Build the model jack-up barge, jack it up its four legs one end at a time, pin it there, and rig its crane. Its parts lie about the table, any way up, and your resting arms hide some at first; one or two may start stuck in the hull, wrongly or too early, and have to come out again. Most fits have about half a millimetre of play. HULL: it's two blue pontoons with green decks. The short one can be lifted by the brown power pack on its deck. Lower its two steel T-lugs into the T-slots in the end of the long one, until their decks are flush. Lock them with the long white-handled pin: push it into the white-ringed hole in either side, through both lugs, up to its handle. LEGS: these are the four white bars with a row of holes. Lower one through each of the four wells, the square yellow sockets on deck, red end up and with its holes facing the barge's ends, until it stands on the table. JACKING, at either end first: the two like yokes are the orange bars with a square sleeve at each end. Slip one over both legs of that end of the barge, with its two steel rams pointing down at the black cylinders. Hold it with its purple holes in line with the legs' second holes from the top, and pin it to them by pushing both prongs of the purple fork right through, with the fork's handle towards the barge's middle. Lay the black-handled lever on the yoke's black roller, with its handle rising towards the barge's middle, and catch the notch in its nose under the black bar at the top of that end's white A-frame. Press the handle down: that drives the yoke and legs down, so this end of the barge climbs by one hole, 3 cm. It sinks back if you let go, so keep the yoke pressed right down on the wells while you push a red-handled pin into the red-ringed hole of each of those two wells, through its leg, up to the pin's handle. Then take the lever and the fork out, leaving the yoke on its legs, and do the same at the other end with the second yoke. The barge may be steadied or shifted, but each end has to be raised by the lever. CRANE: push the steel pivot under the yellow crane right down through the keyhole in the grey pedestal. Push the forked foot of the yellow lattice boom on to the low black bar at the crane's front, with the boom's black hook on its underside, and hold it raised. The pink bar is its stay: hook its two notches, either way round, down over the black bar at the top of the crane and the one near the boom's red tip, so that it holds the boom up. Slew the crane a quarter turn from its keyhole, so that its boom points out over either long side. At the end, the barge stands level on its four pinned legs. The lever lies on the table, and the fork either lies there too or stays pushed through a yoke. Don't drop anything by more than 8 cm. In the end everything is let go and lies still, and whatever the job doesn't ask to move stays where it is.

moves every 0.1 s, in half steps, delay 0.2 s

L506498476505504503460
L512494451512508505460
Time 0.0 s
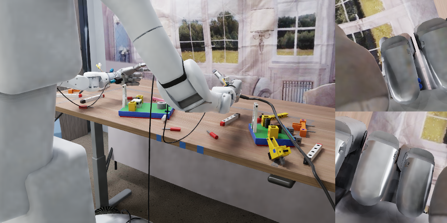C517 R560565567456496590421453460095e511541428 L478564615598495479521541589095e365541526

L516502429523518510462
L517510423533524514481
L517516423540528518492
L517518423545532521500
L516514429547534521500
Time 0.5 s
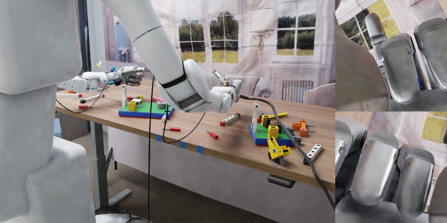C517 R560565567456496590421453460095e511541428 L481564602594508467530526592031e362540526

L516514436549534520500
L515514440549534522500
L516512442549534522500
L516508444549532520500
L518506442546534519500
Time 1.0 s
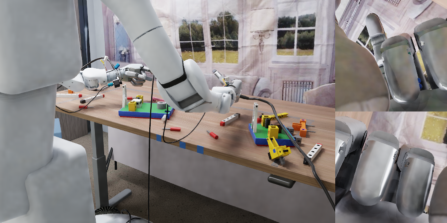C517 R560565567456496590421453460095e511541428 L485569584576543452555496584031e362536533

L518506442547534521500
L516506442549534520500
L518506442549534520500
L517508440549536520500
L519508439549536520500
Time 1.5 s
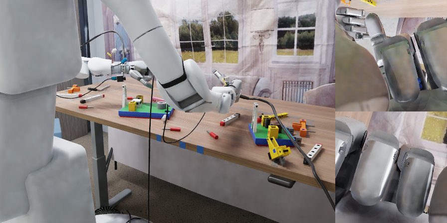C517 R560565567456496590421453460095e511541428 L489573569551576459579478558031e362530540

L520508437548534518500
L521510432548534518500
L522514428547536521500
L523516423547534521500
L526516419546534519500
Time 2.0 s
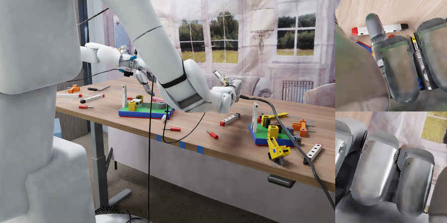C517 R560565567456496590421453460095e511541428 L492578554525596485595478521031e365527545

L526520419537530515500
L525524423530526513500
L519532439519516507500
L518538450507508502500
L509526473
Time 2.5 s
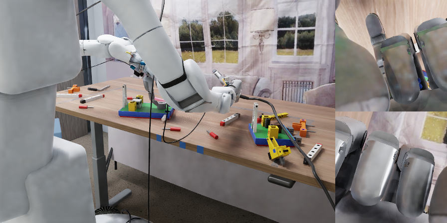C517 R560565567456496590421453460095e511541428 L497585537510598515599491492031e374528547

L501512487
hold
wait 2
L502516506
L504530507
L501532504
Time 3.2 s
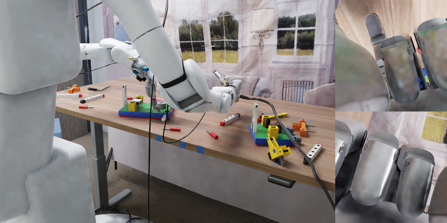C517 R560565567456496590421453460095e511541428 L499589532510598516599492490031e377530545

L500526500
L500520500
L501520502
L500518500
L500516500502500499491
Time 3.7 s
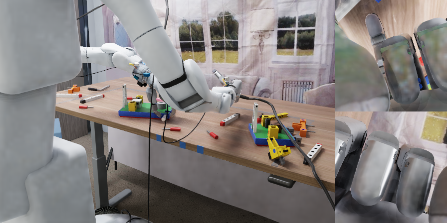C517 R560565567456496590421453460095e511541428 L500595534510598516599492490031e378531544

L500516500502500499491
L500516500
L500510500498502501478
L499506498500502500477
L501500498500500500492
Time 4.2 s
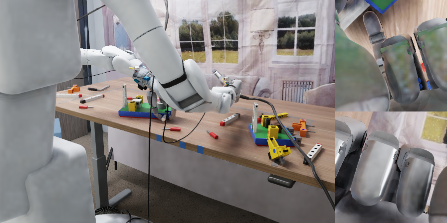C517 R560565567456496590421453460095e511541428 L500598534510598517599492490017e378532544

L499500498500500500492
L501500498500500500492
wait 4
L498498494
L497498488
L497500480
L497500480
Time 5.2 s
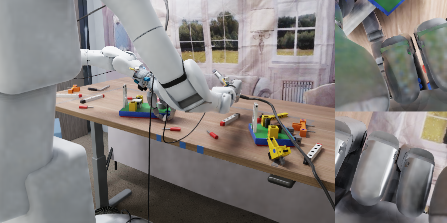C517 R560565567456496590421453460095e511541428 L500599533510598517599492490011e378532543

L496500485
L497500488
L497500488
L496500486
L496500485
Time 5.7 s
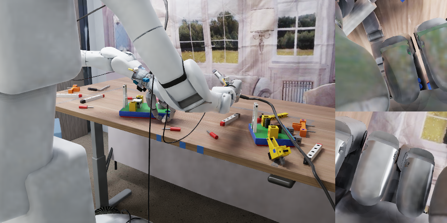C517 R560565567456496590421453460095e511541428 L499599530510598517599492490011e377533542

L497500488
L497500495
hold
hold
hold
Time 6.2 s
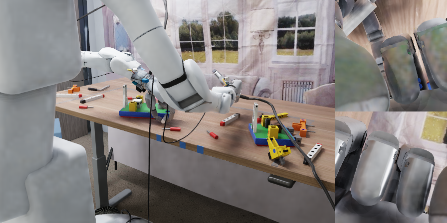C517 R560565567456496590421453460095e511541428 L499599527510598517599492490011e376534541

hold
L502500493
L504500484500498500492
L501500471
L497500457
L496500453
L495500460
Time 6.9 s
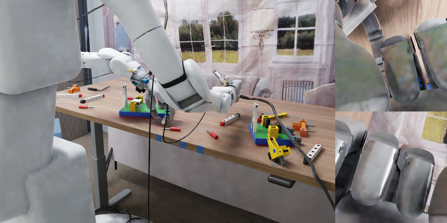C517 R560565567456496590421453460095e511541428 L499599524510598518599492491011e376535540

L496500470
L499500480
L498500484
L498500484
L497500482
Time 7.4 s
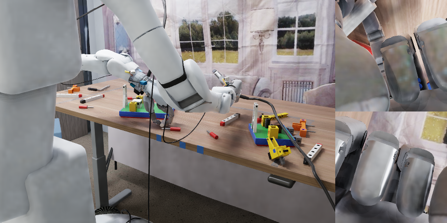C517 R560565567456496590421453460095e511541428 L498599517510598517599492491011e374537537

L497500482
L498500484
L499500490
hold
hold
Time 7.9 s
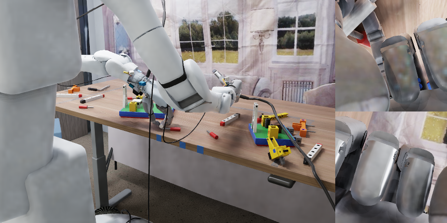C517 R560565567456496590421453460095e511541428 L497599514510598517599492491011e374538535

hold
L501500489500498500492
L501500479
L498500463
L496500453
L495500464
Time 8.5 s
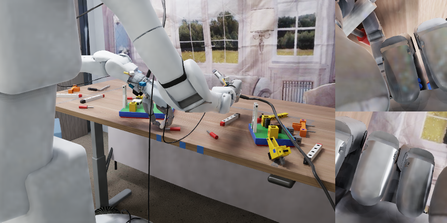C517 R560565567456496590421453460095e511541428 L497599512510598518599492492011e373539534

L495500466
L494500470
L494500470
L496500478
L498500484
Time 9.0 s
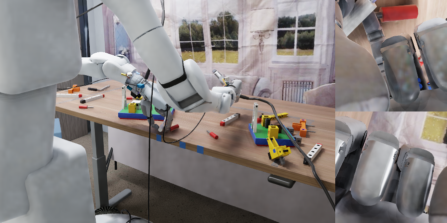C517 R560565567456496590421453460095e511541428 L496599504510598517599492492011e373540531

L498500484
L497500482
L497500482
L498500484
L497500490
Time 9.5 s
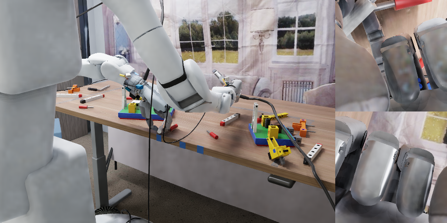C517 R560565567456496590421453460095e511541428 L496599500510598517599492491011e372541529

L498500494
hold
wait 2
L500502494
L501502487
L500500485
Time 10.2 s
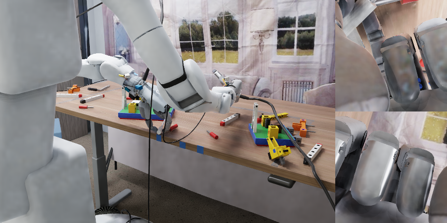C517 R560565567456496590421453460095e511541428 L496599499510598517599492491011e372542528

L500500484
L500500484
L497498482
L498498484
L500500492
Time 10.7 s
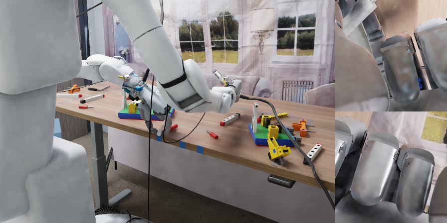C517 R560565567456496590421453460095e511541428 L495599495510598517599492491011e372542527

hold
hold
hold
R487482497499496496461 L499492496
R475464492498492492461 L497486490
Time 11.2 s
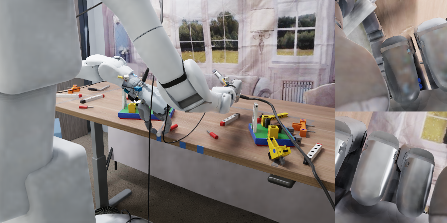C517 R560565567456496590421453460095e511540427 L495599494510598517599492491011e372543526

R450472484497482482485 L484470494
R434490478497476474500 L471460501
R421506476494468469500 L449452520502508499492
R415512475493462465500 L432450531502516499492
R421510476492458461500 L410452549502526499492
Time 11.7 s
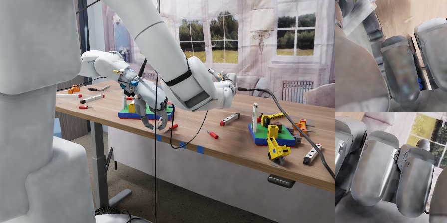C517 R547560564442507581422466448054e515538422 L489592493510598516599492489011e366539529

R426508478494458460500 L398452558502534499492
R435506482494460460500 L391458571504536499492
R435508482494460460500 L391462573506538498492
R435508482494460460500 L402472566506530500492
R435508482494460460500 L412476559504524501492
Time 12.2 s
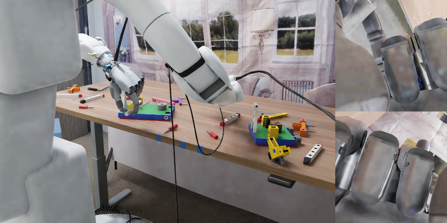C517 R530563559425532558435485425054e521532420 L466582502514598512593491464011e352523542

R433514483494458460500 L431482543502516501492
R429516484495458460500 L444488538502510501492
R432526485496460462500 L471494522
R432536485495462464500 L489500511
R444548490494468470500
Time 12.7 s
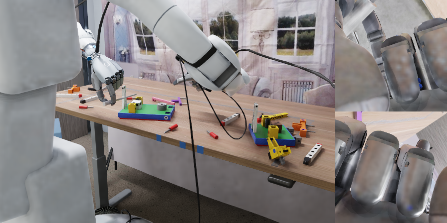C517 R511569553428564525466499406054e527527426 L448577513516598511585492449011e342507547

R451556496496474476500
R467556501498486486500 Le500514492
R476552502499494496500 Le500516492
R488530501
R494512502
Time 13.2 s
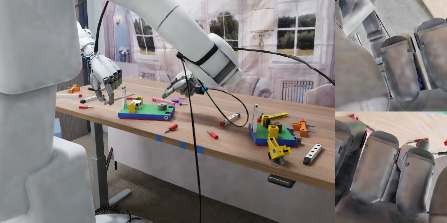C517 R501581551437577511484500401054e528527432 L448578513516598512585493448011e341507547

hold
hold
hold
hold
hold
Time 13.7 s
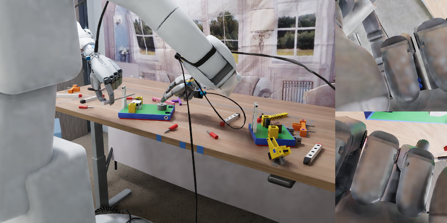C517 R500583551437577510484500401054e527528434 L448577513516598512585492449011e341507546

hold
hold
R495512495
R492522492
R491524490
R491522490
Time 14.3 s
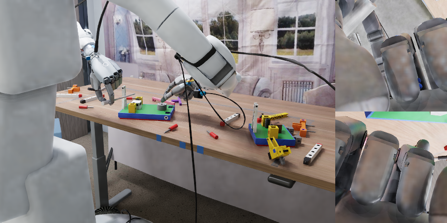C517 R500584552437577511484501401054e527528434 L448577513516598512585492449011e341508546

R493518496
R493518498
R493516498
R495514497500502500492
R494514500500502500492
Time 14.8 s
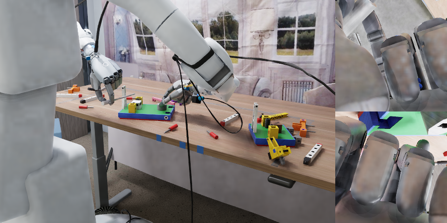C517 R498588551437577511484500401054e525529434 L448577513516598512585492449011e341508546

R493516498
R496508499500500500460
R499506498500500500460
R499502498500500500467
R499502498498500501467
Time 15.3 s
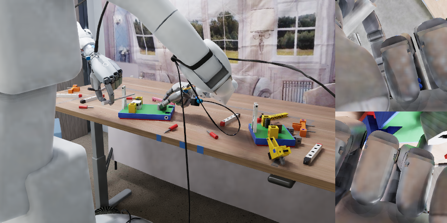C517 R498591551437577511483501401036e524530435 L448577513516598512585492449011e341508546

R499502498498500501467
R499504496
R499504496
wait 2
R495502505500512500490
R491500513500524500490
R487500514500532500490
R489500511500534500490
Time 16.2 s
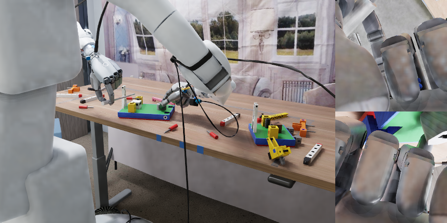C517 R497591552438577514478501402036e524531432 L448577513516598512585492449011e341508546

R493500506500522500490
R495500505500518500490
R496498509502520499490
R495498512502524499490
R495498512502524499490
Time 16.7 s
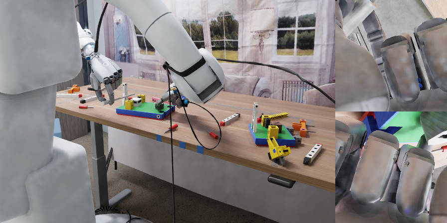C517 R494591555443577529456501410036e518535421 L448577513516598512585492449011e341508546

R491498513500524500490
R494498508501516502490
R497498503501508502490
hold
hold
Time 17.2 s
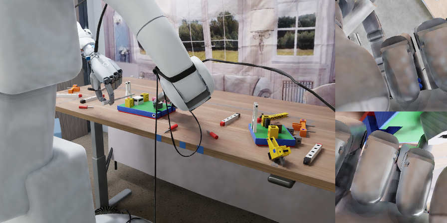C517 R493591557448577537443501418036e513538417 L448577513516598512585492449011e341508546

hold
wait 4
R502498501502500499518
R502498501502500499518
R501498502500500500517
hold
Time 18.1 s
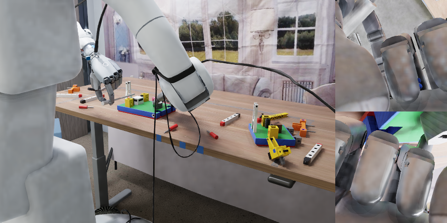C517 R493591557448577537442501418041e513538416 L448577513516598512585492449011e341508546

hold
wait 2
R502486499
R505476497
R512466493
R514466490
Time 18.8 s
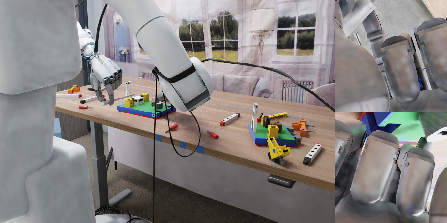C517 R493589557448577537443501418049e513538416 L448577513516598512585492449011e341508546

R523454484498502499500
R531444477497504497500
R561440459492512494500
R583442445486518493500
R604456431479524491500
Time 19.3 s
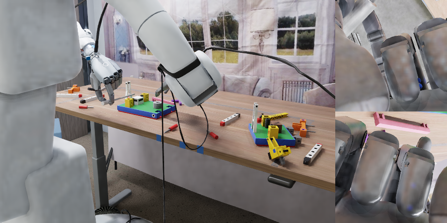C517 R498578554449578537441500420049e517533411 L448577513516598512585492449011e341508546

R611464427478528487500
R616476422474532486500
R613482420472534487500
R614488422469536485500
R614490424469536485500
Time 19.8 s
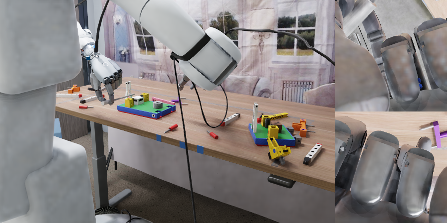C517 R528569535467589530421491440049e525520400 L448577513516598512585492449011e341508546

R615492426469538485500
R620490429469538484500
R616494430469536484500
R616496430469536484500
R617502427469536485500
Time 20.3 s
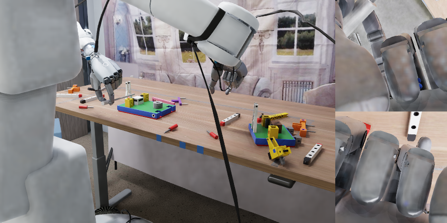C517 R553568517483598513406488469049e532510401 L448577513516598512585492449011e341508546

R619504427472534487500e529470538
R621510426474532486500e518482528
R618520423475530490500
R597540429480524493500
R582550437483520492500
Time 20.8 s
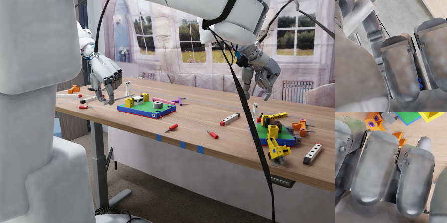C517 R582570500496600492400496500049e539502409 L448577513516598512585492449011e341508546

R541560458490510494500
R510564475496504499500e478548495
R494544485e481538493
R494522487
R500504494
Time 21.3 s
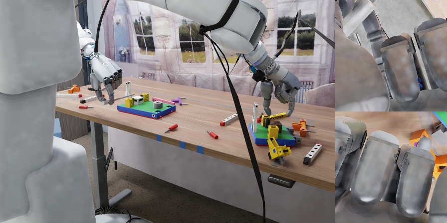C517 R595581490499599483401501510049e538506412 L448577513516598512585492449011e341508546

hold
hold
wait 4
R499510498
R498520499
R494524500
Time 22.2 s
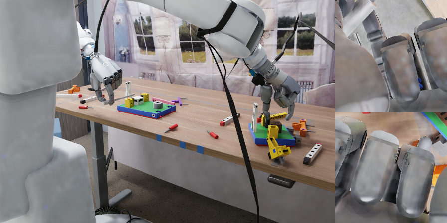C517 R595582488498598483401500511049e537508411 L448577513516598512585492449011e341508546

R494520500
R496512499e487524497
R496512499500500500489e482528496
R493520498501500502489
R493522496499500502495
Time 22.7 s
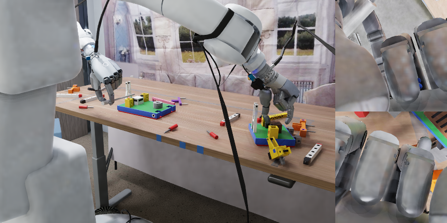C517 R594586488499598483401501511046e535512411 L448577513516598512585492449011e341508546

R497514497
R498506501500500500461
R498504501500500500461e491512498
R498502501500500500476e491512498
R498504501500500500476
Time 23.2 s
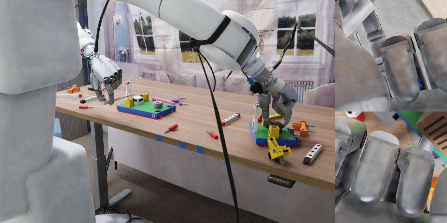C517 R593589488499598482401501511027e533515411 L448577513516598512585492449011e341508546

R498502501500500500476
hold
hold
hold
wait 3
R482486511501498502490
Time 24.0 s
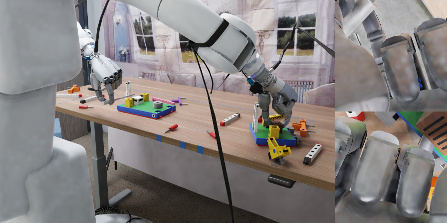C517 R594589488499598482401501511027e533516411 L448577513516598512585492449011e341508546

R466472521501494502490
R452466538500478500490
R454464545501466496490
R449466549503454495490e487494460
R443470548503446497490e484490448
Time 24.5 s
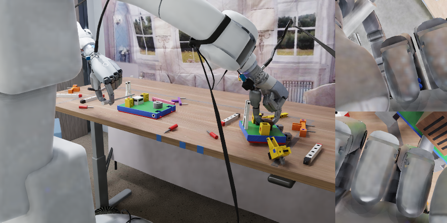C517 R583586493499598481400499498028e533514408 L448577513516598512585492449011e341508546

R444472546505442497490
R447474543503440497490
R455474541503438495490
R459476540503438495490
R461478539503440495490e500470475
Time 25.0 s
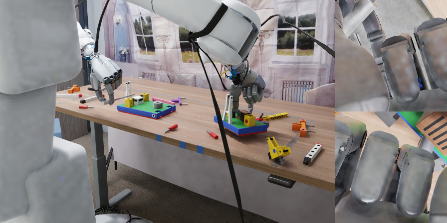C517 R568583504506599484411498454028e532509399 L448577513516598512585492449011e341508546

R462480537503440495490e498484486
R465482538505440497490
R465482538505440497490
R467480540503440497490e511510524
R466480544503440497490e510528539
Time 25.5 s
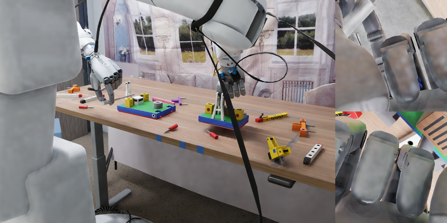C517 R554582512513599491449499414028e532503396 L448577513516598512585492449011e341508546

R463480549506442498490
R464478551506442498490
R462478552506440498490
R459480555506440498490
R455478557506440500490
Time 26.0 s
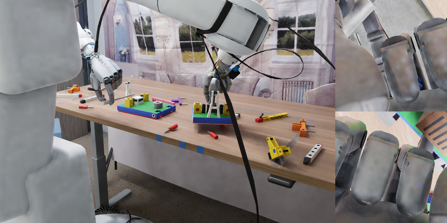C517 R543581520516599500501500400028e536507408 L448577513516598512585492449011e341508546

R451478559504440501490
R448478561504440501490
R443478565504440501490
R437478566505442503490
R433478568505444503490e501452622
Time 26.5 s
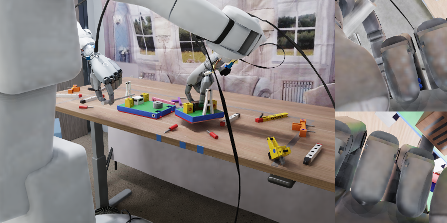C517 R529582531514599509557500418028e539510436 L448577513516598512585492449011e341508546

R434480561505454505490e502442601
R444488552504462501490
R462502537501480498490
R468506529502494499490
R484500519e501484512
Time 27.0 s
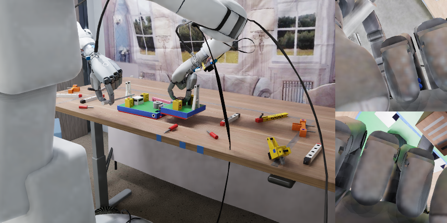C517 R515582542508599515582502442028e538504459 L448577513516598512585492449011e341508546

R494496510e505482505
R507494502
R508490506
R506490507
R504490507
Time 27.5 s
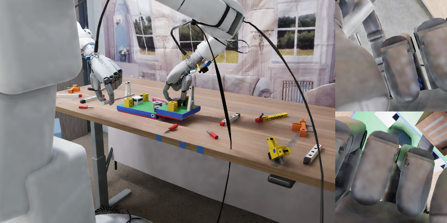C517 R511584544507599515582502444028e537502462 L448577513516598512585492449011e341508546

R503492505
R501494504
R501496502
hold
hold
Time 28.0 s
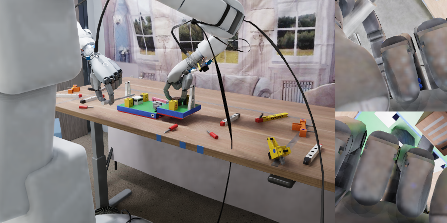C517 R512583545507599515582503443028e537502462 L448577513516598512585492449011e341508546

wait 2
R495500503499500498490
R491500506499500496490
R491500505
R492500500e502490506
R495502497e503488503
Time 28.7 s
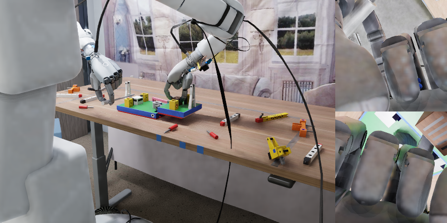C517 R512582546509598516582501443028e537502462 L448577513516598512585492449011e341508546

R503504495
R505502497
hold
hold
R502500499
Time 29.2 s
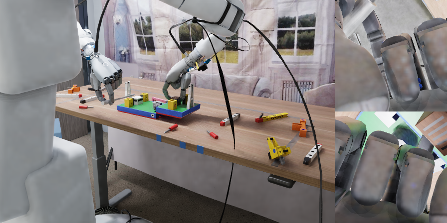C517 R511582545509598515582501443028e538500462 L448577513516598512585492449011e341508546

hold
hold
Re503488505
Re503488505
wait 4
R498504499
R498506499
R498506501
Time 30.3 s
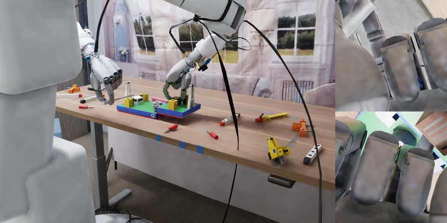C517 R511583545509598515582501443028e538499463 L448577513516598512585492449011e341508546

R498508499e503482505
R499510498e504480507
R503512497
R505514495
R505518495
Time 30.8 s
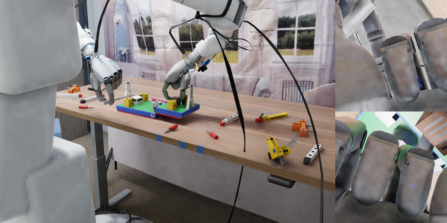C517 R510583546508598516582502443028e539497463 L448577513516598512585492449011e341508546

R503518495
R503516495e500494506
R503516495e500494506
R506516492
R506516492
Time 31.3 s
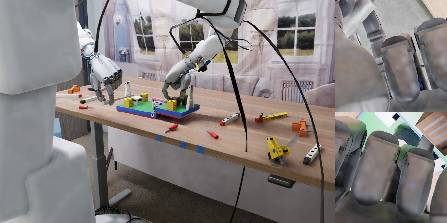C517 R510583546507598517582503443028e539496463 L448577513516598512585492449011e341508546

R506516492
R506514492
R504514493
R504514493
R504514493
R504514493
R504514493
R504514493
R504514493
R504514493
R504514493
R502502493
R502492493
R502496493
R502498493
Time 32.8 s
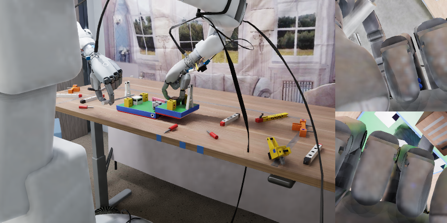C517 R510583546508598516582503443028e539495463 L448577513516598512585492449011e341508546

R501500496e505484503
R501502498e503482505
R503504495
R503504495
R501510498
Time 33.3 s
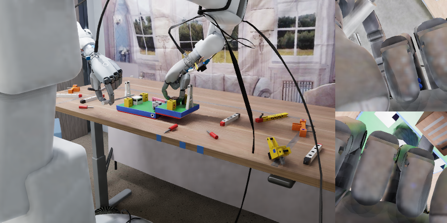C517 R510583546509598516582502443028e540494463 L448577513516598512585492449011e341508546

R501516498
R503520495
R503518495
R501518496e499496504
R501518496e499494504
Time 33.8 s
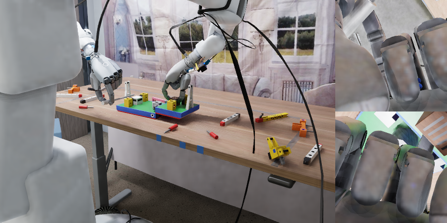C517 R510583546508598516582503443028e540493463 L448577513516598512585492449011e341508546

R502516493
R502516493
R502516493
R502516493
R502516493
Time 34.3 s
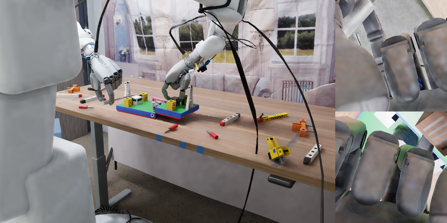C517 R510583546508598517582503443028e540492464 L448577513516598512585492449011e341508546

R502516493
R502516493
R502516493
R502516493
R502516493
R503510495
R501502498
R501498498500500500490
R500496500
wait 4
R501496498497500497490
R503496495496498493490
R503496497497498495490
R498496501
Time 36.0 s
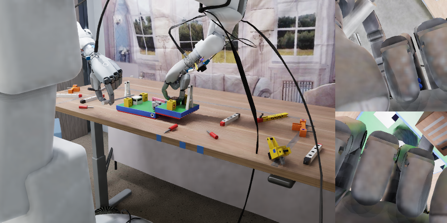C517 R510583546510598515582501443028e540492464 L448577513516598512585492449010e341508546

R495492505
R495492505
R495492505
R497494505
R499496504
R499496502
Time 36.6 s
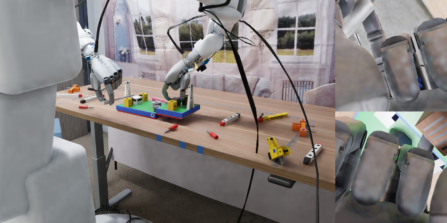C517 R511583545511598514583499444028e540491465 L448577513516598512585492449010e341508546

hold
hold
hold
hold
R501500502
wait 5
R500504500
R500506500
R499508498
R498508499
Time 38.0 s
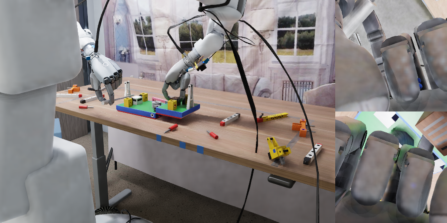C517 R511583546511598514583499444028e540491465 L448577513516598512585492449010e341508546

R497510497
R499512496
R499516496
R499516496
R499514496e501494502
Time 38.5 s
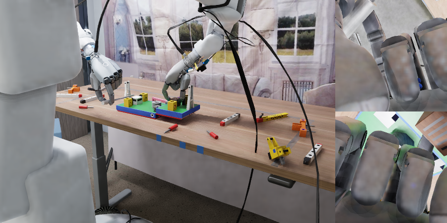C517 R511584546511598515583499444028e540491465 L448577513516598512585492449010e341508546

R499510496e502492499
R501506496
R501502498
R501504498
R501504498
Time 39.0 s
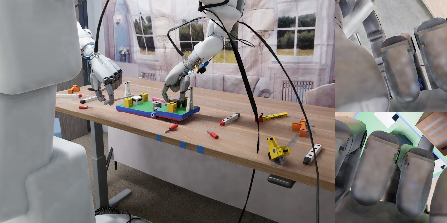C517 R510586546511598514583499444028e539491466 L448577513516598512585492449010e341508546

R501502498
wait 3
R501506498
R501510498
R499514498
R499516498
R499516498
R499514498
R499512498
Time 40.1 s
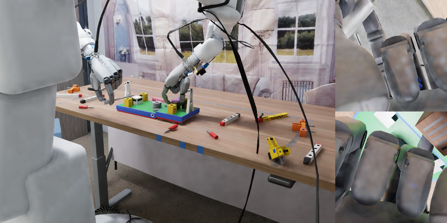C517 R510588546511598514583499444028e539492466 L448577513516598512585492449010e341508546

R499512498
R499508498
R499506498
R499504498
R499504498
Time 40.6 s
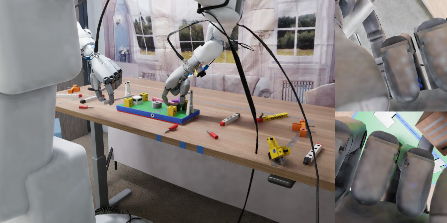C517 R510589546511598514583499444028e539492466 L448577513516598512585492449010e341508546

R499504498
R499504498
R500504500
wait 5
R500502500500500500519 L516518491502502499492
R500502500500500500519 L532538481503502497492
R501490502500500500516 L548560469507504494492
R501476502 L557572464508504492492
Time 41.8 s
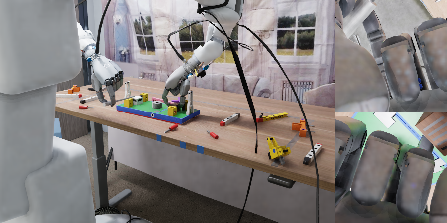C517 R510589546511598514583499444033e539492467 L450580513516598513585493448010e343511545

R504462507 L555568465507504494492
R509454510 L546558471503502495492
R511456520499506498508 L536546486
R510458528498512499508 L525536500
R509470535493526498505 L513520503
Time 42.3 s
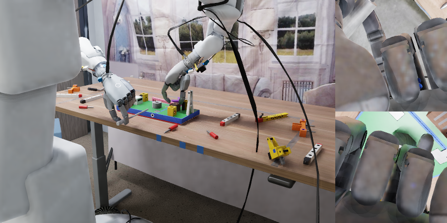C517 R511584547510599514582499443042e539490467 L462595507522596519583492445010e352525541

R505482536489538499500 L505508503
R506496531487548497500
R506506530484554496500e507506486
R507512525482556496500e506508484
R508516521480556495500
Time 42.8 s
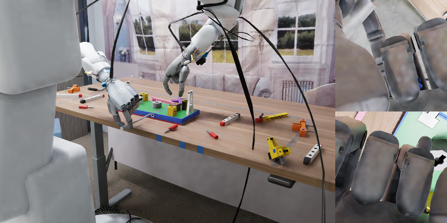C517 R511578556514599502560493421048e539490468 L465599507522596519583491445010e355528540

R501518518482548496500
R496520518487540497500
R497530519492526500500
R493540519496514501500
R494544508498506501500
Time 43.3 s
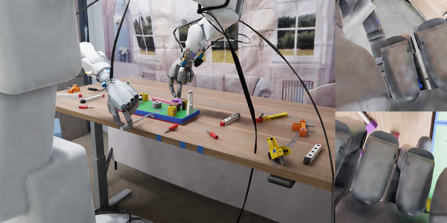C517 R513583562514597482522479405048e539493466 L465599507522596519583491445010e355528540

R496540499
R496532493
R497526495
R497518495
R496512493
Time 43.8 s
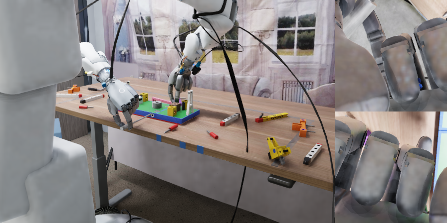C517 R512591564513597480517478404048e536497468 L465599507522596519583491445010e355528540

R496510493
R498508492
R501510489
R501512489
R500510492
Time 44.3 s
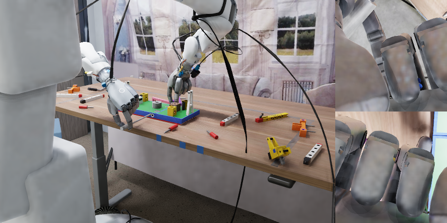C517 R512594563513597480518478404048e535498468 L465599507522596519583491445010e355528540

R500508492
R500508492
R500508492
R500508492
R500508492
R500508492
R500508492
R500508492
R500508492
R500508492
R500508492
R500508492
R500508492 L500500500499502504492
R500508492 L501502502496502509492
R500508492 L505500505498502507493
R500508492 L504500507
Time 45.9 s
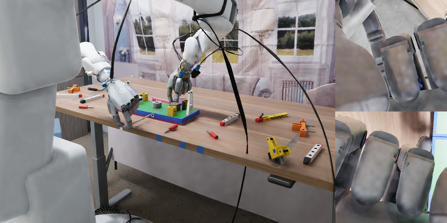C517 R512594563513597481517479404048e536498468 L464599507520596518583493445010e356528540

R500508492 L503500505
R500508492 L504500507
R500508492 L506500509
R500508492 L507498511
R500508492 L503498505
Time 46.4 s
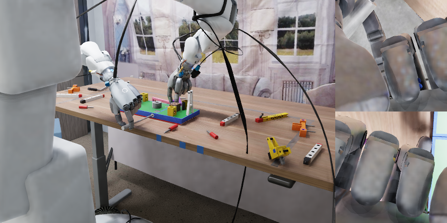C517 R512594563513597481517479404048e536498468 L466599509518597518583494444010e359528542

R500508492
R500508492
R500508492
R500508492
R500508492
R500508492
R500508492
R500508492
R500508492
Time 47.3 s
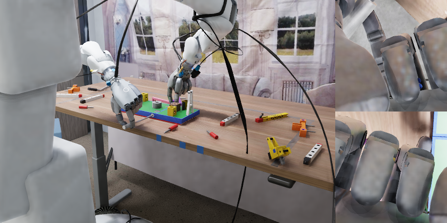C517 R512594563513597481517479404048e536498468 L466599510518597517583494444010e361528542

R500508492
R500508492
R500508492
R500508492 L505500509499500498493
R500508492 L509498518499500496493
R500508492 L514500527
R500508492 L517500531
R500508492 L518500528
R500508492 L515500525
R500508492 L510500520
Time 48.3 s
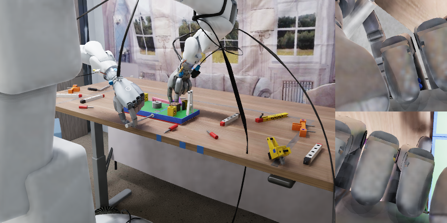C517 R512594563513597481517479404048e536498468 L469599514520597516583492444010e363528544

R500508492 L509502516
R500508492 L509502516
R500508492 L509502516
R500508492 L509502516
R500508492 L509502516
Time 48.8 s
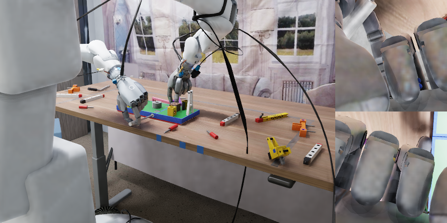C517 R512594563513597481517479404048e536498468 L471599517520597516582492444010e365527545

R500508492 L506502515
R500508492 L505502509
R500508492 L502500506
R500508492 L502500506
R500508492 L501500504
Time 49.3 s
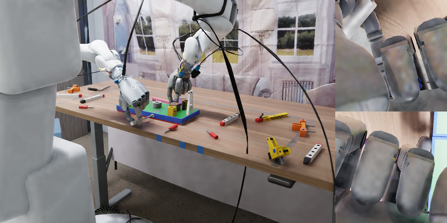C517 R512594563513597481517479404048e536498468 L472599519520597516582492444010e367527546

R500508492 L501500504
R500508492 L501500504
R500508492
R500508492
R500508492
R500508492
R500508492
R500508492
R500508492
R500508492 L507500512499498498493
R500508492 L515500525498498494493
R500508492 L522500536
R500508492 L523498539
R500508492 L515498525
R500508492 L514498523
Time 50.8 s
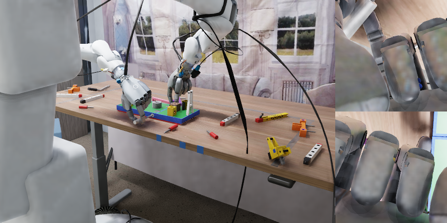C517 R512594563513597481517479404048e536499468 L475599524522596516583490445010e368527547

R500508492 L516498523
R500508492 L514498521
R500508492 L511498518
R500508492 L510498516
R500506492 L510498514
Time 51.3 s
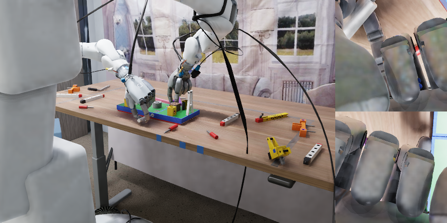C517 R512594563512597481517479404048e536499468 L479599529522596516583490445009e373526549

R500508492 L510498514
R500508492 L510498514
R500508492 L507498511
R500508492 L503498505
R500506492 L502496501e504492507
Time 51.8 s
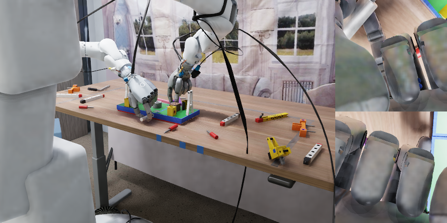C517 R512594563512597481517479404048e536499468 L480599532522596516583490445009e375525550

R500506492
R500508492
R500508492
R500506492
R500506492
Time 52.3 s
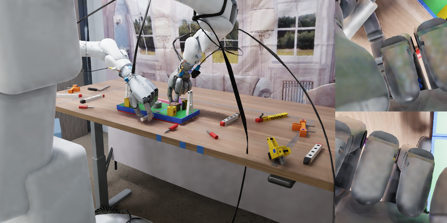C517 R512594563512597481517479404048e536499468 L481599532522596516583490445009e376524551

R500508492
R500508492
R500506492
R500508492
R500508492
R498508492
R498508492 L505500509
R500508492 L509498516
R500508492 L509498518504500499494
R498508492 L512498522
R497508490 L512500522
R499508490 L512500522
R500508492 L511500520
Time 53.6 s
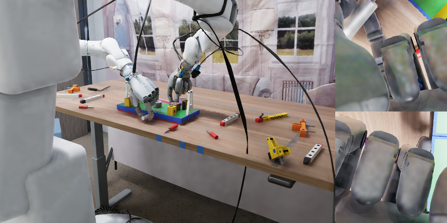C517 R512593564512597481517479404048e536499467 L482599534522596516582490444008e377524551

R500508492 L511500518
R497508490 L509500518
R499508490 L506500513
R499508490 L505500509
R499508490 L502500506
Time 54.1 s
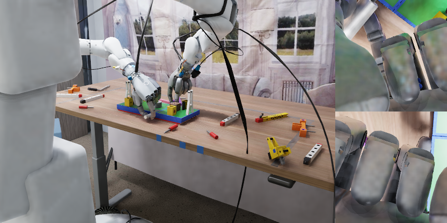C517 R512593564512598482517480404048e536499467 L484599537523596516582490444008e379523552

R499508490 L502500506
R499508490 L502500506
R499508490 L502500506
R499508490 L502500506
R499508490 L501500504
R499508490
R499508490
R499508490
R499508490
R499508490
R499508490 L500500500500500500522
R499508490 L500500500500500500522
R499508490 L500500500500500500514
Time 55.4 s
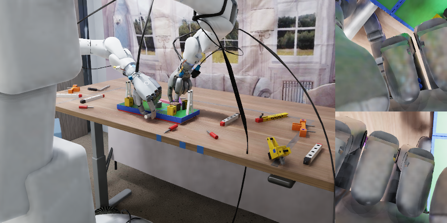C517 R512593564512598482517480404048e536499467 L484599538523596517583490444010e380523552

R500508492 L494508491
R500508492 L493508489
R498508492 L494508493
R500508492 L495506495
R501496498 L495490495
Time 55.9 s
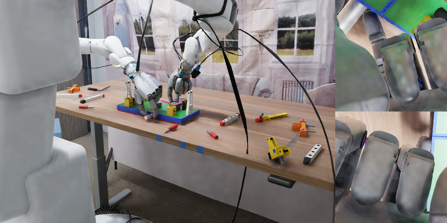C517 R512594564512597481517480404048e536498468 L485598539523596518583490445024e380523553

R505486503 L492476494
R509476510 L492464494
R509464518 L493458496
R513444526502498499485 L477454506496496499500
R520430528506496498485 L463452518490492501500
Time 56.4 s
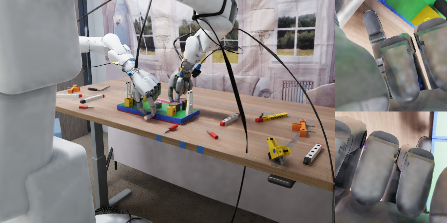C517 R513592563513597479517477404048e537497467 L483593537522596517583491445024e376521553

R542418501513488494493 L449460534480480501500e441468512
R558414468520480490500 L445462542471472501500e431466506
R577432432527470485500 L439470549466464503500
R579446415530464482500 L438472548459458503500
R578464403532460481500 L438476548457456501500
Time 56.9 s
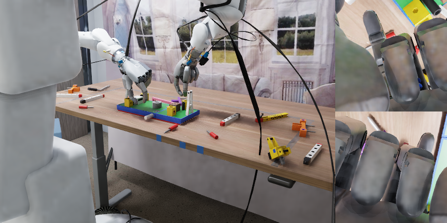C517 R522579559520597489527484405034e541491460 L473582542521598502590482460024e366516554

R575474401534458481500 L438480548455456504500
R575486399534458481500 L442482545455458504500
R574494395532458479500 L443484542455458504500
R572508398528460482500 L440486541455456504500
R571518402529464484500 L440488541455456504500
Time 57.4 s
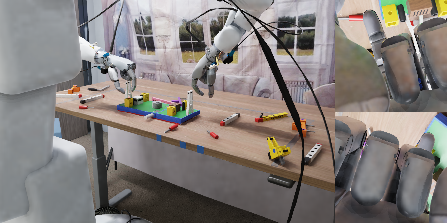C517 R543575535535589527560501420034e548484429 L460574552525593471597475504024e350510551

R557546427522474488500 L436490538453458504500
R542570447514482492500 L434488538453460504500
R519568485507490496500 L432488541458462505500
R504560507 L432488539460464505500
R494528518e500528515 L436490534468472504500
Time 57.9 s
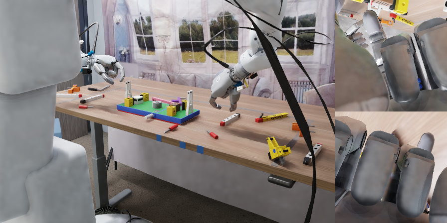C517 R557585516536577553579506438034e545485413 L447566564540576448587486548024e339504546

R501506510e499516502 L443492528476480504500
R506492509 L467496515486490502500e486492487
R505490509 L486502504e493504489
R502490508
R502490508
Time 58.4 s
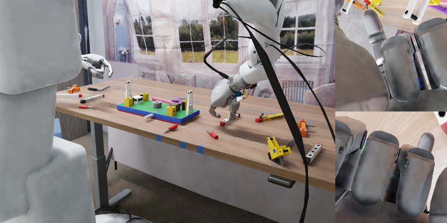C517 R557592517535577553579506439034e545489415 L435564571549564441576501565024e333497543

R504492507
R502496506
R501496504
R501496504
hold
hold
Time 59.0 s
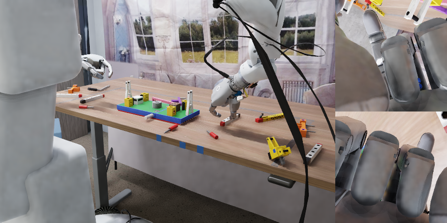C517 R557591518535577553579506439034e545489415 L435564571550564442576500565024e333498542

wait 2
R494514508
R491524513
R490524509
R496524501
R500524500
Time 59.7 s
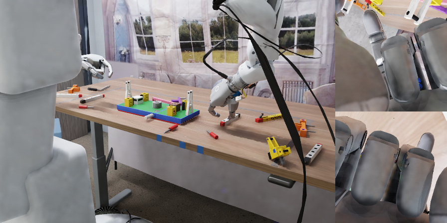C517 R556592520535576554579506439034e545491417 L435564571550564442576500565024e333498542

R501524502
R499518498
R501518498500500500492
R501520498500500500492
R499520498
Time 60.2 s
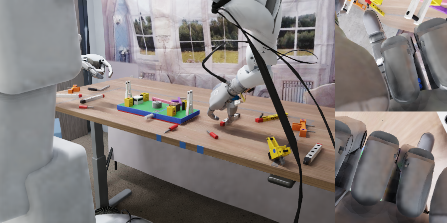C517 R556596522535576554579507439032e545493419 L435564571550564442576500565024e333498542

R499516496500500500495
R499514496500500500494
R498512492498498501479
R497508495498498501482
R499506496499500498489
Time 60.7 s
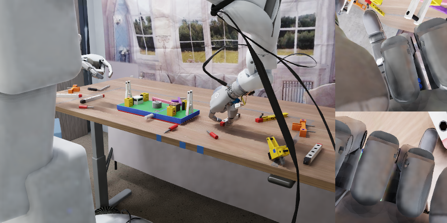C517 R557598522535576555579507439017e545494420 L435564571550564442576500565024e333498542

R498506494499500498489
R498506494498500501489
R500506494
R500506494
R499504496
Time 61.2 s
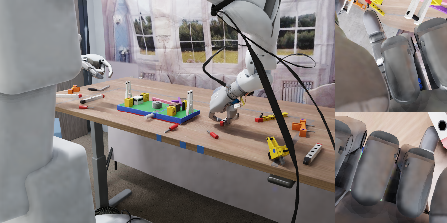C517 R556598522535576555579507440013e545494420 L435564571550564442576500565024e333498542

R499504496
R499504496
R501504496
R501504496
R499504496
R499504496
R499504498
R499504498
R499504496
R499504496
R499478498
R498452501499504502490
R493428512498512517490
R491414529501520527490
R488412540502528537490
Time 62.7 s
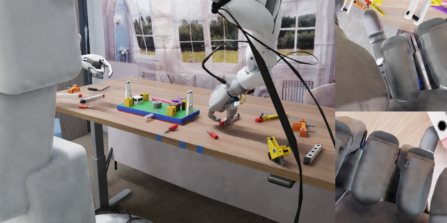C517 R554594520532581550576509436013e545492419 L435564571550564442576500565024e333498542

R484416541499532544490
R483424544498534546490
R481428546498536546490
R479436545496536547490
R480440541496534547490
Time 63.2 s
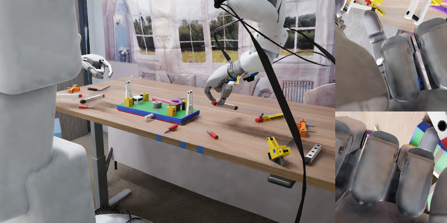C517 R547577527510591539546531416013e546489420 L435564571550564442576500565024e333498542

R480444541496534547490
R481446538496536547490
R476452535496536547490
R475456531494536547490
R473458530493536550490
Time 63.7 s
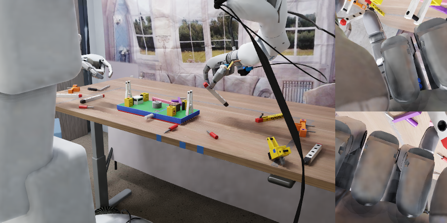C517 R541565536484592535506537407013e546489420 L435564571550564442576500565024e333498542

R471456532494536549490
R468456534494536547490
R464454535492536548490
R458452538494534547490e492502477
R454450543495532545490e493504483
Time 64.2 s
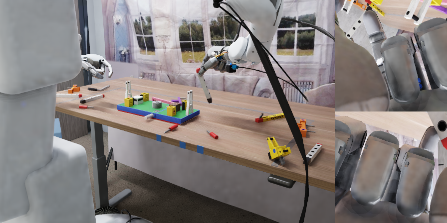C517 R534554544456581539461523411013e545489415 L435564571550564442576500565024e333498542

R454468543496526538490
R458484542498522530490
R474512528500514515490
R485526514501504504490
R500522506
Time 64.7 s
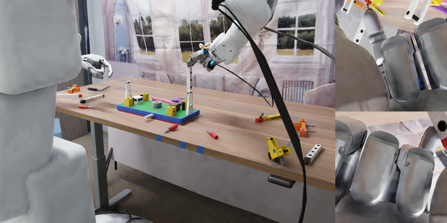C517 R524548553442566548437501422013e544491413 L435564571550564442576500565024e333498542

R507506504
R508492506
R508492506
R508492506
R506492507
R505494505
R503494503
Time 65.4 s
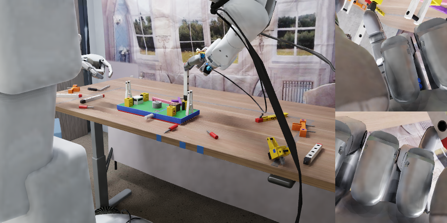C517 R522552554441565548436500423013e544493415 L435564571550564442576500565025e333498542

R502496501
hold
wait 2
R500500500501502502490
R499500498499504502490
R498506499
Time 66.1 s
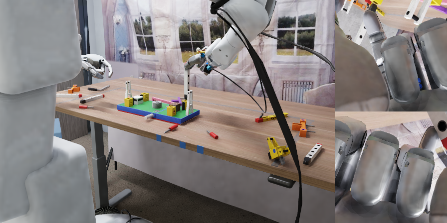C517 R523551554442565549436501423013e544493415 L435564571550564442576500565025e333498542

R499510498
R499516498
R499520498
R496516499
R498512499
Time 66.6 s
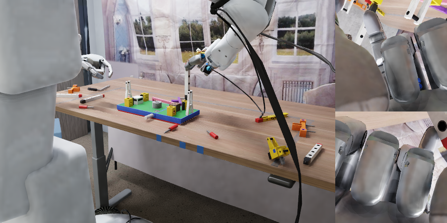C517 R523553554442565550435500424013e544493415 L435564571550564442576500565025e333498542

R498508499
R499508498
R499508498
R499508498
R499508498
R499506498
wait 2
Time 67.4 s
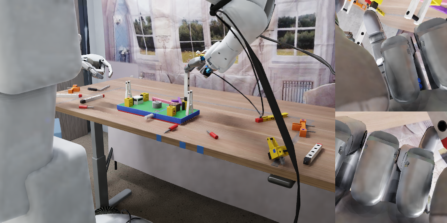C517 R523554554442565549435499424013e544494415 L435564571550564442576500565025e333498542

hold
R500512500
R500524500
R499538498
R499540498
R499532498
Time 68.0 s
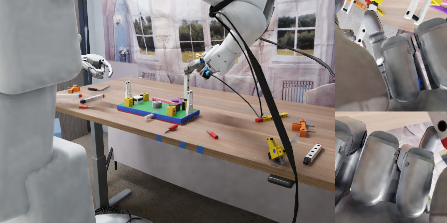C517 R523558554442565550435500424013e543496416 L435564571550564442576500565025e333498542

R499524498
R499520498
R498520499
R498518501
R498512501
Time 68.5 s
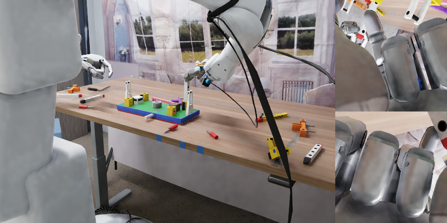C517 R523564554442565550435499424013e543499418 L435564571550564442576500565025e333498542

R498510499
R498512499
R498514501
R498508501
hold
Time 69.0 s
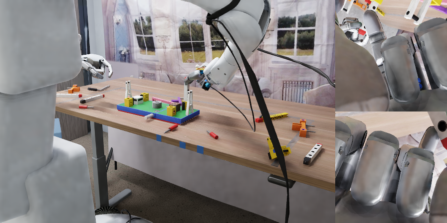C517 R523567554442565550435499424013e542501419 L435564571550564442576500565025e333498542

hold
hold
R499500498502500499519 L482500517503496505508
R499500498502500499519 L462500535507494511508
R503490497500500500514 L444508554512486522500
R507482494 L436518563517478531500
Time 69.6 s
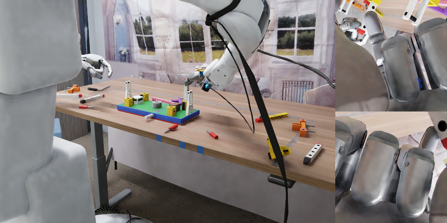C517 R523568554442565550435500424025e542501419 L432564573548567444575502566031e331496541

R512472491 L429526560522472542500
R516466491 L419532567526466551500e426480400
R527462499 L406536581534456564500e416494378
R535460505 L388534600540446574500e411498368
R553474529502494499500 L367526622549438582500e418492377
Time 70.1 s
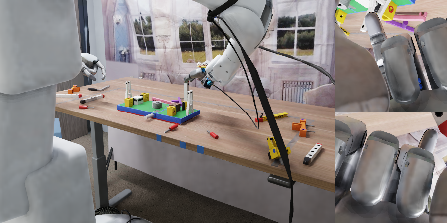C517 R524564552442565549435499424027e543499418 L425569581541579455567507574032e326491535

R569492550502490499500 L352516635552434586500e434484400
R575506565501490498500 L356502634553436581500e459478439
R571510566503490497500 L381498613548444570500e489478489
R559510557502492499500 L414510587538454558500
R550510547 L435528567530464550500
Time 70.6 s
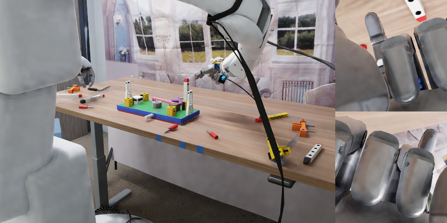C517 R536562561438565544441499419027e543501427 L404579601504599488532510594032e317492522

R532504527 L450542553521476540500
R516496512 L454546552515482533500e551520565
R505494503 L460544552510488520500
R502494501 L471542555507492511500e515568508
R502494501 L483526544506496507500e508556498
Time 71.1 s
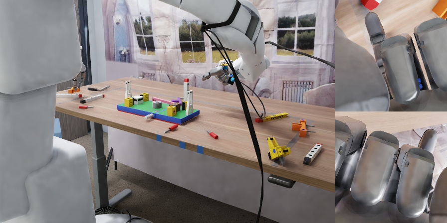C517 R544565568437565543443499418027e541506440 L388587616469595506505496600032e325489535

R501494502 L498516515
R501494502 L505500503
R502496501 L501496504
hold
hold
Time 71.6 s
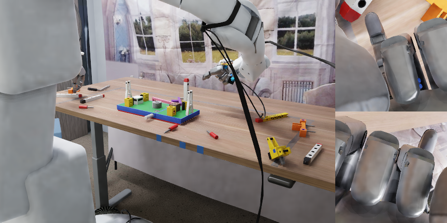C517 R544564568437564543443499418027e541506440 L386591622466594507503493600032e327496536

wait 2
L502510516
L505518526499502498500
L504518524
L501516518e507544486
L502518514e506548484
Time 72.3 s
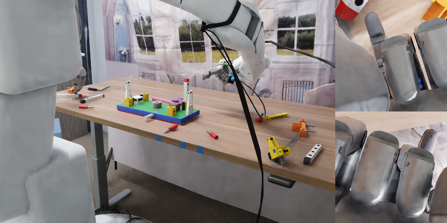C517 R544564568437564543443499418027e541506440 L386593625466594508504493600032e328499536

L502520506
L500512506
L501510504500500500492
L500514500500500500492e505526488
L502518499e505530486
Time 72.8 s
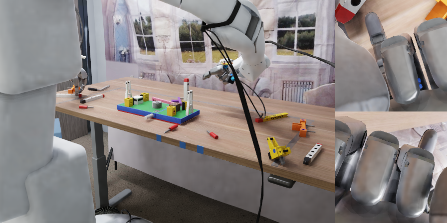C517 R544564568437564543443499418027e541506440 L386596628467594508504493600030e329507533

L501516498498500501495
L499510498498500501494
L502502499500500500479
L500502500500500500482
L500502500500500500489
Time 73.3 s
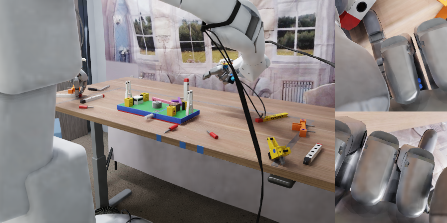C517 R544564568437564543443499418027e541506440 L387599628466594507505494600017e330510532

L500502500500500500489
L501502498500500500489
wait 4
L505474497
L509448495499500496490
L533418491498504484490
L554402486495508474490
L583404471490512463490e474498465
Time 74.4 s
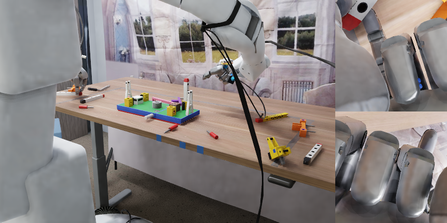C517 R544564568437564543443499418027e541506440 L388594626469595505504496600014e328508532

L598408464488514456490e482528455
L603418458484514446490
L602422462483514444490
L598428465485514444490
L595432468485514442490
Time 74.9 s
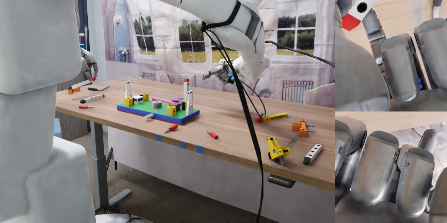C517 R544564568437564543443499418027e541506440 L414573614510599492518507598014e324509524

L593436469483514443490
L591438469483514444490
L596442466483514444490
L602446462481514443490
L609446458481514443490
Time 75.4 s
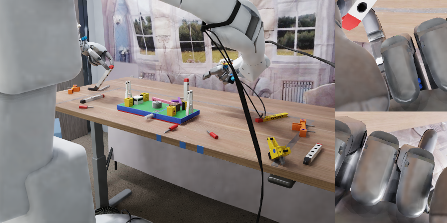C517 R544564568437564543443499418027e541506440 L436559605550582474533509594014e329520520

L614446455481514445490
L614452453485514452490
L612460454487512458490
L594482463490508470490
L575504470492506479490
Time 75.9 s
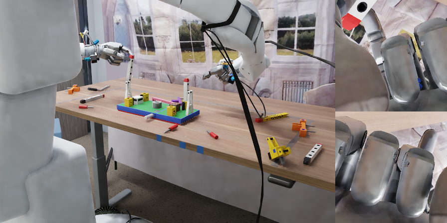C517 R544564568437564543443499418027e541506440 L463547593576547456548505588014e344534521

L541524485497504490490
L519534495
L503524505
L501508504
L499498504
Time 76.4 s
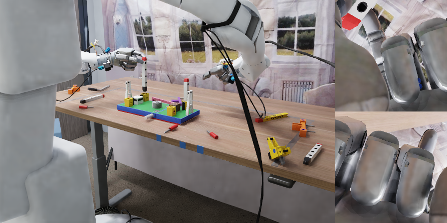C517 R544564568437564543443499418027e541506440 L475550587579535451552503585014e355540521

L499496502
L499496502
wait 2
L497498503
L495498503
L497504503
L496510501
L498516501
L500518500
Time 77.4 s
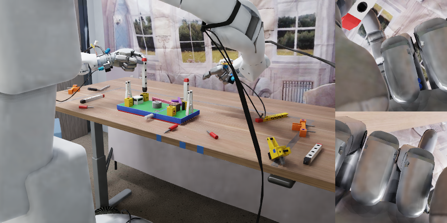C517 R544564568437564543443499418027e541506440 L475551588580535451552502586014e356540521

L502516499
L502508499
hold
hold
hold
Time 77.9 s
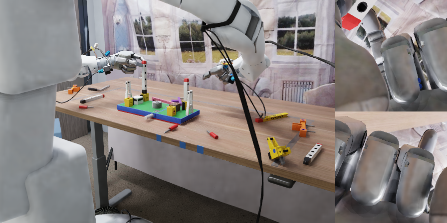C517 R544564568437564543443499418027e541506440 L475553588580535451552502586014e357541521

L500516500
L500530500
L500542500
L501540502
L500530500
L500524500
L500520500
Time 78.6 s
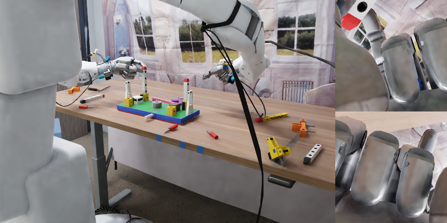C517 R544564568437564543443499418027e541506440 L475560588580535451552502586014e359542521

L501520502
L501518502
L500512500
L500512500
L500514500
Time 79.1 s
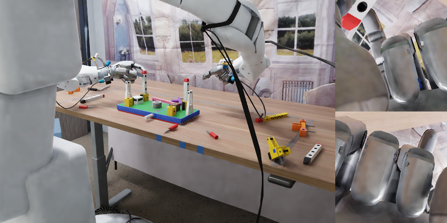C517 R544564568437564543443499418027e541506440 L475565588580535451552502586014e362542522

L500516500
L500510500
L500506500
hold
hold
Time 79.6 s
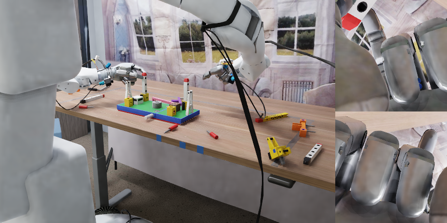C517 R544564568437564543443499418027e542505438 L475567588580535451552502586014e363542522

hold
R513498478498502499508 L500502500499500498518
R527496455493504498508 L500502500499500498518
R551504426482514494505 L497490503498500501515
R560512407471520491500 L491476506
R562514392460526490500 L486464510
R564514390456532489500 L484464510
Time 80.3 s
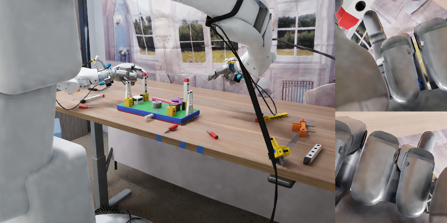C517 R551564558442570541438494422034e544500430 L475566588580535451552503586026e362542522

R558514393453534488500 L471466522
R552514401451532486500 L459470534504502501500
R548512409451532486500 L444494554508508506500
R550508414453534486500 L437512566511514511500
R551508420453534486500 L444522569511510510500
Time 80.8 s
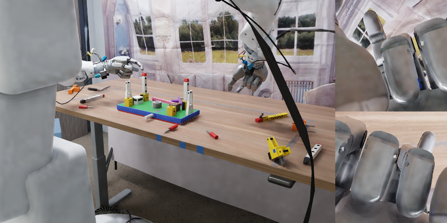C517 R569571529461590519415473454034e545484412 L467560593577537448555502584026e359539526

R552510422453534486500 L457518557508506506500
R550512424453534486500 L479512530
R548516423453534488500e513526563 L493502514
R549522421451536488500e512526575
R550528416451538488500
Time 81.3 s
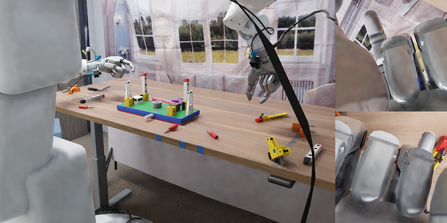C517 R583574509474596491404473491034e546483418 L458564604572544447559501581026e365534537

R554534409449536489500
R562532401449536487500
R572532392450534484500
R568548376449540489500e480548586
R559554381456532491500
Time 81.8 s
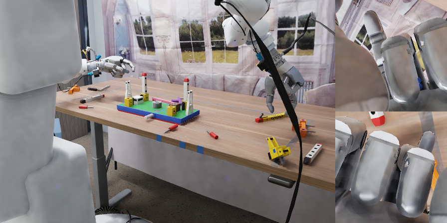C517 R598578488478589460405489528034e547488437 L458563604572544447559501581026e365534538

R562540399466522490500
R546534424480512493500
R531538438491506496500
R514524467
R503512487e499500504
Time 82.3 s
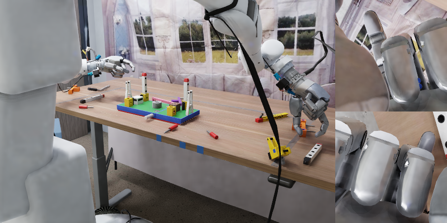C517 R612589464473577441413506548034e543498451 L458563604572544446559501581026e365534538

R499504498e500494508
R504496501
R503496503
hold
hold
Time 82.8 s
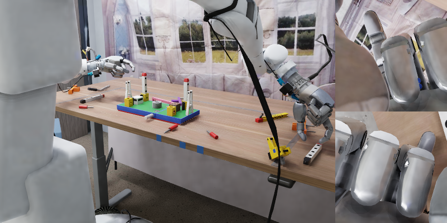C517 R613591462473576442413506549034e542499451 L458563604572544446559501580026e365534538

hold
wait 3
R507512494
R511522489
R507522488
R501522489
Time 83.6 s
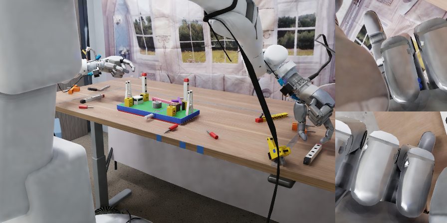C517 R614592462474577441413507548034e542500451 L458563604572544446559501580027e365534538

R500520492
R497520490
R498512492
R497512495499500502493
R499514496499500502493
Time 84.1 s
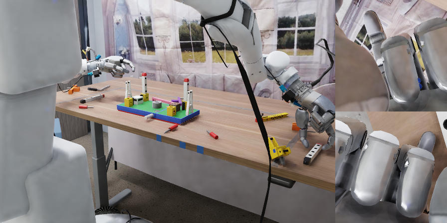C517 R614596460473576441413507549034e540504452 L458563604572544446559501580027e365534538

R498514494
R498512494500502500491
R497512497500502500491
R498510499500500500478
R498506499500500500482
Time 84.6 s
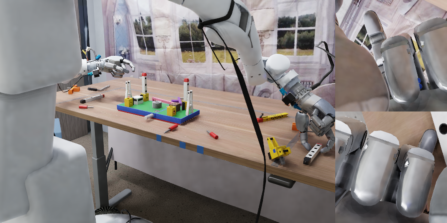C517 R614599459473576441413507549019e539505453 L458563604572544446559501580027e365534538

R499504498500500500489
R499502496501500502489
R499504496501500502489
R498504499
R498502499
R498502499
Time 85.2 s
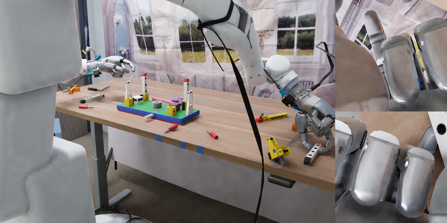C517 R614599459473576441413506549014e540504452 L458563604572544446559501580027e365534538

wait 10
R496478501
R492452502502498499490
R482420517512492499490
R469404533521484501490
R442404553532476504490
R420410565538472504490
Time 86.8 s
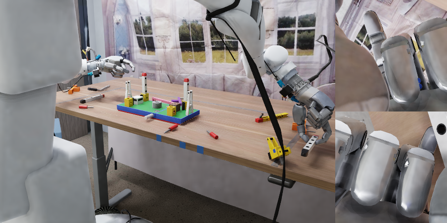C517 R609588461474579445411502545014e544497440 L458563604572544446559501580027e365534538

R403426569545470507490
R394442570548466508490
R400448568550464507490
R400448568551464505490
R403444569554460502490e442474385
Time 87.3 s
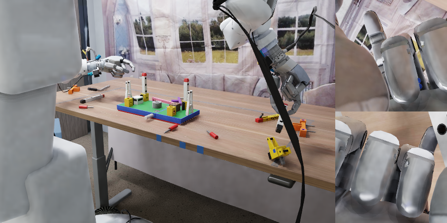C517 R590573475479592467403486522014e544490414 L458563604572544446559501580027e365534538

R391444579561456504490e419526366
R367440589572446506490e395570346
R348430597583440509490e370598330
R343422585592440511490e346610318
R353410568596444510490e329608316
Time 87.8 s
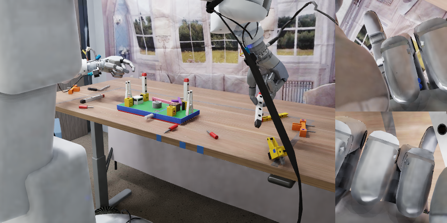C517 R574570489479597486402479496014e536493400 L458563604572544446559501580027e365534538

R367406552597450507490e322596330
R384410537591456507490e334578360
R397434532576462507490e373556412
R400462545560466507490e427544468
R400484560548468508490
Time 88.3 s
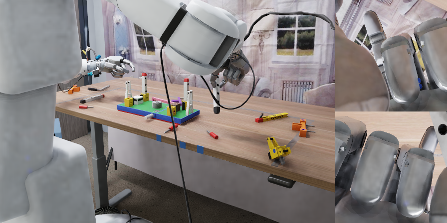C517 R540556510466587536418492443014e514513379 L458563604572544446559501580027e365534538

R396490569542468510490
R399494571535474507490
R405498571531478506490
R422510558524482504490
R442520547517488502490
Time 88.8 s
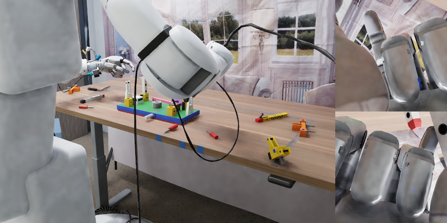C517 R517553524451569553434509426014e506522379 L458563604572544446559501580027e365534538

R468530529506494500490
R482534517
R496520509
R499506504
R503498503
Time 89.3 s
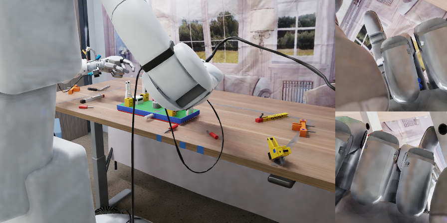C517 R507559531445564555439515422014e506529387 L458563604572544446559501580027e365534538

R503498503
R503498503
R503498503
R503498503
hold
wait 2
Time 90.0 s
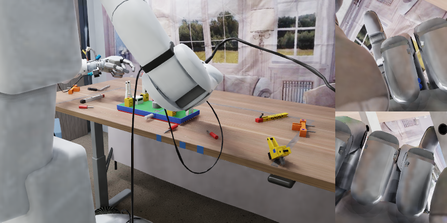C517 R507559531446564555440516422014e506529387 L458563604572544446559501580027e365534538

hold
R500508500
R502514501500502500490
R501516502498504501490
R498514501
R498514499
R498510499
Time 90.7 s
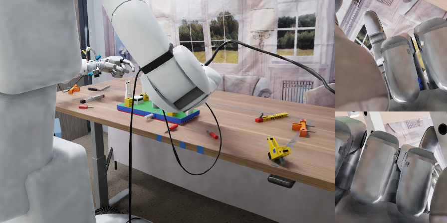C517 R507561532447564555438515423014e505530387 L458563604572544446559501580027e365534538

R499506498
hold
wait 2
R498512501
R498524501499498498490
R498536501
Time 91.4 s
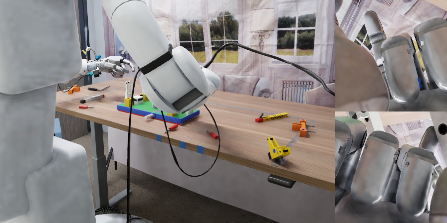C517 R507563532447564555438515423014e505530388 L458563604572544446559501580027e365534538

R501536502
R500530500
R500522500
R500520500
R501518502
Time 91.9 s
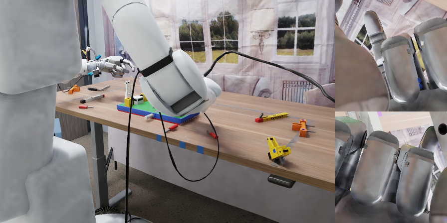C517 R507571531447565555439515422014e505532390 L458563604572544446559501580027e365534538

R501516502
R500510500
R500510500
R500512500
R500512500
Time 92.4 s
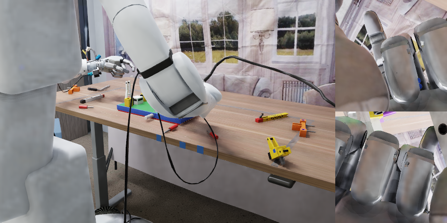C517 R507575531447565555439515422014e504533391 L458563604572544446559501580027e365534538

R501506502
hold
hold
hold
R500502500500500500518 L481502497501494502508
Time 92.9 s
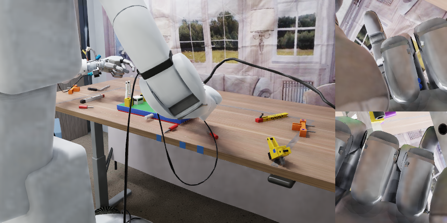C517 R507576532447564555439515422014e504533391 L458563604572544446559501580027e363534536

R500502500500500500518 L459504492500488506508
R507494494500500500514 L439516487499474513500
R511484487 L435526482498464517500
R518478481 L433534474497456521500
R519478476 L435534472497450526500
R529474476 L437530473497448526500
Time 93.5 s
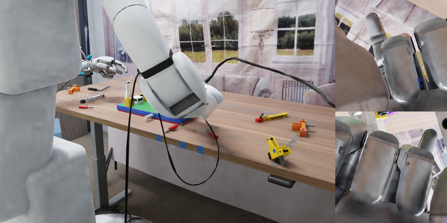C517 R509574530447564555438515423027e505532390 L446567604579551466536506593034e345534520

R539470475 L443526472496448524500
R564468477498494501500 L446524475498448523500
R584470480496490501500 L451524478498448523500
R603474489496490499500 L454522481496446524500
R600474496496490499500 L459524480495446522500
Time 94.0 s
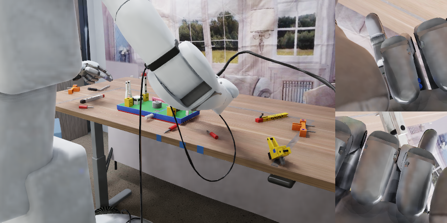C517 R520568525443564552441513420027e511527390 L430575602572569503486510598034e332533496

R584482498496492499500 L462524481497448519500e541534468
R566486501498494499500 L464526483497448519500e559542482
R535492501 L461528488497450521500
R513496501 L464532491497452519500
R499500498 L464534497498460515500
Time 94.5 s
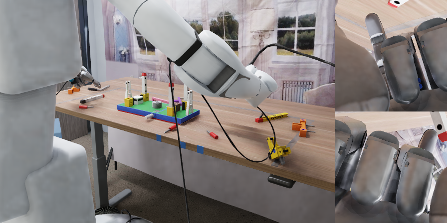C517 R538564524440565547446511417027e521524398 L416582599547582532439504579034e342540486

R498500499 L465538499497466513500
L463540508498478509500
L469542517499492502500
L477524514
L483510505e508502490
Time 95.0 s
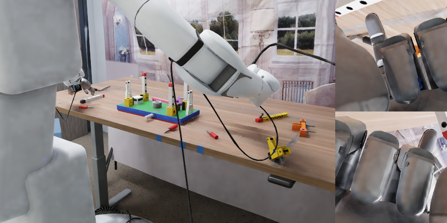C517 R538564524440565547446511416027e521524399 L408591600531586540422499563034e356547484

L496500501e510502491
hold
hold
hold
hold
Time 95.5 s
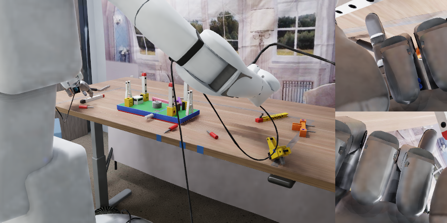C517 R538564524440565547446511416027e521524399 L406592601531586540422499563034e357547483

hold
L489508511
L482514519
L482514519
L492514517
L498514515
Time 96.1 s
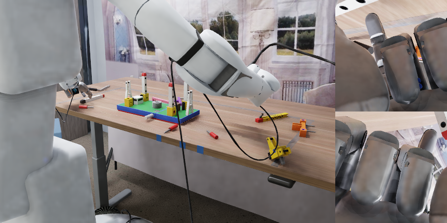C517 R538564524440565547446511416027e521524399 L404594603530587540422498562034e356547483

L501514512
L501510510e516504498
L504508507500500500492e518506497
L506512507500498500492
L508512506
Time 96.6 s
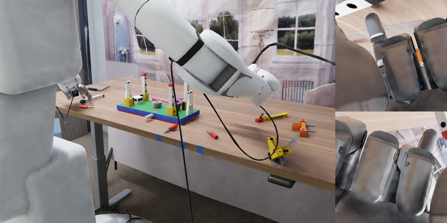C517 R538564524440565547446511416027e521524399 L403597606530587540422498562032e358547484

L507506504500500500492
L504502501499502498492
L504500501499502498478
L502500501500500500482
L502500501500500500489
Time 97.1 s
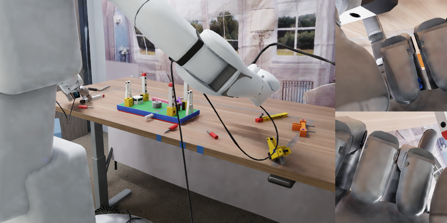C517 R538564524440565547446511416027e521523399 L404599607530587540422498562016e360548485

L502500499500500500490
L502500499500500500490
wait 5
R489484513499500502500 L511480493
R476468527500500506500 L522458488499502498490
R455456547496500516500 L546442479500510484490
R442454561494502524500 L557436472502516475490
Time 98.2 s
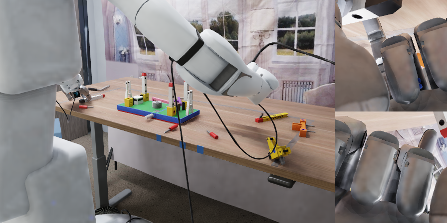C517 R536562526439564546446510416027e521524399 L405598606529587539421498562013e359548484

R423448574490500534500 L562440463499522465490
R413444583489500542500 L564440460499526457490
R408442589490500548500 L560442461498528453490
R406444591489502551500 L552446463498528453490
R404450590487502551500 L549450466498528453490
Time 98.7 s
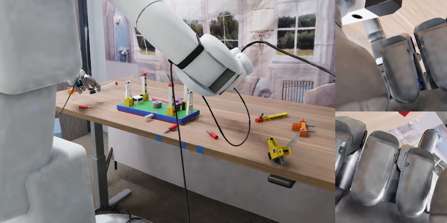C517 R521550542424548543445486418027e521527404 L422583597560574530437521575013e353545478

R404448590489500551500 L546454469498528455490
R403450588490500546500e484532579 L546458469498528455490
R403454588490502542500e480530580 L546462469498528453490
R409464576494500531500 L549464468498528453490
R414472564496500524500 L552464470498528453490
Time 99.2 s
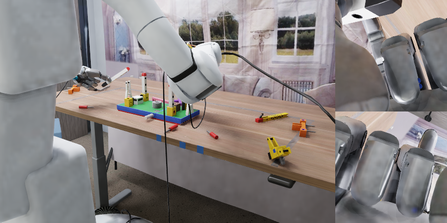C517 R499539563410516541456455422027e517536419 L438570588591541507474543586013e347541471

R432486547497500513500 L560462468498528453490
R440496532 L565458466498528453490
R469500517 L569458465497526457490
R488500507 L571460464498522463490
L560464469499516471490
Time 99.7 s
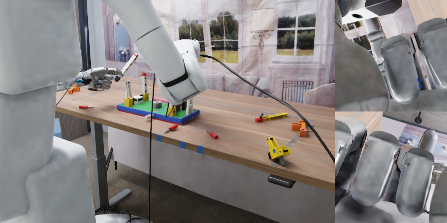C517 R481536575409504541463446424027e511540431 L453560579598501482515548586013e351543473

L551470474499512480490
L527482486499506490490
L509492495
hold
hold
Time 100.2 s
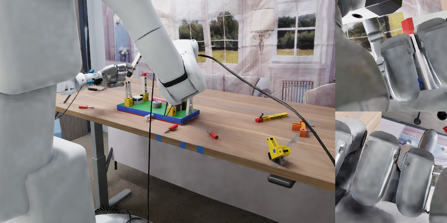C517 R480535576409504541463447424027e511541432 L464554573594483472533545583013e358546477

hold
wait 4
R490504501
R480508503501500498500
R476508502
R478506502
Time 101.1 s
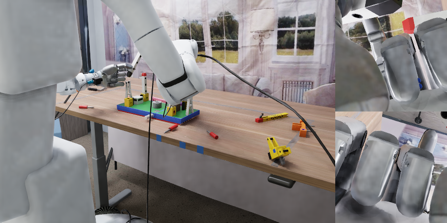C517 R479536576409505541462447424027e510541432 L464554573594483471533544583013e358546477

R485504500
R485504500
R485506500
R484506500
R485506500
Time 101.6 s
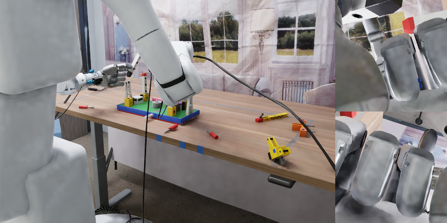C517 R476537577409506541462447424027e509542433 L464554573594483471533544583013e358546477

R492502500502500499472
R496502499500500500472
R498502499500500500489
R498500499500500500489
R499500498500500500489
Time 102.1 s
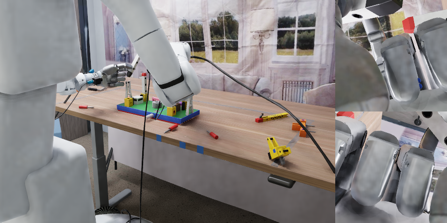C517 R474538577409506541462448423014e508542433 L464554573594483472533544583013e358546477

hold
hold
hold
hold
L502500499500500500520
L502500499500500500520
L500500500500500500515
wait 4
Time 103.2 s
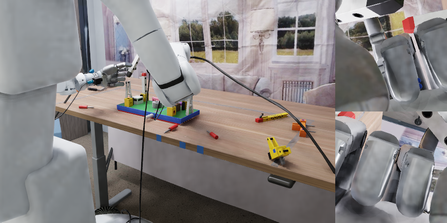C517 R474538577409505541462448424014e508542433 L464554573594482472533544583028e358546477

L491494506
L485488512
L477482521
L473482522
L472480534502502501500
L473480547505502503500
R486510487506502490490 L480480572515508508500
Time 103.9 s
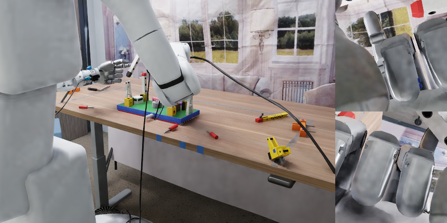C517 R474538577409505541462448424014e508542432 L459550577594482471534544583028e356546482

R475518476513504478490 L487484584522516513500
R462528465518506468490 L493486597529518515500
R457532462521508461490 L500486599533520516500
R454534460520508459490 L503490588526516514500
R454536460520508459490 L504490578517510508500
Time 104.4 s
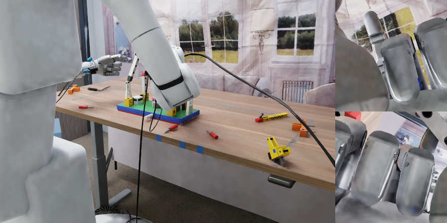C517 R470542572415520548448468421014e507543426 L457547595590499456542532585028e356546501

R459540463518506466490 L505496542507504504500
R460542467516504475490 L504500515
R473544478507502488490
R481546484
R494528493
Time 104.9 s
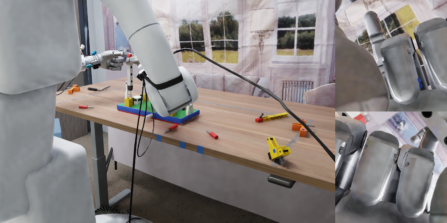C517 R462549565425534556439495421014e505543418 L458546604588505452545527585028e359544515

R497512497
hold
hold
hold
hold
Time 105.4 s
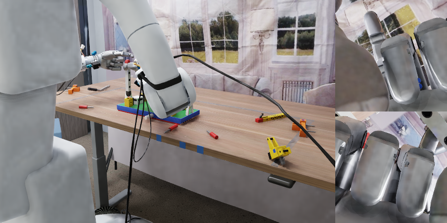C517 R461553564425535556439495421014e504543416 L458546604588506452545528585028e359544515

R500506500
R500512500
R498516501499498498490
R498510501
R499508502
R501510502
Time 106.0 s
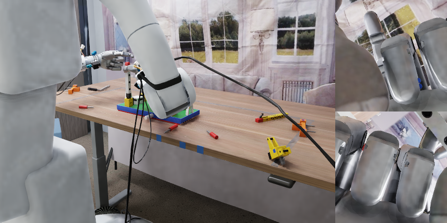C517 R461556564425535556439495421014e503543416 L458546604588506452545528585028e359544515

R501510502
R501504502
hold
hold
hold
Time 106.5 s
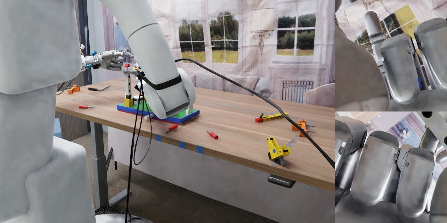C517 R461558564425535556439496421014e503544417 L458546604588506452545528585028e359544515

R499512502
R499524502500496500490
R500536500
R500538500
R500530500
R500524500
R500520500
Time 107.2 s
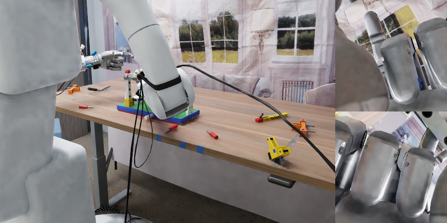C517 R461565564424535554441496420014e503544418 L458546604588506452545528585028e359544515

R500518500
R500518500
R498514501
R500512500
R500514500
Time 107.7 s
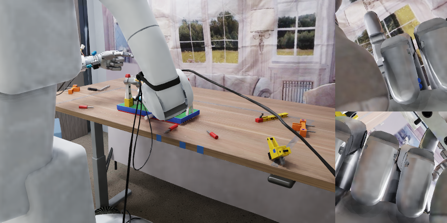C517 R461568564424535554441496420014e502545419 L458546604588506452545528585028e359544515

R500514500
R500510500
hold
hold
hold
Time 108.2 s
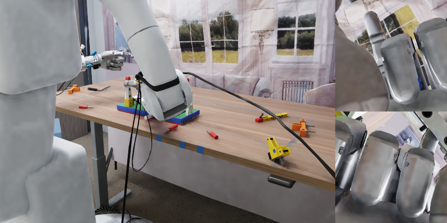C517 R461571564424535554441496420014e502545420 L458546604588506452545528585028e359544515

R500502500500500500518
R500500500500500500518
R500500500500500500516
hold
hold
hold
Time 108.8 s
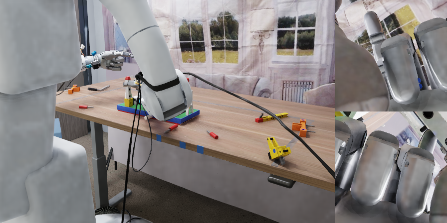C517 R460571564424535554441496420027e502545420 L458546604588506452545528585028e359544515

hold
R507490496
R516482490
R525476485
R528476482
R536462478498500499512
R545452476497500495512
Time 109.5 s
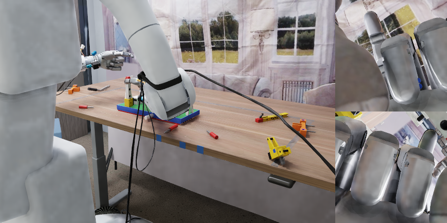C517 R463567562424535554441496419027e504543417 L458546604588506452545528585028e359544515

R567430472494500485506
R582416468490500480500
R602410464488498472500
R612416462485496467500
R626428462483498461500
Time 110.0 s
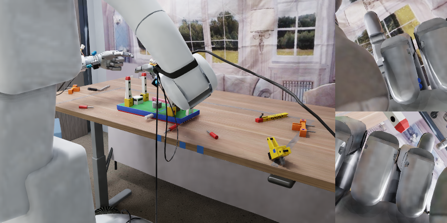C517 R478554555427546551441496419038e516533409 L458546604588506452545528585028e359544515

R631434463482498457500
R635448462480496456500
R637456461479496454500
R641466462478496450500
R641474460476496450500e521430494
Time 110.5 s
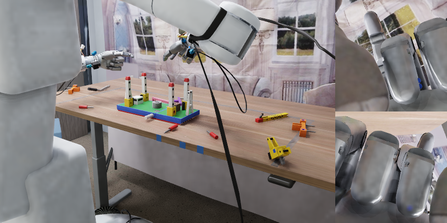C517 R507541545446575537444500417038e533509402 L458546604588506452545528585028e359544515

R641482460476496448500e513452501
R639486463476498450500
R639496461474498451500
R639502461474496451500e512480515
R634516458474496451500e509504518
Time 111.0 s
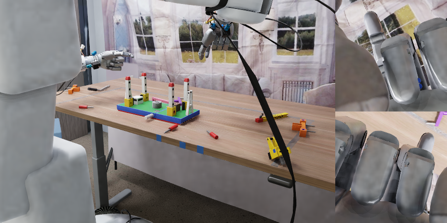C517 R541538535483597516449505414038e538492401 L458546604588506452545528585028e359544515

R629522463475496453500
R625536463474496455500
R621544464476496457500
R612560464477496459500e499540521
R606574463477496461500e495554522
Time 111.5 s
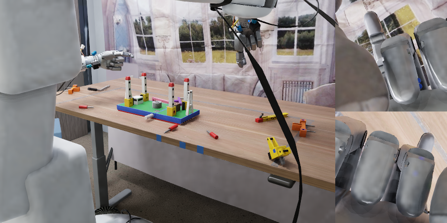C517 R575544524527596493455507411038e540491406 L458546604588506452545528585028e359544515

R593592467478498464500
R586604467479498466500
R571618471480496470500
R566624474481498474500
R552620478484498479500
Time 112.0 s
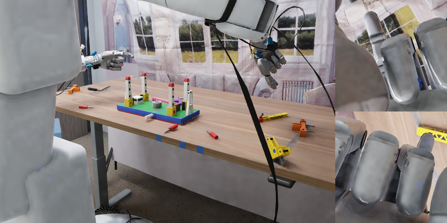C517 R602563516560577478460505409038e540501410 L458546604588506452545528585028e359544515

R542612480488498485500
R533588483494500491500
R525570485
R515534494
R507512496
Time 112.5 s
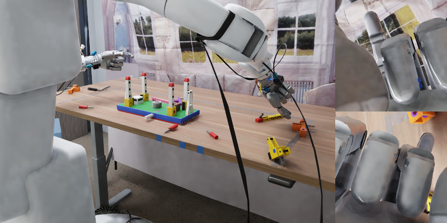C517 R614588511572564472462502408038e537511416 L458546604588506452545528585028e359544515

hold
hold
hold
R506508500
R510516497
R509520495
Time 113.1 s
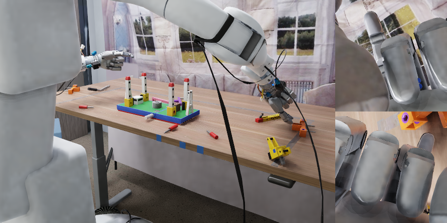C517 R615592511571564472462502408038e537513418 L458546604588506452545528585028e359544515

R507518496
R506510498
R505510497500500500492
R506512498502500499492
R505514497
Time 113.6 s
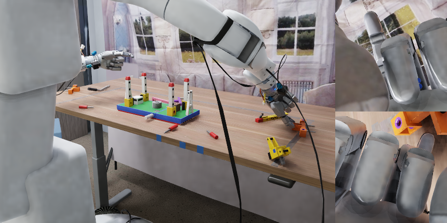C517 R617595510571564472462502408037e536514419 L458546604588506452545528585028e359544515

R505514497
R503508495498500501470
R499504498498500501469
R500500500500500500483
R500500500500500500483
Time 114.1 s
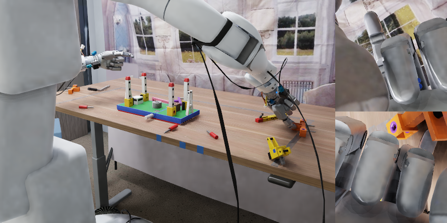C517 R618597509572564472462503408020e536514420 L458546604588506452545528585028e359544515

R499500498500500500483
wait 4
R496476501
R492452502
R472426512506502509490
R451414519511502518490
R425416528517502526490
R407420533521502532490
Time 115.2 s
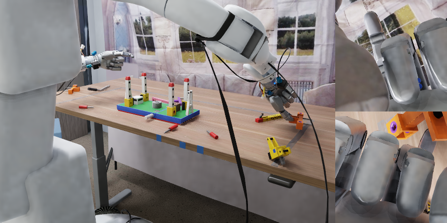C517 R613588510567568472460502408020e537511416 L458546604588506452545528585028e359544515

R396430536522502537490
R396434536523504539490
R396438536526506543490
R395440534526506545490
R397444532527506547490e481520476
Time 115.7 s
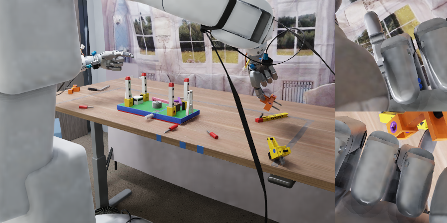C517 R588572519539591486456505410020e538504408 L458546604588506452545528585028e359544515

R397446532527506547490e476536480
R391448535530506550490
R391450533530506550490
R391454533527506549490
R387454534527506547490
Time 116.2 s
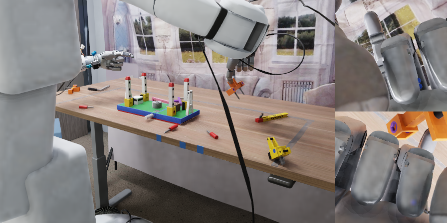C517 R557557529492599511448505415020e532510403 L458546604588506452545528585028e359544515

R384454537526506545490
R382456538523506541490
R388466536520504536490
R391474533518502530490
R412498526512500522490
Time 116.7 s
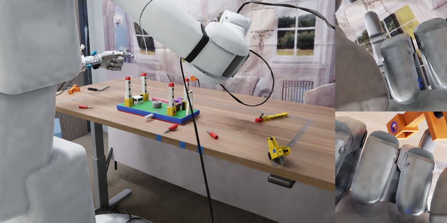C517 R532547537461587530442503418020e525521401 L458546604588506452545528585028e359544515

R429516519509500516490
R459530511504500507490
R476536504e493506496
R490522503
R498512501
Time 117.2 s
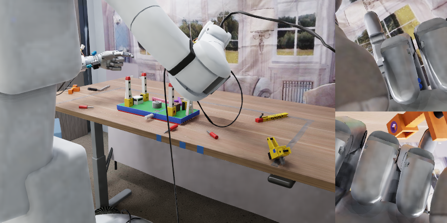C517 R515549543450578538441502419020e518529401 L458546604588506452545528585028e359544515

R500502500
hold
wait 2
R501502502502502501490
R501504502
R498510501
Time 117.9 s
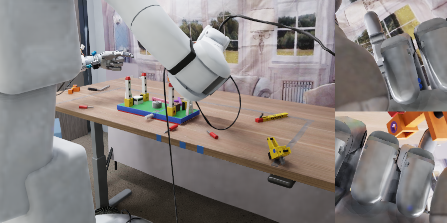C517 R515551543450577538441502419020e518529401 L458546604588506452545528585028e359544515

R498512501
R498516501
R500520500
R500532500
R500544500
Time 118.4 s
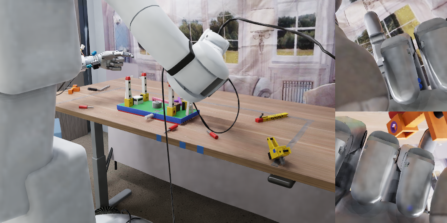C517 R515553543450577539441502419020e517529401 L458546604588506452545528585028e359544515

R498534501
R498530501
R500526500
R500528500
R500524500
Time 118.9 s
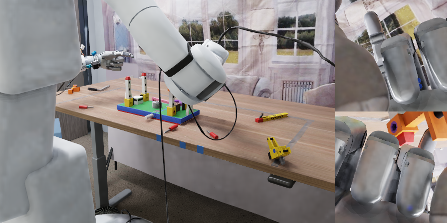C517 R515561543450577539441502419020e516530401 L458546604588506452545528585028e359544515

R500518500
R501516502
R501516502
R501516502
R501508502
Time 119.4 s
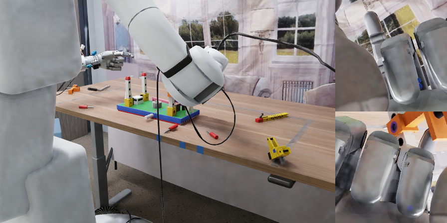C517 R515566542449577539441502419020e515531401 L458546604588506452545528585028e359544515

R501506502
R501504502
hold
hold
hold
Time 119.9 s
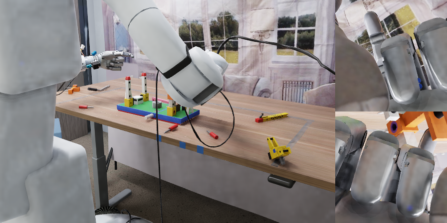C517 R515568542449577539441501419020e514532401 L458546604588506452545528585028e359544515

hold
hold
hold
R499500502498502501490
R499500502497502497490
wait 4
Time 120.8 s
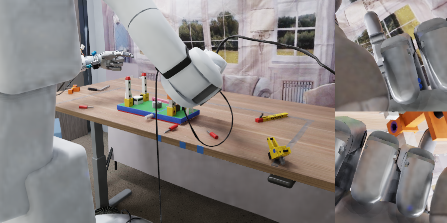C517 R515568543450578539440502420020e514532401 L458546604588506452545528585028e359544515

hold
R499502498
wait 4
L522506498503498505500
L547514496505498509500
L568526490508494523500
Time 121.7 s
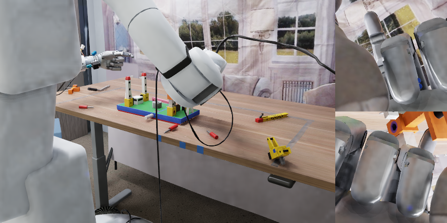C517 R515568543451578538440501420020e514532401 L458546604588507453544528585028e359544515

L578536490513490534500
L581536485520490542500
L582542482522488550500
L580538483522488552500
L580532481522488550500
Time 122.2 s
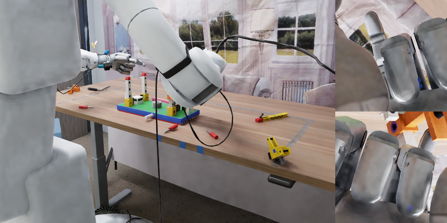C517 R515569543451578538440501420020e514532401 L473557604585537464527528592028e361544517

L578534481522488550500
L580534481522488552500
L584536480522490552500
L588538481522490550500
L588548481520490551500
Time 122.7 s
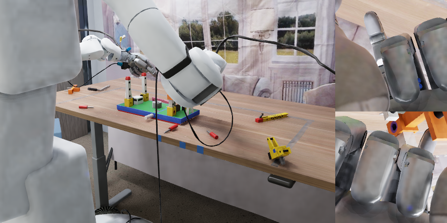C517 R515569543451578538440501420020e514532401 L489569604560579486501517599028e373542526

L589556483520490551500
L582556489518492545500
L573556493516492537500
L548554502510494522500
L530554504503498510500
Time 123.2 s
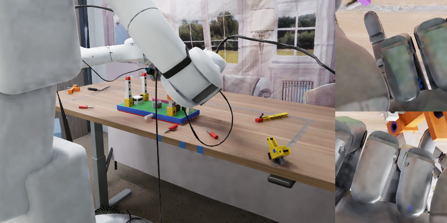C517 R515569543451578538440501420020e514532401 L507583601524597505487498599028e404535534

L508536506
L499514504e510504485
Le505504488
L503504495
L499504498
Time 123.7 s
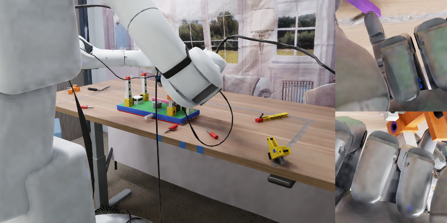C517 R515569543451578538440501420020e514532401 L513591602517598509486493599028e416532530

hold
hold
hold
L497512503
L495522505
L493524504
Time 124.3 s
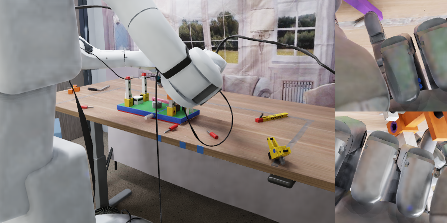C517 R515569543451578538440501420020e514532401 L513591602517598509486494599028e417533529

L492522502
L497518503
L495518503
L495516503500502500493e498508484
L495516503500502500493e498510484
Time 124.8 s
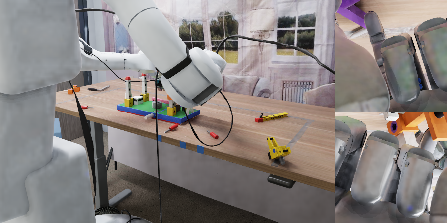C517 R515569543451578538440501420020e514532401 L512596603517598509486494599028e417533528

L495520497
L495516497498498501495
L499510498500500500495
L499508498500500500481
L498504499500500500483
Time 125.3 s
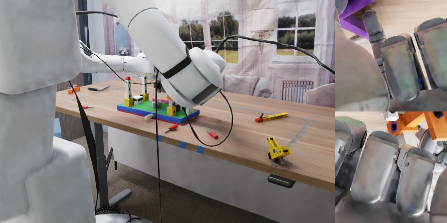C517 R515569543451578538440501420020e514532401 L511599604517598509486493599019e417534526

L498502499500500500492
L498502499498500501492
L498502501498500501492
hold
hold
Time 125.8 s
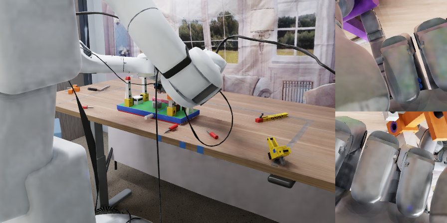C517 R515569543451578538440501420020e514532401 L511599604517598509487494599011e416535525

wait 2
L499476498
L499450496
L494416477504512499492
L491396459505524497492
L475408424505538497492
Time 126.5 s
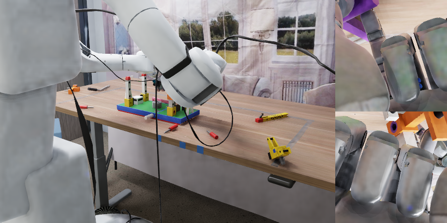C517 R515569543451578538440501420020e514532401 L509592602516598507488495599011e410535528

L465426393505546497492e371524520
L454448376503550497492e363522499
L452462366501550498492
L449470377502544499492
L454474382503538497492
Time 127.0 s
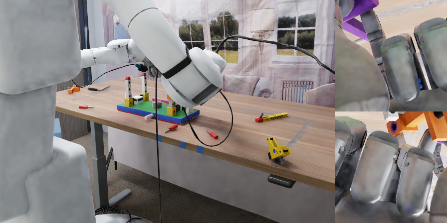C517 R515569543451578538440501420020e514532401 L501576581519598504521492597011e386539534

L481490404501526498492
L502508421500518500492
L521514447500510500492
L528514464
L520508482
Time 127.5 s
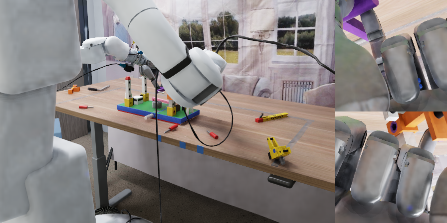C517 R515569543451578538440501420020e514532401 L495574558520598500544491589011e369538533

L509500495
L502496501
L503494503
L502494501
L502496501
hold
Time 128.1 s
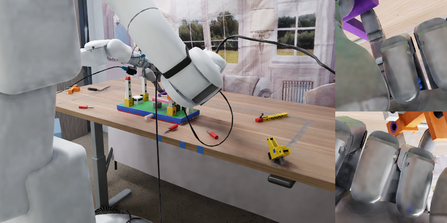C517 R515569543451578538440501420020e514532401 L498576555520598499545491589011e372540531

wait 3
L505498497
L511498493
L511500493
L509502494
L507502494
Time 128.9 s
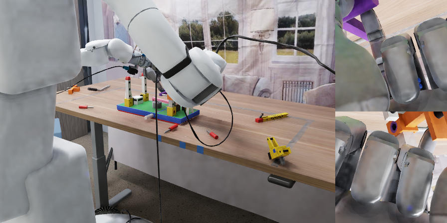C517 R515569543451578538440501420020e514532401 L500575554521598500545490589011e373540531

L509502494
L509502494
L505500497
hold
hold
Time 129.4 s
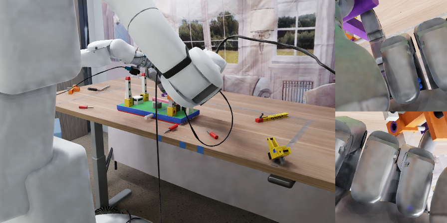C517 R515569543451578538440501420020e514532401 L501575552521598500545490589011e375541531

hold
L504502499499498498492
L509502495
L512500491
L512500491
L511500493
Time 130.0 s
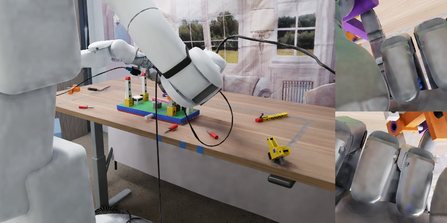C517 R515569543451578538440501420020e514532401 L503575552521598500544490589011e377541530

L511500493
L511500493
L509500495
L505502497
L505500497
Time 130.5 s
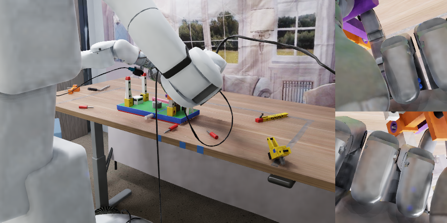C517 R515569543451578538440501420020e514532401 L505575550522598500544490589011e380542529

L503500497
hold
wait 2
R500498500498500501518 L502500499498502501519
R500498500498500501518 L502500499498502501519
R500500500500498500515 L500500500500502500513
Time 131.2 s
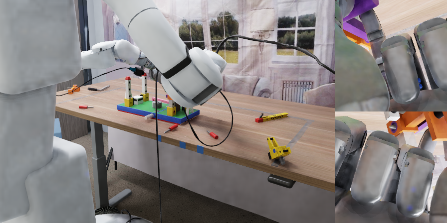C517 R515569543451578538440501420020e514532401 L506575549521598500544491589011e381542529

R502500501
hold
hold
hold
R502488499 L492490502
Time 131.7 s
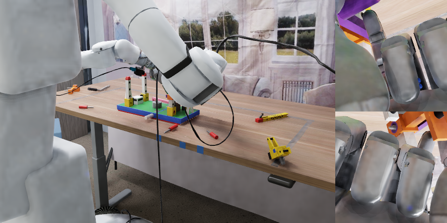C517 R515569543451578537441501420033e515532401 L506575549521598500545491589024e380542530

R505476497 L486480504
R509468494 L481470507
R511466493 L480466511
R521468484 L472458518499496498506
R531466475 L463452524501494498506
R555482456501496502500 L440452547502488493500
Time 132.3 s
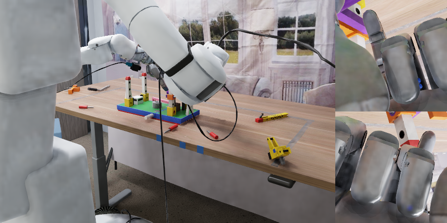C517 R516562542450578538441501419033e516530400 L502570550521598499545492589025e377540532

R571498442501492504500 L422458564502482491500e428494488
R587520437501494504500 L402472582501472489500e417498468
R585526438502494506500 L397482586501466487500
R567526449501496504500 L391494589501462487500
R558522460501498502500 L391496589502460485500
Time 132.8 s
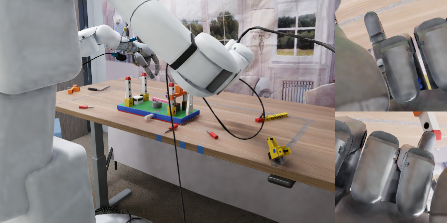C517 R529560530445575536446501416033e519525397 L485560564528596504531487594029e363538530

R532510479 L389500590502458485500e446514421
R517506493 L389502588502454485500e463524408
L389508588500452484500
L387512590499452482500
L386512593501450481500e514528413
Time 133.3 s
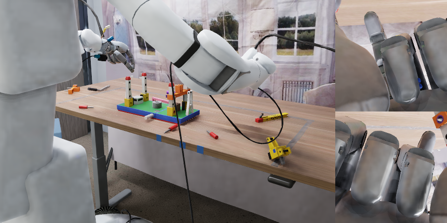C517 R538563524443574536447500415033e520524397 L460558586537591518494483598029e351540515

L386512593502448483500e536532416
L389518590502450483500
L389518590502452483500
L389524590502454483500
L392524591502454483500
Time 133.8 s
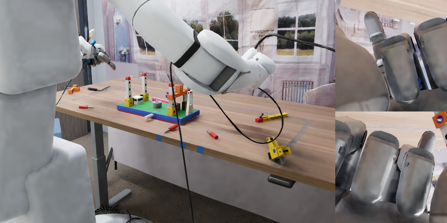C517 R538563524443574535447500415033e521524397 L434560609541584537452485586029e357547498

L394532590502456483500e578518490
L396538590502458483500e577512502
L400558585500462485500
L406566583501466487500
L430578570501472489500
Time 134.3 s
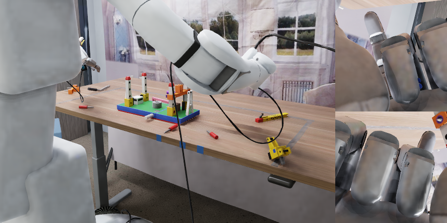C517 R538563524443574535447500415033e521524397 L409567630536577552423493563029e372551495

L449584557500478492500
L477578537499488496500
L491564527
L500536515
L499516504
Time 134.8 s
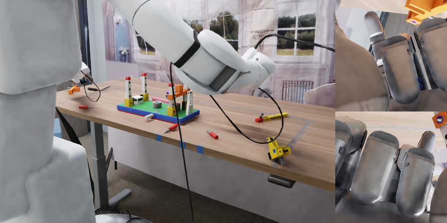C517 R538563524443574535447500415033e521524397 L396586645531574560412498548029e383551502

hold
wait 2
L503512503
L503520505
L503524505
L503520505
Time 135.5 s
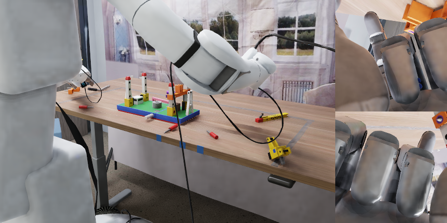C517 R538563524443574535447500415033e521524397 L396589646531574560412498548029e384550503

L503512503
L503512503499500498492
L503514503499500498492
L501516504
L501514504
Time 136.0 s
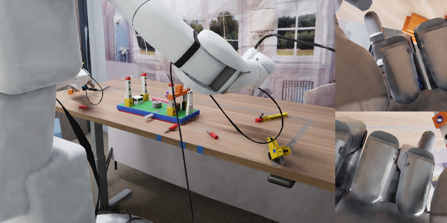C517 R538563524443574535447500415033e521524397 L397593647531574559412499548026e385550505

L501508504500500500477
L501502502500500500477
L500500500500500500490
L500500500500500500490
L500500500500500500490
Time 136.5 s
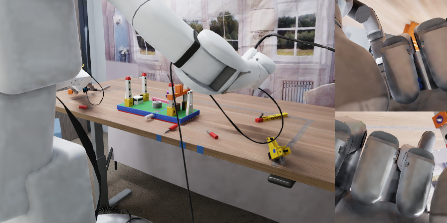C517 R538563524443574535447500415033e521524398 L397595647532574559412499548012e386550505

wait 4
R493484519499500504490 L514480490
R486470539498500507490 L528460482
R473456571499502519500 L561442465497512490490
R465452592500504531500 L580438452495522483490
R455452611497504544500 L591434438496530476490
R451450621496504553500 L600434432494534470490
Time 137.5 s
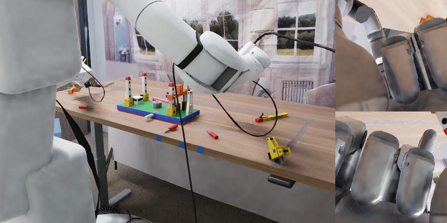C517 R535558533437569535446493416025e522525404 L405588643537574556415504552012e385550502

R452452623497504557500 L603436429491540465490
R453454620497506559500 L599436430490544463490
R451458619495506559500 L594440433492544463490
R449460617493506560500 L591442436492544463490
R445462618494506555500 L591446436490544463490e465498501
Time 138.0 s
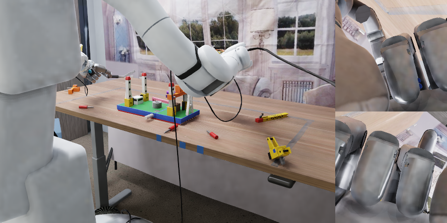C517 R524548561413534537452465420025e521533427 L431573626573560531442531576012e378551492

R442464617496506553500 L591444436493544465490e472498512
R441470605499504542500 L595446435493542467490
R442476594498502532500 L599450436491540467490
R448486568498502515500e480494551 L592456442493532473490
R448492547e487496530 L586460448494526477490
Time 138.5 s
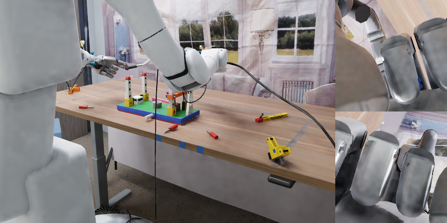C517 R509540590409494540470443423025e513536450 L458558607595530490493551586012e373551493

R468500521 L571468456496518485490
R484500509 L557474466497512488490
L532486481498506494490
L514494490e497500505
L503500497e493500504
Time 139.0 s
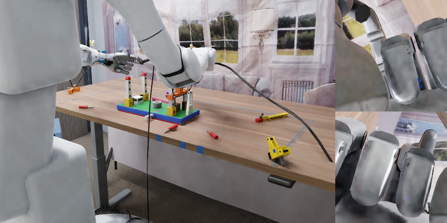C517 R502539596409492540471442424025e510536456 L473551599595518476511553584012e377551494

hold
hold
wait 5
R490502503
R480504503
R476506504
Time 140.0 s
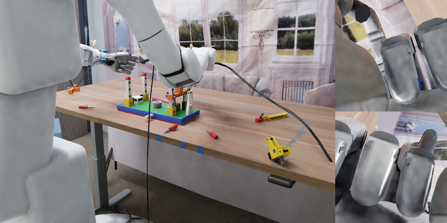C517 R502539596409492541471442424025e510536456 L474551598595517475512554584012e376551495

R478508502
R482508501
R482508501
R484508502
R484506502500498500495
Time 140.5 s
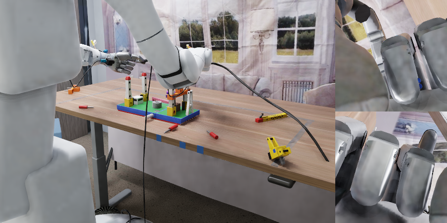C517 R499540597409492541471442424025e508537456 L474551598595517475512554584012e376551495

R484506502500498500495
R488506501
R494504500500500500482
R498504499500500500482
R498504499500500500495
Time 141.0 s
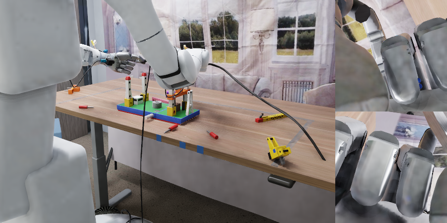C517 R496540598409492540472442424008e507537457 L474551598595517475512554584012e376551495

R498502499500500500495
R498502499500500500495
R498504499
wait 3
L500498500500500500518
L500498500500500500518
L500498500502500499514
hold
hold
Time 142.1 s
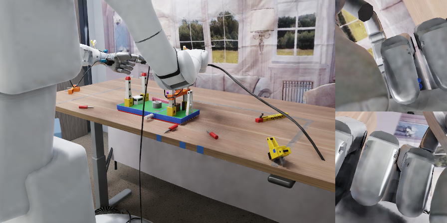C517 R496541598409492540472442424007e507537457 L474551598595517475512553584024e376551495

hold
hold
L493492504
L488480507
L481468513
L477460516
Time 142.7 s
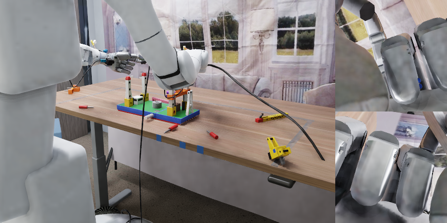C517 R495541598409492540472442424007e507537457 L473550598595517475512554584026e376551495

L479458516507502502500
L481456515512504505500
R500498494500512500495 L489466511523510510500
R499500488498526501495 L492476510535516515500
R495504481497542503495 L496484507543520522500
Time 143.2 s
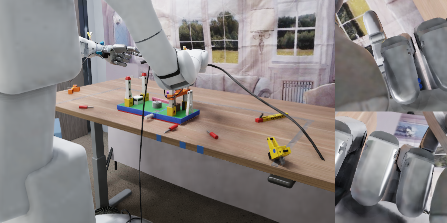C517 R495541598409492542470442424007e505538455 L469542601594521473513549586026e373550500

R492504477495550505495 L498486507548522526500
R489502474496550507495 L503488505553526527500
R489502476496550507495 L507490504553526527500
R490502478496544507495 L509500504550524526500
R482502480498534507495 L513506503550524524500
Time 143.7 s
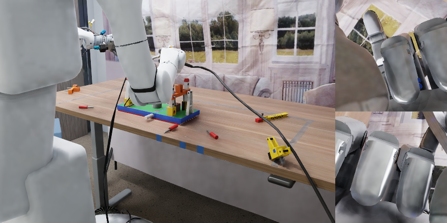C517 R497541594436493577442439446007e488548443 L469537603580554473526511596026e361545513

R488502487499518502495 L511512501543522522500e470468549
R492502494499506502495 L509512502536518519500e474470542
L511526501524512514500
R504500499 L518536499512506507500
R504502499 L512528499
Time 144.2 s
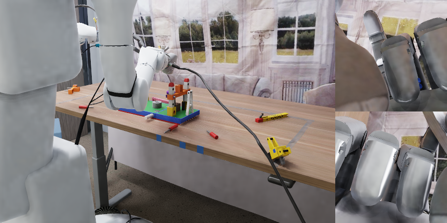C517 R494541592448492585437436456007e476550440 L471539603566573482541485590026e355539523

R504502499 L506510498
R504502499
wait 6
L504512501
L506520500500502500500
L508524498
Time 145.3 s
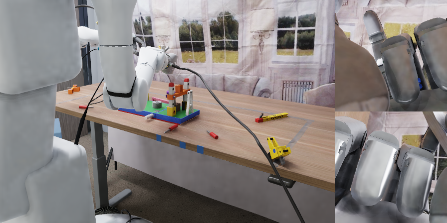C517 R494541592449492586437436456007e476550440 L473544603564575484542483589026e355539524

L506520500
L504512501
L504512501499502502495
L504512501499502502495
L506514498
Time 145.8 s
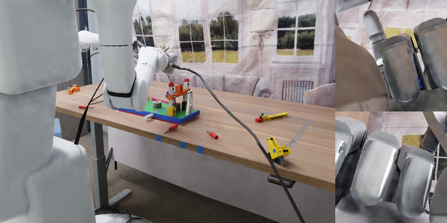C517 R494541592449492586437436456007e476550440 L474548603563576483543483589026e357539524

L504514499
L502508499500502500478
L502504499500502500478
L500500500500500500490
L499500498500500500490
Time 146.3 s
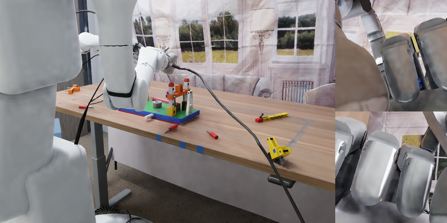C517 R494541592449492586437436456007e476550440 L475550603563576482544484588012e357539525

L499500498500500500490
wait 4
R500500500500500500520
R500500500500500500520
R500500500500500500514
hold
hold
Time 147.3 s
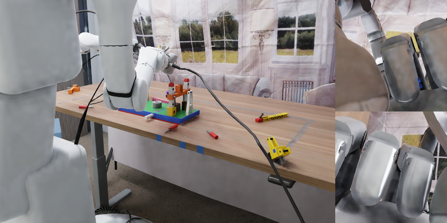C517 R494541592449492586437436456021e476550440 L475550603563576482544484588012e357539525

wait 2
R506500490
R511502480
R517504471
R518508466
R525506456499498498540
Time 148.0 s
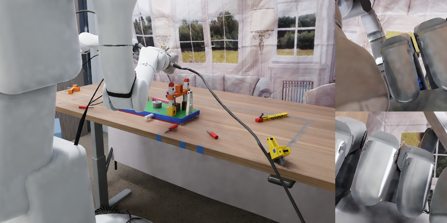C517 R496540590449492586437436456022e476550438 L475550603563576482544484588012e357539525

R529506447499496498540
R540498425498488492528 L509494481510502506490
R544492408498478486510 L520488459519502509490
R555490390498468476505 L531480438533506514490
R558494383497462472500 L533480431540508518490
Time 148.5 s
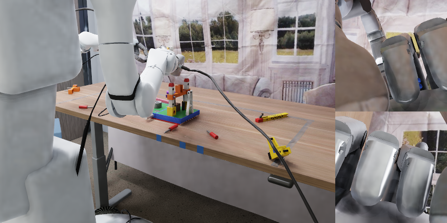C517 R503540574441494580439439450067e485549424 L477549601560579488545480587012e356539524

R563504380496458468500 L535478429545510523490
R561512380496454468500 L534478427548510524491
R560538385494456469500 L534478427550510524491
R560554391496458468500 L533480429547510523491
R549572412495464474500 L533482429547510523491
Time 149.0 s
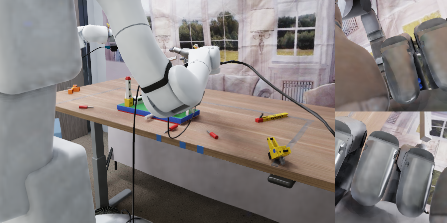C517 R514541545415514550450453428068e506539406 L483545586541589521557457570012e354538524

R540580433495472481500e538472504 L533480431550512524491
R524570458496482486500 L536482426548512524491
R516562473497488490500 L538482426548510524491
R505534488499492496500 L539484421545512523491
R503512497 L540486419543512520491
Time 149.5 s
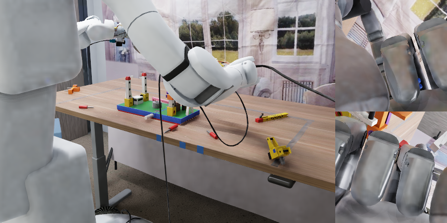C517 R521556530409529530459458419068e515532403 L489542573525581554571447547012e356538526

L538492426533510516491
L536498426524508514491
L527504445514506507491
L522512457
L511510478
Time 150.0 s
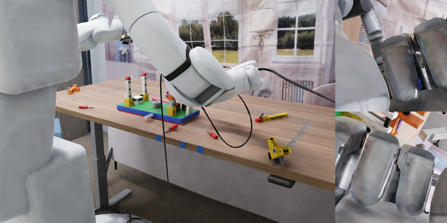C517 R522559529409530528461458418068e516532405 L497540556518563576582448525012e365541527

L506506490
hold
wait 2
L500506500499500496491
L498512501
L496514499
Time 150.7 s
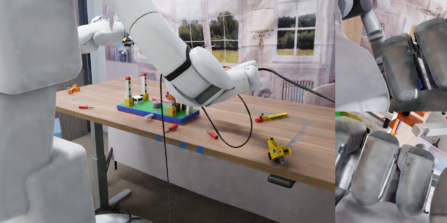C517 R522559529409530528461458418068e516532405 L499541554519563575582447524012e366542525

L498508501
hold
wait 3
L499500498499500498491
hold
hold
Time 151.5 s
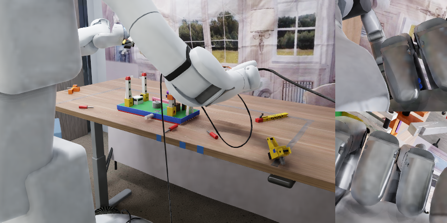C517 R522559529409530528461458418068e516532405 L499543554520563575581446524012e365542524

hold
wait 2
L498504501
L498510501
L499516502
L501518502500502500491
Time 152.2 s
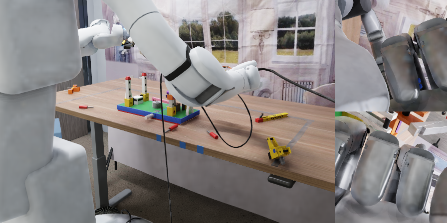C517 R522559529409530528461458418068e516532405 L498543554520563575581446524012e364542524

L500512500
L498506501
hold
hold
hold
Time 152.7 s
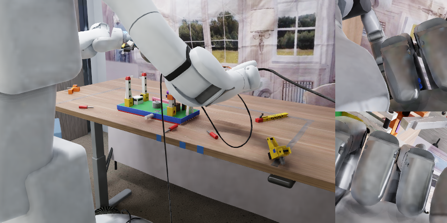C517 R522559529409530528461458418068e516532405 L498546554521563575581446523012e363542523

hold
L500508500
L500514500
L500514500
L502514499
L502514499
L502514499
L505512497
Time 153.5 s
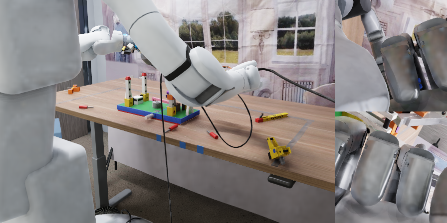C517 R522559529409530528461458418068e516532405 L499549554521563575581446523012e363542523

L509508494
L507506494
L503502497
hold
hold
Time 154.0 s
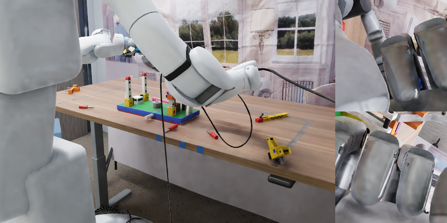C517 R522559529409530528461458418068e516532405 L500551553521563575581446523012e363543521

L503500497498500501491
L507500494
L508502498499504502491
L506502500501508502491
L502500501502502499491
L498502499500494500491
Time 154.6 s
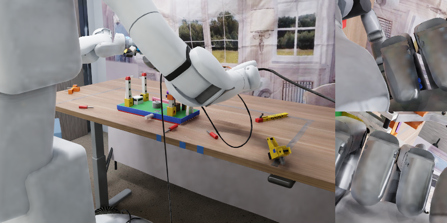C517 R522559529409530528461458418068e516532405 L501551552522564574581447523012e365543521

L498502494498492501491
L500502492498492501491
L505504495500498500491
L509506495500506500491
L510506497
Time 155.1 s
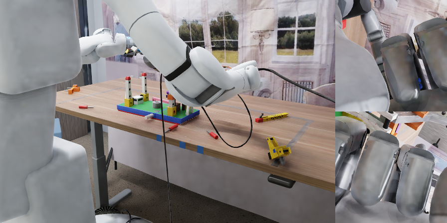C517 R522559529409530528461458418068e516532405 L501551552519564575580446525012e366544520

L508506498
L506504498
L503500497
hold
hold
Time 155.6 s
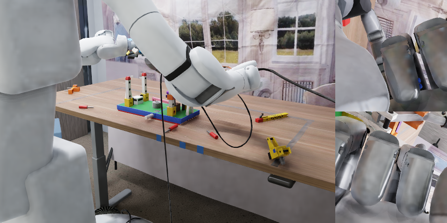C517 R522559529409530528461458418068e516532405 L502553551520564574581447524012e366544520

hold
R513506478497502497463 L497508503493502489491
R524514458497504495463 L489514507486502479491
R529526438491514482485 L477528516481500474491
R527534431488520472500 L476530517480498470491
R521540422481524461500 L474532517477498469491
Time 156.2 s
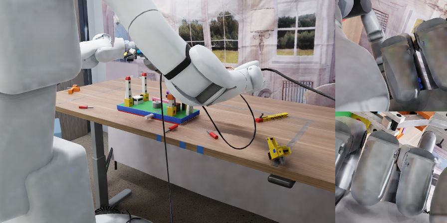C517 R524561525411534530457458420030e515530400 L502553551529566570576440526012e362544518

R516544419478528456500 L474530517477498469491
R510542421479530454500 L474534519478498471491
R507542424479530454500 L476538519478498471491
R505542426478530456500 L479538516478498471491
R504542429478530456500 L481540513476498471491
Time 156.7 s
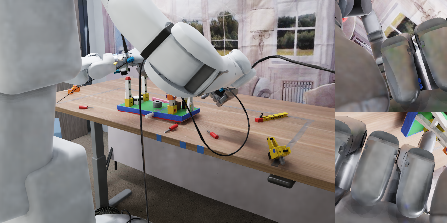C517 R532572506443571541423472442030e505518376 L497560555551566555554426540011e354543511

R502546429480530456500 L484540510476498471491
R498550432481530460500 L488540509478498471491
R494558438483524469500 L491538506478498471491
R495560443487520474500 L493538506478500473491
R504560462492512486500 L497532503481500476491
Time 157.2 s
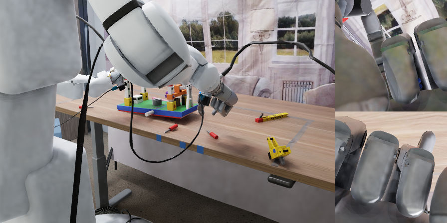C517 R537583490487592536405499468030e494513365 L494567557568559542532423555011e354545505

R507558480495504497500e504508507 L499530502482500480491
R512534493e510504506 L499520502489500489491
R508510500 L499512502
L499510502
L499510502
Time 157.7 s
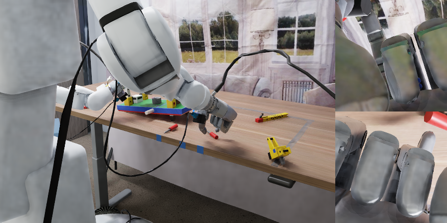C517 R539593484495594533404504473030e492514365 L494570557577552536521425563011e358547503

L499510502
L498510501
L498510501
L498508501
L498508501
L498510501
L498510501
L498508501
L498508501
R508504514 L498510501
R515506527502500501500 L498510501
R517506526 L498508501
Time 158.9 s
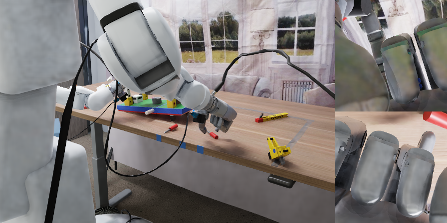C517 R539593485495594533404504473030e492514365 L494570557578552536521425563011e359547503

R513512519 L498508501
R508516514 L498510501
R505516511 L498508501
R502508506 L498508501
R501510502500502500492 L498510501
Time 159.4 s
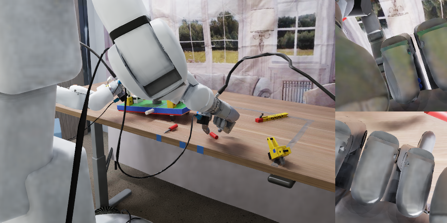C517 R542595490495594534404504473030e495518369 L494570557578552536521425563011e359547503

R500514500500502500492 L498508501
R502516499 L498508501
R502510499 L498510501
R500506500500500500494 L498508501
R500506500502500499494 L498508501
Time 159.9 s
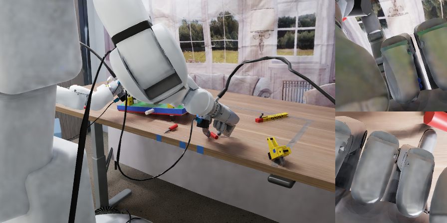C517 R542598490495594534404504473024e495520370 L494570557578552536521425563011e359547503

R502506499502500499481 L498508501
R499504498500500500484 L498508501
R499502498498500501492 L498508501
R499500498500500500492 L498508501
R499502498500500500492 L498508501
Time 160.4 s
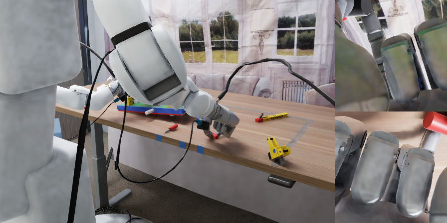C517 R542599491495594535404505473011e495520370 L494570557578552536521425563011e359547503

L498508501
L498508501
L498508501
L498508501
L498508501
L498508501
L498508501
L498508501
L498508501
L498508501
L498508501
L498508501
L498508501
R495476512 L498508501
R489452522499498498492 L498508501
R476436548502480491492 L498508501
R468434566503466487492 L498508501
R461440579504454482492 L498508501
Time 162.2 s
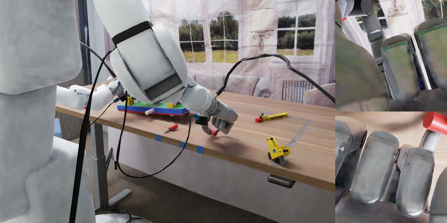C517 R540593494495594534405506469011e498518371 L494570557578552536521425563011e359547503

R459442587506446478492 L498508501
R457452588506446476492 L498508501
R456462584504450476492 L498508501
R455474578502460483492 L498508501
R457480572501470489492 L498508501
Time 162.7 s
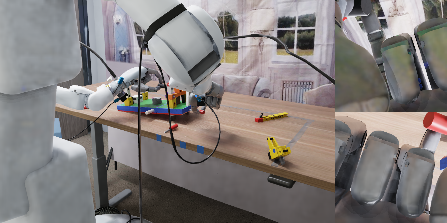C517 R530583511496594535425520437011e510514376 L494570557578552536521425563011e359547503

R463490555502484493492 L498508501
R468498542503494497492 L498508501
R479502522 L498508501
R490496511 L498508501
R500494506 L498508501
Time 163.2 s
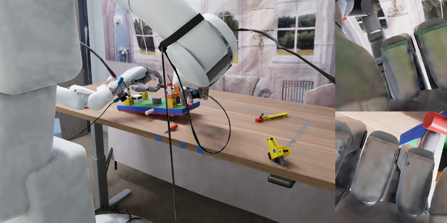C517 R520582524496594535439525425011e517516385 L494570557578552536521425563011e359547503

R499494504 L498508501
R499494504 L498508501
R499496504 L498508501
R499496502 L498508501
L498508501
L498508501
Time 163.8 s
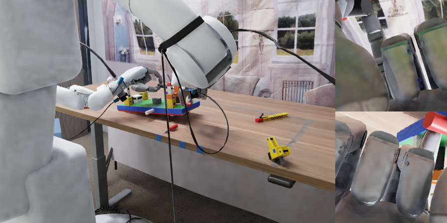C517 R521581524497594535439526425011e517517386 L494570557578552536521425563011e359547503

L498508501
L498508501
L498508501
L498508501
R495500503 L498508501
R491502506 L498508501
R489500507 L498508501
R491500506 L498508501
R491500506 L498508501
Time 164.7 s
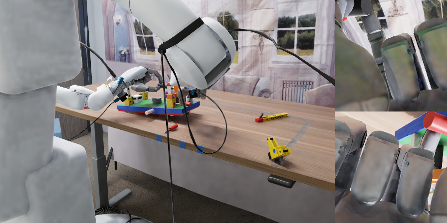C517 R520581525497594535439526425011e517518386 L494570557578552536521425563011e359547503

R491502506 L498506501
R489502507 L498508501
R493500504 L498508501
R496500501 L498508501
L498508501
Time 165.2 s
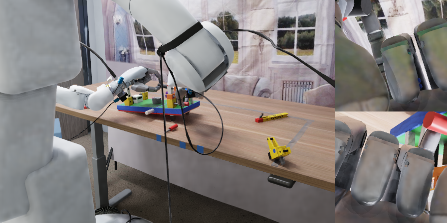C517 R518581526497594535439526425011e516520387 L494570557578552536521425563011e359547503

L498508501
L498506501
L498506501
L498508501
L498508501
L498506501
L498506501
L498508501
L498508501
L498506501
R493500504 L498506501
R488502507 L498508501
R482502511 L498508501
R482502511 L498506501
R488500507 L498506501
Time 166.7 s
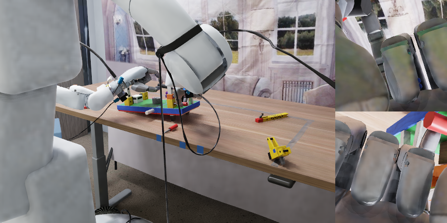C517 R516581527497594535439526425011e516521388 L494570557578552536521425563011e359547503

R488500507 L498508501
R486500508 L498508501
R488500507 L498506501
R489500505 L498506501
R489500505 L498508501
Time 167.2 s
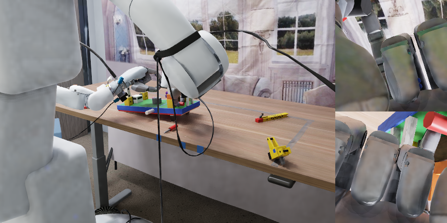C517 R513582529497594535439526425011e515524390 L494570557578552536521425563011e359547503

R491500505 L498508501
R495500503 L498506501
R496500501 L498506501
R496500501 L498508499
R496500501 L498508499
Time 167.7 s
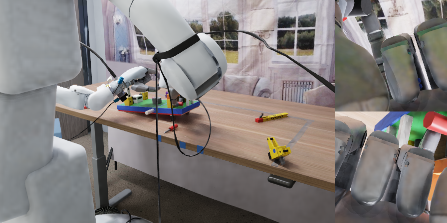C517 R513582530497594535439526425011e514524390 L494570557578552536521425563011e359547503

R496500501 L498506501
R496500501 L498506501
R496500501 L498508499
L498508499
L498506499
L498506499
L498508499
L498506499
R496500501500498500519 L498506499
R496500501500498500519 L498506499
R498500499500498500515 L498506499
R506500498 L498508499
R506498498 L499506498
R506500498 L499506498
R506500498 L498506499
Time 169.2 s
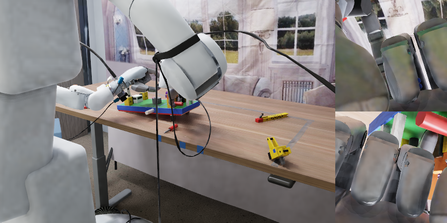C517 R511582530496594535440526424025e515524390 L494570557577552536521425563011e359547503

R505488495 L498508499
R504476491 L498506499
R501466487 L498506499
R502464485 L498506499
R501472471499494498506 L498506499
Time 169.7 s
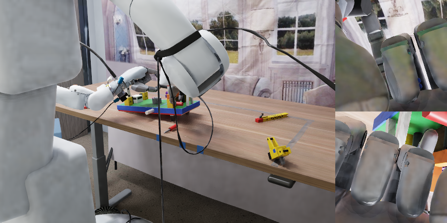C517 R512579529497594535440526425025e516522389 L494570557577552536521425563011e359547503

R502480460498488494506 L498506499
R503496458497476488500 L499506498
R502504462495464483500 L499506498
R508514461494454477500 L498506499
R509516463493448473500e528444503 L498506499
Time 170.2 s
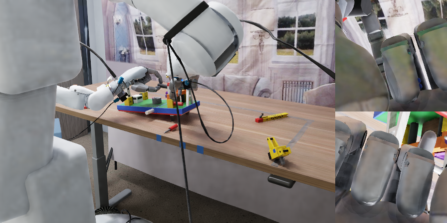C517 R511574522497594534451528418030e520510384 L494570557577552536521425563011e359547503

R509518464493444473500e522466511 L498506499
R513516470493446473500 L498506499
R516514475495446472500 L498506499
R513512478495444472500e531484539 L498506499
R510518475493444473500e520512536 L498506499
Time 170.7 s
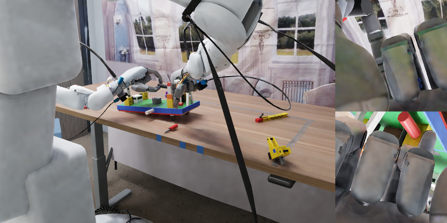C517 R511577513502596529501529404030e528497387 L494570557577552536521425563011e359547503

R507514481495446474500 L498506499
R505512488498446476500 L499506498
R503514487498448476500e509548543 L498506499
R499516490497456480500e504552538 L498506499
R495516495498464486500 L498506499
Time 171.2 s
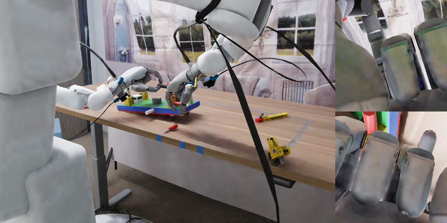C517 R512583505512596527553517417030e534498396 L494570557577552536521425563011e359547503

R492528502500478492500 L498506499
R485540506501490498500 L498506499
R486528504 L498506499
R492510500e492518502 L499506498
Re496512501 L498506499
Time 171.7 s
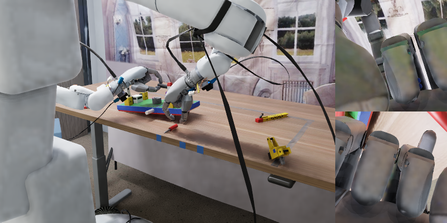C517 R511590504515595529571510431030e534507403 L494570557577552536521425563011e359547503

L498506499
L498506499
L498506499
L498506499
L498506499
L498506499
L498506499
L498506501
L498506501
L498506499
R491510513498502501500 L498506499
R485518521498504501500 L498506499
R485514521 L498506499
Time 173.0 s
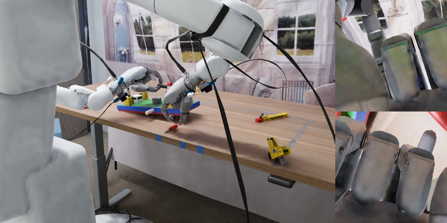C517 R510592504515595529571510430030e533510403 L494570557577552536521425563011e359547503

R492514515 L498506499
R497516511500502500500 L498506499
R498518509 L498506499
R500510506 L498506501
R502508506500502500492 L499506498
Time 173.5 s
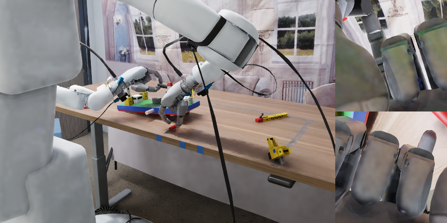C517 R508595508514595528570510429030e532514406 L494570557577552536521425563011e359547503

R502510508502500499492 L498506499
R502514506 L498506499
R499512504500500500494 L498506499
R499510504500500500494 L498506501
R501506502500500500481 L498506501
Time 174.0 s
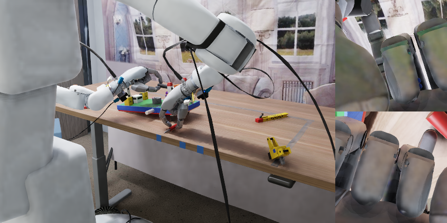C517 R508599508515595528570510429021e531516407 L494570557577552536521425563011e359547503

R501502502500500500484 L498506499
R499498502500500500492 L498506499
R499498502500500500492 L498506499
R499498502500500500492 L498506499
L498506499
L499506498
L498506499
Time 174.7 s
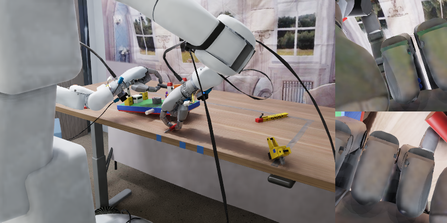C517 R508599509515595528570510429011e531516407 L494570557577552536521425563011e359547503

L498506501
L498506501
L498506499
L498506499
L498506499
L498506499
L498506501
L498506501
L498506499
L498506499
R510476497500502500492 L498506499
R519452493500504500492 L498506499
R557448487495518497492 L498506501
R584458480491530496492 L498506501
R605472482486544495492 L498506499
R615480488482554494492 L498506499
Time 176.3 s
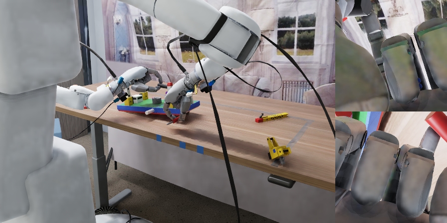C517 R513591508516596525564509423011e533512405 L494570557577552536521425563011e359547503

R611482504480558495492 L498506499
R604482518482558494492 L498506499
R591476538482558496492e501522527 L498506501
R578472552483558498492e503532543 L498506501
R558468571485558498492 L498506499
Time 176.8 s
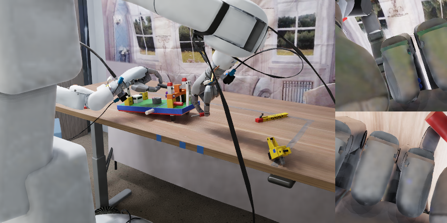C517 R540585509525597495516491402011e534509406 L494570557577552536521425563011e359547503

R549466582484558496492 L498506499
R518466597485556498492 L498506499
R496468609485556500492 L498506499
R467478610487552499492 L498506501
R447488605489548499492e484516633 L498506501
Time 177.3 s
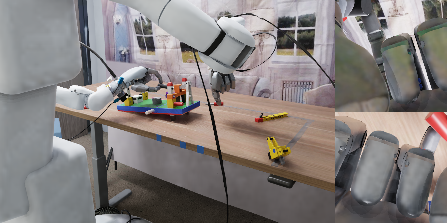C517 R550580524518594470469476408011e533518422 L494570557577552536521426563011e359547503

R436502585492534500492e487500605 L498506499
R445510564492522500492 L498506499
R458516542496510499492 L498506499
R467518530 L498506499
R485512512e505490511 L498506501
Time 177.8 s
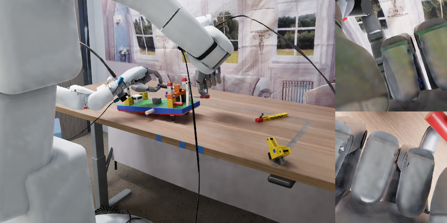C517 R539579545507590458442469425011e529523448 L494570557577552536521426563011e359547503

R497506503e511486503 L498506501
R510500499 L498506499
R506498500 L498506499
R504500501 L498506499
R504500501 L498506499
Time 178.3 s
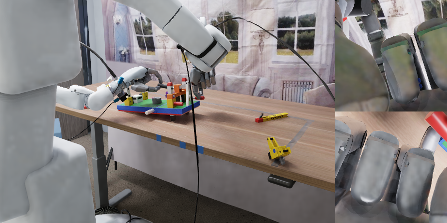C517 R535581547507590457441469425011e528522451 L494570557577552536521426563011e359547503

R504500499 L498506501
L498506501
L498506499
L498506499
L498506499
L498506501
L498506501
R497500505 L498506499
R492500508501500502492 L498506499
R491500506 L498506501
R491500506e516480504 L498506501
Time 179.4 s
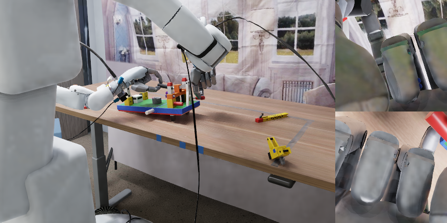C517 R535581547507590457441469425011e529522451 L494570557577552536521426563011e359547503

R489502507e520474505 L498506499
R495500505 L498506499
R491500506 L498506499
R493498506 L498506501
R495500503e507490502 L498506501
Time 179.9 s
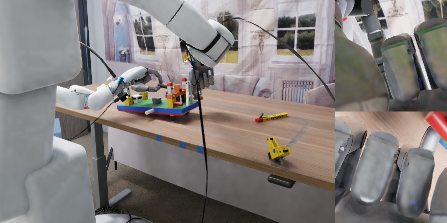C517 R533582549506590457441469425011e531519452 L494570557577552536521426563011e359547503

Re507490502 L498506499
L498506499
L498506501
L498506501
L498506499
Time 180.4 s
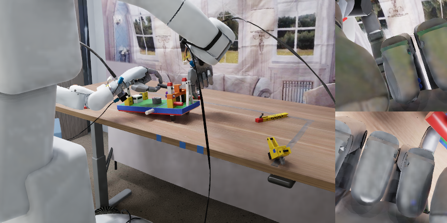C517 R533582549506590458441469425011e531518453 L494570557577552536521426563011e359547503

L498506499
L498506499
L498506501
L498506501
L498506499
L498506499
R495500503 L498506501
R489500507502498499492 L498506501
R486500510 L498506499
R482502511e507484512 L498506499
R484502510e511478511 L498506499
R489500507 L498506501
R488500507 L498506501
R488500507 L498506499
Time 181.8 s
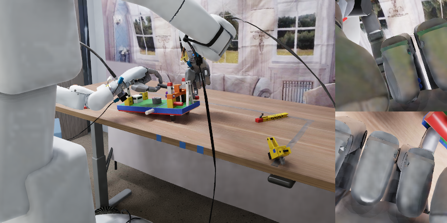C517 R530582551506591458442469425011e532516455 L494570557577552536521426563011e359547503

R488500507e507480512 L498506499
R488500507e510476514 L498506499
R493500506 L498506501
R495500503 L498506501
R497500503 L498506499
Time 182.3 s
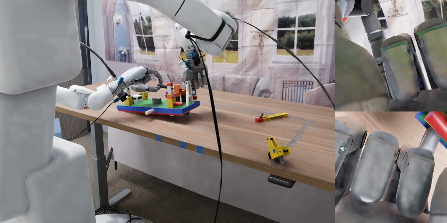C517 R528583552507591458442470425011e533513457 L494570557577552536521426563011e358547503

R497500503 L498506499
R496500501 L498506501
R494500502 L498506501
R496500501 L499506498
L498506499
L498506501
L498506501
L498506499
L498506499
L498506501
L499498502508504508492
L498488507516508514492
L498482507520506522492
L499478502521502523492
L503474497518502520492
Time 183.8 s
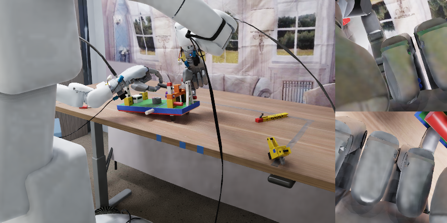C517 R528583553507591458442470425011e533513457 L494570558574556537528424558011e357546505

L504472493515502517492
L500478494508502508492
L497484497
L494490500
L494490502
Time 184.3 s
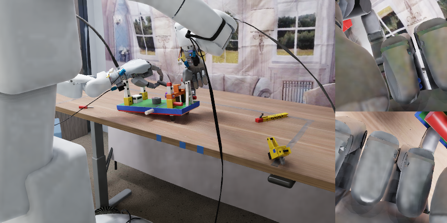C517 R528583552507591458442470425011e533513457 L494567559565562543540423550011e352543509

L491494505501502496492
L491494505
L489496505501500496492
L489496505
L489496507498500494492
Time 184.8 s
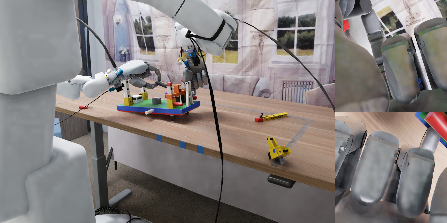C517 R528583552507591458442470425011e533513457 L491568560566562542540423551011e351542509

L489496507
L495492503
L500490500
L502488499
L502488499
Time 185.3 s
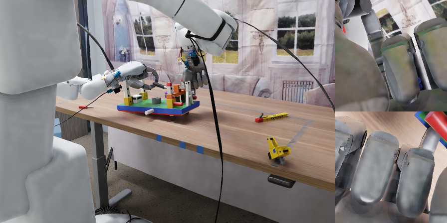C517 R528583552507591458442470425011e533513457 L489570561567562541538424552011e350542509

L502488499
L502488499
L502490499
L502492499
L501494498
L500496500
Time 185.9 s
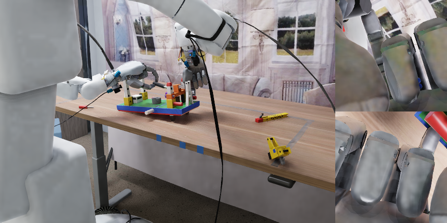C517 R528583552507591458442470425011e533513457 L489569561567561541538423552011e350542509

hold
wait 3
R501500502500500500514
R500500500500500500514
R500500500500500500511
R506500498
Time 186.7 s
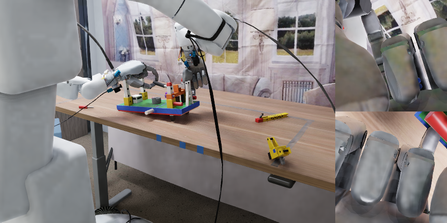C517 R527583553507591458442469424018e533513457 L489568561568561542538423551011e350542509

R506500498
R504500499
hold
R510490499
R516480498
R520472497
R520468499e522464498
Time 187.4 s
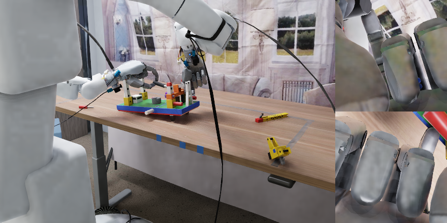C517 R528581553507591458442469424019e534511457 L489568561568561542538423551011e350542509

R526460505e525454502
R539452514504500499500
R541452530513500509500 L498488501
R544458540520500520500 L497478503
R550460549526500526500e518476481 L493470506
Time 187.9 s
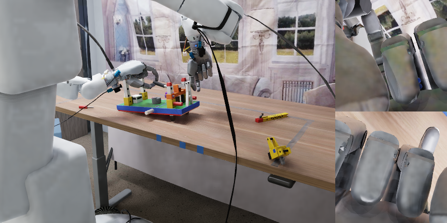C517 R533573554505592460443469423019e538505457 L489568561568561542538423551011e349542509

R549464551527500530500e513480486 L491468506
R547470545521500523500 L486456508
R543474544517500516500 L480448511496498501492
R522486527508500508500 L450452530489496505492
R507494511 L423460543482496511492
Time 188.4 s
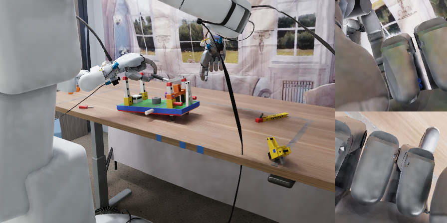C517 R543564567483596479452474417019e541501455 L487558562568561541538424552011e343537511

L395476557474496517492
L384484560468496519492
L376490564465494524492
L377494566462494527492
L377496568460494527492e446404508
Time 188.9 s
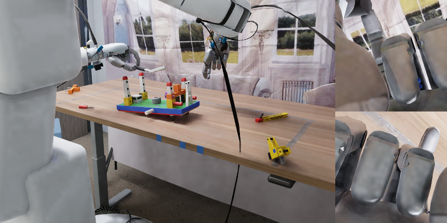C517 R544564568482597481452474416019e540500456 L466554574558577526544443570011e328523515

L375500573458492530492e462424504
L371510576455492533492
L374514577454492531492
L379524580456490528492
L382536577456490528492
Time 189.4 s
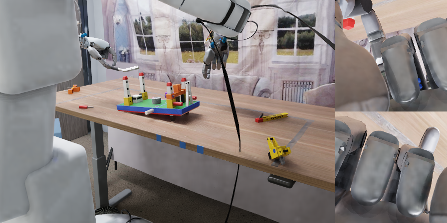C517 R544564568482597481452474416019e540500456 L433556589534593487550494587010e319503519

L391558571458492528492
L398574567459492525492e542484572
L411598553461492525492e552504571
L427610546464492522492
L451600534474494517493
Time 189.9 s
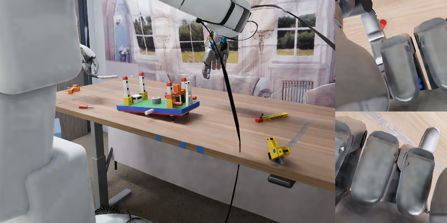C517 R544564568482597481452474416019e540500456 L408572603515587453541538583010e325498532

L467594525478496512493
L490574515487498506493e551568521
L501552512494498502493
L505536509
L501532504
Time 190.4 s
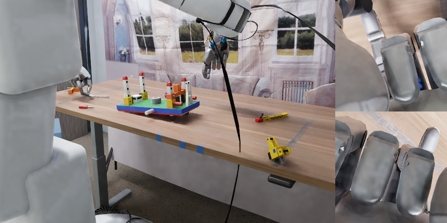C517 R544564568482597481452474416019e540500456 L400591608508580441535554577010e336508541

L500524500
L500520500
L498512501
L499506498
hold
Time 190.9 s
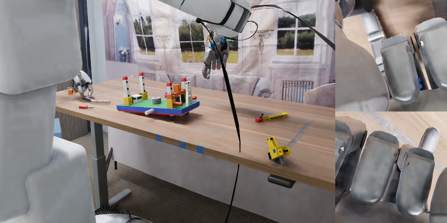C517 R544564568482597481452474416019e540500456 L400597609508580440534554577010e340512542

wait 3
L498502501500500500514
L498502501500500500512
L500502500500500500509
hold
hold
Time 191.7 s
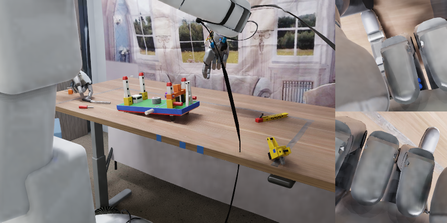C517 R544564568482597481452474416019e540500456 L400598609508580440534554577017e340512542

hold
L500494500500500500509
L499488498500500500509
L497478505500498500505
L494472510
L493464519
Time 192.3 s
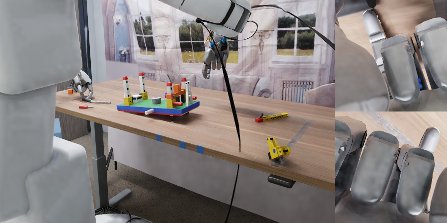C517 R544564568482597481452474416019e540500456 L400596608508580440534554577025e340511542

L494460518
L501444518502500499506
L504430515504500499506
L525408502508502498500
L540396485510502497500
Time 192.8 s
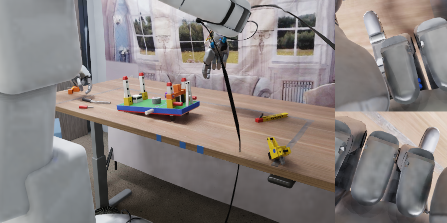C517 R544564568482597481452474416019e540500456 L400587611509580440534554577028e338507542

L567394464514506498500
L579404448516506500500e462480465
L595422431518508497500e473518462
L607430428519504493500
L615442428521506494500
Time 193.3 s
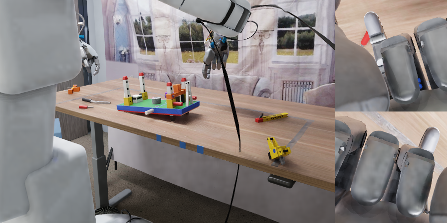C517 R544564568482597481452474416019e540500456 L414564606509586449536545582030e329497539

L619454425521506494500
L620470420521508494500e517528510
L621480418522508496500e530538521
L628484414521508492500
L629486416523508494500
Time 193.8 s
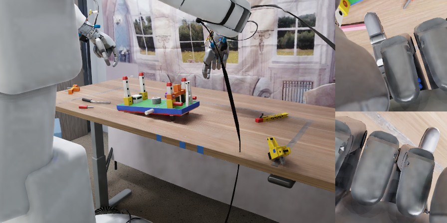C517 R544564568482597481452474416019e540500456 L441554590511593466539527588030e330501537

L626496415521508494500
L630500412519510495500
L629508408515510496500
L628514406514508496500
L626530406512508497500
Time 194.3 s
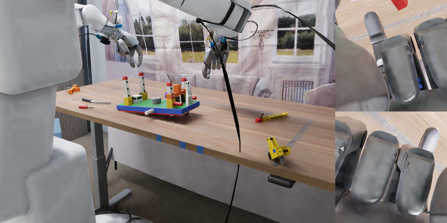C517 R544564568482597481452474416019e540500456 L470552574515598486542507590030e348513547

L621544412512508499500
L597566429511506501500
L576576444506504500500e571564450
L542578470e530560442
L520574482
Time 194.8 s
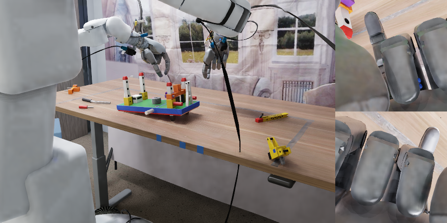C517 R544564568482597481452474416019e540500456 L499560556518598498546493588030e377526549

L504544499
L500516500
hold
hold
L502510501502500499500
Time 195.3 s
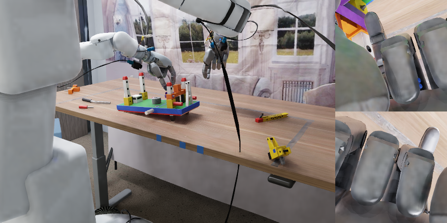C517 R544564568482597481452474416019e540500456 L503571552518598497547494588030e380534541

L503520503
L502526499
L500522500
L500514500
L500512500501500502492e497514480
L502514499501500502492e496516476
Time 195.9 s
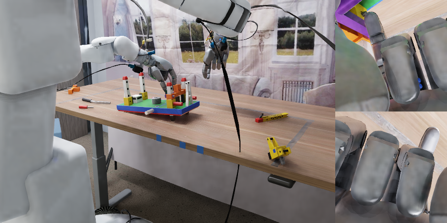C517 R544564568482597481452474416020e540500456 L504575553518598499547493588030e380536539

L500520500
L499518502
L499508502500500500477
L500502500500500500477
L498502501500500500491
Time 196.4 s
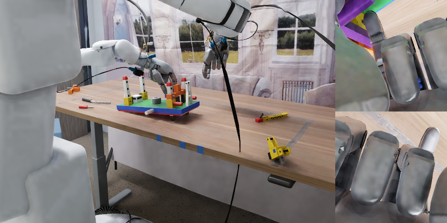C517 R544564568482597481452474416020e540500456 L504577552517598499547493588018e380538536

L498502501500500500491
L498500501500500500491
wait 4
L497500503
L493498504
L488500507
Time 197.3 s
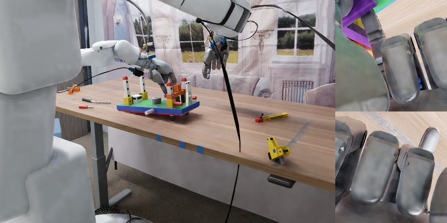C517 R544564568482597481452474416020e540500456 L504578553518598499547492588012e379538536

L486500510
L483500513
L481500513
L483500513
L486500510
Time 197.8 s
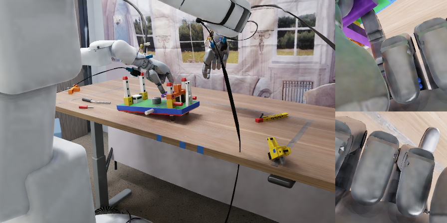C517 R544564568482597481452474416020e540500456 L501578555517598499547493588012e376537537

L490500509
L489500507
L488500507
L489500507
L495500505
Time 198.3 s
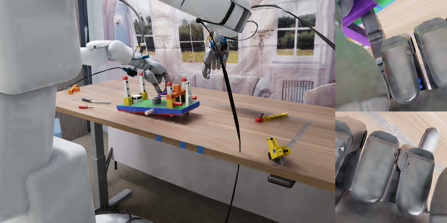C517 R544564568482597481452474416020e540500456 L497578557517598499547493588012e372536537

hold
hold
hold
L495492505
L486486510
L485464512500502500491
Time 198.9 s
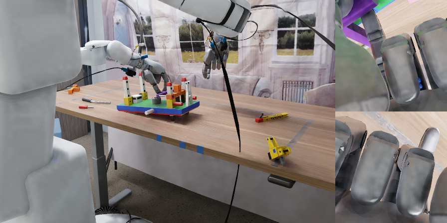C517 R544564568482597481452474416020e540500456 L496578558517598499547493588012e370535538

L484446509500506500491
L484412510504512499491
L479390514504518499491
L471366516506524498491
L464354520508528498491
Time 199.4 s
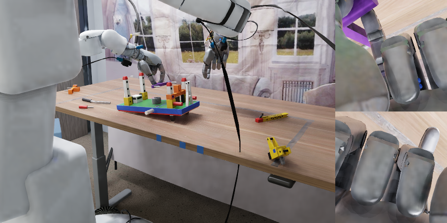C517 R544564568482597481452474416020e540500456 L491565559516599496554494584012e363527544

L450350524510532497491
L439354527510534497491
L416372535512534497491
L396394538512536499491
L375452544513536501491e398406434
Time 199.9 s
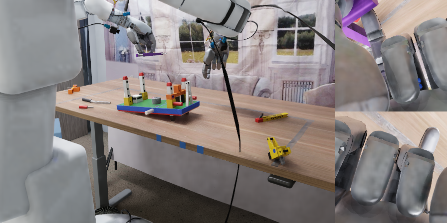C517 R544564568482597481452474416020e540500456 L479536559515599493575493565012e348508550

L365496546511536503491e432510425
L361562531505540505491e459574432
L363598539503540503491e478576450
L394630530501538504491
L425638522501536502491
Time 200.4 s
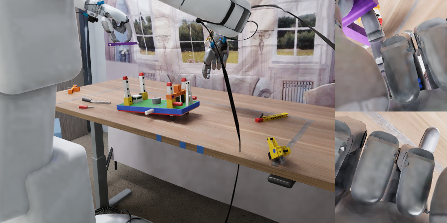C517 R544564568482597481452474416020e540500456 L453531565513599497593489534012e331497540

L449640511501536502491e547560521
L463638510501534502491e564572524
L479634506500530500491
L483632507500528500491
L492616502498522501491
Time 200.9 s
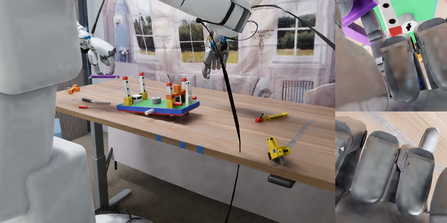C517 R544564568482597481452474416020e540500456 L435566569509600498600491502012e339511541

L499596502498516499491
L501572502499510498491
L498562499
L505544497e507490512
L502536499e502480516
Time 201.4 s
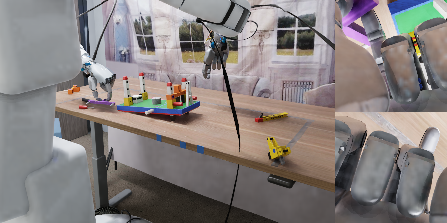C517 R544564568482597481452474416020e540500456 L432592570508600497599492486012e351518545

L496530501
L496526499
L500512500
L502506501e500490508
L502502501e500488508
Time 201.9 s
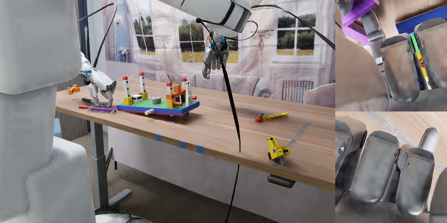C517 R544564568482597481452474416020e540500456 L432599569508600496599491486012e351517547

L496502501
hold
hold
hold
L501502502500500500514
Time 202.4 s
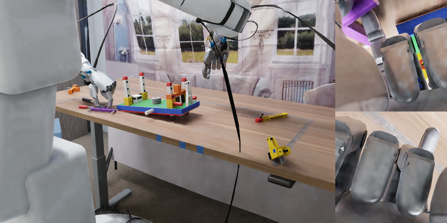C517 R544564568482597481452474416020e540500456 L432599569508600496599491486012e351516548

L500502500500502500510
L500500500500500500507
hold
hold
hold
L499496498500502500509
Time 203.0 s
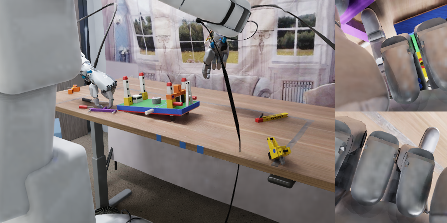C517 R544564568482597481452474416020e540500456 L433599570509600497599491486017e351516548

L500492500500500500509
L498482501501500502505
L496472501e487468512
L499460502e483460515
L495462505
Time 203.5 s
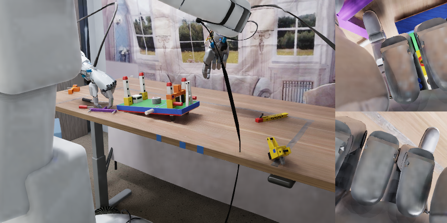C517 R544564568482597481452474416020e540500456 L433597569508600496599492486025e350515548

L495462495500496500500
L494460487499492498500
L490474486502478499500e438452475
L492488486502466499500e426442464
L484500479501454502500
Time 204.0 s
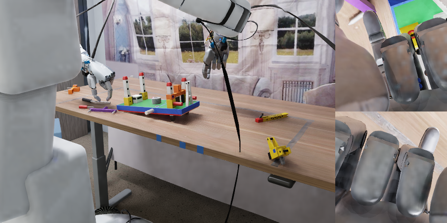C517 R544564568482597481452474416020e540500456 L432588569509600497599491492025e343506548

L484502471499448502500
L481506468499446504500
L486506464499442502500
L492502469498430501500e418536373
L488496472498416501500e413564343
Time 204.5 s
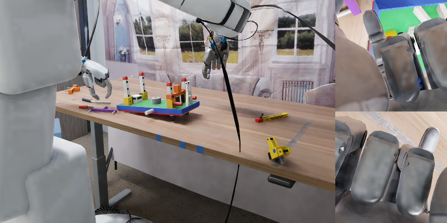C517 R544564568482597481452474416020e540500456 L431587567510599503595490530025e326493534

L479492475498408499500e421570335
L475488476497416497500e449556363
L494488470497434495500
L506494469497442497500
L508500469497444497500
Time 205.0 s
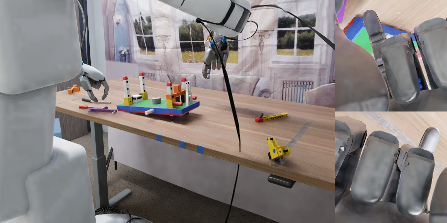C517 R544564568482597481452474416020e540500456 L428587564506599510557489581025e316506509

L514502467497446495500
L516504469496454493500
L521508470496462493500
L525522479497480497500
L531538485495492497500
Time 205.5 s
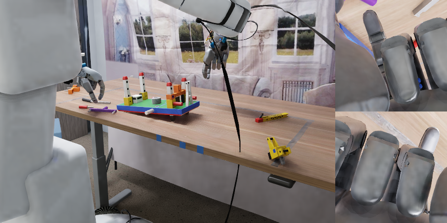C517 R544564568482597481452474416020e540500456 L428587560502599513520487597025e322522499

L518528497
L509510502
hold
hold
hold
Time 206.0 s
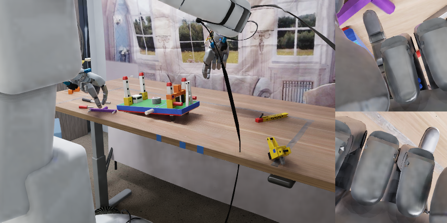C517 R544564568482597481452474416020e540500456 L432591558503599511513489599025e330531495

hold
L514508513500496500500
L527514522500494500500
L528512519500494500500
L521512517
L516516514500496500500
L513516511
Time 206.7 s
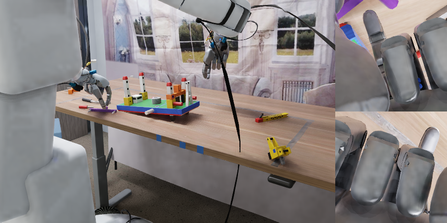C517 R544564568482597481452474416020e540500456 L436594561502599511509489599025e335535495

L510510508
L505510505500498500493
L502514501500498500493
L502516499
L501514502
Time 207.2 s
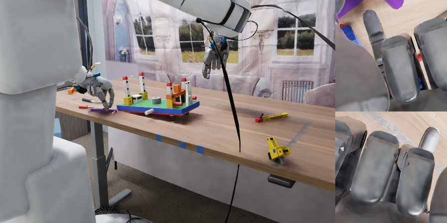C517 R544564568482597481452474416020e540500456 L438597563502599511507488599020e339538496

L500510500500500500494
L500508500500500500494
L500506500498500501485
L499504498498500501488
L500500500500500500494
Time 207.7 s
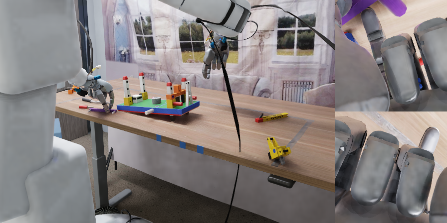C517 R544564568482597481452474416020e540501455 L438599564502599511507488599008e339538495

L499500498500500500494
L500500500500500500494
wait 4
R481486497507502502507 L495478503498500499495
R461472494511502503507 L490454509
R441466489523504508500 L481444528487496489495
R430470486534506512500 L471446539477492483495
R422476477543508515500 L462444558470488479495
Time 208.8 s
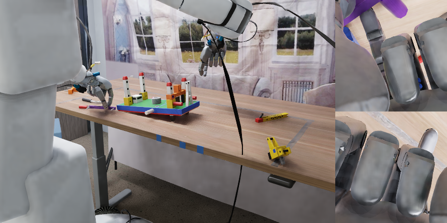C517 R539559569480597487451479415025e541502450 L437595564503600507507493600008e337537497

R417480475550508518500 L462442568462486475495
R419486474551508520500 L464436576459484472495
R421492474551510520500 L471432576461482471495
R423496475551510520500 L483434569459482472495
R422500473549508520500 L497434559457482472495
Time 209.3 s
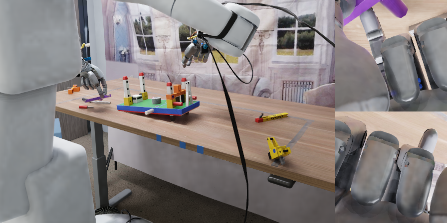C517 R519549567467587536444513418025e537512425 L430583574528591468500533594008e333532502

R423502475549508520500 L508432552457482470495
R424500479551510520500 L512436546457482470495
R415500483551508521500 L517440539455484471495
R413506484550508524500 L519442534453484471495
R410508489545508523500 L524444529453484471495e525494555
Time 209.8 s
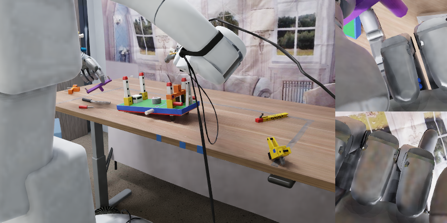C517 R503544564461558572435538434025e527524413 L432571581550565443501566575008e340535511

R409508493543508520500 L528446526452484469495e520490551
R411508499535506515500 L525450522453484473495
R414510504528504513500 L528452519453484473495
R429516515514502507500 L537452513452484469495
R442520524e441530526 L540454510452484469495e529502523
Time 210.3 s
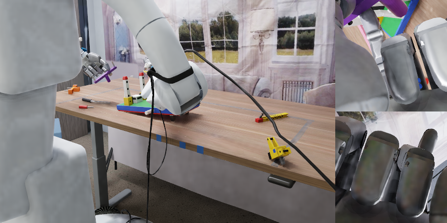C517 R483542562461519590425550457025e509541418 L438559585570521432513590541008e348535522

R473510515e457520509 L545456505451484470495e530504519
R495506503 L542464503452486474495
R506506498 L554466494451486472495
L558470491451486472495
Re482506494 L562482485450484474495
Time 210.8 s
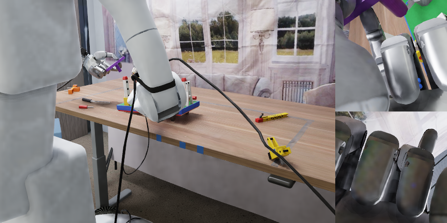C517 R474544565461515591424550459026e499546422 L450548585577473442536593504008e356538526

Re478508494 L569488478448486475495
R504504499 L565498472457490478495
L555504473469492484495
L529502484485496492495
L509500494e499502496
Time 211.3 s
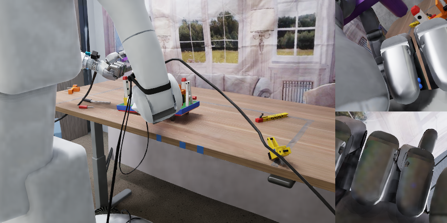C517 R474544565461515591424550459026e496547422 L465543581572440466555580477008e360541523

Le491496505
hold
hold
hold
hold
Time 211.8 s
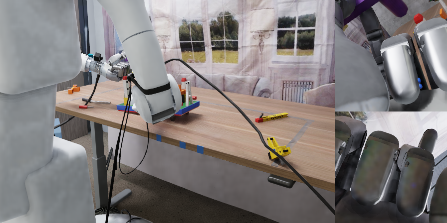C517 R474544565461515591424550459026e496547422 L467543579571437470558577474008e362543521

R494506510
R492512517
R490510517
R492508515
R494504510e477506506
R494504510500502500496e474508505
R501506510
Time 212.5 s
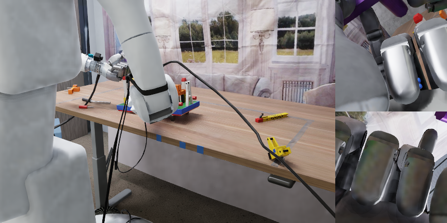C517 R472547568461515591424550459026e494548425 L467543579571437470558577474008e362543521

R499512511
R496508509
R496502507499500498478
R497498503500500500478e490502501
R498496501500500500491e489502499
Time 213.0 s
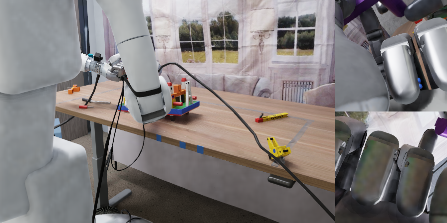C517 R472549571462516591423550459018e491549427 L467543579571437470558577474008e362543521

R498498501500500500491
R498498501502500499491
hold
hold
hold
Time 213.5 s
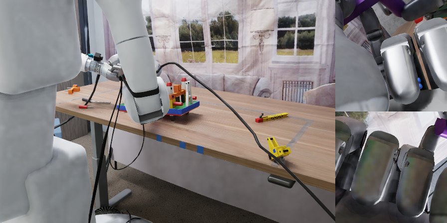C517 R471549571462516591423550460011e489549427 L467543579571437470558577474008e362543521

hold
L500500500500500500519
L500500500500500500519
L500500500500500500512
hold
hold
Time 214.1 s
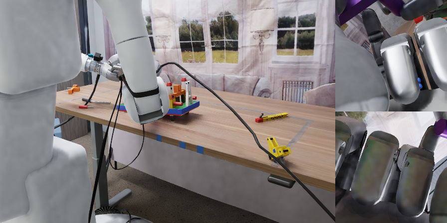C517 R471549571462516591424550460011e489549427 L467543579571437470558577474021e362543521

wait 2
L491504505
L480510510
L471518514
L467520515e447470520
L461524525501502504517e440454539
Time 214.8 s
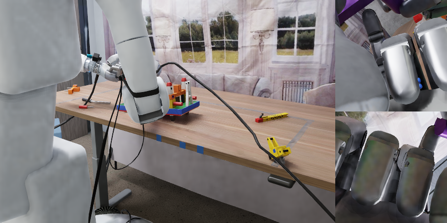C517 R471549571462515591424550460011e489549427 L464544581571436469558577474021e359540523

L453534533505506509517
L448538545513512519509
L445528556521518525500
L441524565529524532500e487392605
L440526570532528535500e505388604
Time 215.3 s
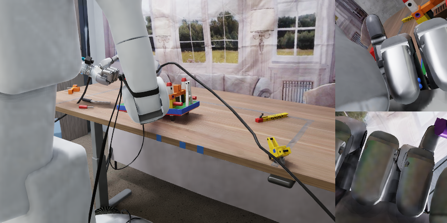C517 R471549571462515591424550460011e489549427 L453551588573444461550583475037e351530533

L439530568536532540500
L446526562536532540500
L456514559535532536500
L457514557535530536500
L459512555535530536500
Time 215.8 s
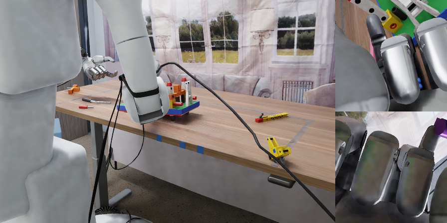C517 R471549571462515591424550460011e489549427 L438558603571484431516598493037e354507554

L459512555535532536500
L462512552535532536500e538444535
L465512549535532536500e532446529
L457516549535534538500
L457516549535532538500
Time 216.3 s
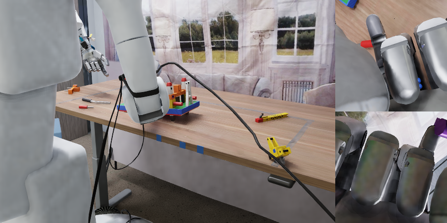C517 R471549571462515591424550460011e489549427 L426564617544532416483595527037e364495564

L464516543535532536500
L466518542535534536500
L463520541533534537500e508474508
L463522541533534537500e506474507
L456522543533534539500
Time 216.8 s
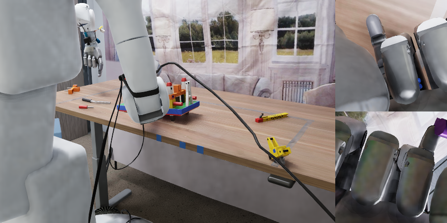C517 R471549571462515591424550460011e489549427 L415569629505565424466572560037e368489567

L454522543533534539500
L456526543533534537500
L455530541533532537500
L449534543533530539500
L448538545531532539500
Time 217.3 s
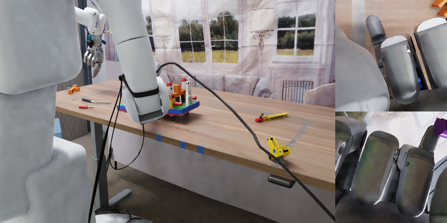C517 R471549571462515591424550460011e489549427 L404574640465579449468541586037e368487568

L442544547529532538500
L440548547528530536500
L439550543523524531500
L440550539519520526500
L446546531510510516500
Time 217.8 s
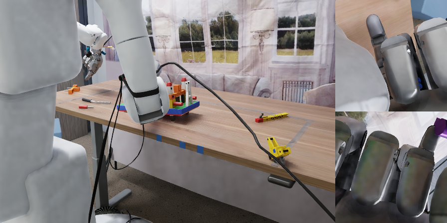C517 R471549571462515591424550460011e489549427 L391582655432572486485505599037e368492566

L452546521502502508500
L472526512
L490510503
hold
hold
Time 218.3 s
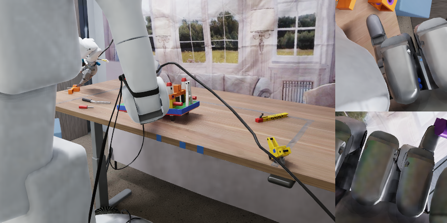C517 R471549571462515591424550460011e489549427 L380591661424565496492497600037e370499565

hold
hold
L496512499
L491520498
L489522499500502500500
L489518499
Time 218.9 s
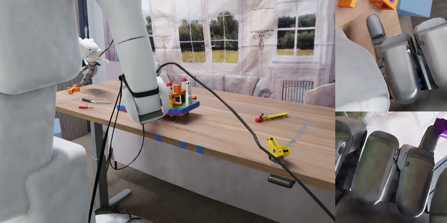C517 R471549571462515591424550460011e489549427 L380592661425565496492497600037e371499565

L494512500
L494512500500500500492
L494512500500500500492
L493514498
L494514500
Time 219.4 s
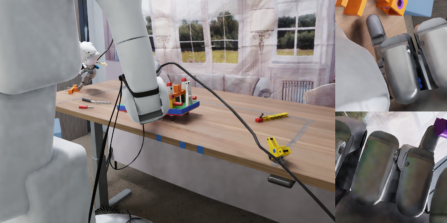C517 R471549571462515591424550460011e489549427 L378596661425566497493497600032e371501564

L498508501500502500469
L500504500500502500469
L500500500500500500482
L499500498498500501482
L499500498498500501482
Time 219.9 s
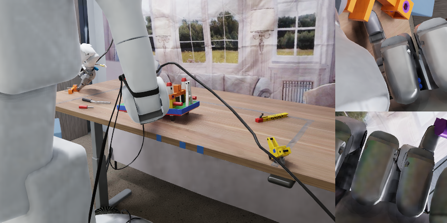C517 R471549571462515591424550460011e489549427 L378598661424565497493497600021e371502564

hold
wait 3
R508478498 L495476503
R515454494498498501491 L491450506
R548436485496496499491 L481414515496502493490
R574432476494496500491 L477394521491504484490
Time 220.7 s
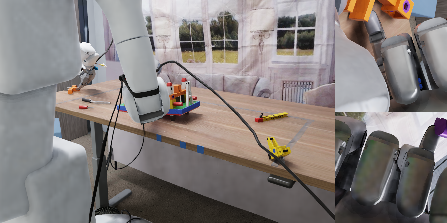C517 R471546571461516591424550459011e491549426 L377595660424565496493499600021e369500564

R605440468491496498491 L464374528486506477490
R618448462489492497491 L463362531483506474490
R628458460486490495491 L464352528484506471490
R630462459486490495491 L464350528483506469490
R630470459488492495491 L470350518482506465490
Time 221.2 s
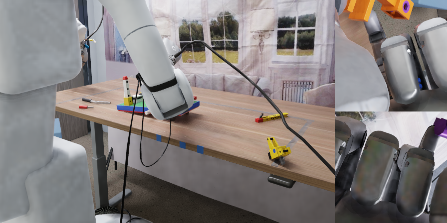C517 R492533565455523586426545450011e504543415 L370571663435575489500514599021e354483563

R632474461488492495491 L476348511484504463490
R621484466489494497491 L502356485485504460490
R612484470491496496491 L526368464485502460490
R585490477495496495491 L559402441485504459490
R570494481497498497491 L574430428487504458490
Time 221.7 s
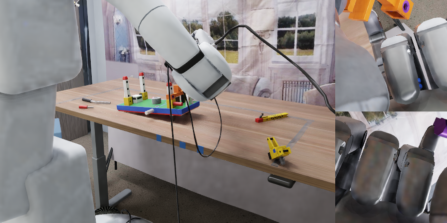C517 R522527555448532579431540439011e520529408 L367538661459588477512530595021e349471561

R537496490 L583460416489506457490
R516500498 L591478414485508459490
L552494445494504477490
L553504444498500478490e469574461
L577504426499498465490e453586440
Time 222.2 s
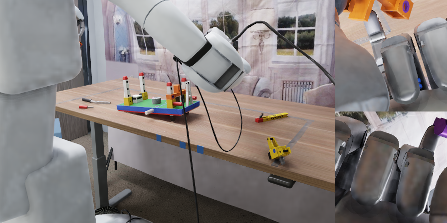C517 R533526552448534578433540438011e525525408 L387524643491594466529535589021e339469554

L611510390497500449490e439612417
L636514358494500438490e428648399
L660518331493500427490e423682384
L678520306493500419490e423706365
L680524289491498413490e422720349
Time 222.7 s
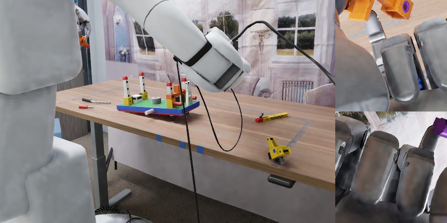C517 R533526552448534578433540438011e525525408 L398526638501594465534532588020e338477551

L667524280492494409490e422726332
L640526287493488411490e425716319
L608526308492480417490e432692313
L590532333496480431490e448656328
L584542357498484447490e473618360
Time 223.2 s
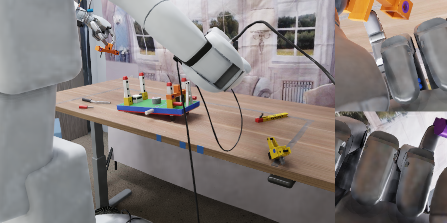C517 R533526552448534578433540438011e525525408 L435534612530587460554519582020e335501542

L580554388496496470490
L585548423499502482490
L573544439498504486490
L557542452499504490490
L536536472500502494490
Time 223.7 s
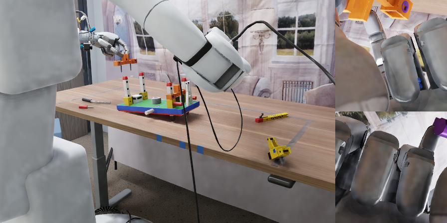C517 R533526552448534578433540438011e525525408 L457545584561570463551501586020e333525519

L524536481
L511522493
L506506498
L501498502
hold
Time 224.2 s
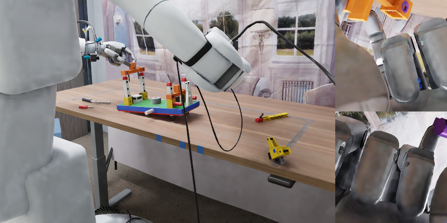C517 R533526552448534578433540438011e525525408 L462551579562569462552500585020e335529518

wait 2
L499502502
L499504502501498502490
L501508502
L500510500
L501516498
L501522498
L503536497
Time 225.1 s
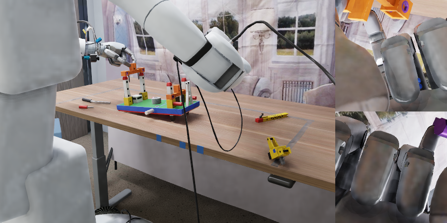C517 R533526552448534578433540438011e525525408 L462552580562569463551500586020e336529517

L505542497
L503532497
L503528497
L504526499
L503528497
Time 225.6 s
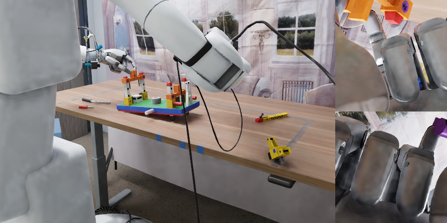C517 R533526552448534578433540438011e525525408 L463560579562569463551500586020e337531517

L501524498
L502518499
L502516499
L502516499
L502516499
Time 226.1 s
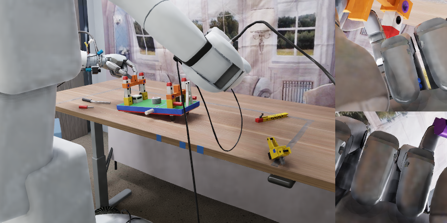C517 R533526552448534578433540438011e525525408 L463565579562569463551500586020e339532516

L502510499
L502508499
L502506499
L502506499
hold
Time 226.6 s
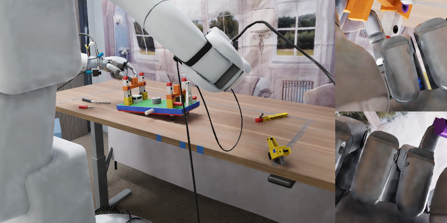C517 R533526552448534578433540438011e525525408 L464568579562569463551500586020e339533516

hold
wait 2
R492476502499502496491
R484452502498502492491
R462420506498504486491
R446410508495506483491
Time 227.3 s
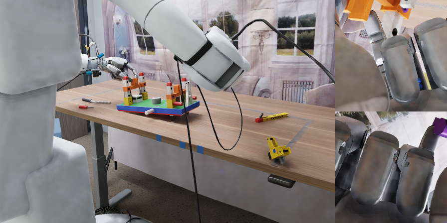C517 R532524553449536578433540438011e525524407 L464568579562569463551500586020e340533516

R407422515496508476491
R381442519496510470491
R372502518494510469491
R380552516494512469491
R406598513492512469491
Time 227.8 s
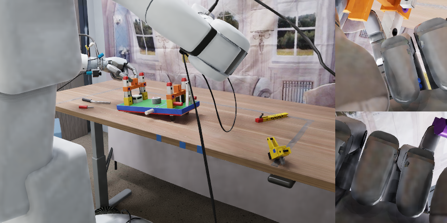C517 R515509557465549580437551442011e527520403 L464568579562569463551500586020e340533516

R422618510492512471491
R442632509490512472491
R450638507488512472491
R460640506490512472491
R460642506491512473491
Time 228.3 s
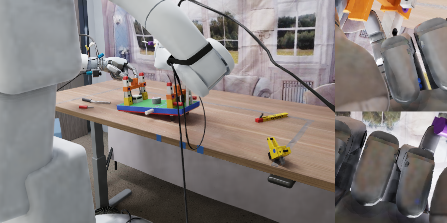C517 R497536560496561579449567446011e519530409 L464568579562569463551500586020e340533516

R463638508492510477491
R463628510493508481491
R470600512494506487491
R472578512496506493491
R474548513
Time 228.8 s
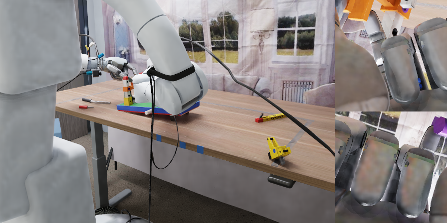C517 R489567562514565575459573445011e508541415 L464568579562569463551500586020e340533516

R474536513
R486516510
R495504503
hold
R500496500
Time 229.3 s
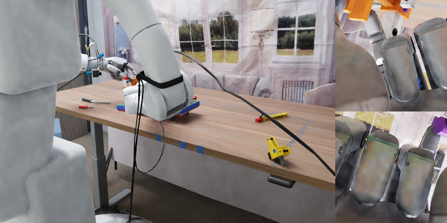C517 R485575565516565574459573445011e502545419 L464568579562569463551500586020e340533516

R500496500
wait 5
R495500503499496498491
R489498507499492498491
R488498509498492499491
R497500505
hold
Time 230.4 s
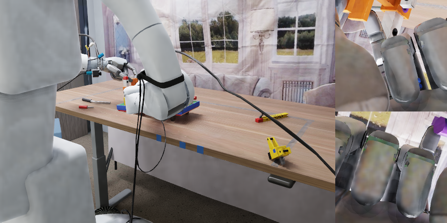C517 R483573566515564575461574444011e503544420 L464568579562569463551500586020e340533516

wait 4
R500504500
R500504500
hold
hold
hold
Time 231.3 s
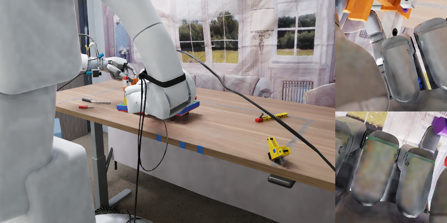C517 R483574566514565575462573443011e504544420 L464568579562569463551500586020e340533516

hold
R496500501
R494500502
R491498505
R491498506
R491500506
R491500506
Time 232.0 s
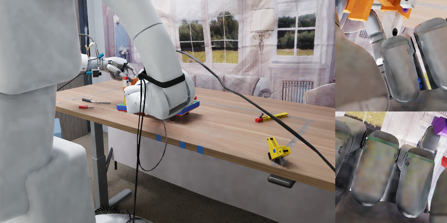C517 R482574566514565575462573443011e503544421 L464568579562569463551500586020e340533516

R493500506
R497498503
hold
hold
R493500504
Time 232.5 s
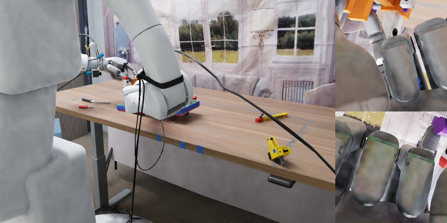C517 R481574567514565575461573444011e502545422 L464569579562569463551500586020e340533516

R486500510
R482500511
R484500510
R488500507
R488500507
R488500507
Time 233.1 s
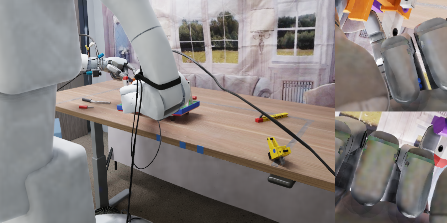C517 R478575569514565575462573443011e500546424 L464568579562569463551500586020e340533516

R491500506
R493500506
R493500504
R495500503
R496498501
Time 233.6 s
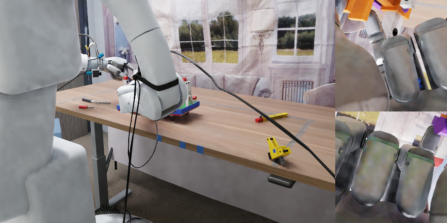C517 R477575570514565575462573444011e499546425 L464568579562569463551500586020e340533516

R496498501
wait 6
R498500501501500502518 L500500500500500500514
R498500501501500502518 L500500500500500500513
R498500501500500500514 L500500500500500500511
R506502498
R506502498
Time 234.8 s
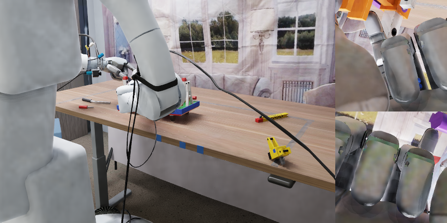C517 R475575571513565575461573443024e499547426 L464569579562569463551500586028e340533516

R506502498
R504502499
R501492489 L494488502
R499484482 L491478505
R495478472 L488468507
R494478469 L486466510
R497464466 L468476513503500503500
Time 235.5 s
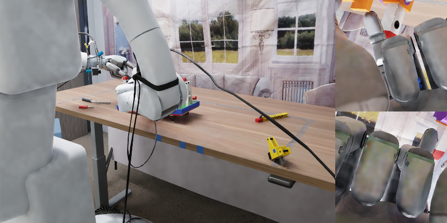C517 R476572569514565575462573444025e500546424 L463566579562569463552500586028e338532516

R500452463499498502500 L450486515503498505500
R528426472500496506500 L430506517512496515500
R556408483498496507500 L417520516521496523500
R593406500498496507500 L411532515528494534500
R611412514498494509500 L409538516532492541500
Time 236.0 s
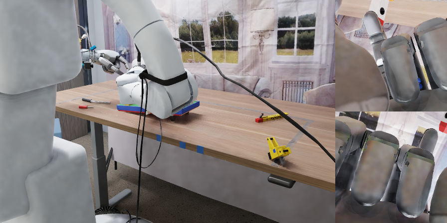C517 R478562561511567573460570441025e506542416 L452563582558575468550498586028e332527515

R636436520496494509500 L412538513534492543500
R642450520496494507500 L416538512537494544500
R650472520498496507500 L420540511535494545500
R652486519496496507500 L422542510534492543500
R650514520494496508500 L422548510534492541500
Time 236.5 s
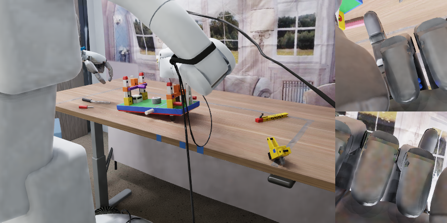C517 R504549564497572570456562435025e524527413 L431573588527596497547489588028e321516509

R648526520496496507500 L424552510531494539500
R626546516496498507500 L432556510523496533500
R604558511495498505500 L439556512517496526500
R567558509497498505500 L453554519510496516500
R547552506 L467550523502498506500
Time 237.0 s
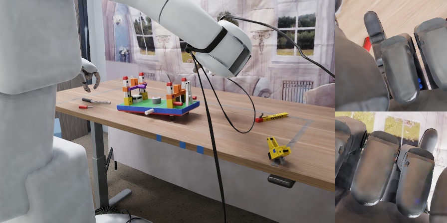C517 R536555567488574566455555430025e532520418 L412584593493596526547480586028e317511505

R522528505 L484528517
R507512502 L492508510
L502500501
R497498503 L500502500
hold
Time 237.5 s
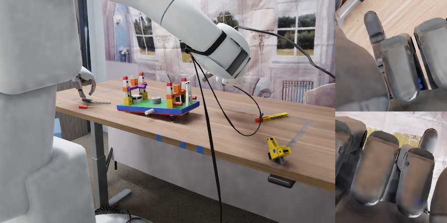C517 R544564568487575565454554429025e532521424 L407591596489595528546480586028e317512506

hold
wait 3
L504508515502500499500
L508514529504498499500
L505512528
L504514522
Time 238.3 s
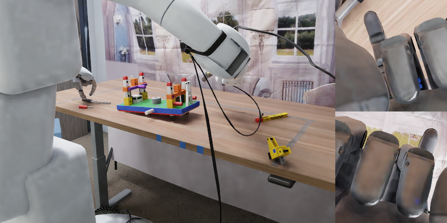C517 R544563568487575565454554429025e532521424 L407592598489595529546480586028e318512507

L501516520
L502516516
L503508510
L502508506502500499494
L499510504502500499494
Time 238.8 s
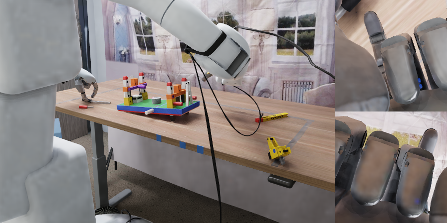C517 R544563568487575565454554429025e532521424 L408596603489595529546479586028e321515510

L497514505
L499510504
L501508502500500500494
L500510500500500500494
L500508500500500500481
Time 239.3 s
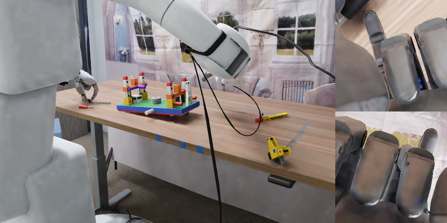C517 R544563568487575565454554429025e532521424 L408598603489595530546478586020e322516510

L500504500500500500484
L500500500500500500490
L498500501500500500490
L498500501500500500490
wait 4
R485480500498498507500 L509478495
R469460500498498515500 L517456493498500499490
R454444498499496527500 L538428488489502489490
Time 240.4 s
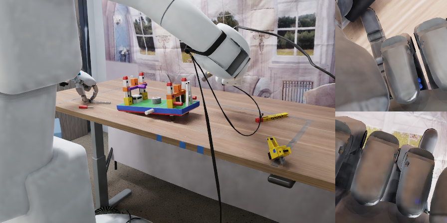C517 R543563568486575565454553429025e532521424 L408599603489595530546478586013e322516511

R445444496498494538500 L548414487480504480490
R439446496498490548500 L558402485472506474490
R435446497498488554500 L560398484467506469490
R439452498497490557500 L558400486464506466490
R437454498497490559500 L558402491464506464490
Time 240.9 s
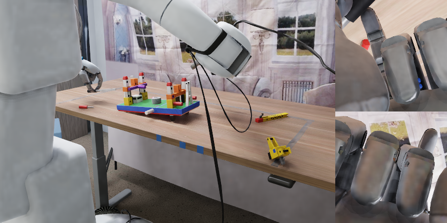C517 R529549568455565561443531424025e532521422 L419581596506600506546492589013e321513513

R439458498497488559500 L552412494462506465490
R442462499497488559500 L552418494459506463490
R442462501497490559500 L552424492459506463490
R442464499495490559500 L551428490460506465490
R437464498495488559500 L552430486458506466490
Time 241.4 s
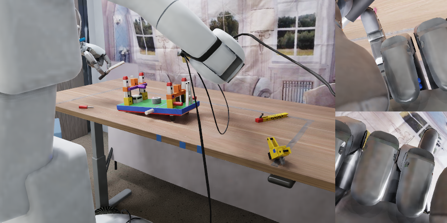C517 R516538569425536555441501419025e529525423 L432562592534590472550508586012e324514519

R437464498497488559500 L552430486457506464490
R434464499497488559500 L554432484457506464490
R430464500495488559500 L556432483457506464490
R423464500497490557500 L559430482457506464490
R417464499496490555500 L561428480457506464490
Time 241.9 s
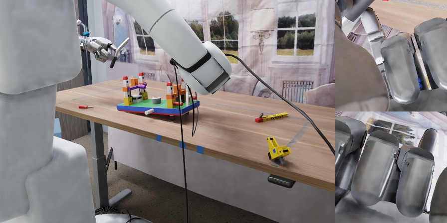C517 R501528569412493547457471415025e523532424 L444544587556557440560523577012e332521525

R418470501498490546500 L566424474455508464490
R418474503498492538500 L569420471456508466490
R429486506497496521500 L567422472463508471490
R433494505498496507500 L565424470470506473490
R462500504 L553438475478504481490
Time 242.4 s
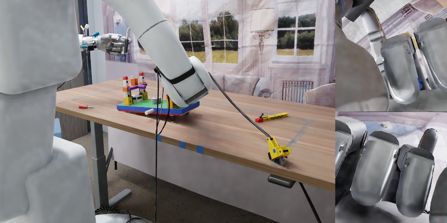C517 R481519570418459541478456413025e513539426 L461524581563507422573530562012e344530527

R484500500 L544450478484504488490
L524470487494502493490
L509486494
L501496498
hold
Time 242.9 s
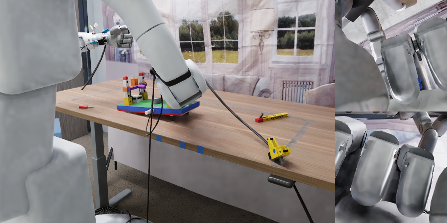C517 R476519571418459541479455413025e510541427 L469515577561492421577530557012e350534527

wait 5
R490504503499504498500
R481508505497508495500
R476508504497506497500
R478506502497504497500
R486504502
R486504502498502499500
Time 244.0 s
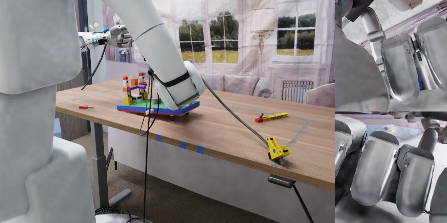C517 R473521572419463545474454415025e509542427 L469514577561492421577529557012e350534527

R486506504498504499500
R484506502497504497500
R485506500
R492502500500502500474
R496502501500500500474
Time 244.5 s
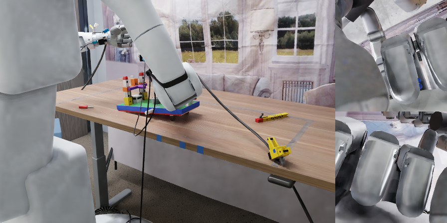C517 R471522573419466548470453417025e508542427 L469514577561492421577529557012e350534527

R498502499500500500490
R498502499500500500490
R498502499500500500490
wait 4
L500500500500500500519
L500500500500500500519
L500500500500500500513
R502498501
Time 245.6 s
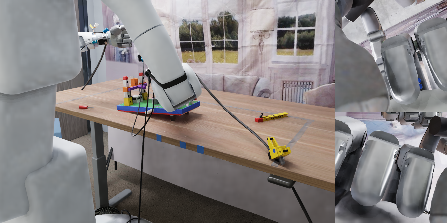C517 R469522573419466549469453417013e507543426 L469514577561492421577529557024e350534527

R504496501
R504496501
R502496501
L492496508
L484492517
L476488527
L471488532
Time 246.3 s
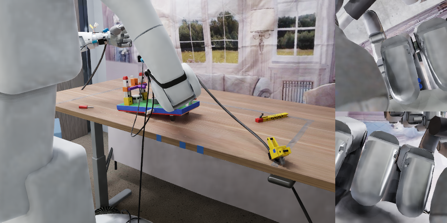C517 R469523573419466549469453417013e507543426 L468514577561492421577529556025e349534527

L467514530499500504540
L461540525499500511540
R514500490500500485490 L465564516497500526524
R526502483501498473490 L469576508496500538506
R539500477501498456490 L473582499495500551500
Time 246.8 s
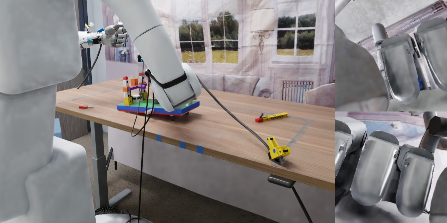C517 R470522572419467549469454417013e509542426 L461517583561494421576533556064e347530530

R541498475501498448490 L474584495495502559500
R540496473503498441490 L475584492496504563500
R536496474502498437490 L479584491496504563500
R535500476502498437490 L482582488495502557500
R533498477502496437490 L482580488495502551500
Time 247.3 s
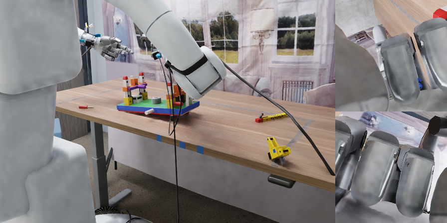C517 R478524567412502548454470416013e522532421 L454537583557519420552567553067e338517535

R529500478502496439490 L485572490498502540500
R530500480502496439490 L489562490498502530500
R528504480502496439490 L496536493498502515500
R528506480502498437490 L499512496
R524508481500498438490
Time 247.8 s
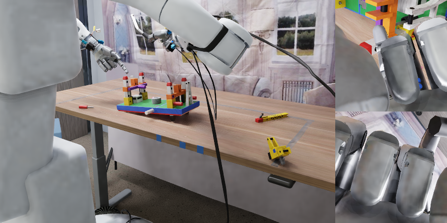C517 R487525561427551546447502415013e534516417 L451555580545535418526583549067e339509543

R520512480500496440490
R517518485500496440490
R515526486500496440490
R500528494499496440490
R490532503499498442490
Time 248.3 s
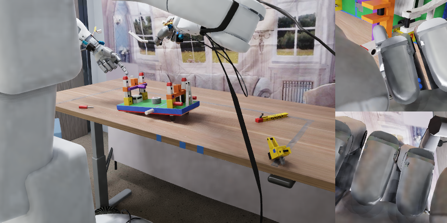C517 R494528558460579546456528415013e539507416 L451555580545535418526583550067e339508543

R470524512500496444490
R459522515500496444490
R451516519500494444490
R447518520500494444490
R448520522498496445490
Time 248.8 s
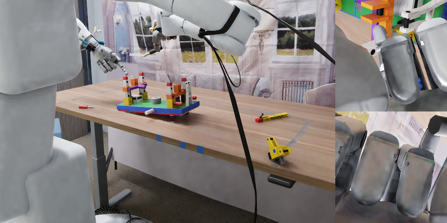C517 R491534561512587547481549415013e539511428 L451555580545535418526583549067e339508543

R448526522496496447490
R452530521498494455490
R460532519498496463490
R474542511497498480490
R483544505498498492490
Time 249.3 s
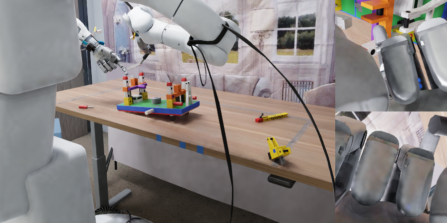C517 R483537567545575548503553415013e534518445 L451555580545535418525583550067e339508543

R496530501
R495518497
R496506499
R496504499
R498504499
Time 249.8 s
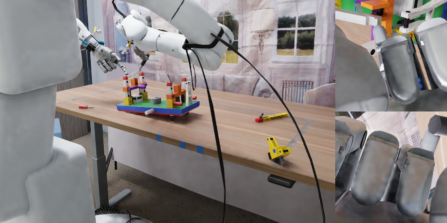C517 R480542568549573548507552415013e531521448 L451555580545535418525583550067e339508543

R498504499
hold
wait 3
R499504498500502500490
R501510498500506500490
R501510498
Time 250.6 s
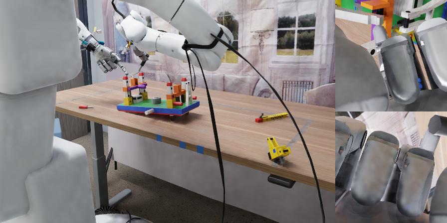C517 R480543568549572548507552415013e530521448 L451555580545535418525583550067e339508543

R499506498
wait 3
R502506499
R502510499
R501514498
R501516498501500502490
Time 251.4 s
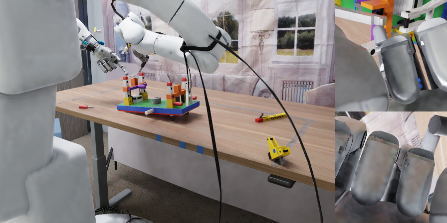C517 R480545568550573547505551414013e529523448 L451555580545535418525583550067e339508543

R502512499
R506508498
R504502499
hold
hold
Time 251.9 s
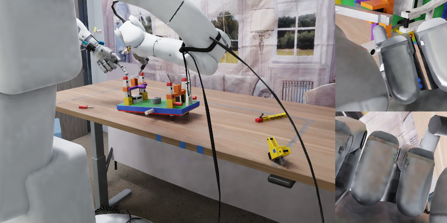C517 R480547567550573547505552415013e529524447 L451555580545535418525583550067e339508543

hold
R504508499
R504516499
R501514498
R501514498
R502514499
R502516499498500499490
R497514503
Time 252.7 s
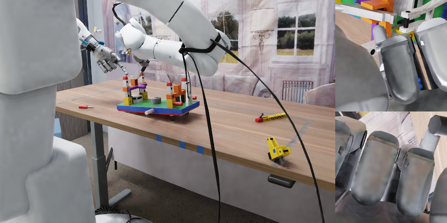C517 R480550567549573547505552415013e528525446 L451555580545535418525583549067e339508543

R491510506
R491506505
R496502501
hold
hold
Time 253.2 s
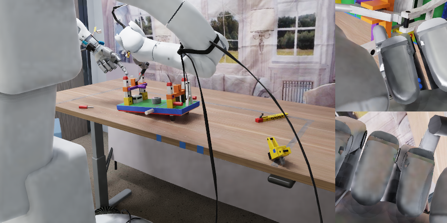C517 R480552568550573546505551414013e527525446 L451555580545535418525583550067e339508543

hold
R496500501
R494500502
R494500502
hold
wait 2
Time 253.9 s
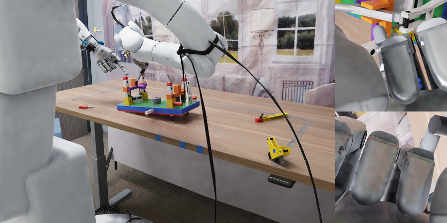C517 R479551568550573546505551414013e527526447 L451555580545535418525583549067e339508543

R498502501499500502490
R496504501
R497502505499496502490
R500502506499492502490
R503498503500498500490
R504498499501506498490
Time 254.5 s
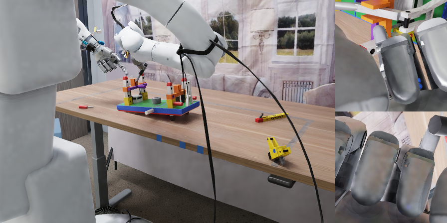C517 R478553569548575547506550414013e527526447 L451555580545535418525583549067e339508543

R497500497502508499490
R493502496500508500490
R494504502500502500490
R494504508501496502490
R494506510
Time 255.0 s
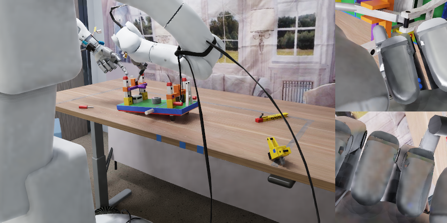C517 R478552568551573545504551414013e525527448 L451555580545535418525583549067e339508543

R496506507
R495502505
hold
hold
hold
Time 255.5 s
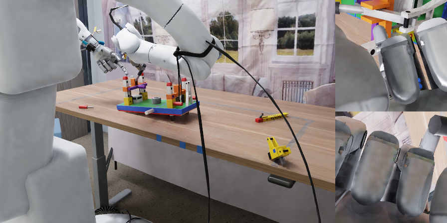C517 R476554570549574546504551414013e525527448 L451555580545535418525583549067e339508543

hold
R506504498505498509490
R511510495507496519490
R524520489513500526490 L488512516504498501463
R526518487518502528490 L478526533509498502463
R524524483518502530490 L478540541520494507486
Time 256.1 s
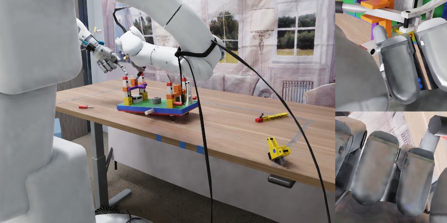C517 R477555569540576551501556417013e526528442 L450556581545536418525583550047e338508543

R526524483518502530490 L486546539530490511500
R529528484518502530490 L492548531543486515500
R527530485518502528490 L496550530550484518500
R526532487516504529490 L500550523550486518500
R524532487516504529490 L503550520550486518500
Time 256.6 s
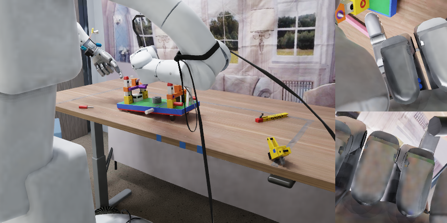C517 R481559567521574564486567427012e525530430 L446566593548560436512567573030e336509540

R522532488518502528490 L506552515550486518500
R520532489518502528490 L509556512550486518500
R516532491515502527490 L512558513548486518500
R515532494515502527490 L516560512546486517500
R514528496514502523490 L521560515539490512500
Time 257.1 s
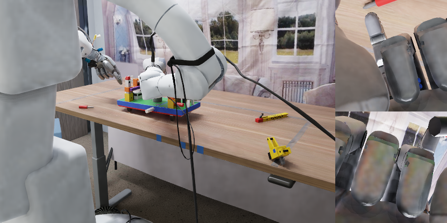C517 R484565564501564577465572440012e521533422 L445579604540591486488520597030e338517535

R510524497512502522490 L521562515530492511500
R508516498506502513490 L516558523517494508500
R508512498 L517552526505498505500
R506510498 L511528520
R506510498 L505506511
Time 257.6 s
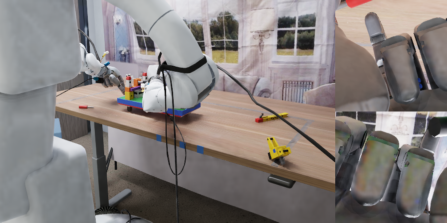C517 R485568564493556583455572447012e517536422 L449591609532594510481496598030e347528533

R506510498 L506498500
R506510498 L504500499
R506510498
R506510498
R506510498
R506508498
R506508498
R506508498
R503508497
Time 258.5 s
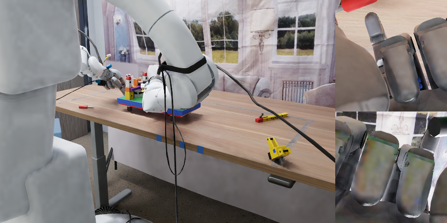C517 R485568564492556583455572447012e516537422 L450593611532594511481495598030e350529534

R503508497
R506508498
R506508498
R504508499
R504508499 L510504514
R504508499 L517506526499500498500
R503508497 L516504529
R503508497 L510508522
R504508499 L508514514
R504508499 L507516511
R503508497 L504508507
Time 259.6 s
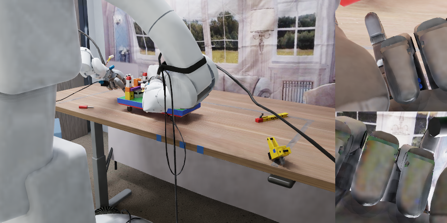C517 R485568564492556583455572447012e516537422 L452595616533594511481496598030e353530535

R503508497 L501508504500500500491
R504508499 L501510502499500498491
R504508499 L498516501
R503508497 L498512501
R503508497 L498508501500500500495
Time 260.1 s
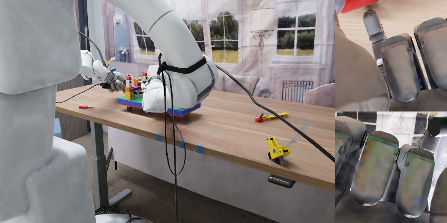C517 R485568564492556583455572447012e516537422 L453598617533594511481496598023e355531535

R504508499 L501504502500500500495
R504508499 L498504501500500500481
R503508497 L498504501500500500483
R503508497 L500502500500500500492
R504508499 L498502501500500500492
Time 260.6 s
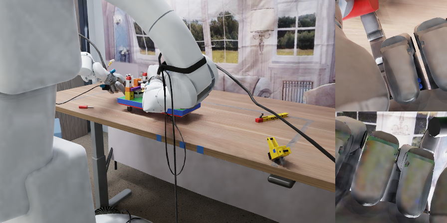C517 R485568564492556583455572447012e516537422 L453599617534594511481496598011e355532535

R504508499 L498502499500500500492
R503508497
R503508497
R504508499
R504508499
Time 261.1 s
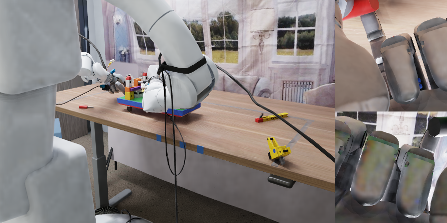C517 R485568564493556583455572447012e516537422 L453599617534593511481495598011e354531535

R503508497
R503508497
R504508499
R504508499
R503508497
R503508497
R504508499
R504508499
R503508497
R503508497 L500476500498500501492
R504508499 L500452500496502501492
R504508499 L505434503490514503492
R503508497 L508426506486524504492
R503508497 L505422505481532505492
R504508499 L508422498475540507492
R504508499 L509432487471544508492
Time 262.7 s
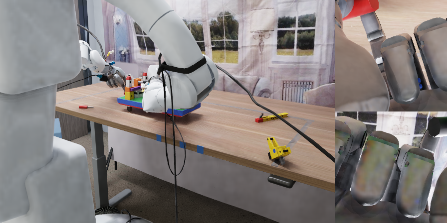C517 R485568564493556583455572447012e516537421 L453590613530595491496510599011e349521542

R503508497 L511444478471544508492
R503508497 L512466466471540508492
R504508499 L515480463473538507492
R504508499 L525496469479530506492
R503508497 L537506476485524504492
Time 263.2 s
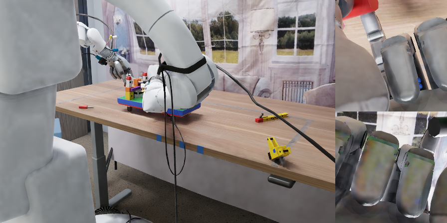C517 R485568564493556583455572447012e516537421 L455580605514590459527536589011e348508551

R503508497 L540512479492512500492
R504508499 L538512486
R504508499 L521506494
R503508497 L508500500
R503508497 L503496505
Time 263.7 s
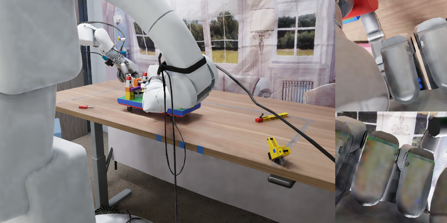C517 R485568564493556583455572447012e516537421 L461583598506585448538546580011e356510554

R504508499 L502496506
R504508499 L502496506
R503508497 L503496505
R503508497 L503496505
R503508497 L503496503
R504508499
R504508499
R503508497
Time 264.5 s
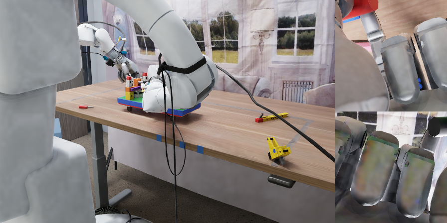C517 R485568564493556583455572447012e516537421 L462583598506586449538546580011e356511554

R503508497
R503508497
R504508499 L505500497
R504508499 L509500494501498502492
R503508497 L510500491
R503508497 L511500489
R504508499 L510502489
R504508499 L510502489
R503506497 L508500490
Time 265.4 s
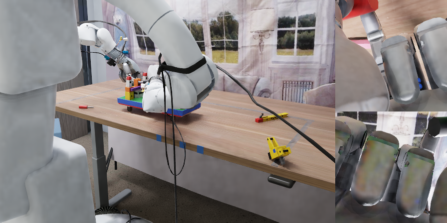C517 R485568564493556583455572447012e516537421 L464583598506586449536545581011e357511554

R501506498 L506500490
R501508498 L506500490
R501506498 L506500490
R501506498 L506500490
R501506498 L504502493
R499506498 L501502496
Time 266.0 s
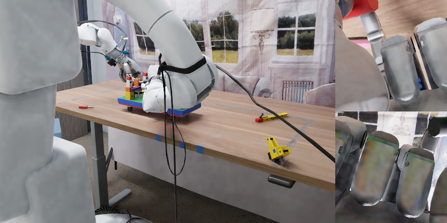C517 R486568564493556583455572447012e516537421 L465583597506586449537545581011e358512554

R499506498 L497502503
R501506498 L497502503
R501506498 L497502503
R499506498
R499506498
R501506498
R501506498
R499506498 L505500497500502500492
R499506498 L513500494
R501506498 L518500489
R501506498 L518500489
R499506498 L512500493
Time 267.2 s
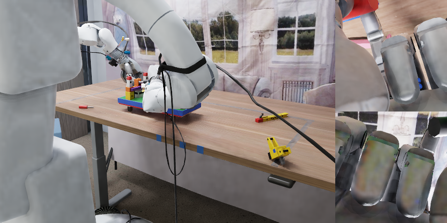C517 R486568564493556583455572447012e516537421 L466583596506586449538546581011e359512554

R499506498 L512500491
R501506498 L514500490
R501506498 L512500491
R499506498 L512500493
R499506498 L512500493
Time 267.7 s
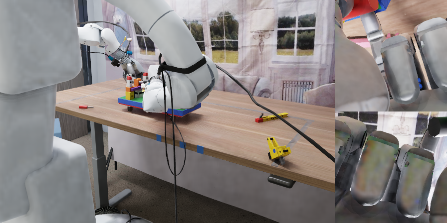C517 R486568564493556583455572447012e516537421 L469583594506586449538546581011e360513555

R501506498 L511500493
R499506498 L507500494
R499506498 L507500494
R499506498 L507500494
R499506498 L507498494
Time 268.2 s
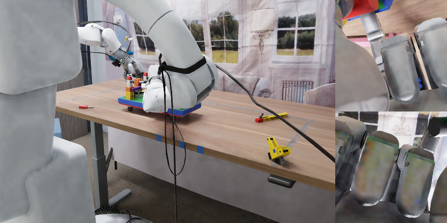C517 R486568564493556583455572448012e516537421 L470583593506586449537546581011e361513555

R499506498 L505498497
R499506498 L501500498
R499506498
R499506498
R499506498
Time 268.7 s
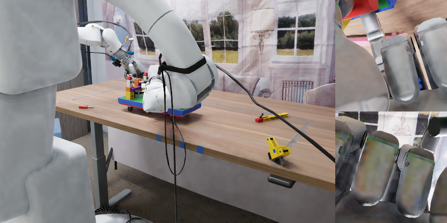C517 R486568564493556583455572447012e516537421 L471583593506586449538545581011e361514555

R499506498
R499506498
R499506498
R499506498 L500500500500502500514
R499506498 L500500500500502500513
R499506498 L498500501500500500510
R499506498
R499506498
R499506498
R499506498 L501490510
R499506498 L501482518
R499506498 L503472526
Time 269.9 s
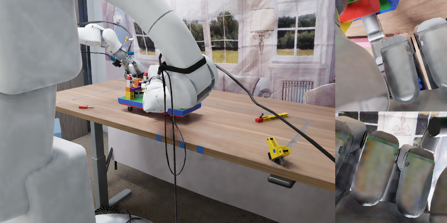C517 R486568564493556583455572447012e516537421 L471583592505586449538546580018e361513555

R499506498 L504470530
R499506498 L501456533501500498512
R499506498 L496446532502500499512
R499506498 L476422519508496498507
R499506498 L458406505512492499500
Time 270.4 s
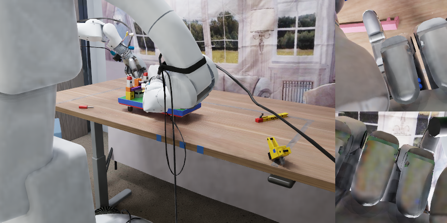C517 R486568564493556583455572447012e516537421 L470576598505586448539546580026e361510556

R499506498 L430410477516490500500
R499506498 L413420455518488499500
R499506498 L395446439523488500500
R499506498 L387466435525486500500
R499506498 L378492429524486504500
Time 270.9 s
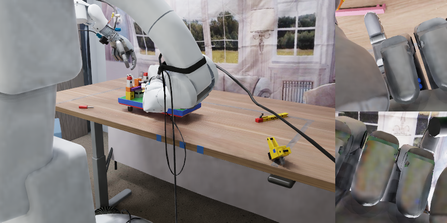C517 R486568564493556583455572447012e516537421 L453554593513591462530533589030e343499550

R499506498 L369502421526484503500e388548344
R499506498 L347518408531478500500e375578297
R499506498 L315530403535472499500e360568248
R499506498 L289558409538464502500e361540218
R499506498 L273582416540460504500e372502205
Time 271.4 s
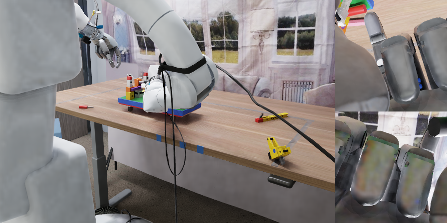C517 R486568564493556583455572447012e516537421 L442555583515595473528522594030e327495534

R499506498 L283616423537460507500e400478235
R499506498 L305642428532464510500e432470282
R499506498 L360650440517476510500e470486363
R499506498 L431644452500488506500
R499506498 L485590500
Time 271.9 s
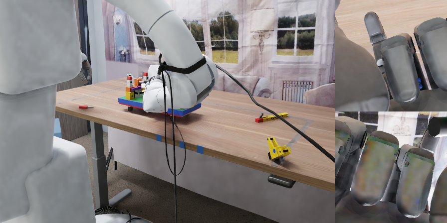C517 R486568564493556583455572447012e516537421 L410573573519598504506495600030e311502495

R499506498 L500564516
R499506498 L504532515
R499506498 L502512508
R499506498
R499506498
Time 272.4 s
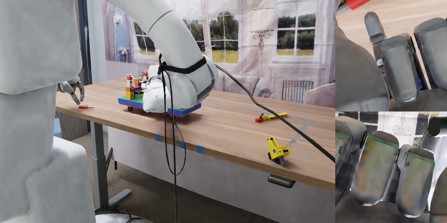C517 R486568564493556583455572447012e516537421 L405591572517598505503494600030e312507491

R499506498
R499506498
R499506498
R499506498
R499506498
R499506498
R499506498
R499506498
R499506498
R499506498 L502508516
R499506498 L505514528501498498500
R499506498 L503512526
R499506498 L504516515
R499506498 L503518512
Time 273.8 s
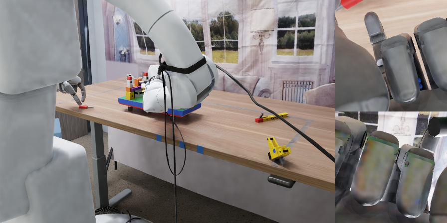C517 R486568564493556583455572447012e516537421 L405593575518598506502494600030e313509493

R499506498 L505518509
R499506498 L502510506
R499506498 L503510503500500500491
R499506498 L502512501500500500491
R499506498 L502514501
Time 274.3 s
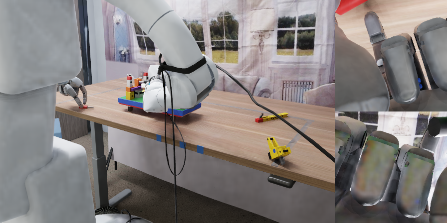C517 R486568564493556583455572447012e516537421 L406597577518598506502493600029e315511494

R499506498 L502512499500500500495
R499506498 L500510500500500500495
R499506498 L500506500500500500481
R499506498 L500504500500500500483
R499506498 L498502501498500501492
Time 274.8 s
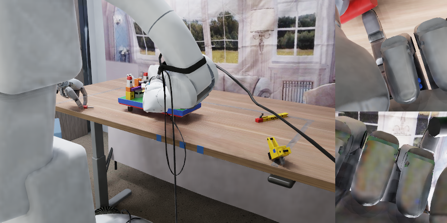C517 R486568564493556583455572447012e516537421 L407599577518598506502493600014e315513495

R499506498 L498502499498500501492
R499506498 L498502499500500500492
R499506498
R499506498
R499506498
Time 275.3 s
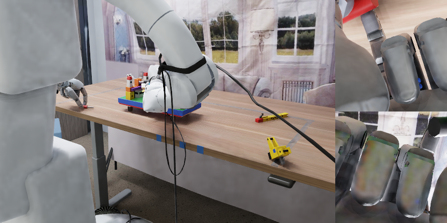C517 R486568564493556583455572447012e516537421 L407599578518598506502493600011e316513495

R499506498
R499506498
R499506498
R499506498
R499506498
R499506498
R499506498
R499506498
R499506498
R499506498
R499506498 L511478501
R499506498 L523458502
R499506498 L555440504507514496492
R499506498 L579434508513526494492
R499506498 L597440507519538493492
R499506498 L609444506523544492492
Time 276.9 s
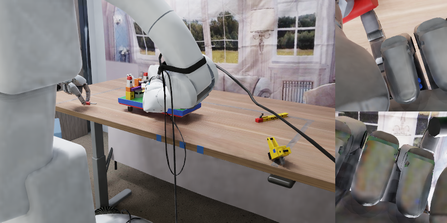C517 R486568564493556583455572447012e516537421 L414592577519598506510491599011e316512499

R499506498 L606458503521544492492
R499506498 L602468502519540493492
R499506498 L589478499514528496492
R499506498 L576484496510518497492
R499506498 L560492490505510497492
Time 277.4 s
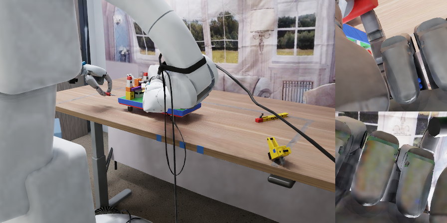C517 R486568564493556583455572447012e516537421 L436584577528595513539477589011e319511511

R499506498 L547498490
R499506498 L527500493
R499506498 L514496498
R499506498 L505494503
R499506498 L503494503
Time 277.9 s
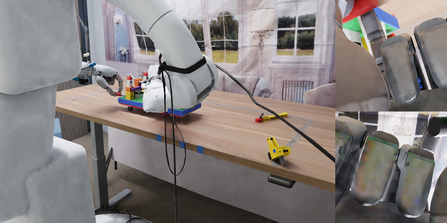C517 R486568564493556583455572447012e516537421 L447584574529595514544474586011e324516515

R499506498 L503494503
R499506498 L503494503
R499506498 L503494503
R499506498 L502496501
R499506498
R499506498
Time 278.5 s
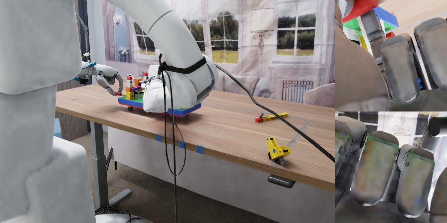C517 R486568564493556583455572447012e516537421 L447583575530594514544473586011e324517516

R499506498
R499506498
R499506498
R499506498 L505500497
R499506498 L509500494
R499506498 L510500491
R499506498 L510500491
R499506498 L511500493
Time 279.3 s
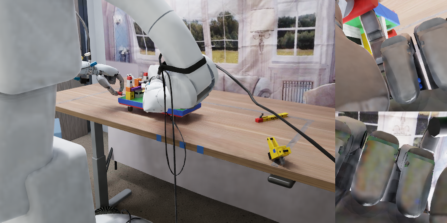C517 R486568564493556583455572447012e516537421 L449583574530594515544473585011e324517516

R499506498 L511500493
R499506498 L505500495
R499506498
R499506498
R499506498
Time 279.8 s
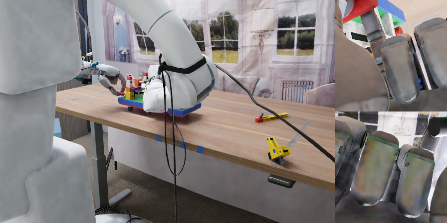C517 R486568564493556583455572447012e516537421 L450583573530594514544473585011e325519516

R499506498
R499506498
R499506498
R499506498
R499506498
R499506498
R499506498
R499506498
R499506498
R499506498 L505500497
R499506498 L511500493501502498492
R499506498 L516500490
R499506498 L515500488
R499506498 L512500491
R499506498 L512500491
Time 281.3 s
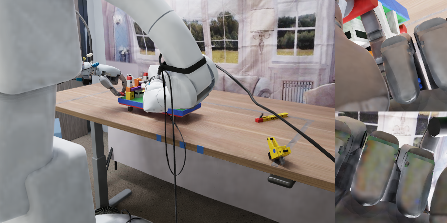C517 R486568564493556583455572447012e516537421 L452583572531594515544472585011e326520515

R499506498 L514500490
R499506498 L512500491
R499506498 L510500491
R499506498 L511500493
R499506498 L509500494
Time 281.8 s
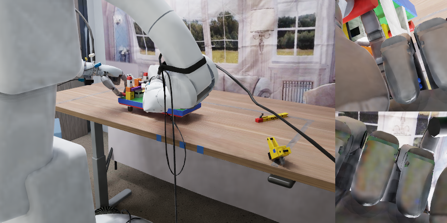C517 R486568564493556583455572447012e516537421 L454583570531594515544472585011e327522515

R499506498 L505500497
R499506498
R499506498
R499506498
R499506498
R499506498
R499506498
R499506498
R499506498
R499506498
R499506498
R499506498
R498492499488496493491
R498480499476494488491
R496474499476496480491
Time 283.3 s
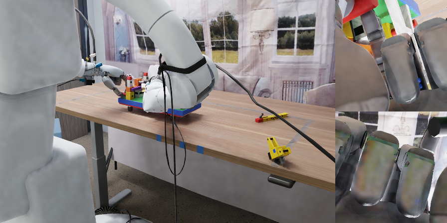C517 R486568564493557582455571446012e517536421 L455583570531594515545472585011e328523515

R492472502483498474491
R487470506488498478491
R485466506491496482491
R490474503497496490491
R496482499
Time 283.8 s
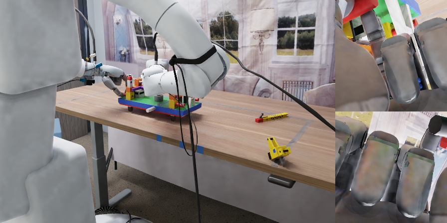C517 R486566564504573568468566432012e523531422 L455583569531594515545472585011e328523515

R499484498
R499484498
R503486495
R505488495507498502491
R505488495507498502491
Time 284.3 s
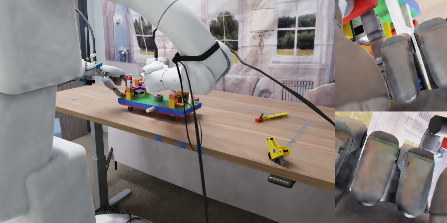C517 R488565563506574567470565431012e525529421 L455583569531594515545472585011e328523515

R505490495507498502491
R505490497505498503491
R505490497
R502486499
R496484501
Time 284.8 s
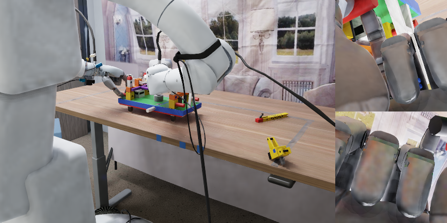C517 R490566561504573568468565432012e525528419 L455583569531594515545472585011e328523515

R495484503506498500491
R495484503
R493484504
R493484506
R495486505
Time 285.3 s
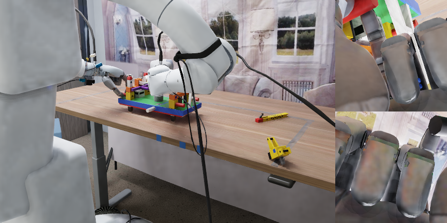C517 R491567560504573569468566432012e526528418 L455583569531594515545472585011e328523515

R495488503
R497492503
R499494502
R499496502
hold
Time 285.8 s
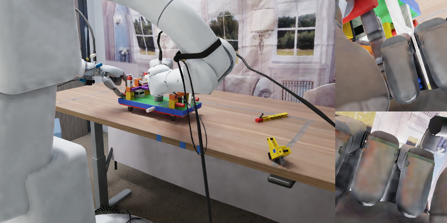C517 R490565561503572570468567433012e526528418 L455583569531594515545472585011e328523515

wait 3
L500500500500500500519
L500500500500500500519
L500500500500500500514
hold
hold
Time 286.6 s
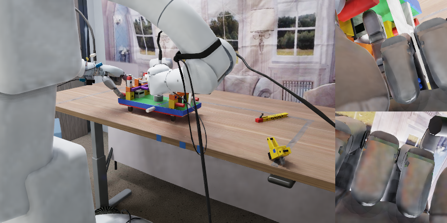C517 R490565561503571570468567433012e526528418 L455583569531594515545472585024e328522515

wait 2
L495490497
L493478496
L489466497
L487464497
L484452496
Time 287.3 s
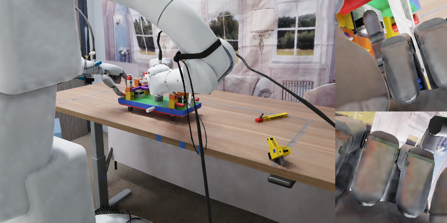C517 R490565561503571570468567433012e526528418 L454579569531594514545472585025e326520515

L482440496498500501500
R501488498 L482420519490508494500
R501476498 L480408543483514490500
R503468497 L475432585485514490500
R505466497 L473468609487512489500
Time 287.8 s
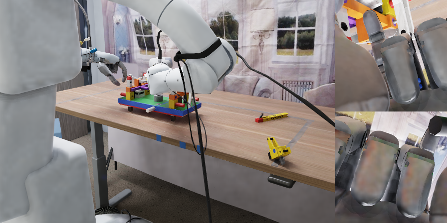C517 R490563561503571570468567433012e526527418 L451564569535593503549479584025e322512517

R514456496 L474506598490506492500
R520448499 L483520577495504495500
R557452497500506500491 L493520535
R590462495500510500491 L496510516
R623480494499516498491
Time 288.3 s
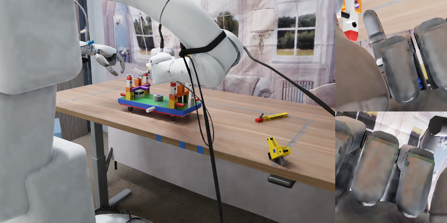C517 R494552560503571570467567433012e530522416 L447563587541591492554483582025e323507523

R633488494499518498491
R639500494498522499491 Le500510494
R641506491498522501491 Le500510494
R638514490498524501491
R640520490498524499491
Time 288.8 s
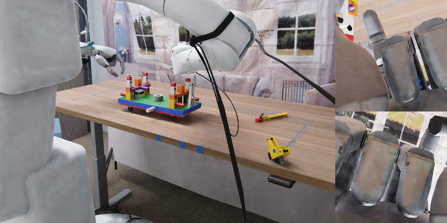C517 R522549559512572569458566438012e534514412 L447563587541591492554483582025e323508524

R634536491498524501491
R634548489498526501491
R618572491497524503491
R606586492497522503491
R587606493499520502491
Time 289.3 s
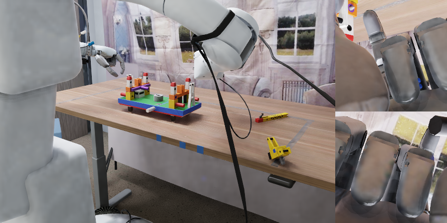C517 R557559558526572564445565448012e534516414 L447563587541591492554483582025e323508524

R571618494498518501491
R544616493496514501491
R530602494496510501491
R516576498499506502491
R510562497
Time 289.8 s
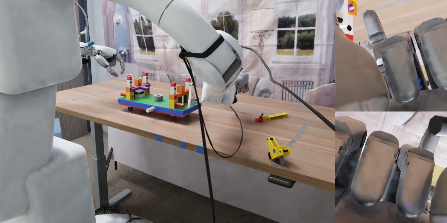C517 R572581557534573559438565456012e529525422 L447563587541591492554483582025e323509523

R505546497
R501538498
R499530498
R499524498
R499514498
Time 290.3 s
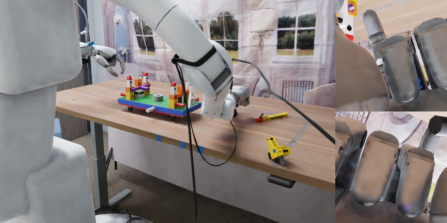C517 R574593557535573559437564457012e524530428 L447563587541591492554483582025e323509523

R499506498
hold
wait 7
R500502500500500500518
R500500500500500500518
R500500500500500500514
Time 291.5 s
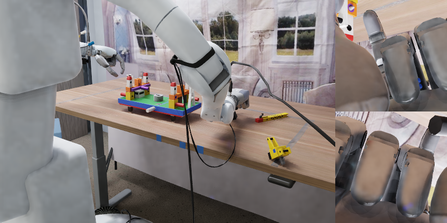C517 R573595556534573558437564457012e524531429 L447563587541591492554483582025e323509523

hold
hold
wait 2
R498488494
R495478489
R495470481
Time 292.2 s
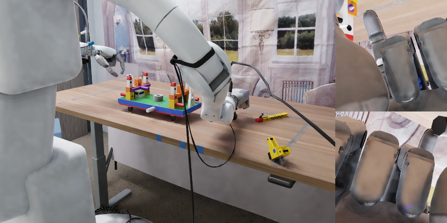C517 R573594557534573559437564457025e524531428 L447563587541591492554483582025e323509523

R494468477
R497470457496502501526
R500474438494504502526
R503480404487510506513
R502484382480514510500
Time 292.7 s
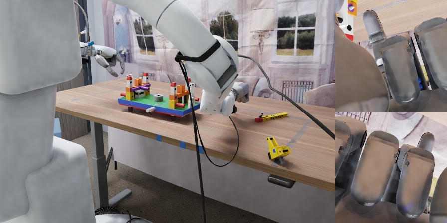C517 R572587551535574558437564456043e527526419 L447563587541591492554483582025e323509523

R501486365474518511500
R500486361469520515500
R500488361465522516500
R501484363462524514500
R501486365460524515500
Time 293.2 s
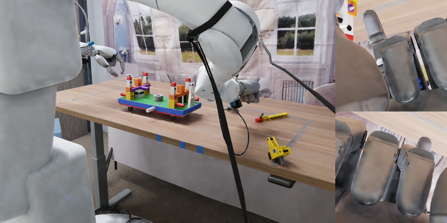C517 R575583520534587535424547456049e532508400 L447563587541591492554483582025e323509523

R503488365461524517500
R506492366463524516500
R506500343458530520500e458474437
R512502313454534521500e450482422
R517502291452538521500e444484414
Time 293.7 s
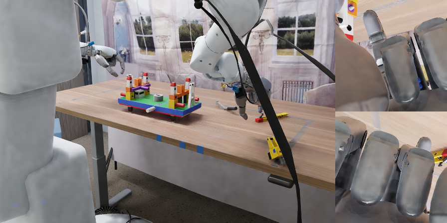C517 R576582490526597501411524460049e531490389 L447563587541591492554483582025e323509523

R521506292457534518500e440488415
R521510314466528513500e444490424
R513522379483514507500
R508528430495504503500
R505520464
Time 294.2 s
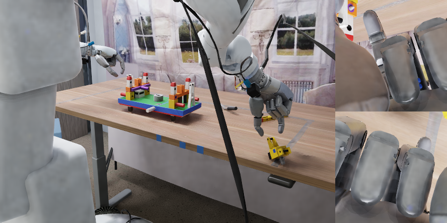C517 R579584453512595471403505476049e521489376 L447563587541591492554483582025e323509523

R504508482
hold
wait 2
R501510496
R502518493
R499524490
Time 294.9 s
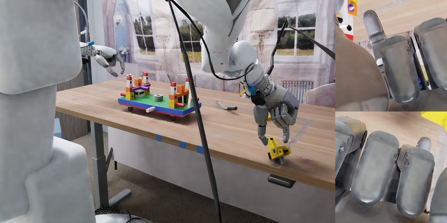C517 R580587449511595470403504476049e518489372 L447563587541591492554483582025e323509523

R500522494
R501514496e493518496
R501512498500500500492e491520496
R501514496502502499492
R501518496
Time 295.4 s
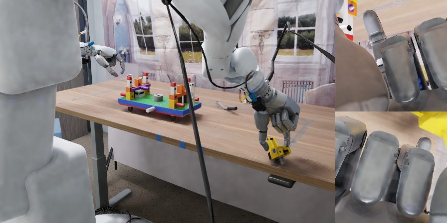C517 R580591447512595470403504476048e518491372 L447563587541591492554483582025e323509523

R501514496
R499508496498500501460
R499504498500500500460
R500502500500500500472e496506499
R500502500500500500472
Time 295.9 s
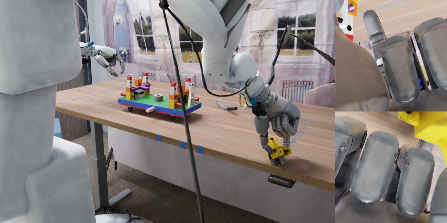C517 R581593447512595471403505476032e517493372 L447563587541591492554483582025e323509523

R498502501501500502472
hold
hold
hold
hold
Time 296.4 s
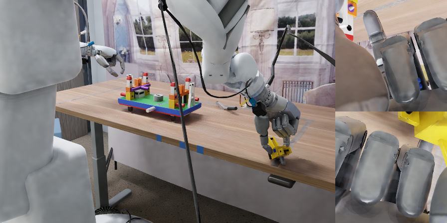C517 R581593447512595471403505476032e516493371 L447563587541591492554483582025e323509523

R496474501
R495448503
R491408521504496499490
R486384535506492500490
R474372550511488501490
R467368563513486503490
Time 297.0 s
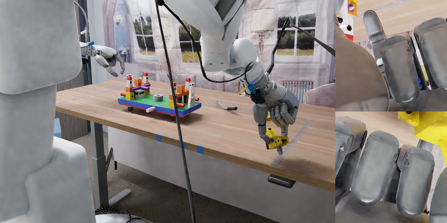C517 R577580449509595471403501474032e514490368 L447563587541591492554483582025e323509523

R456374576514484505490
R450380584516484504490
R442394594518482504490e514510513
R436406602518482504490
R428424610518480506490
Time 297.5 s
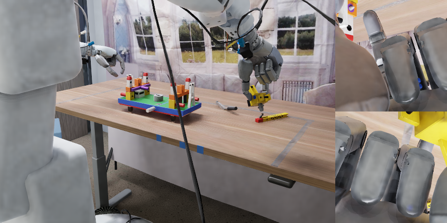C517 R564554466505598482407498463032e513486367 L447563587541591492554483582025e323509523

R424434618518480506490
R422448618519480507490
R417460617519478507490
R417472617519478507490e556498572
R417478617519478507490e559488580
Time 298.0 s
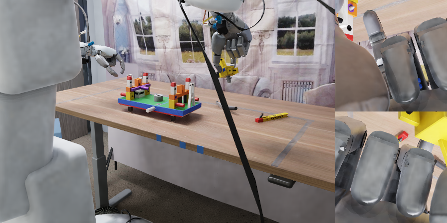C517 R546542489498600495414496449032e522487376 L447563587541591492554483582025e323509523

R416486620519478507490
R418490619518480506490
R423500614516482504490
R416506626519480507490e559588627
R392516653522476511490e549632653
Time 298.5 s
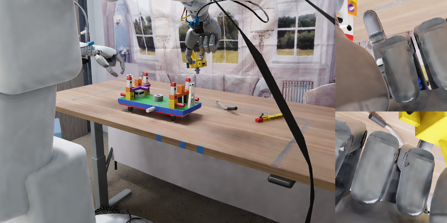C517 R526540514488599507424496436032e534484393 L447563587541591492554483582025e323509523

R362526682524470514490e537656678
R331544703524464514490e522664699
R309562715524458514490e504660710
R303586708522456511490e485644699
R308606688519458507490e468626676
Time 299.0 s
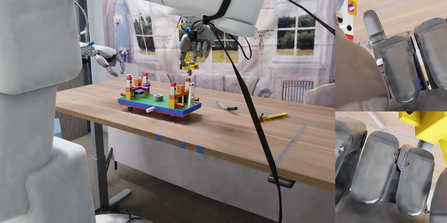C517 R520545531482597517426498433032e537500406 L447563587541591492554483582025e323509523

R345610639514466505490e461592626
R400600576505478505490
R470570529
R502546514
R499524504
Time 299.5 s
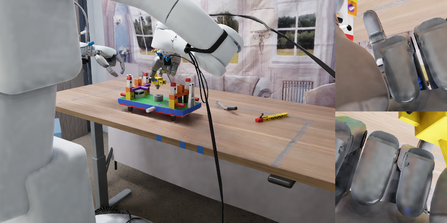C517 R491565560472593522442501419032e532522431 L447563587541591492554483582025e323509523

R498510501
R501498504
R503494503
R503494503
R503496503
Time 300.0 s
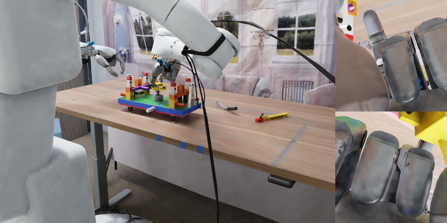C517 R491570560472594521442501419032e531524432 L447563587541591492554483582025e323509523

R503496503
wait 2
R502504499
R502510499
R502510499
R501512498
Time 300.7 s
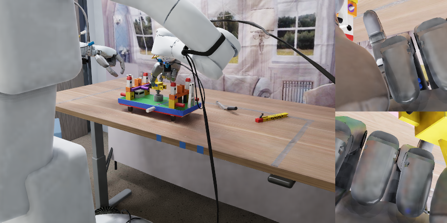C517 R491570561472593523442502419031e531524431 L447563587541591492554483582025e323509523

R499512498
R498510499
R499506498
hold
hold
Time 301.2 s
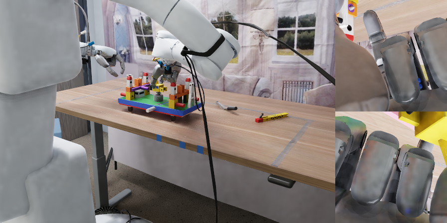C517 R492572561472593522442502419031e530524431 L447563587541591492554483582025e323509523

R498510501499498498490
R498516501
R498514499
R500510500
R498514501
R500516500
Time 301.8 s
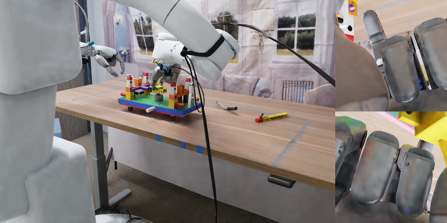C517 R491574561473594522442503418031e530525431 L447563587541591492554483582025e323509523

R500516500
R500510500
R500506500
hold
hold
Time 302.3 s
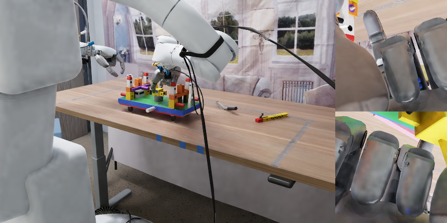C517 R491576561473594522442503418031e529525431 L447563587541591492554483582025e323509523

R500502500498500501519
R499502498498500501519
R499502498498500501516
hold
hold
hold
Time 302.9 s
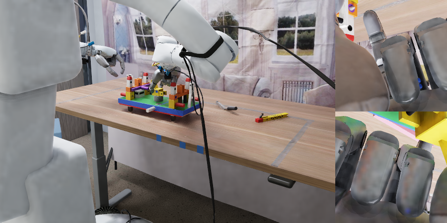C517 R491577561473594522442502418044e529525431 L447563587541591492554483582025e323509523

hold
R503488497
R507476494
R513464494
R517456495
R527444491501498498490
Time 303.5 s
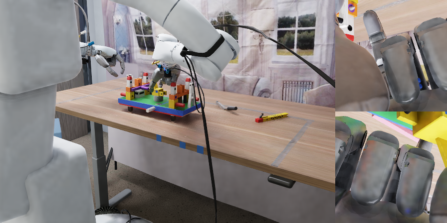C517 R491575560472594521443501418044e531524430 L447563587541591492554483582025e323509523

R534434487503496495490
R563420481502490485500
R585414475501484479500
R618420470502480470500
R634432468503476466500
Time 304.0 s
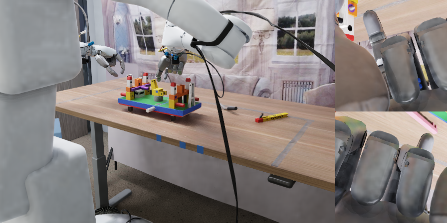C517 R502559554477596518449504414036e537512424 L447563587541591492554483582025e323509523

R645456461502472462500
R649466462501470458500
R650482458499470457500
R651486460499470457500
R648498458499468457500e500484492
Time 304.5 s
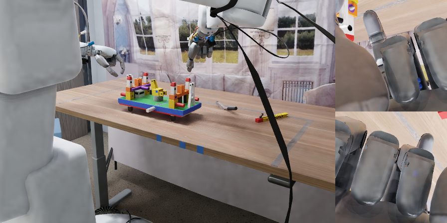C517 R533550545504599516478517404036e543493414 L447563587541591492554483582025e323509523

R646506459501468456500e501500502
R640522458500468461500
R633532456498468461500
R624548461498470463500
R615562465499472465500
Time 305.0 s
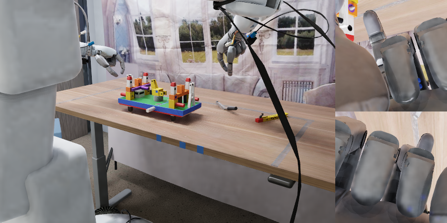C517 R568554534536590522516517403036e544490414 L447563587541591492554483582025e323509523

R595590468499474471500
R580604474499476473500
R554612486499480480500e492552531
R533610493498484484500e491554536
R511592503500492494500
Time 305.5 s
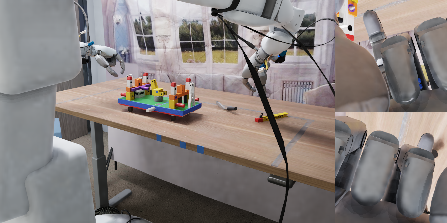C517 R591572528554578532541509409036e544495420 L447563587541591492554483582025e323509523

R502574508
R497542505
R498518501
hold
hold
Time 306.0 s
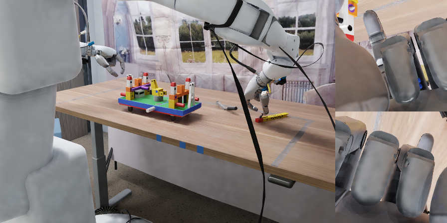C517 R593589529556576535546507411036e542503426 L447563587541591492554483582025e323509523

hold
hold
R493514506
R488526509
R488528507
R494530500
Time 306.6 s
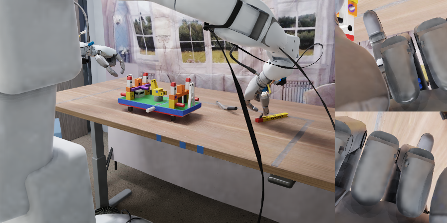C517 R593590530556575535546507412036e542504427 L447563587541591492554483582025e323509523

R500526500
R498524501
R498516501498500501500
R501514502498500499492
R503514503500500500492
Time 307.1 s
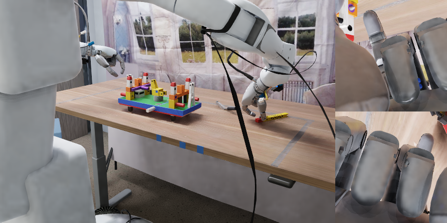C517 R592596531556575535546507411036e541507430 L447563587541591492554483582025e323509523

R502516501
R502514499498502501495
R500510500498502501494
R500506500500500500477
R501504498500500500480
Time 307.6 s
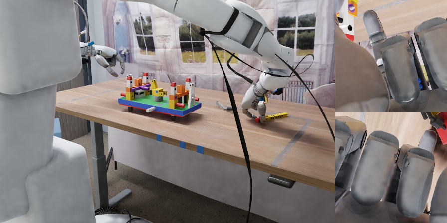C517 R593599532556576534546506411024e541508432 L447563587541591492554483582025e323509523

R499502498500500500488
R499502498500500500488
R499502498500500500488
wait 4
R496478499 L509478494497500495505
R494452500499500502490 L517456487494500491505
R483418505502502514490 L528442480490502478500
R474396513504504524490 L534438479485504467500
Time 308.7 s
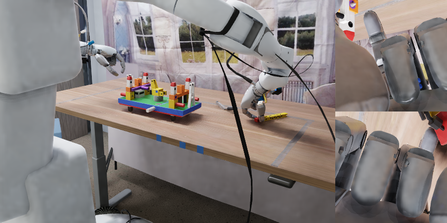C517 R591597531555577533546506411015e541506431 L449560586544589490554483583029e324510523

R458382520505504536490 L536442478478506458500
R444380521506506544490 L537442478475506453500
R434384524508508552490 L537446478473506451500
R437394521506508554490 L539450477473506451500
R435406521506508554490 L539452477472506450500
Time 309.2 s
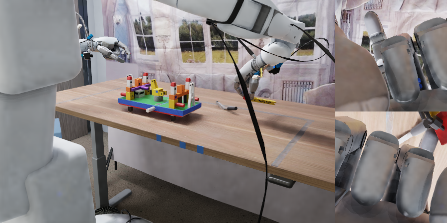C517 R578574534530589534538522410015e544500430 L457545580569568474551480583029e327517521

R434410524507508556490 L541454475472506450500
R435418519507508556490 L545454474472506450500
R434424518505508557490 L549452473474506449500
R434430516505508557490e500502508 L552452472474506451500
R433438514505508557490e498506492 L554452471476506455500
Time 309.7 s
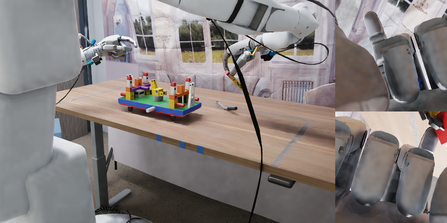C517 R558550539481590539513541410015e545499436 L467531573589519458546478586029e342533517

R434454507500506554490 L556458469480506464500
R425458507498504554490 L558462468484506471500
R417458508498504556490 L555482475491504484500
R413458507500504556490 L551500480497502495500
R403456507500504556490 L528506490
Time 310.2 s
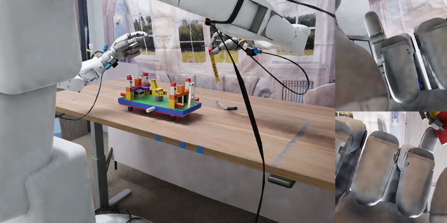C517 R543532544445570546485547413015e544501433 L479522567588488453544479587029e357544514

R397448509503502557490 L510502497
R387440512503502557490
R382438515502504555490
R388444513502502545490
R395454511503500536490
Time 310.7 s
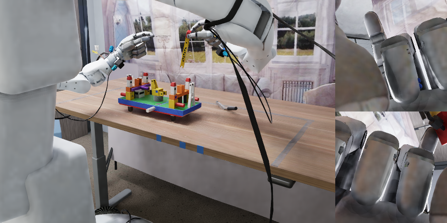C517 R518515549420530553457534416015e541504420 L484522565587487453544479587029e362546514

R418468510503500526490
R432478508501500520490
R462488504501500510490e491520498
R484494500e493514498
R500494500
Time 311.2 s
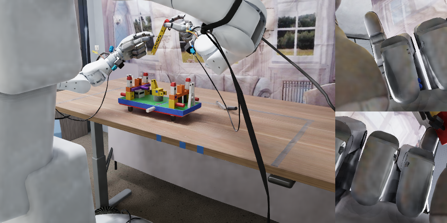C517 R499508551416512554450525417015e540506417 L484523565587487453544479587029e362545514

R500496500
R498496501
hold
hold
hold
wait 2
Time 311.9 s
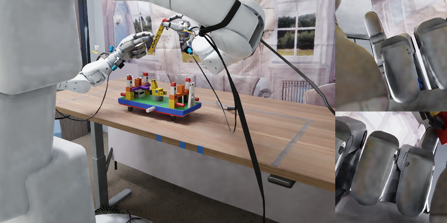C517 R500508551417511554450525417015e539508417 L484523565587487453544479587029e362546514

hold
L508512500
L512520499
L514520496502500499500
L510514497
L508508498
L507508496500500500496
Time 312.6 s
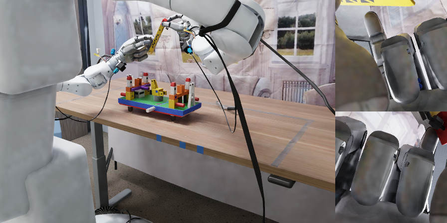C517 R500508551417512554450525417015e539508417 L486526565588488453543479587029e365546514

L507508496
L507510496
L508510498
L505506497501500498474
L503500497502500499473
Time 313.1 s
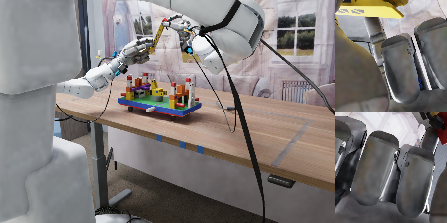C517 R500508551417512554450525417015e539508417 L487529565588488454543479588028e367547514

L501498498502500499487
L501498496500502500487
L501498496500502500487
hold
hold
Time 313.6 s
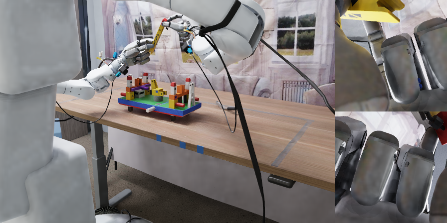C517 R500508551417512554450525417015e539508417 L488529565588488454543478588016e368547514

hold
hold
R500500500501500502520
R500500500500500500520
R500500500500500500515
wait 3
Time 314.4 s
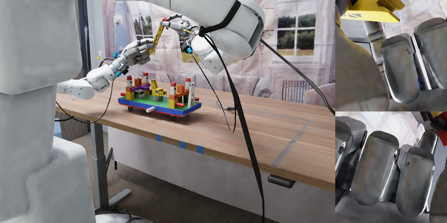C517 R499507551416511554450525417029e539507416 L488529564587488453544478587016e368547514

hold
R504492493
R508484483
R512478476
R512472474
R518464473497500497500
R520458474495498495500
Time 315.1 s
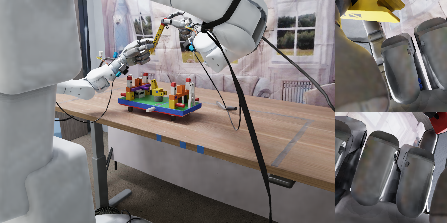C517 R501504547417511554450525417029e540503413 L488529564587488453544478587016e368547514

R516468483495498495500
R516480504487498489500 L496498499499494513490
R515488517479496485500e504466491 L491498498498490523490
R514482513486496487500e502480493 L488492495500494516490
R503492510497498495500 L490492494501496510490
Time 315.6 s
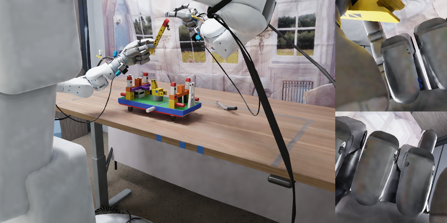C517 R506499546416522550453518414029e541495409 L488529565590495456542483589016e364546513

R496512509 L495498497499496511490
R494516508498500499500 L495498497499496511490
R496514507 L495496497500496508490
R496514507 L495496497500496508490
R494514508 L495496497500496508490
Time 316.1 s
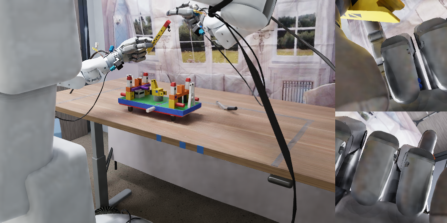C517 R506499548417526549454517413029e541494409 L486529564591502459541486590016e356544510

R496514507 L497496497500498508490
R497508505 L498498499
R501504502e495512497
Re495510495
hold
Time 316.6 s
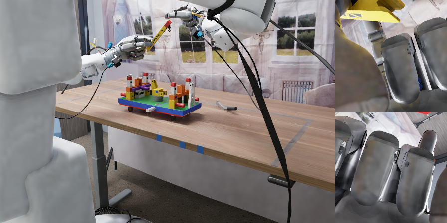C517 R504502549417526548455517413029e541496410 L486528564592507461539488591016e352543509

hold
hold
hold
R498510507
R494518510498500501500
R494518508
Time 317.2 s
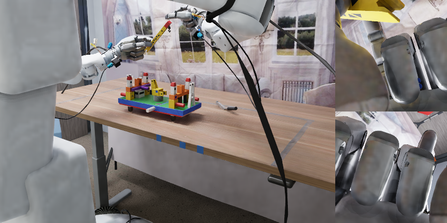C517 R504502549417526549454517413030e541498410 L486528564592507461539488591016e352543509

R493518506
R496516507
R496516507
R497512505e492524502
R497512503500498500496e490524503
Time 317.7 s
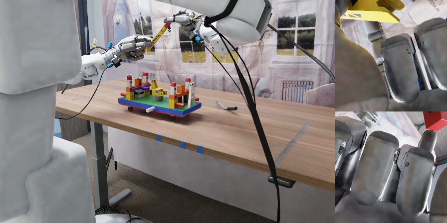C517 R503506551417527548455517412030e540501412 L486528564592507461539488591016e352543509

R499510504
R499508504
R498502501501500502474
R500500500501500502474
R500500500500500500487
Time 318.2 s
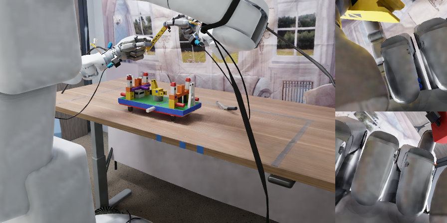C517 R502509552416527548455516412022e539505413 L486528564592507461539488591016e352543509

R500500500500500500487
R500498500500500500487
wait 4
L500498500500500500519
L500500500500500500519
L500500500500500500516
hold
hold
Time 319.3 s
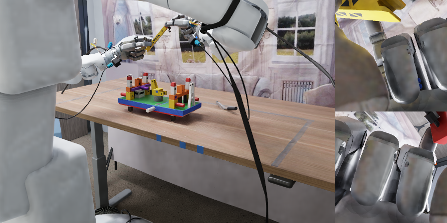C517 R502509552416526548455516412015e539505413 L486528564592507461539488591028e352543509

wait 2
L492490502
L485480504
L477472506
L475472507
L459476515501502502500
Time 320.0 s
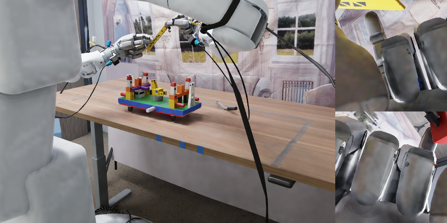C517 R502509552416526548455516412015e539505413 L483525565592507461539489591029e349541510

L444480523503504505500
R511514493498502501490 L437498535508508514500
R521528486497504503490e490510486 L438512537512512522500
R523530486e490514486 L450516536511510518500
R530542482495506503490 L461516531507508512500
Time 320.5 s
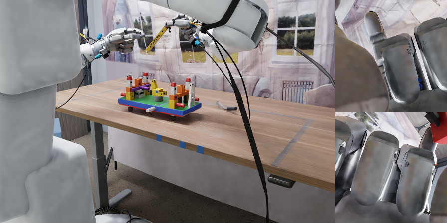C517 R503510551416527548455516412015e539505412 L472522569589514457545489589029e341536512

R536550478495508503490 L465520526505508511500
R536552478493508504490 L469516525506504509500
R536556478493508504490 L483508515503502505500
R539560475491510505490 L495502505
R543568474489512505490
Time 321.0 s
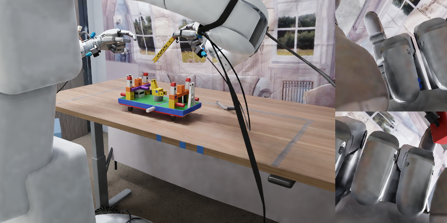C517 R511519547418526551450511414015e537506408 L464526576584525452552489585029e336529518

R530552480493508504490e485516481
R526552481493506504490e484524486
R530552482493508506490
R530552482493508504490
R517534487497504503490
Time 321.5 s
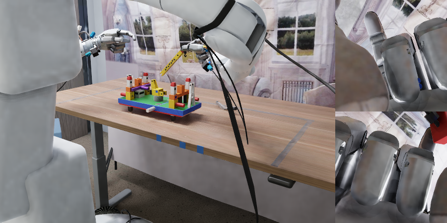C517 R520534541421528555443503418015e535508405 L463526576584526452552489585029e336529519

R511528493499504502490
R509530494
R509532494
R507526494499502502490
R503518495
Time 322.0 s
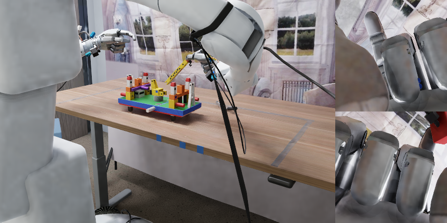C517 R523541539423528557441501419015e533511404 L463526576584526452552489585029e336529519

R499516498e489518497
R498518501e487522499
R498518501
R500516500
R498512501
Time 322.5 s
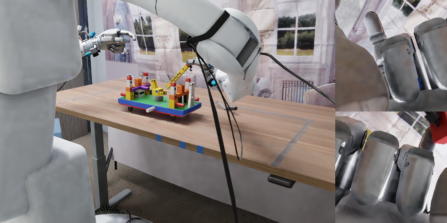C517 R524545539423527557440500420015e531514404 L463526576584526452552489585029e336529519

R498508501
R498504501
R498502501
R496502501
hold
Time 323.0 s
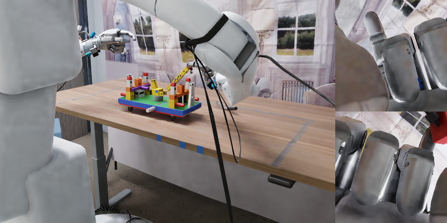C517 R524546539423527558440500420015e531515405 L463526576584526452552489585029e336529519

hold
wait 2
R497502503
R491506505499500498490
R491506506
R491504506
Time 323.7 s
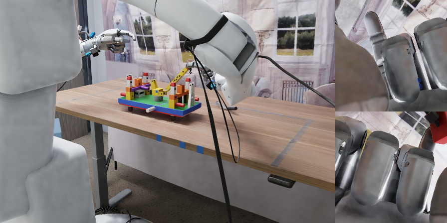C517 R523547539423528557440500420015e531516405 L463526576584526452552489585029e336529519

R492504508498500499490
R493504506
hold
hold
hold
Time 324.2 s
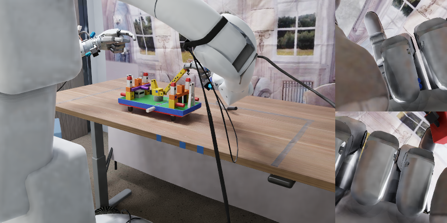C517 R521548541423529557441500420015e530516406 L463526576584526452552489585030e336529519

R499504502
R497506503502500499490
R495508503
R495510505
R493508506
R495506505
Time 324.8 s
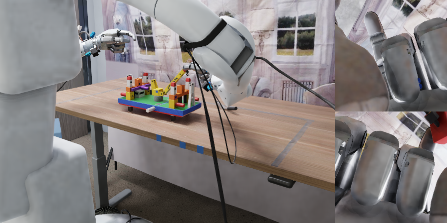C517 R520549541423529557441500419015e530518406 L463526576584526452552489585030e336529519

R497504503
hold
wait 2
R499504502
R495508503499500502490
R495508505
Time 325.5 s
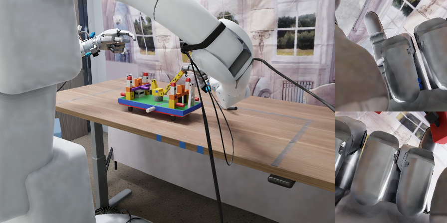C517 R519550542423529557441501419015e529519407 L463526576584526452552489585030e336529519

R497508503
R497506503
R497506503
R496502501
R498504501
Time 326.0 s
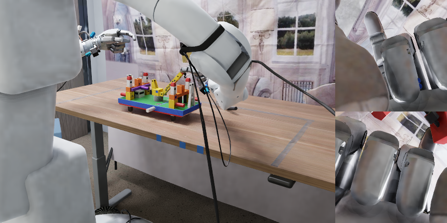C517 R518552543423528557441500420015e529520408 L463526576584526452552489585030e336529519

R498504499
R498504499
R498504499
R498504499
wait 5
L509488510502500501500
L518476520503500503500
L535506538507500511500
L551544551511500518500
L558582561515500527500
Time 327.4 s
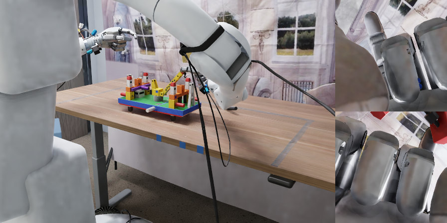C517 R518552543423528557440500420015e529520408 L465525579583529452552489585030e338528522

L561592565519502532500
L560598563520502536500
L560598561520502538500
L556602555520502538500
L553604552520502538500
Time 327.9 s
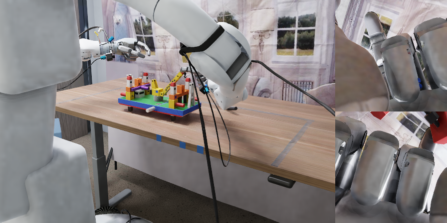C517 R518552543423528557440500420015e529520408 L478547594571557459555491583030e351529535

L549610543519502534500
L544614534519502532500
L532610518513502526500
L522600505509502518500
L511582495505502511500
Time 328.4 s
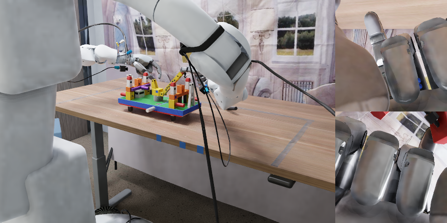C517 R518552543423528557440500420015e529520408 L489575605549582471559494581030e368529545

L507566488
L504536491
L502514493
L503500497
L503498497
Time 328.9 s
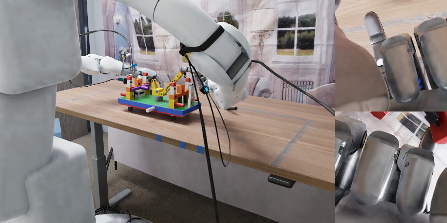C517 R518552543423528557440500420015e529520408 L491590605542586473559496580030e375530545

L503498497
L503500497
L503500497
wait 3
L499512496
L498520494
L498524492
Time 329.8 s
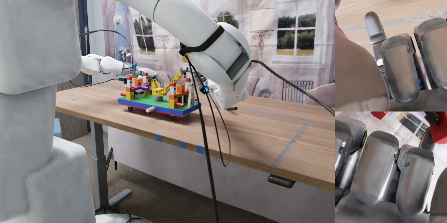C517 R518552543423528557440500420015e529520408 L491590605543586473560496580030e376530545

L498520494500498500500
L499514496
L499516496500498500488
L497518497498498501488
L497518495498500501495
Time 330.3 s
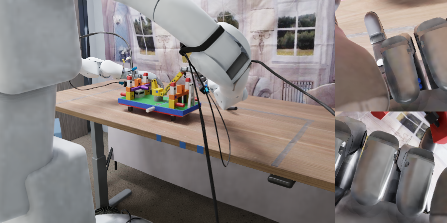C517 R518552543423528557440500420015e529520408 L491594604543586474559495581028e377531544

L498516494
L499510496500500500481
L500502500500500500481
L500500500500500500495
L498500501500500500495
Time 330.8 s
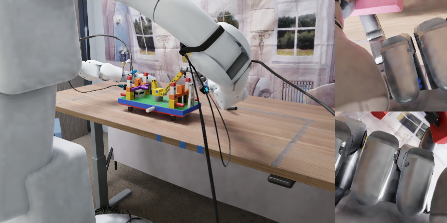C517 R518552543423528557440500420015e529520408 L491597603543586473559495581007e378531544

L498500501500500500495
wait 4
L505478505
L509456510
L533434531499496498495
L552428546497494497495
L562406525494494491495
L562390500491492490495
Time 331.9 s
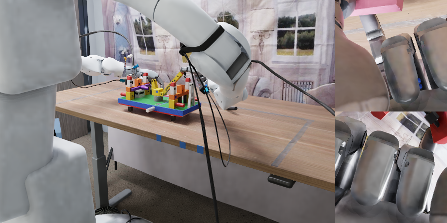C517 R518552543423528557440500420015e529520408 L494590606543586473558497581007e377530545

L539386459491490490495
L518390427491490488495
L493404405489492489495
L483414399489492490495
L471430390489492490495
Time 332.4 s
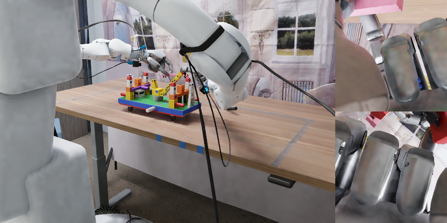C517 R518552543423528557440500420015e529520408 L504564600552580470551499586007e374532542

L463440384489492490495
L457468387490492492495e428514439
L457482393492494494495e432508439
L464508412495496497495
L473520431495498497495
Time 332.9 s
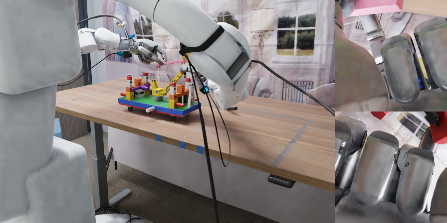C517 R518552543423528557440500420015e529520408 L496550574560573468544503590007e359538529

L484530457
L493534475
L499520488
L498512494
hold
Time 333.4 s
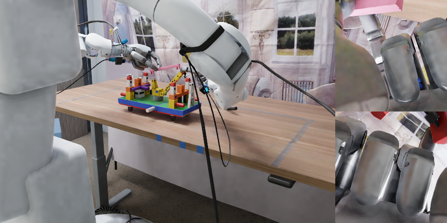C517 R518552543423528557440500420015e529520408 L492555562561572467543505590007e351539520

hold
hold
R502504499501500502490
R503506497503500503490
R501504498
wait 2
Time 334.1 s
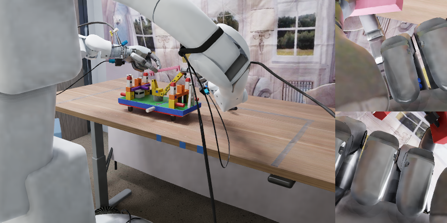C517 R518552543423527558440500420015e528521408 L492555562561572467543505590007e351539519

hold
L502504499506502498495
L503508497510504497495
L503510495
L499508498
L500502500
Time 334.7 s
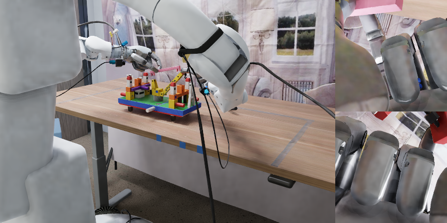C517 R518552543423526558440500420015e528521408 L492556561562572469544501590007e351539519

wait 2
L499504498
L501510498
L501512498
L501514498
L503514497
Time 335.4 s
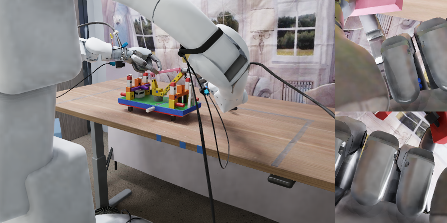C517 R519552543423526558440500420015e528521408 L493557561562572469545500589007e351539519

L505516497
L503510497
L501504498
hold
hold
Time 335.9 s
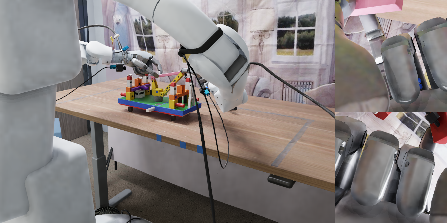C517 R519552543423526558440500420015e528521408 L493560561561572469545501589007e351539519

hold
L502502499498502499495
L502506499
L502510501
L502510499
L501510498
L501510498
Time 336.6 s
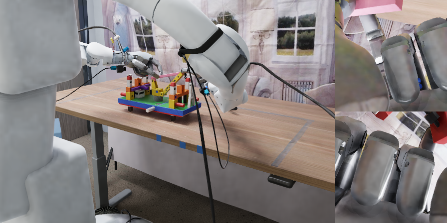C517 R519552543423526558440500420015e528521408 L494561561562572468546501589007e352540519

L501508498
L499506498
L499506498
L499506498
L500504500
hold
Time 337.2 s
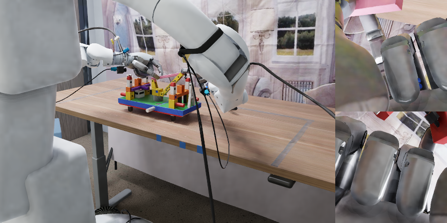C517 R519552543423526558440500420015e528521408 L494562561562572468545501589007e352540518

L499504498
L499504498
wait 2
R498498501501500502530 L500502500498500501519
R498498501501500502530 L500502500498500501519
R498498501500498500522 L500502500498500501512
R505490503 L501496502
R507488504 L501496502
R507492502 L500496500
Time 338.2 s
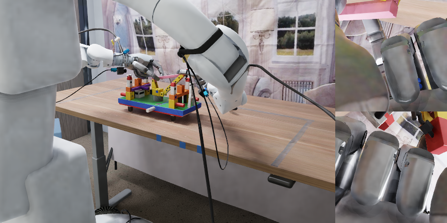C517 R517554542422527556441499419040e528522408 L494563560561572467546502589021e352540518

R505494503
R505494503 L497486503
R502496501 L491476506
L489468507
L488468507
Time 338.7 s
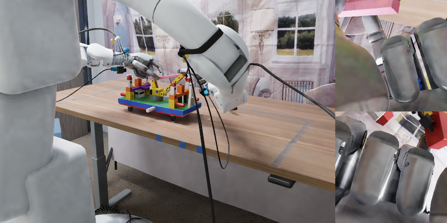C517 R518553543422527557441500419040e528522409 L494562560562571467546502589021e352540519

L485458512
L480450520
L481458553502502499500
L483472583502504499500
R495502489 L484494620502504499500
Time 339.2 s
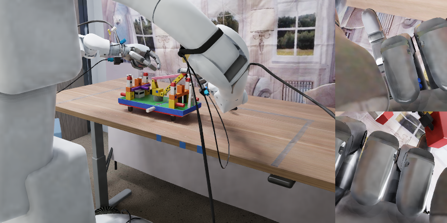C517 R518553543422527557441500419040e528521408 L490551564561571465547503588021e351537523

R492504477500502500500 L489506636501506498500
R482508463498504501500 L488522642501506498500
R473510453498506501500 L488528642501506498500
R459510449498508501500 L492538618500506500500
R451510449498510501500 L495544597500506500500
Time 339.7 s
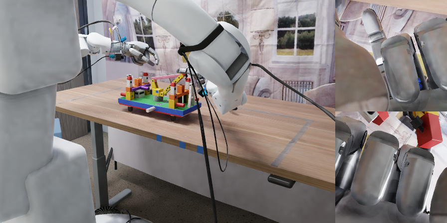C517 R516552537424526560438500421040e528519403 L487554593560569461553501585021e357533535

R443508451498508501500 L497544567
R438508454496508501500 L497544551
R436508461496510501500 L500526525
R431508467498510501500e477494461 L500510508
R429510473499508502500e470506465 L502500499
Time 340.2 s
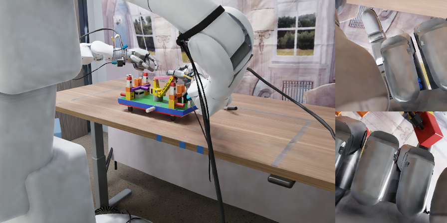C517 R505552528431526567431501428040e526513393 L486563609559569459555502583021e368530543

R430508479497510503500
R428508486496510501500
R423508490496510501500
R425508497499510502500
R424506502499510504500
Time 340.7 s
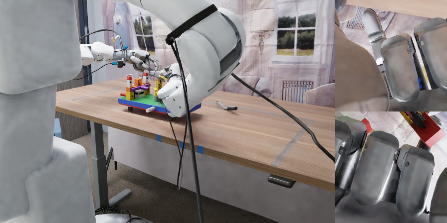C517 R489553524438527574424501435040e520515387 L486563609559569459555502583021e369530544

R436504509499508504500
R445500513499508502500
R460500513499506502500
R466498511501504502500
R475502509500504500500e470522498
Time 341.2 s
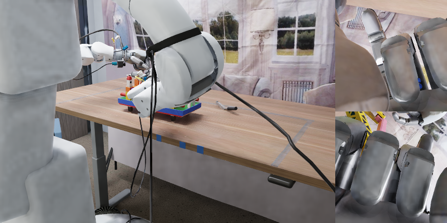C517 R475554527443527578419500441040e511523385 L486563609559569459555501583021e369530544

R481500507e472520497
R488502503
R496500501
hold
hold
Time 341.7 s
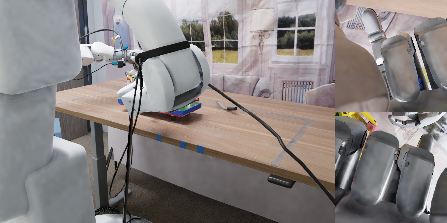C517 R472553528444526579418500442040e507527385 L486563609559569459555501583021e369530544

R498502499
R498502499
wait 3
R515488488
R533474477
R553466473
R562466477
R552474484
R554484492
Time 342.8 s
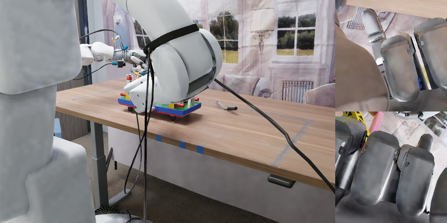C517 R479549524444526579418499442040e512520382 L486563609559569459555501583021e369530544

R565490497e520468497
R562494500e511478495
R555514504
R552534507
R537544507
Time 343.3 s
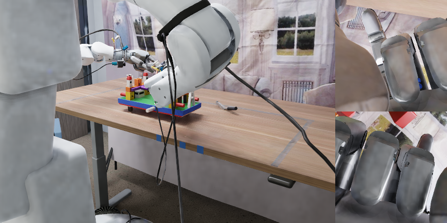C517 R492546523444526579419500442040e517512382 L486563609559569459555501583021e369530544

R516544504
R498538501
R496530499
R489514499
R484504496
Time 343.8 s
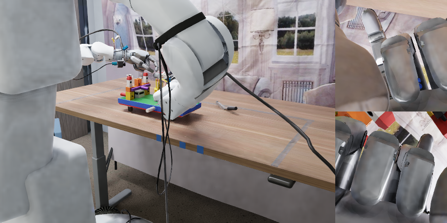C517 R498555524445527579418500442040e515517383 L486563609559569459555501583021e369530544

R476500494
R467502492
R459502494
R455502495
R454500498
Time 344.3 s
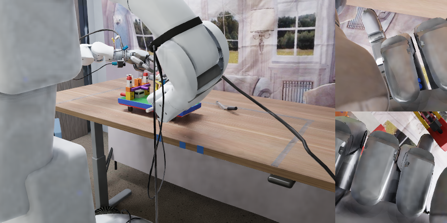C517 R491556523444527579418501442040e513519382 L486563609559569459555501583021e369530544

R454502500
R453500504
R456500506
R472498503
R477498506
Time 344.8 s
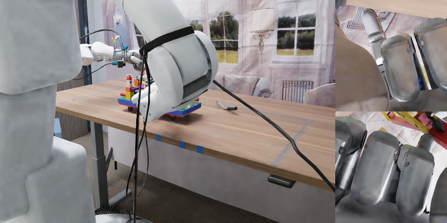C517 R481556523444527579418500442040e509522382 L486563609559569459555501583021e369530544

R477498508
R475498509
R485498506
R487498506
R488498507
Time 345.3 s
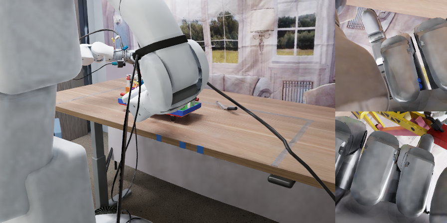C517 R476556524445527579418500442040e505525382 L486563609559569459555501583021e369530544

R484500509
R489500505
R489500505
R487500506
R489498505
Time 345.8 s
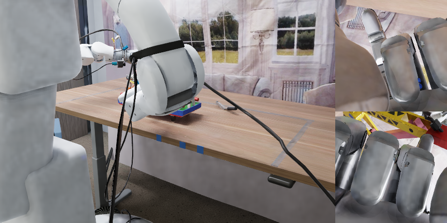C517 R473556526445527579418500443040e503527383 L486563609559569459555501583021e369530544

R495498503
hold
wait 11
R509492494
R517484487
R526478481
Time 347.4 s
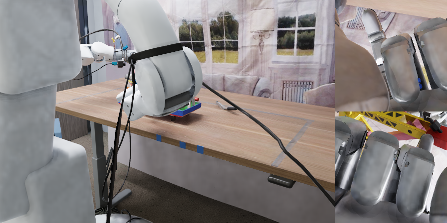C517 R472556526444526579418500442040e503527383 L486563609559569459555501583021e369530544

R529474478
R547476473
R563476471499498498500
R595480466496494493500
R616480463495488491500
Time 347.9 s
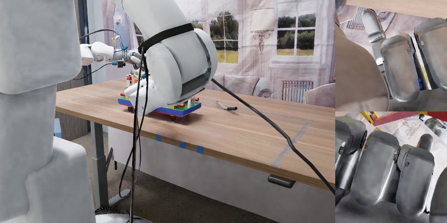C517 R481551521444526578419499442040e512515381 L486563609559569459555501583021e369530544

R634484460494484487500
R641488460491482484500e551392520
R629492465492484486500e515438502
R623494465493488489500
R602498473495494491500
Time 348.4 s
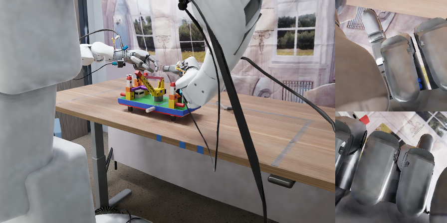C517 R508547513437533570426501433040e526494383 L486563609559569459555501583021e369530544

R578498481498496492500e491514490
R539500490e486522485
R523492500
R504494501
hold
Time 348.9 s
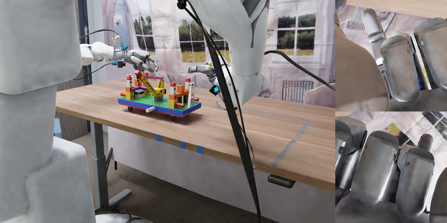C517 R526547507435539565430502429040e526493382 L486563609559569459555501583021e369530544

hold
hold
hold
hold
hold
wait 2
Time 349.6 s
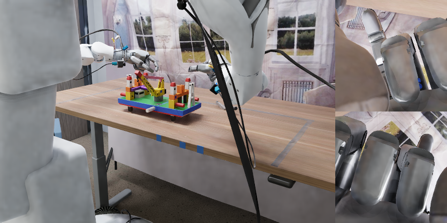C517 R526546508435539565430503429040e526493382 L486563609559569459555501583021e369530544

hold
hold
hold
hold
hold
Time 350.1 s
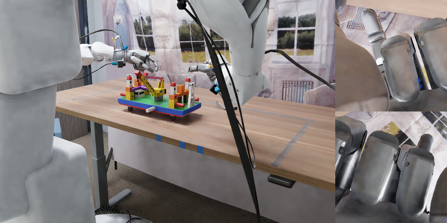C517 R526546508435539565430503429040e526493382 L486563609559569459555501583021e369530544

hold
hold
hold
hold
hold
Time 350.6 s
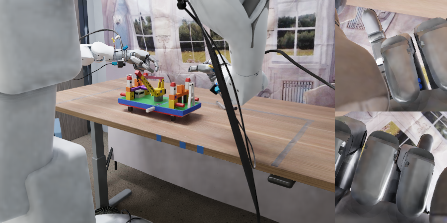C517 R526546508435539565430503429040e526493382 L486563609559569459555501583021e369530544

done
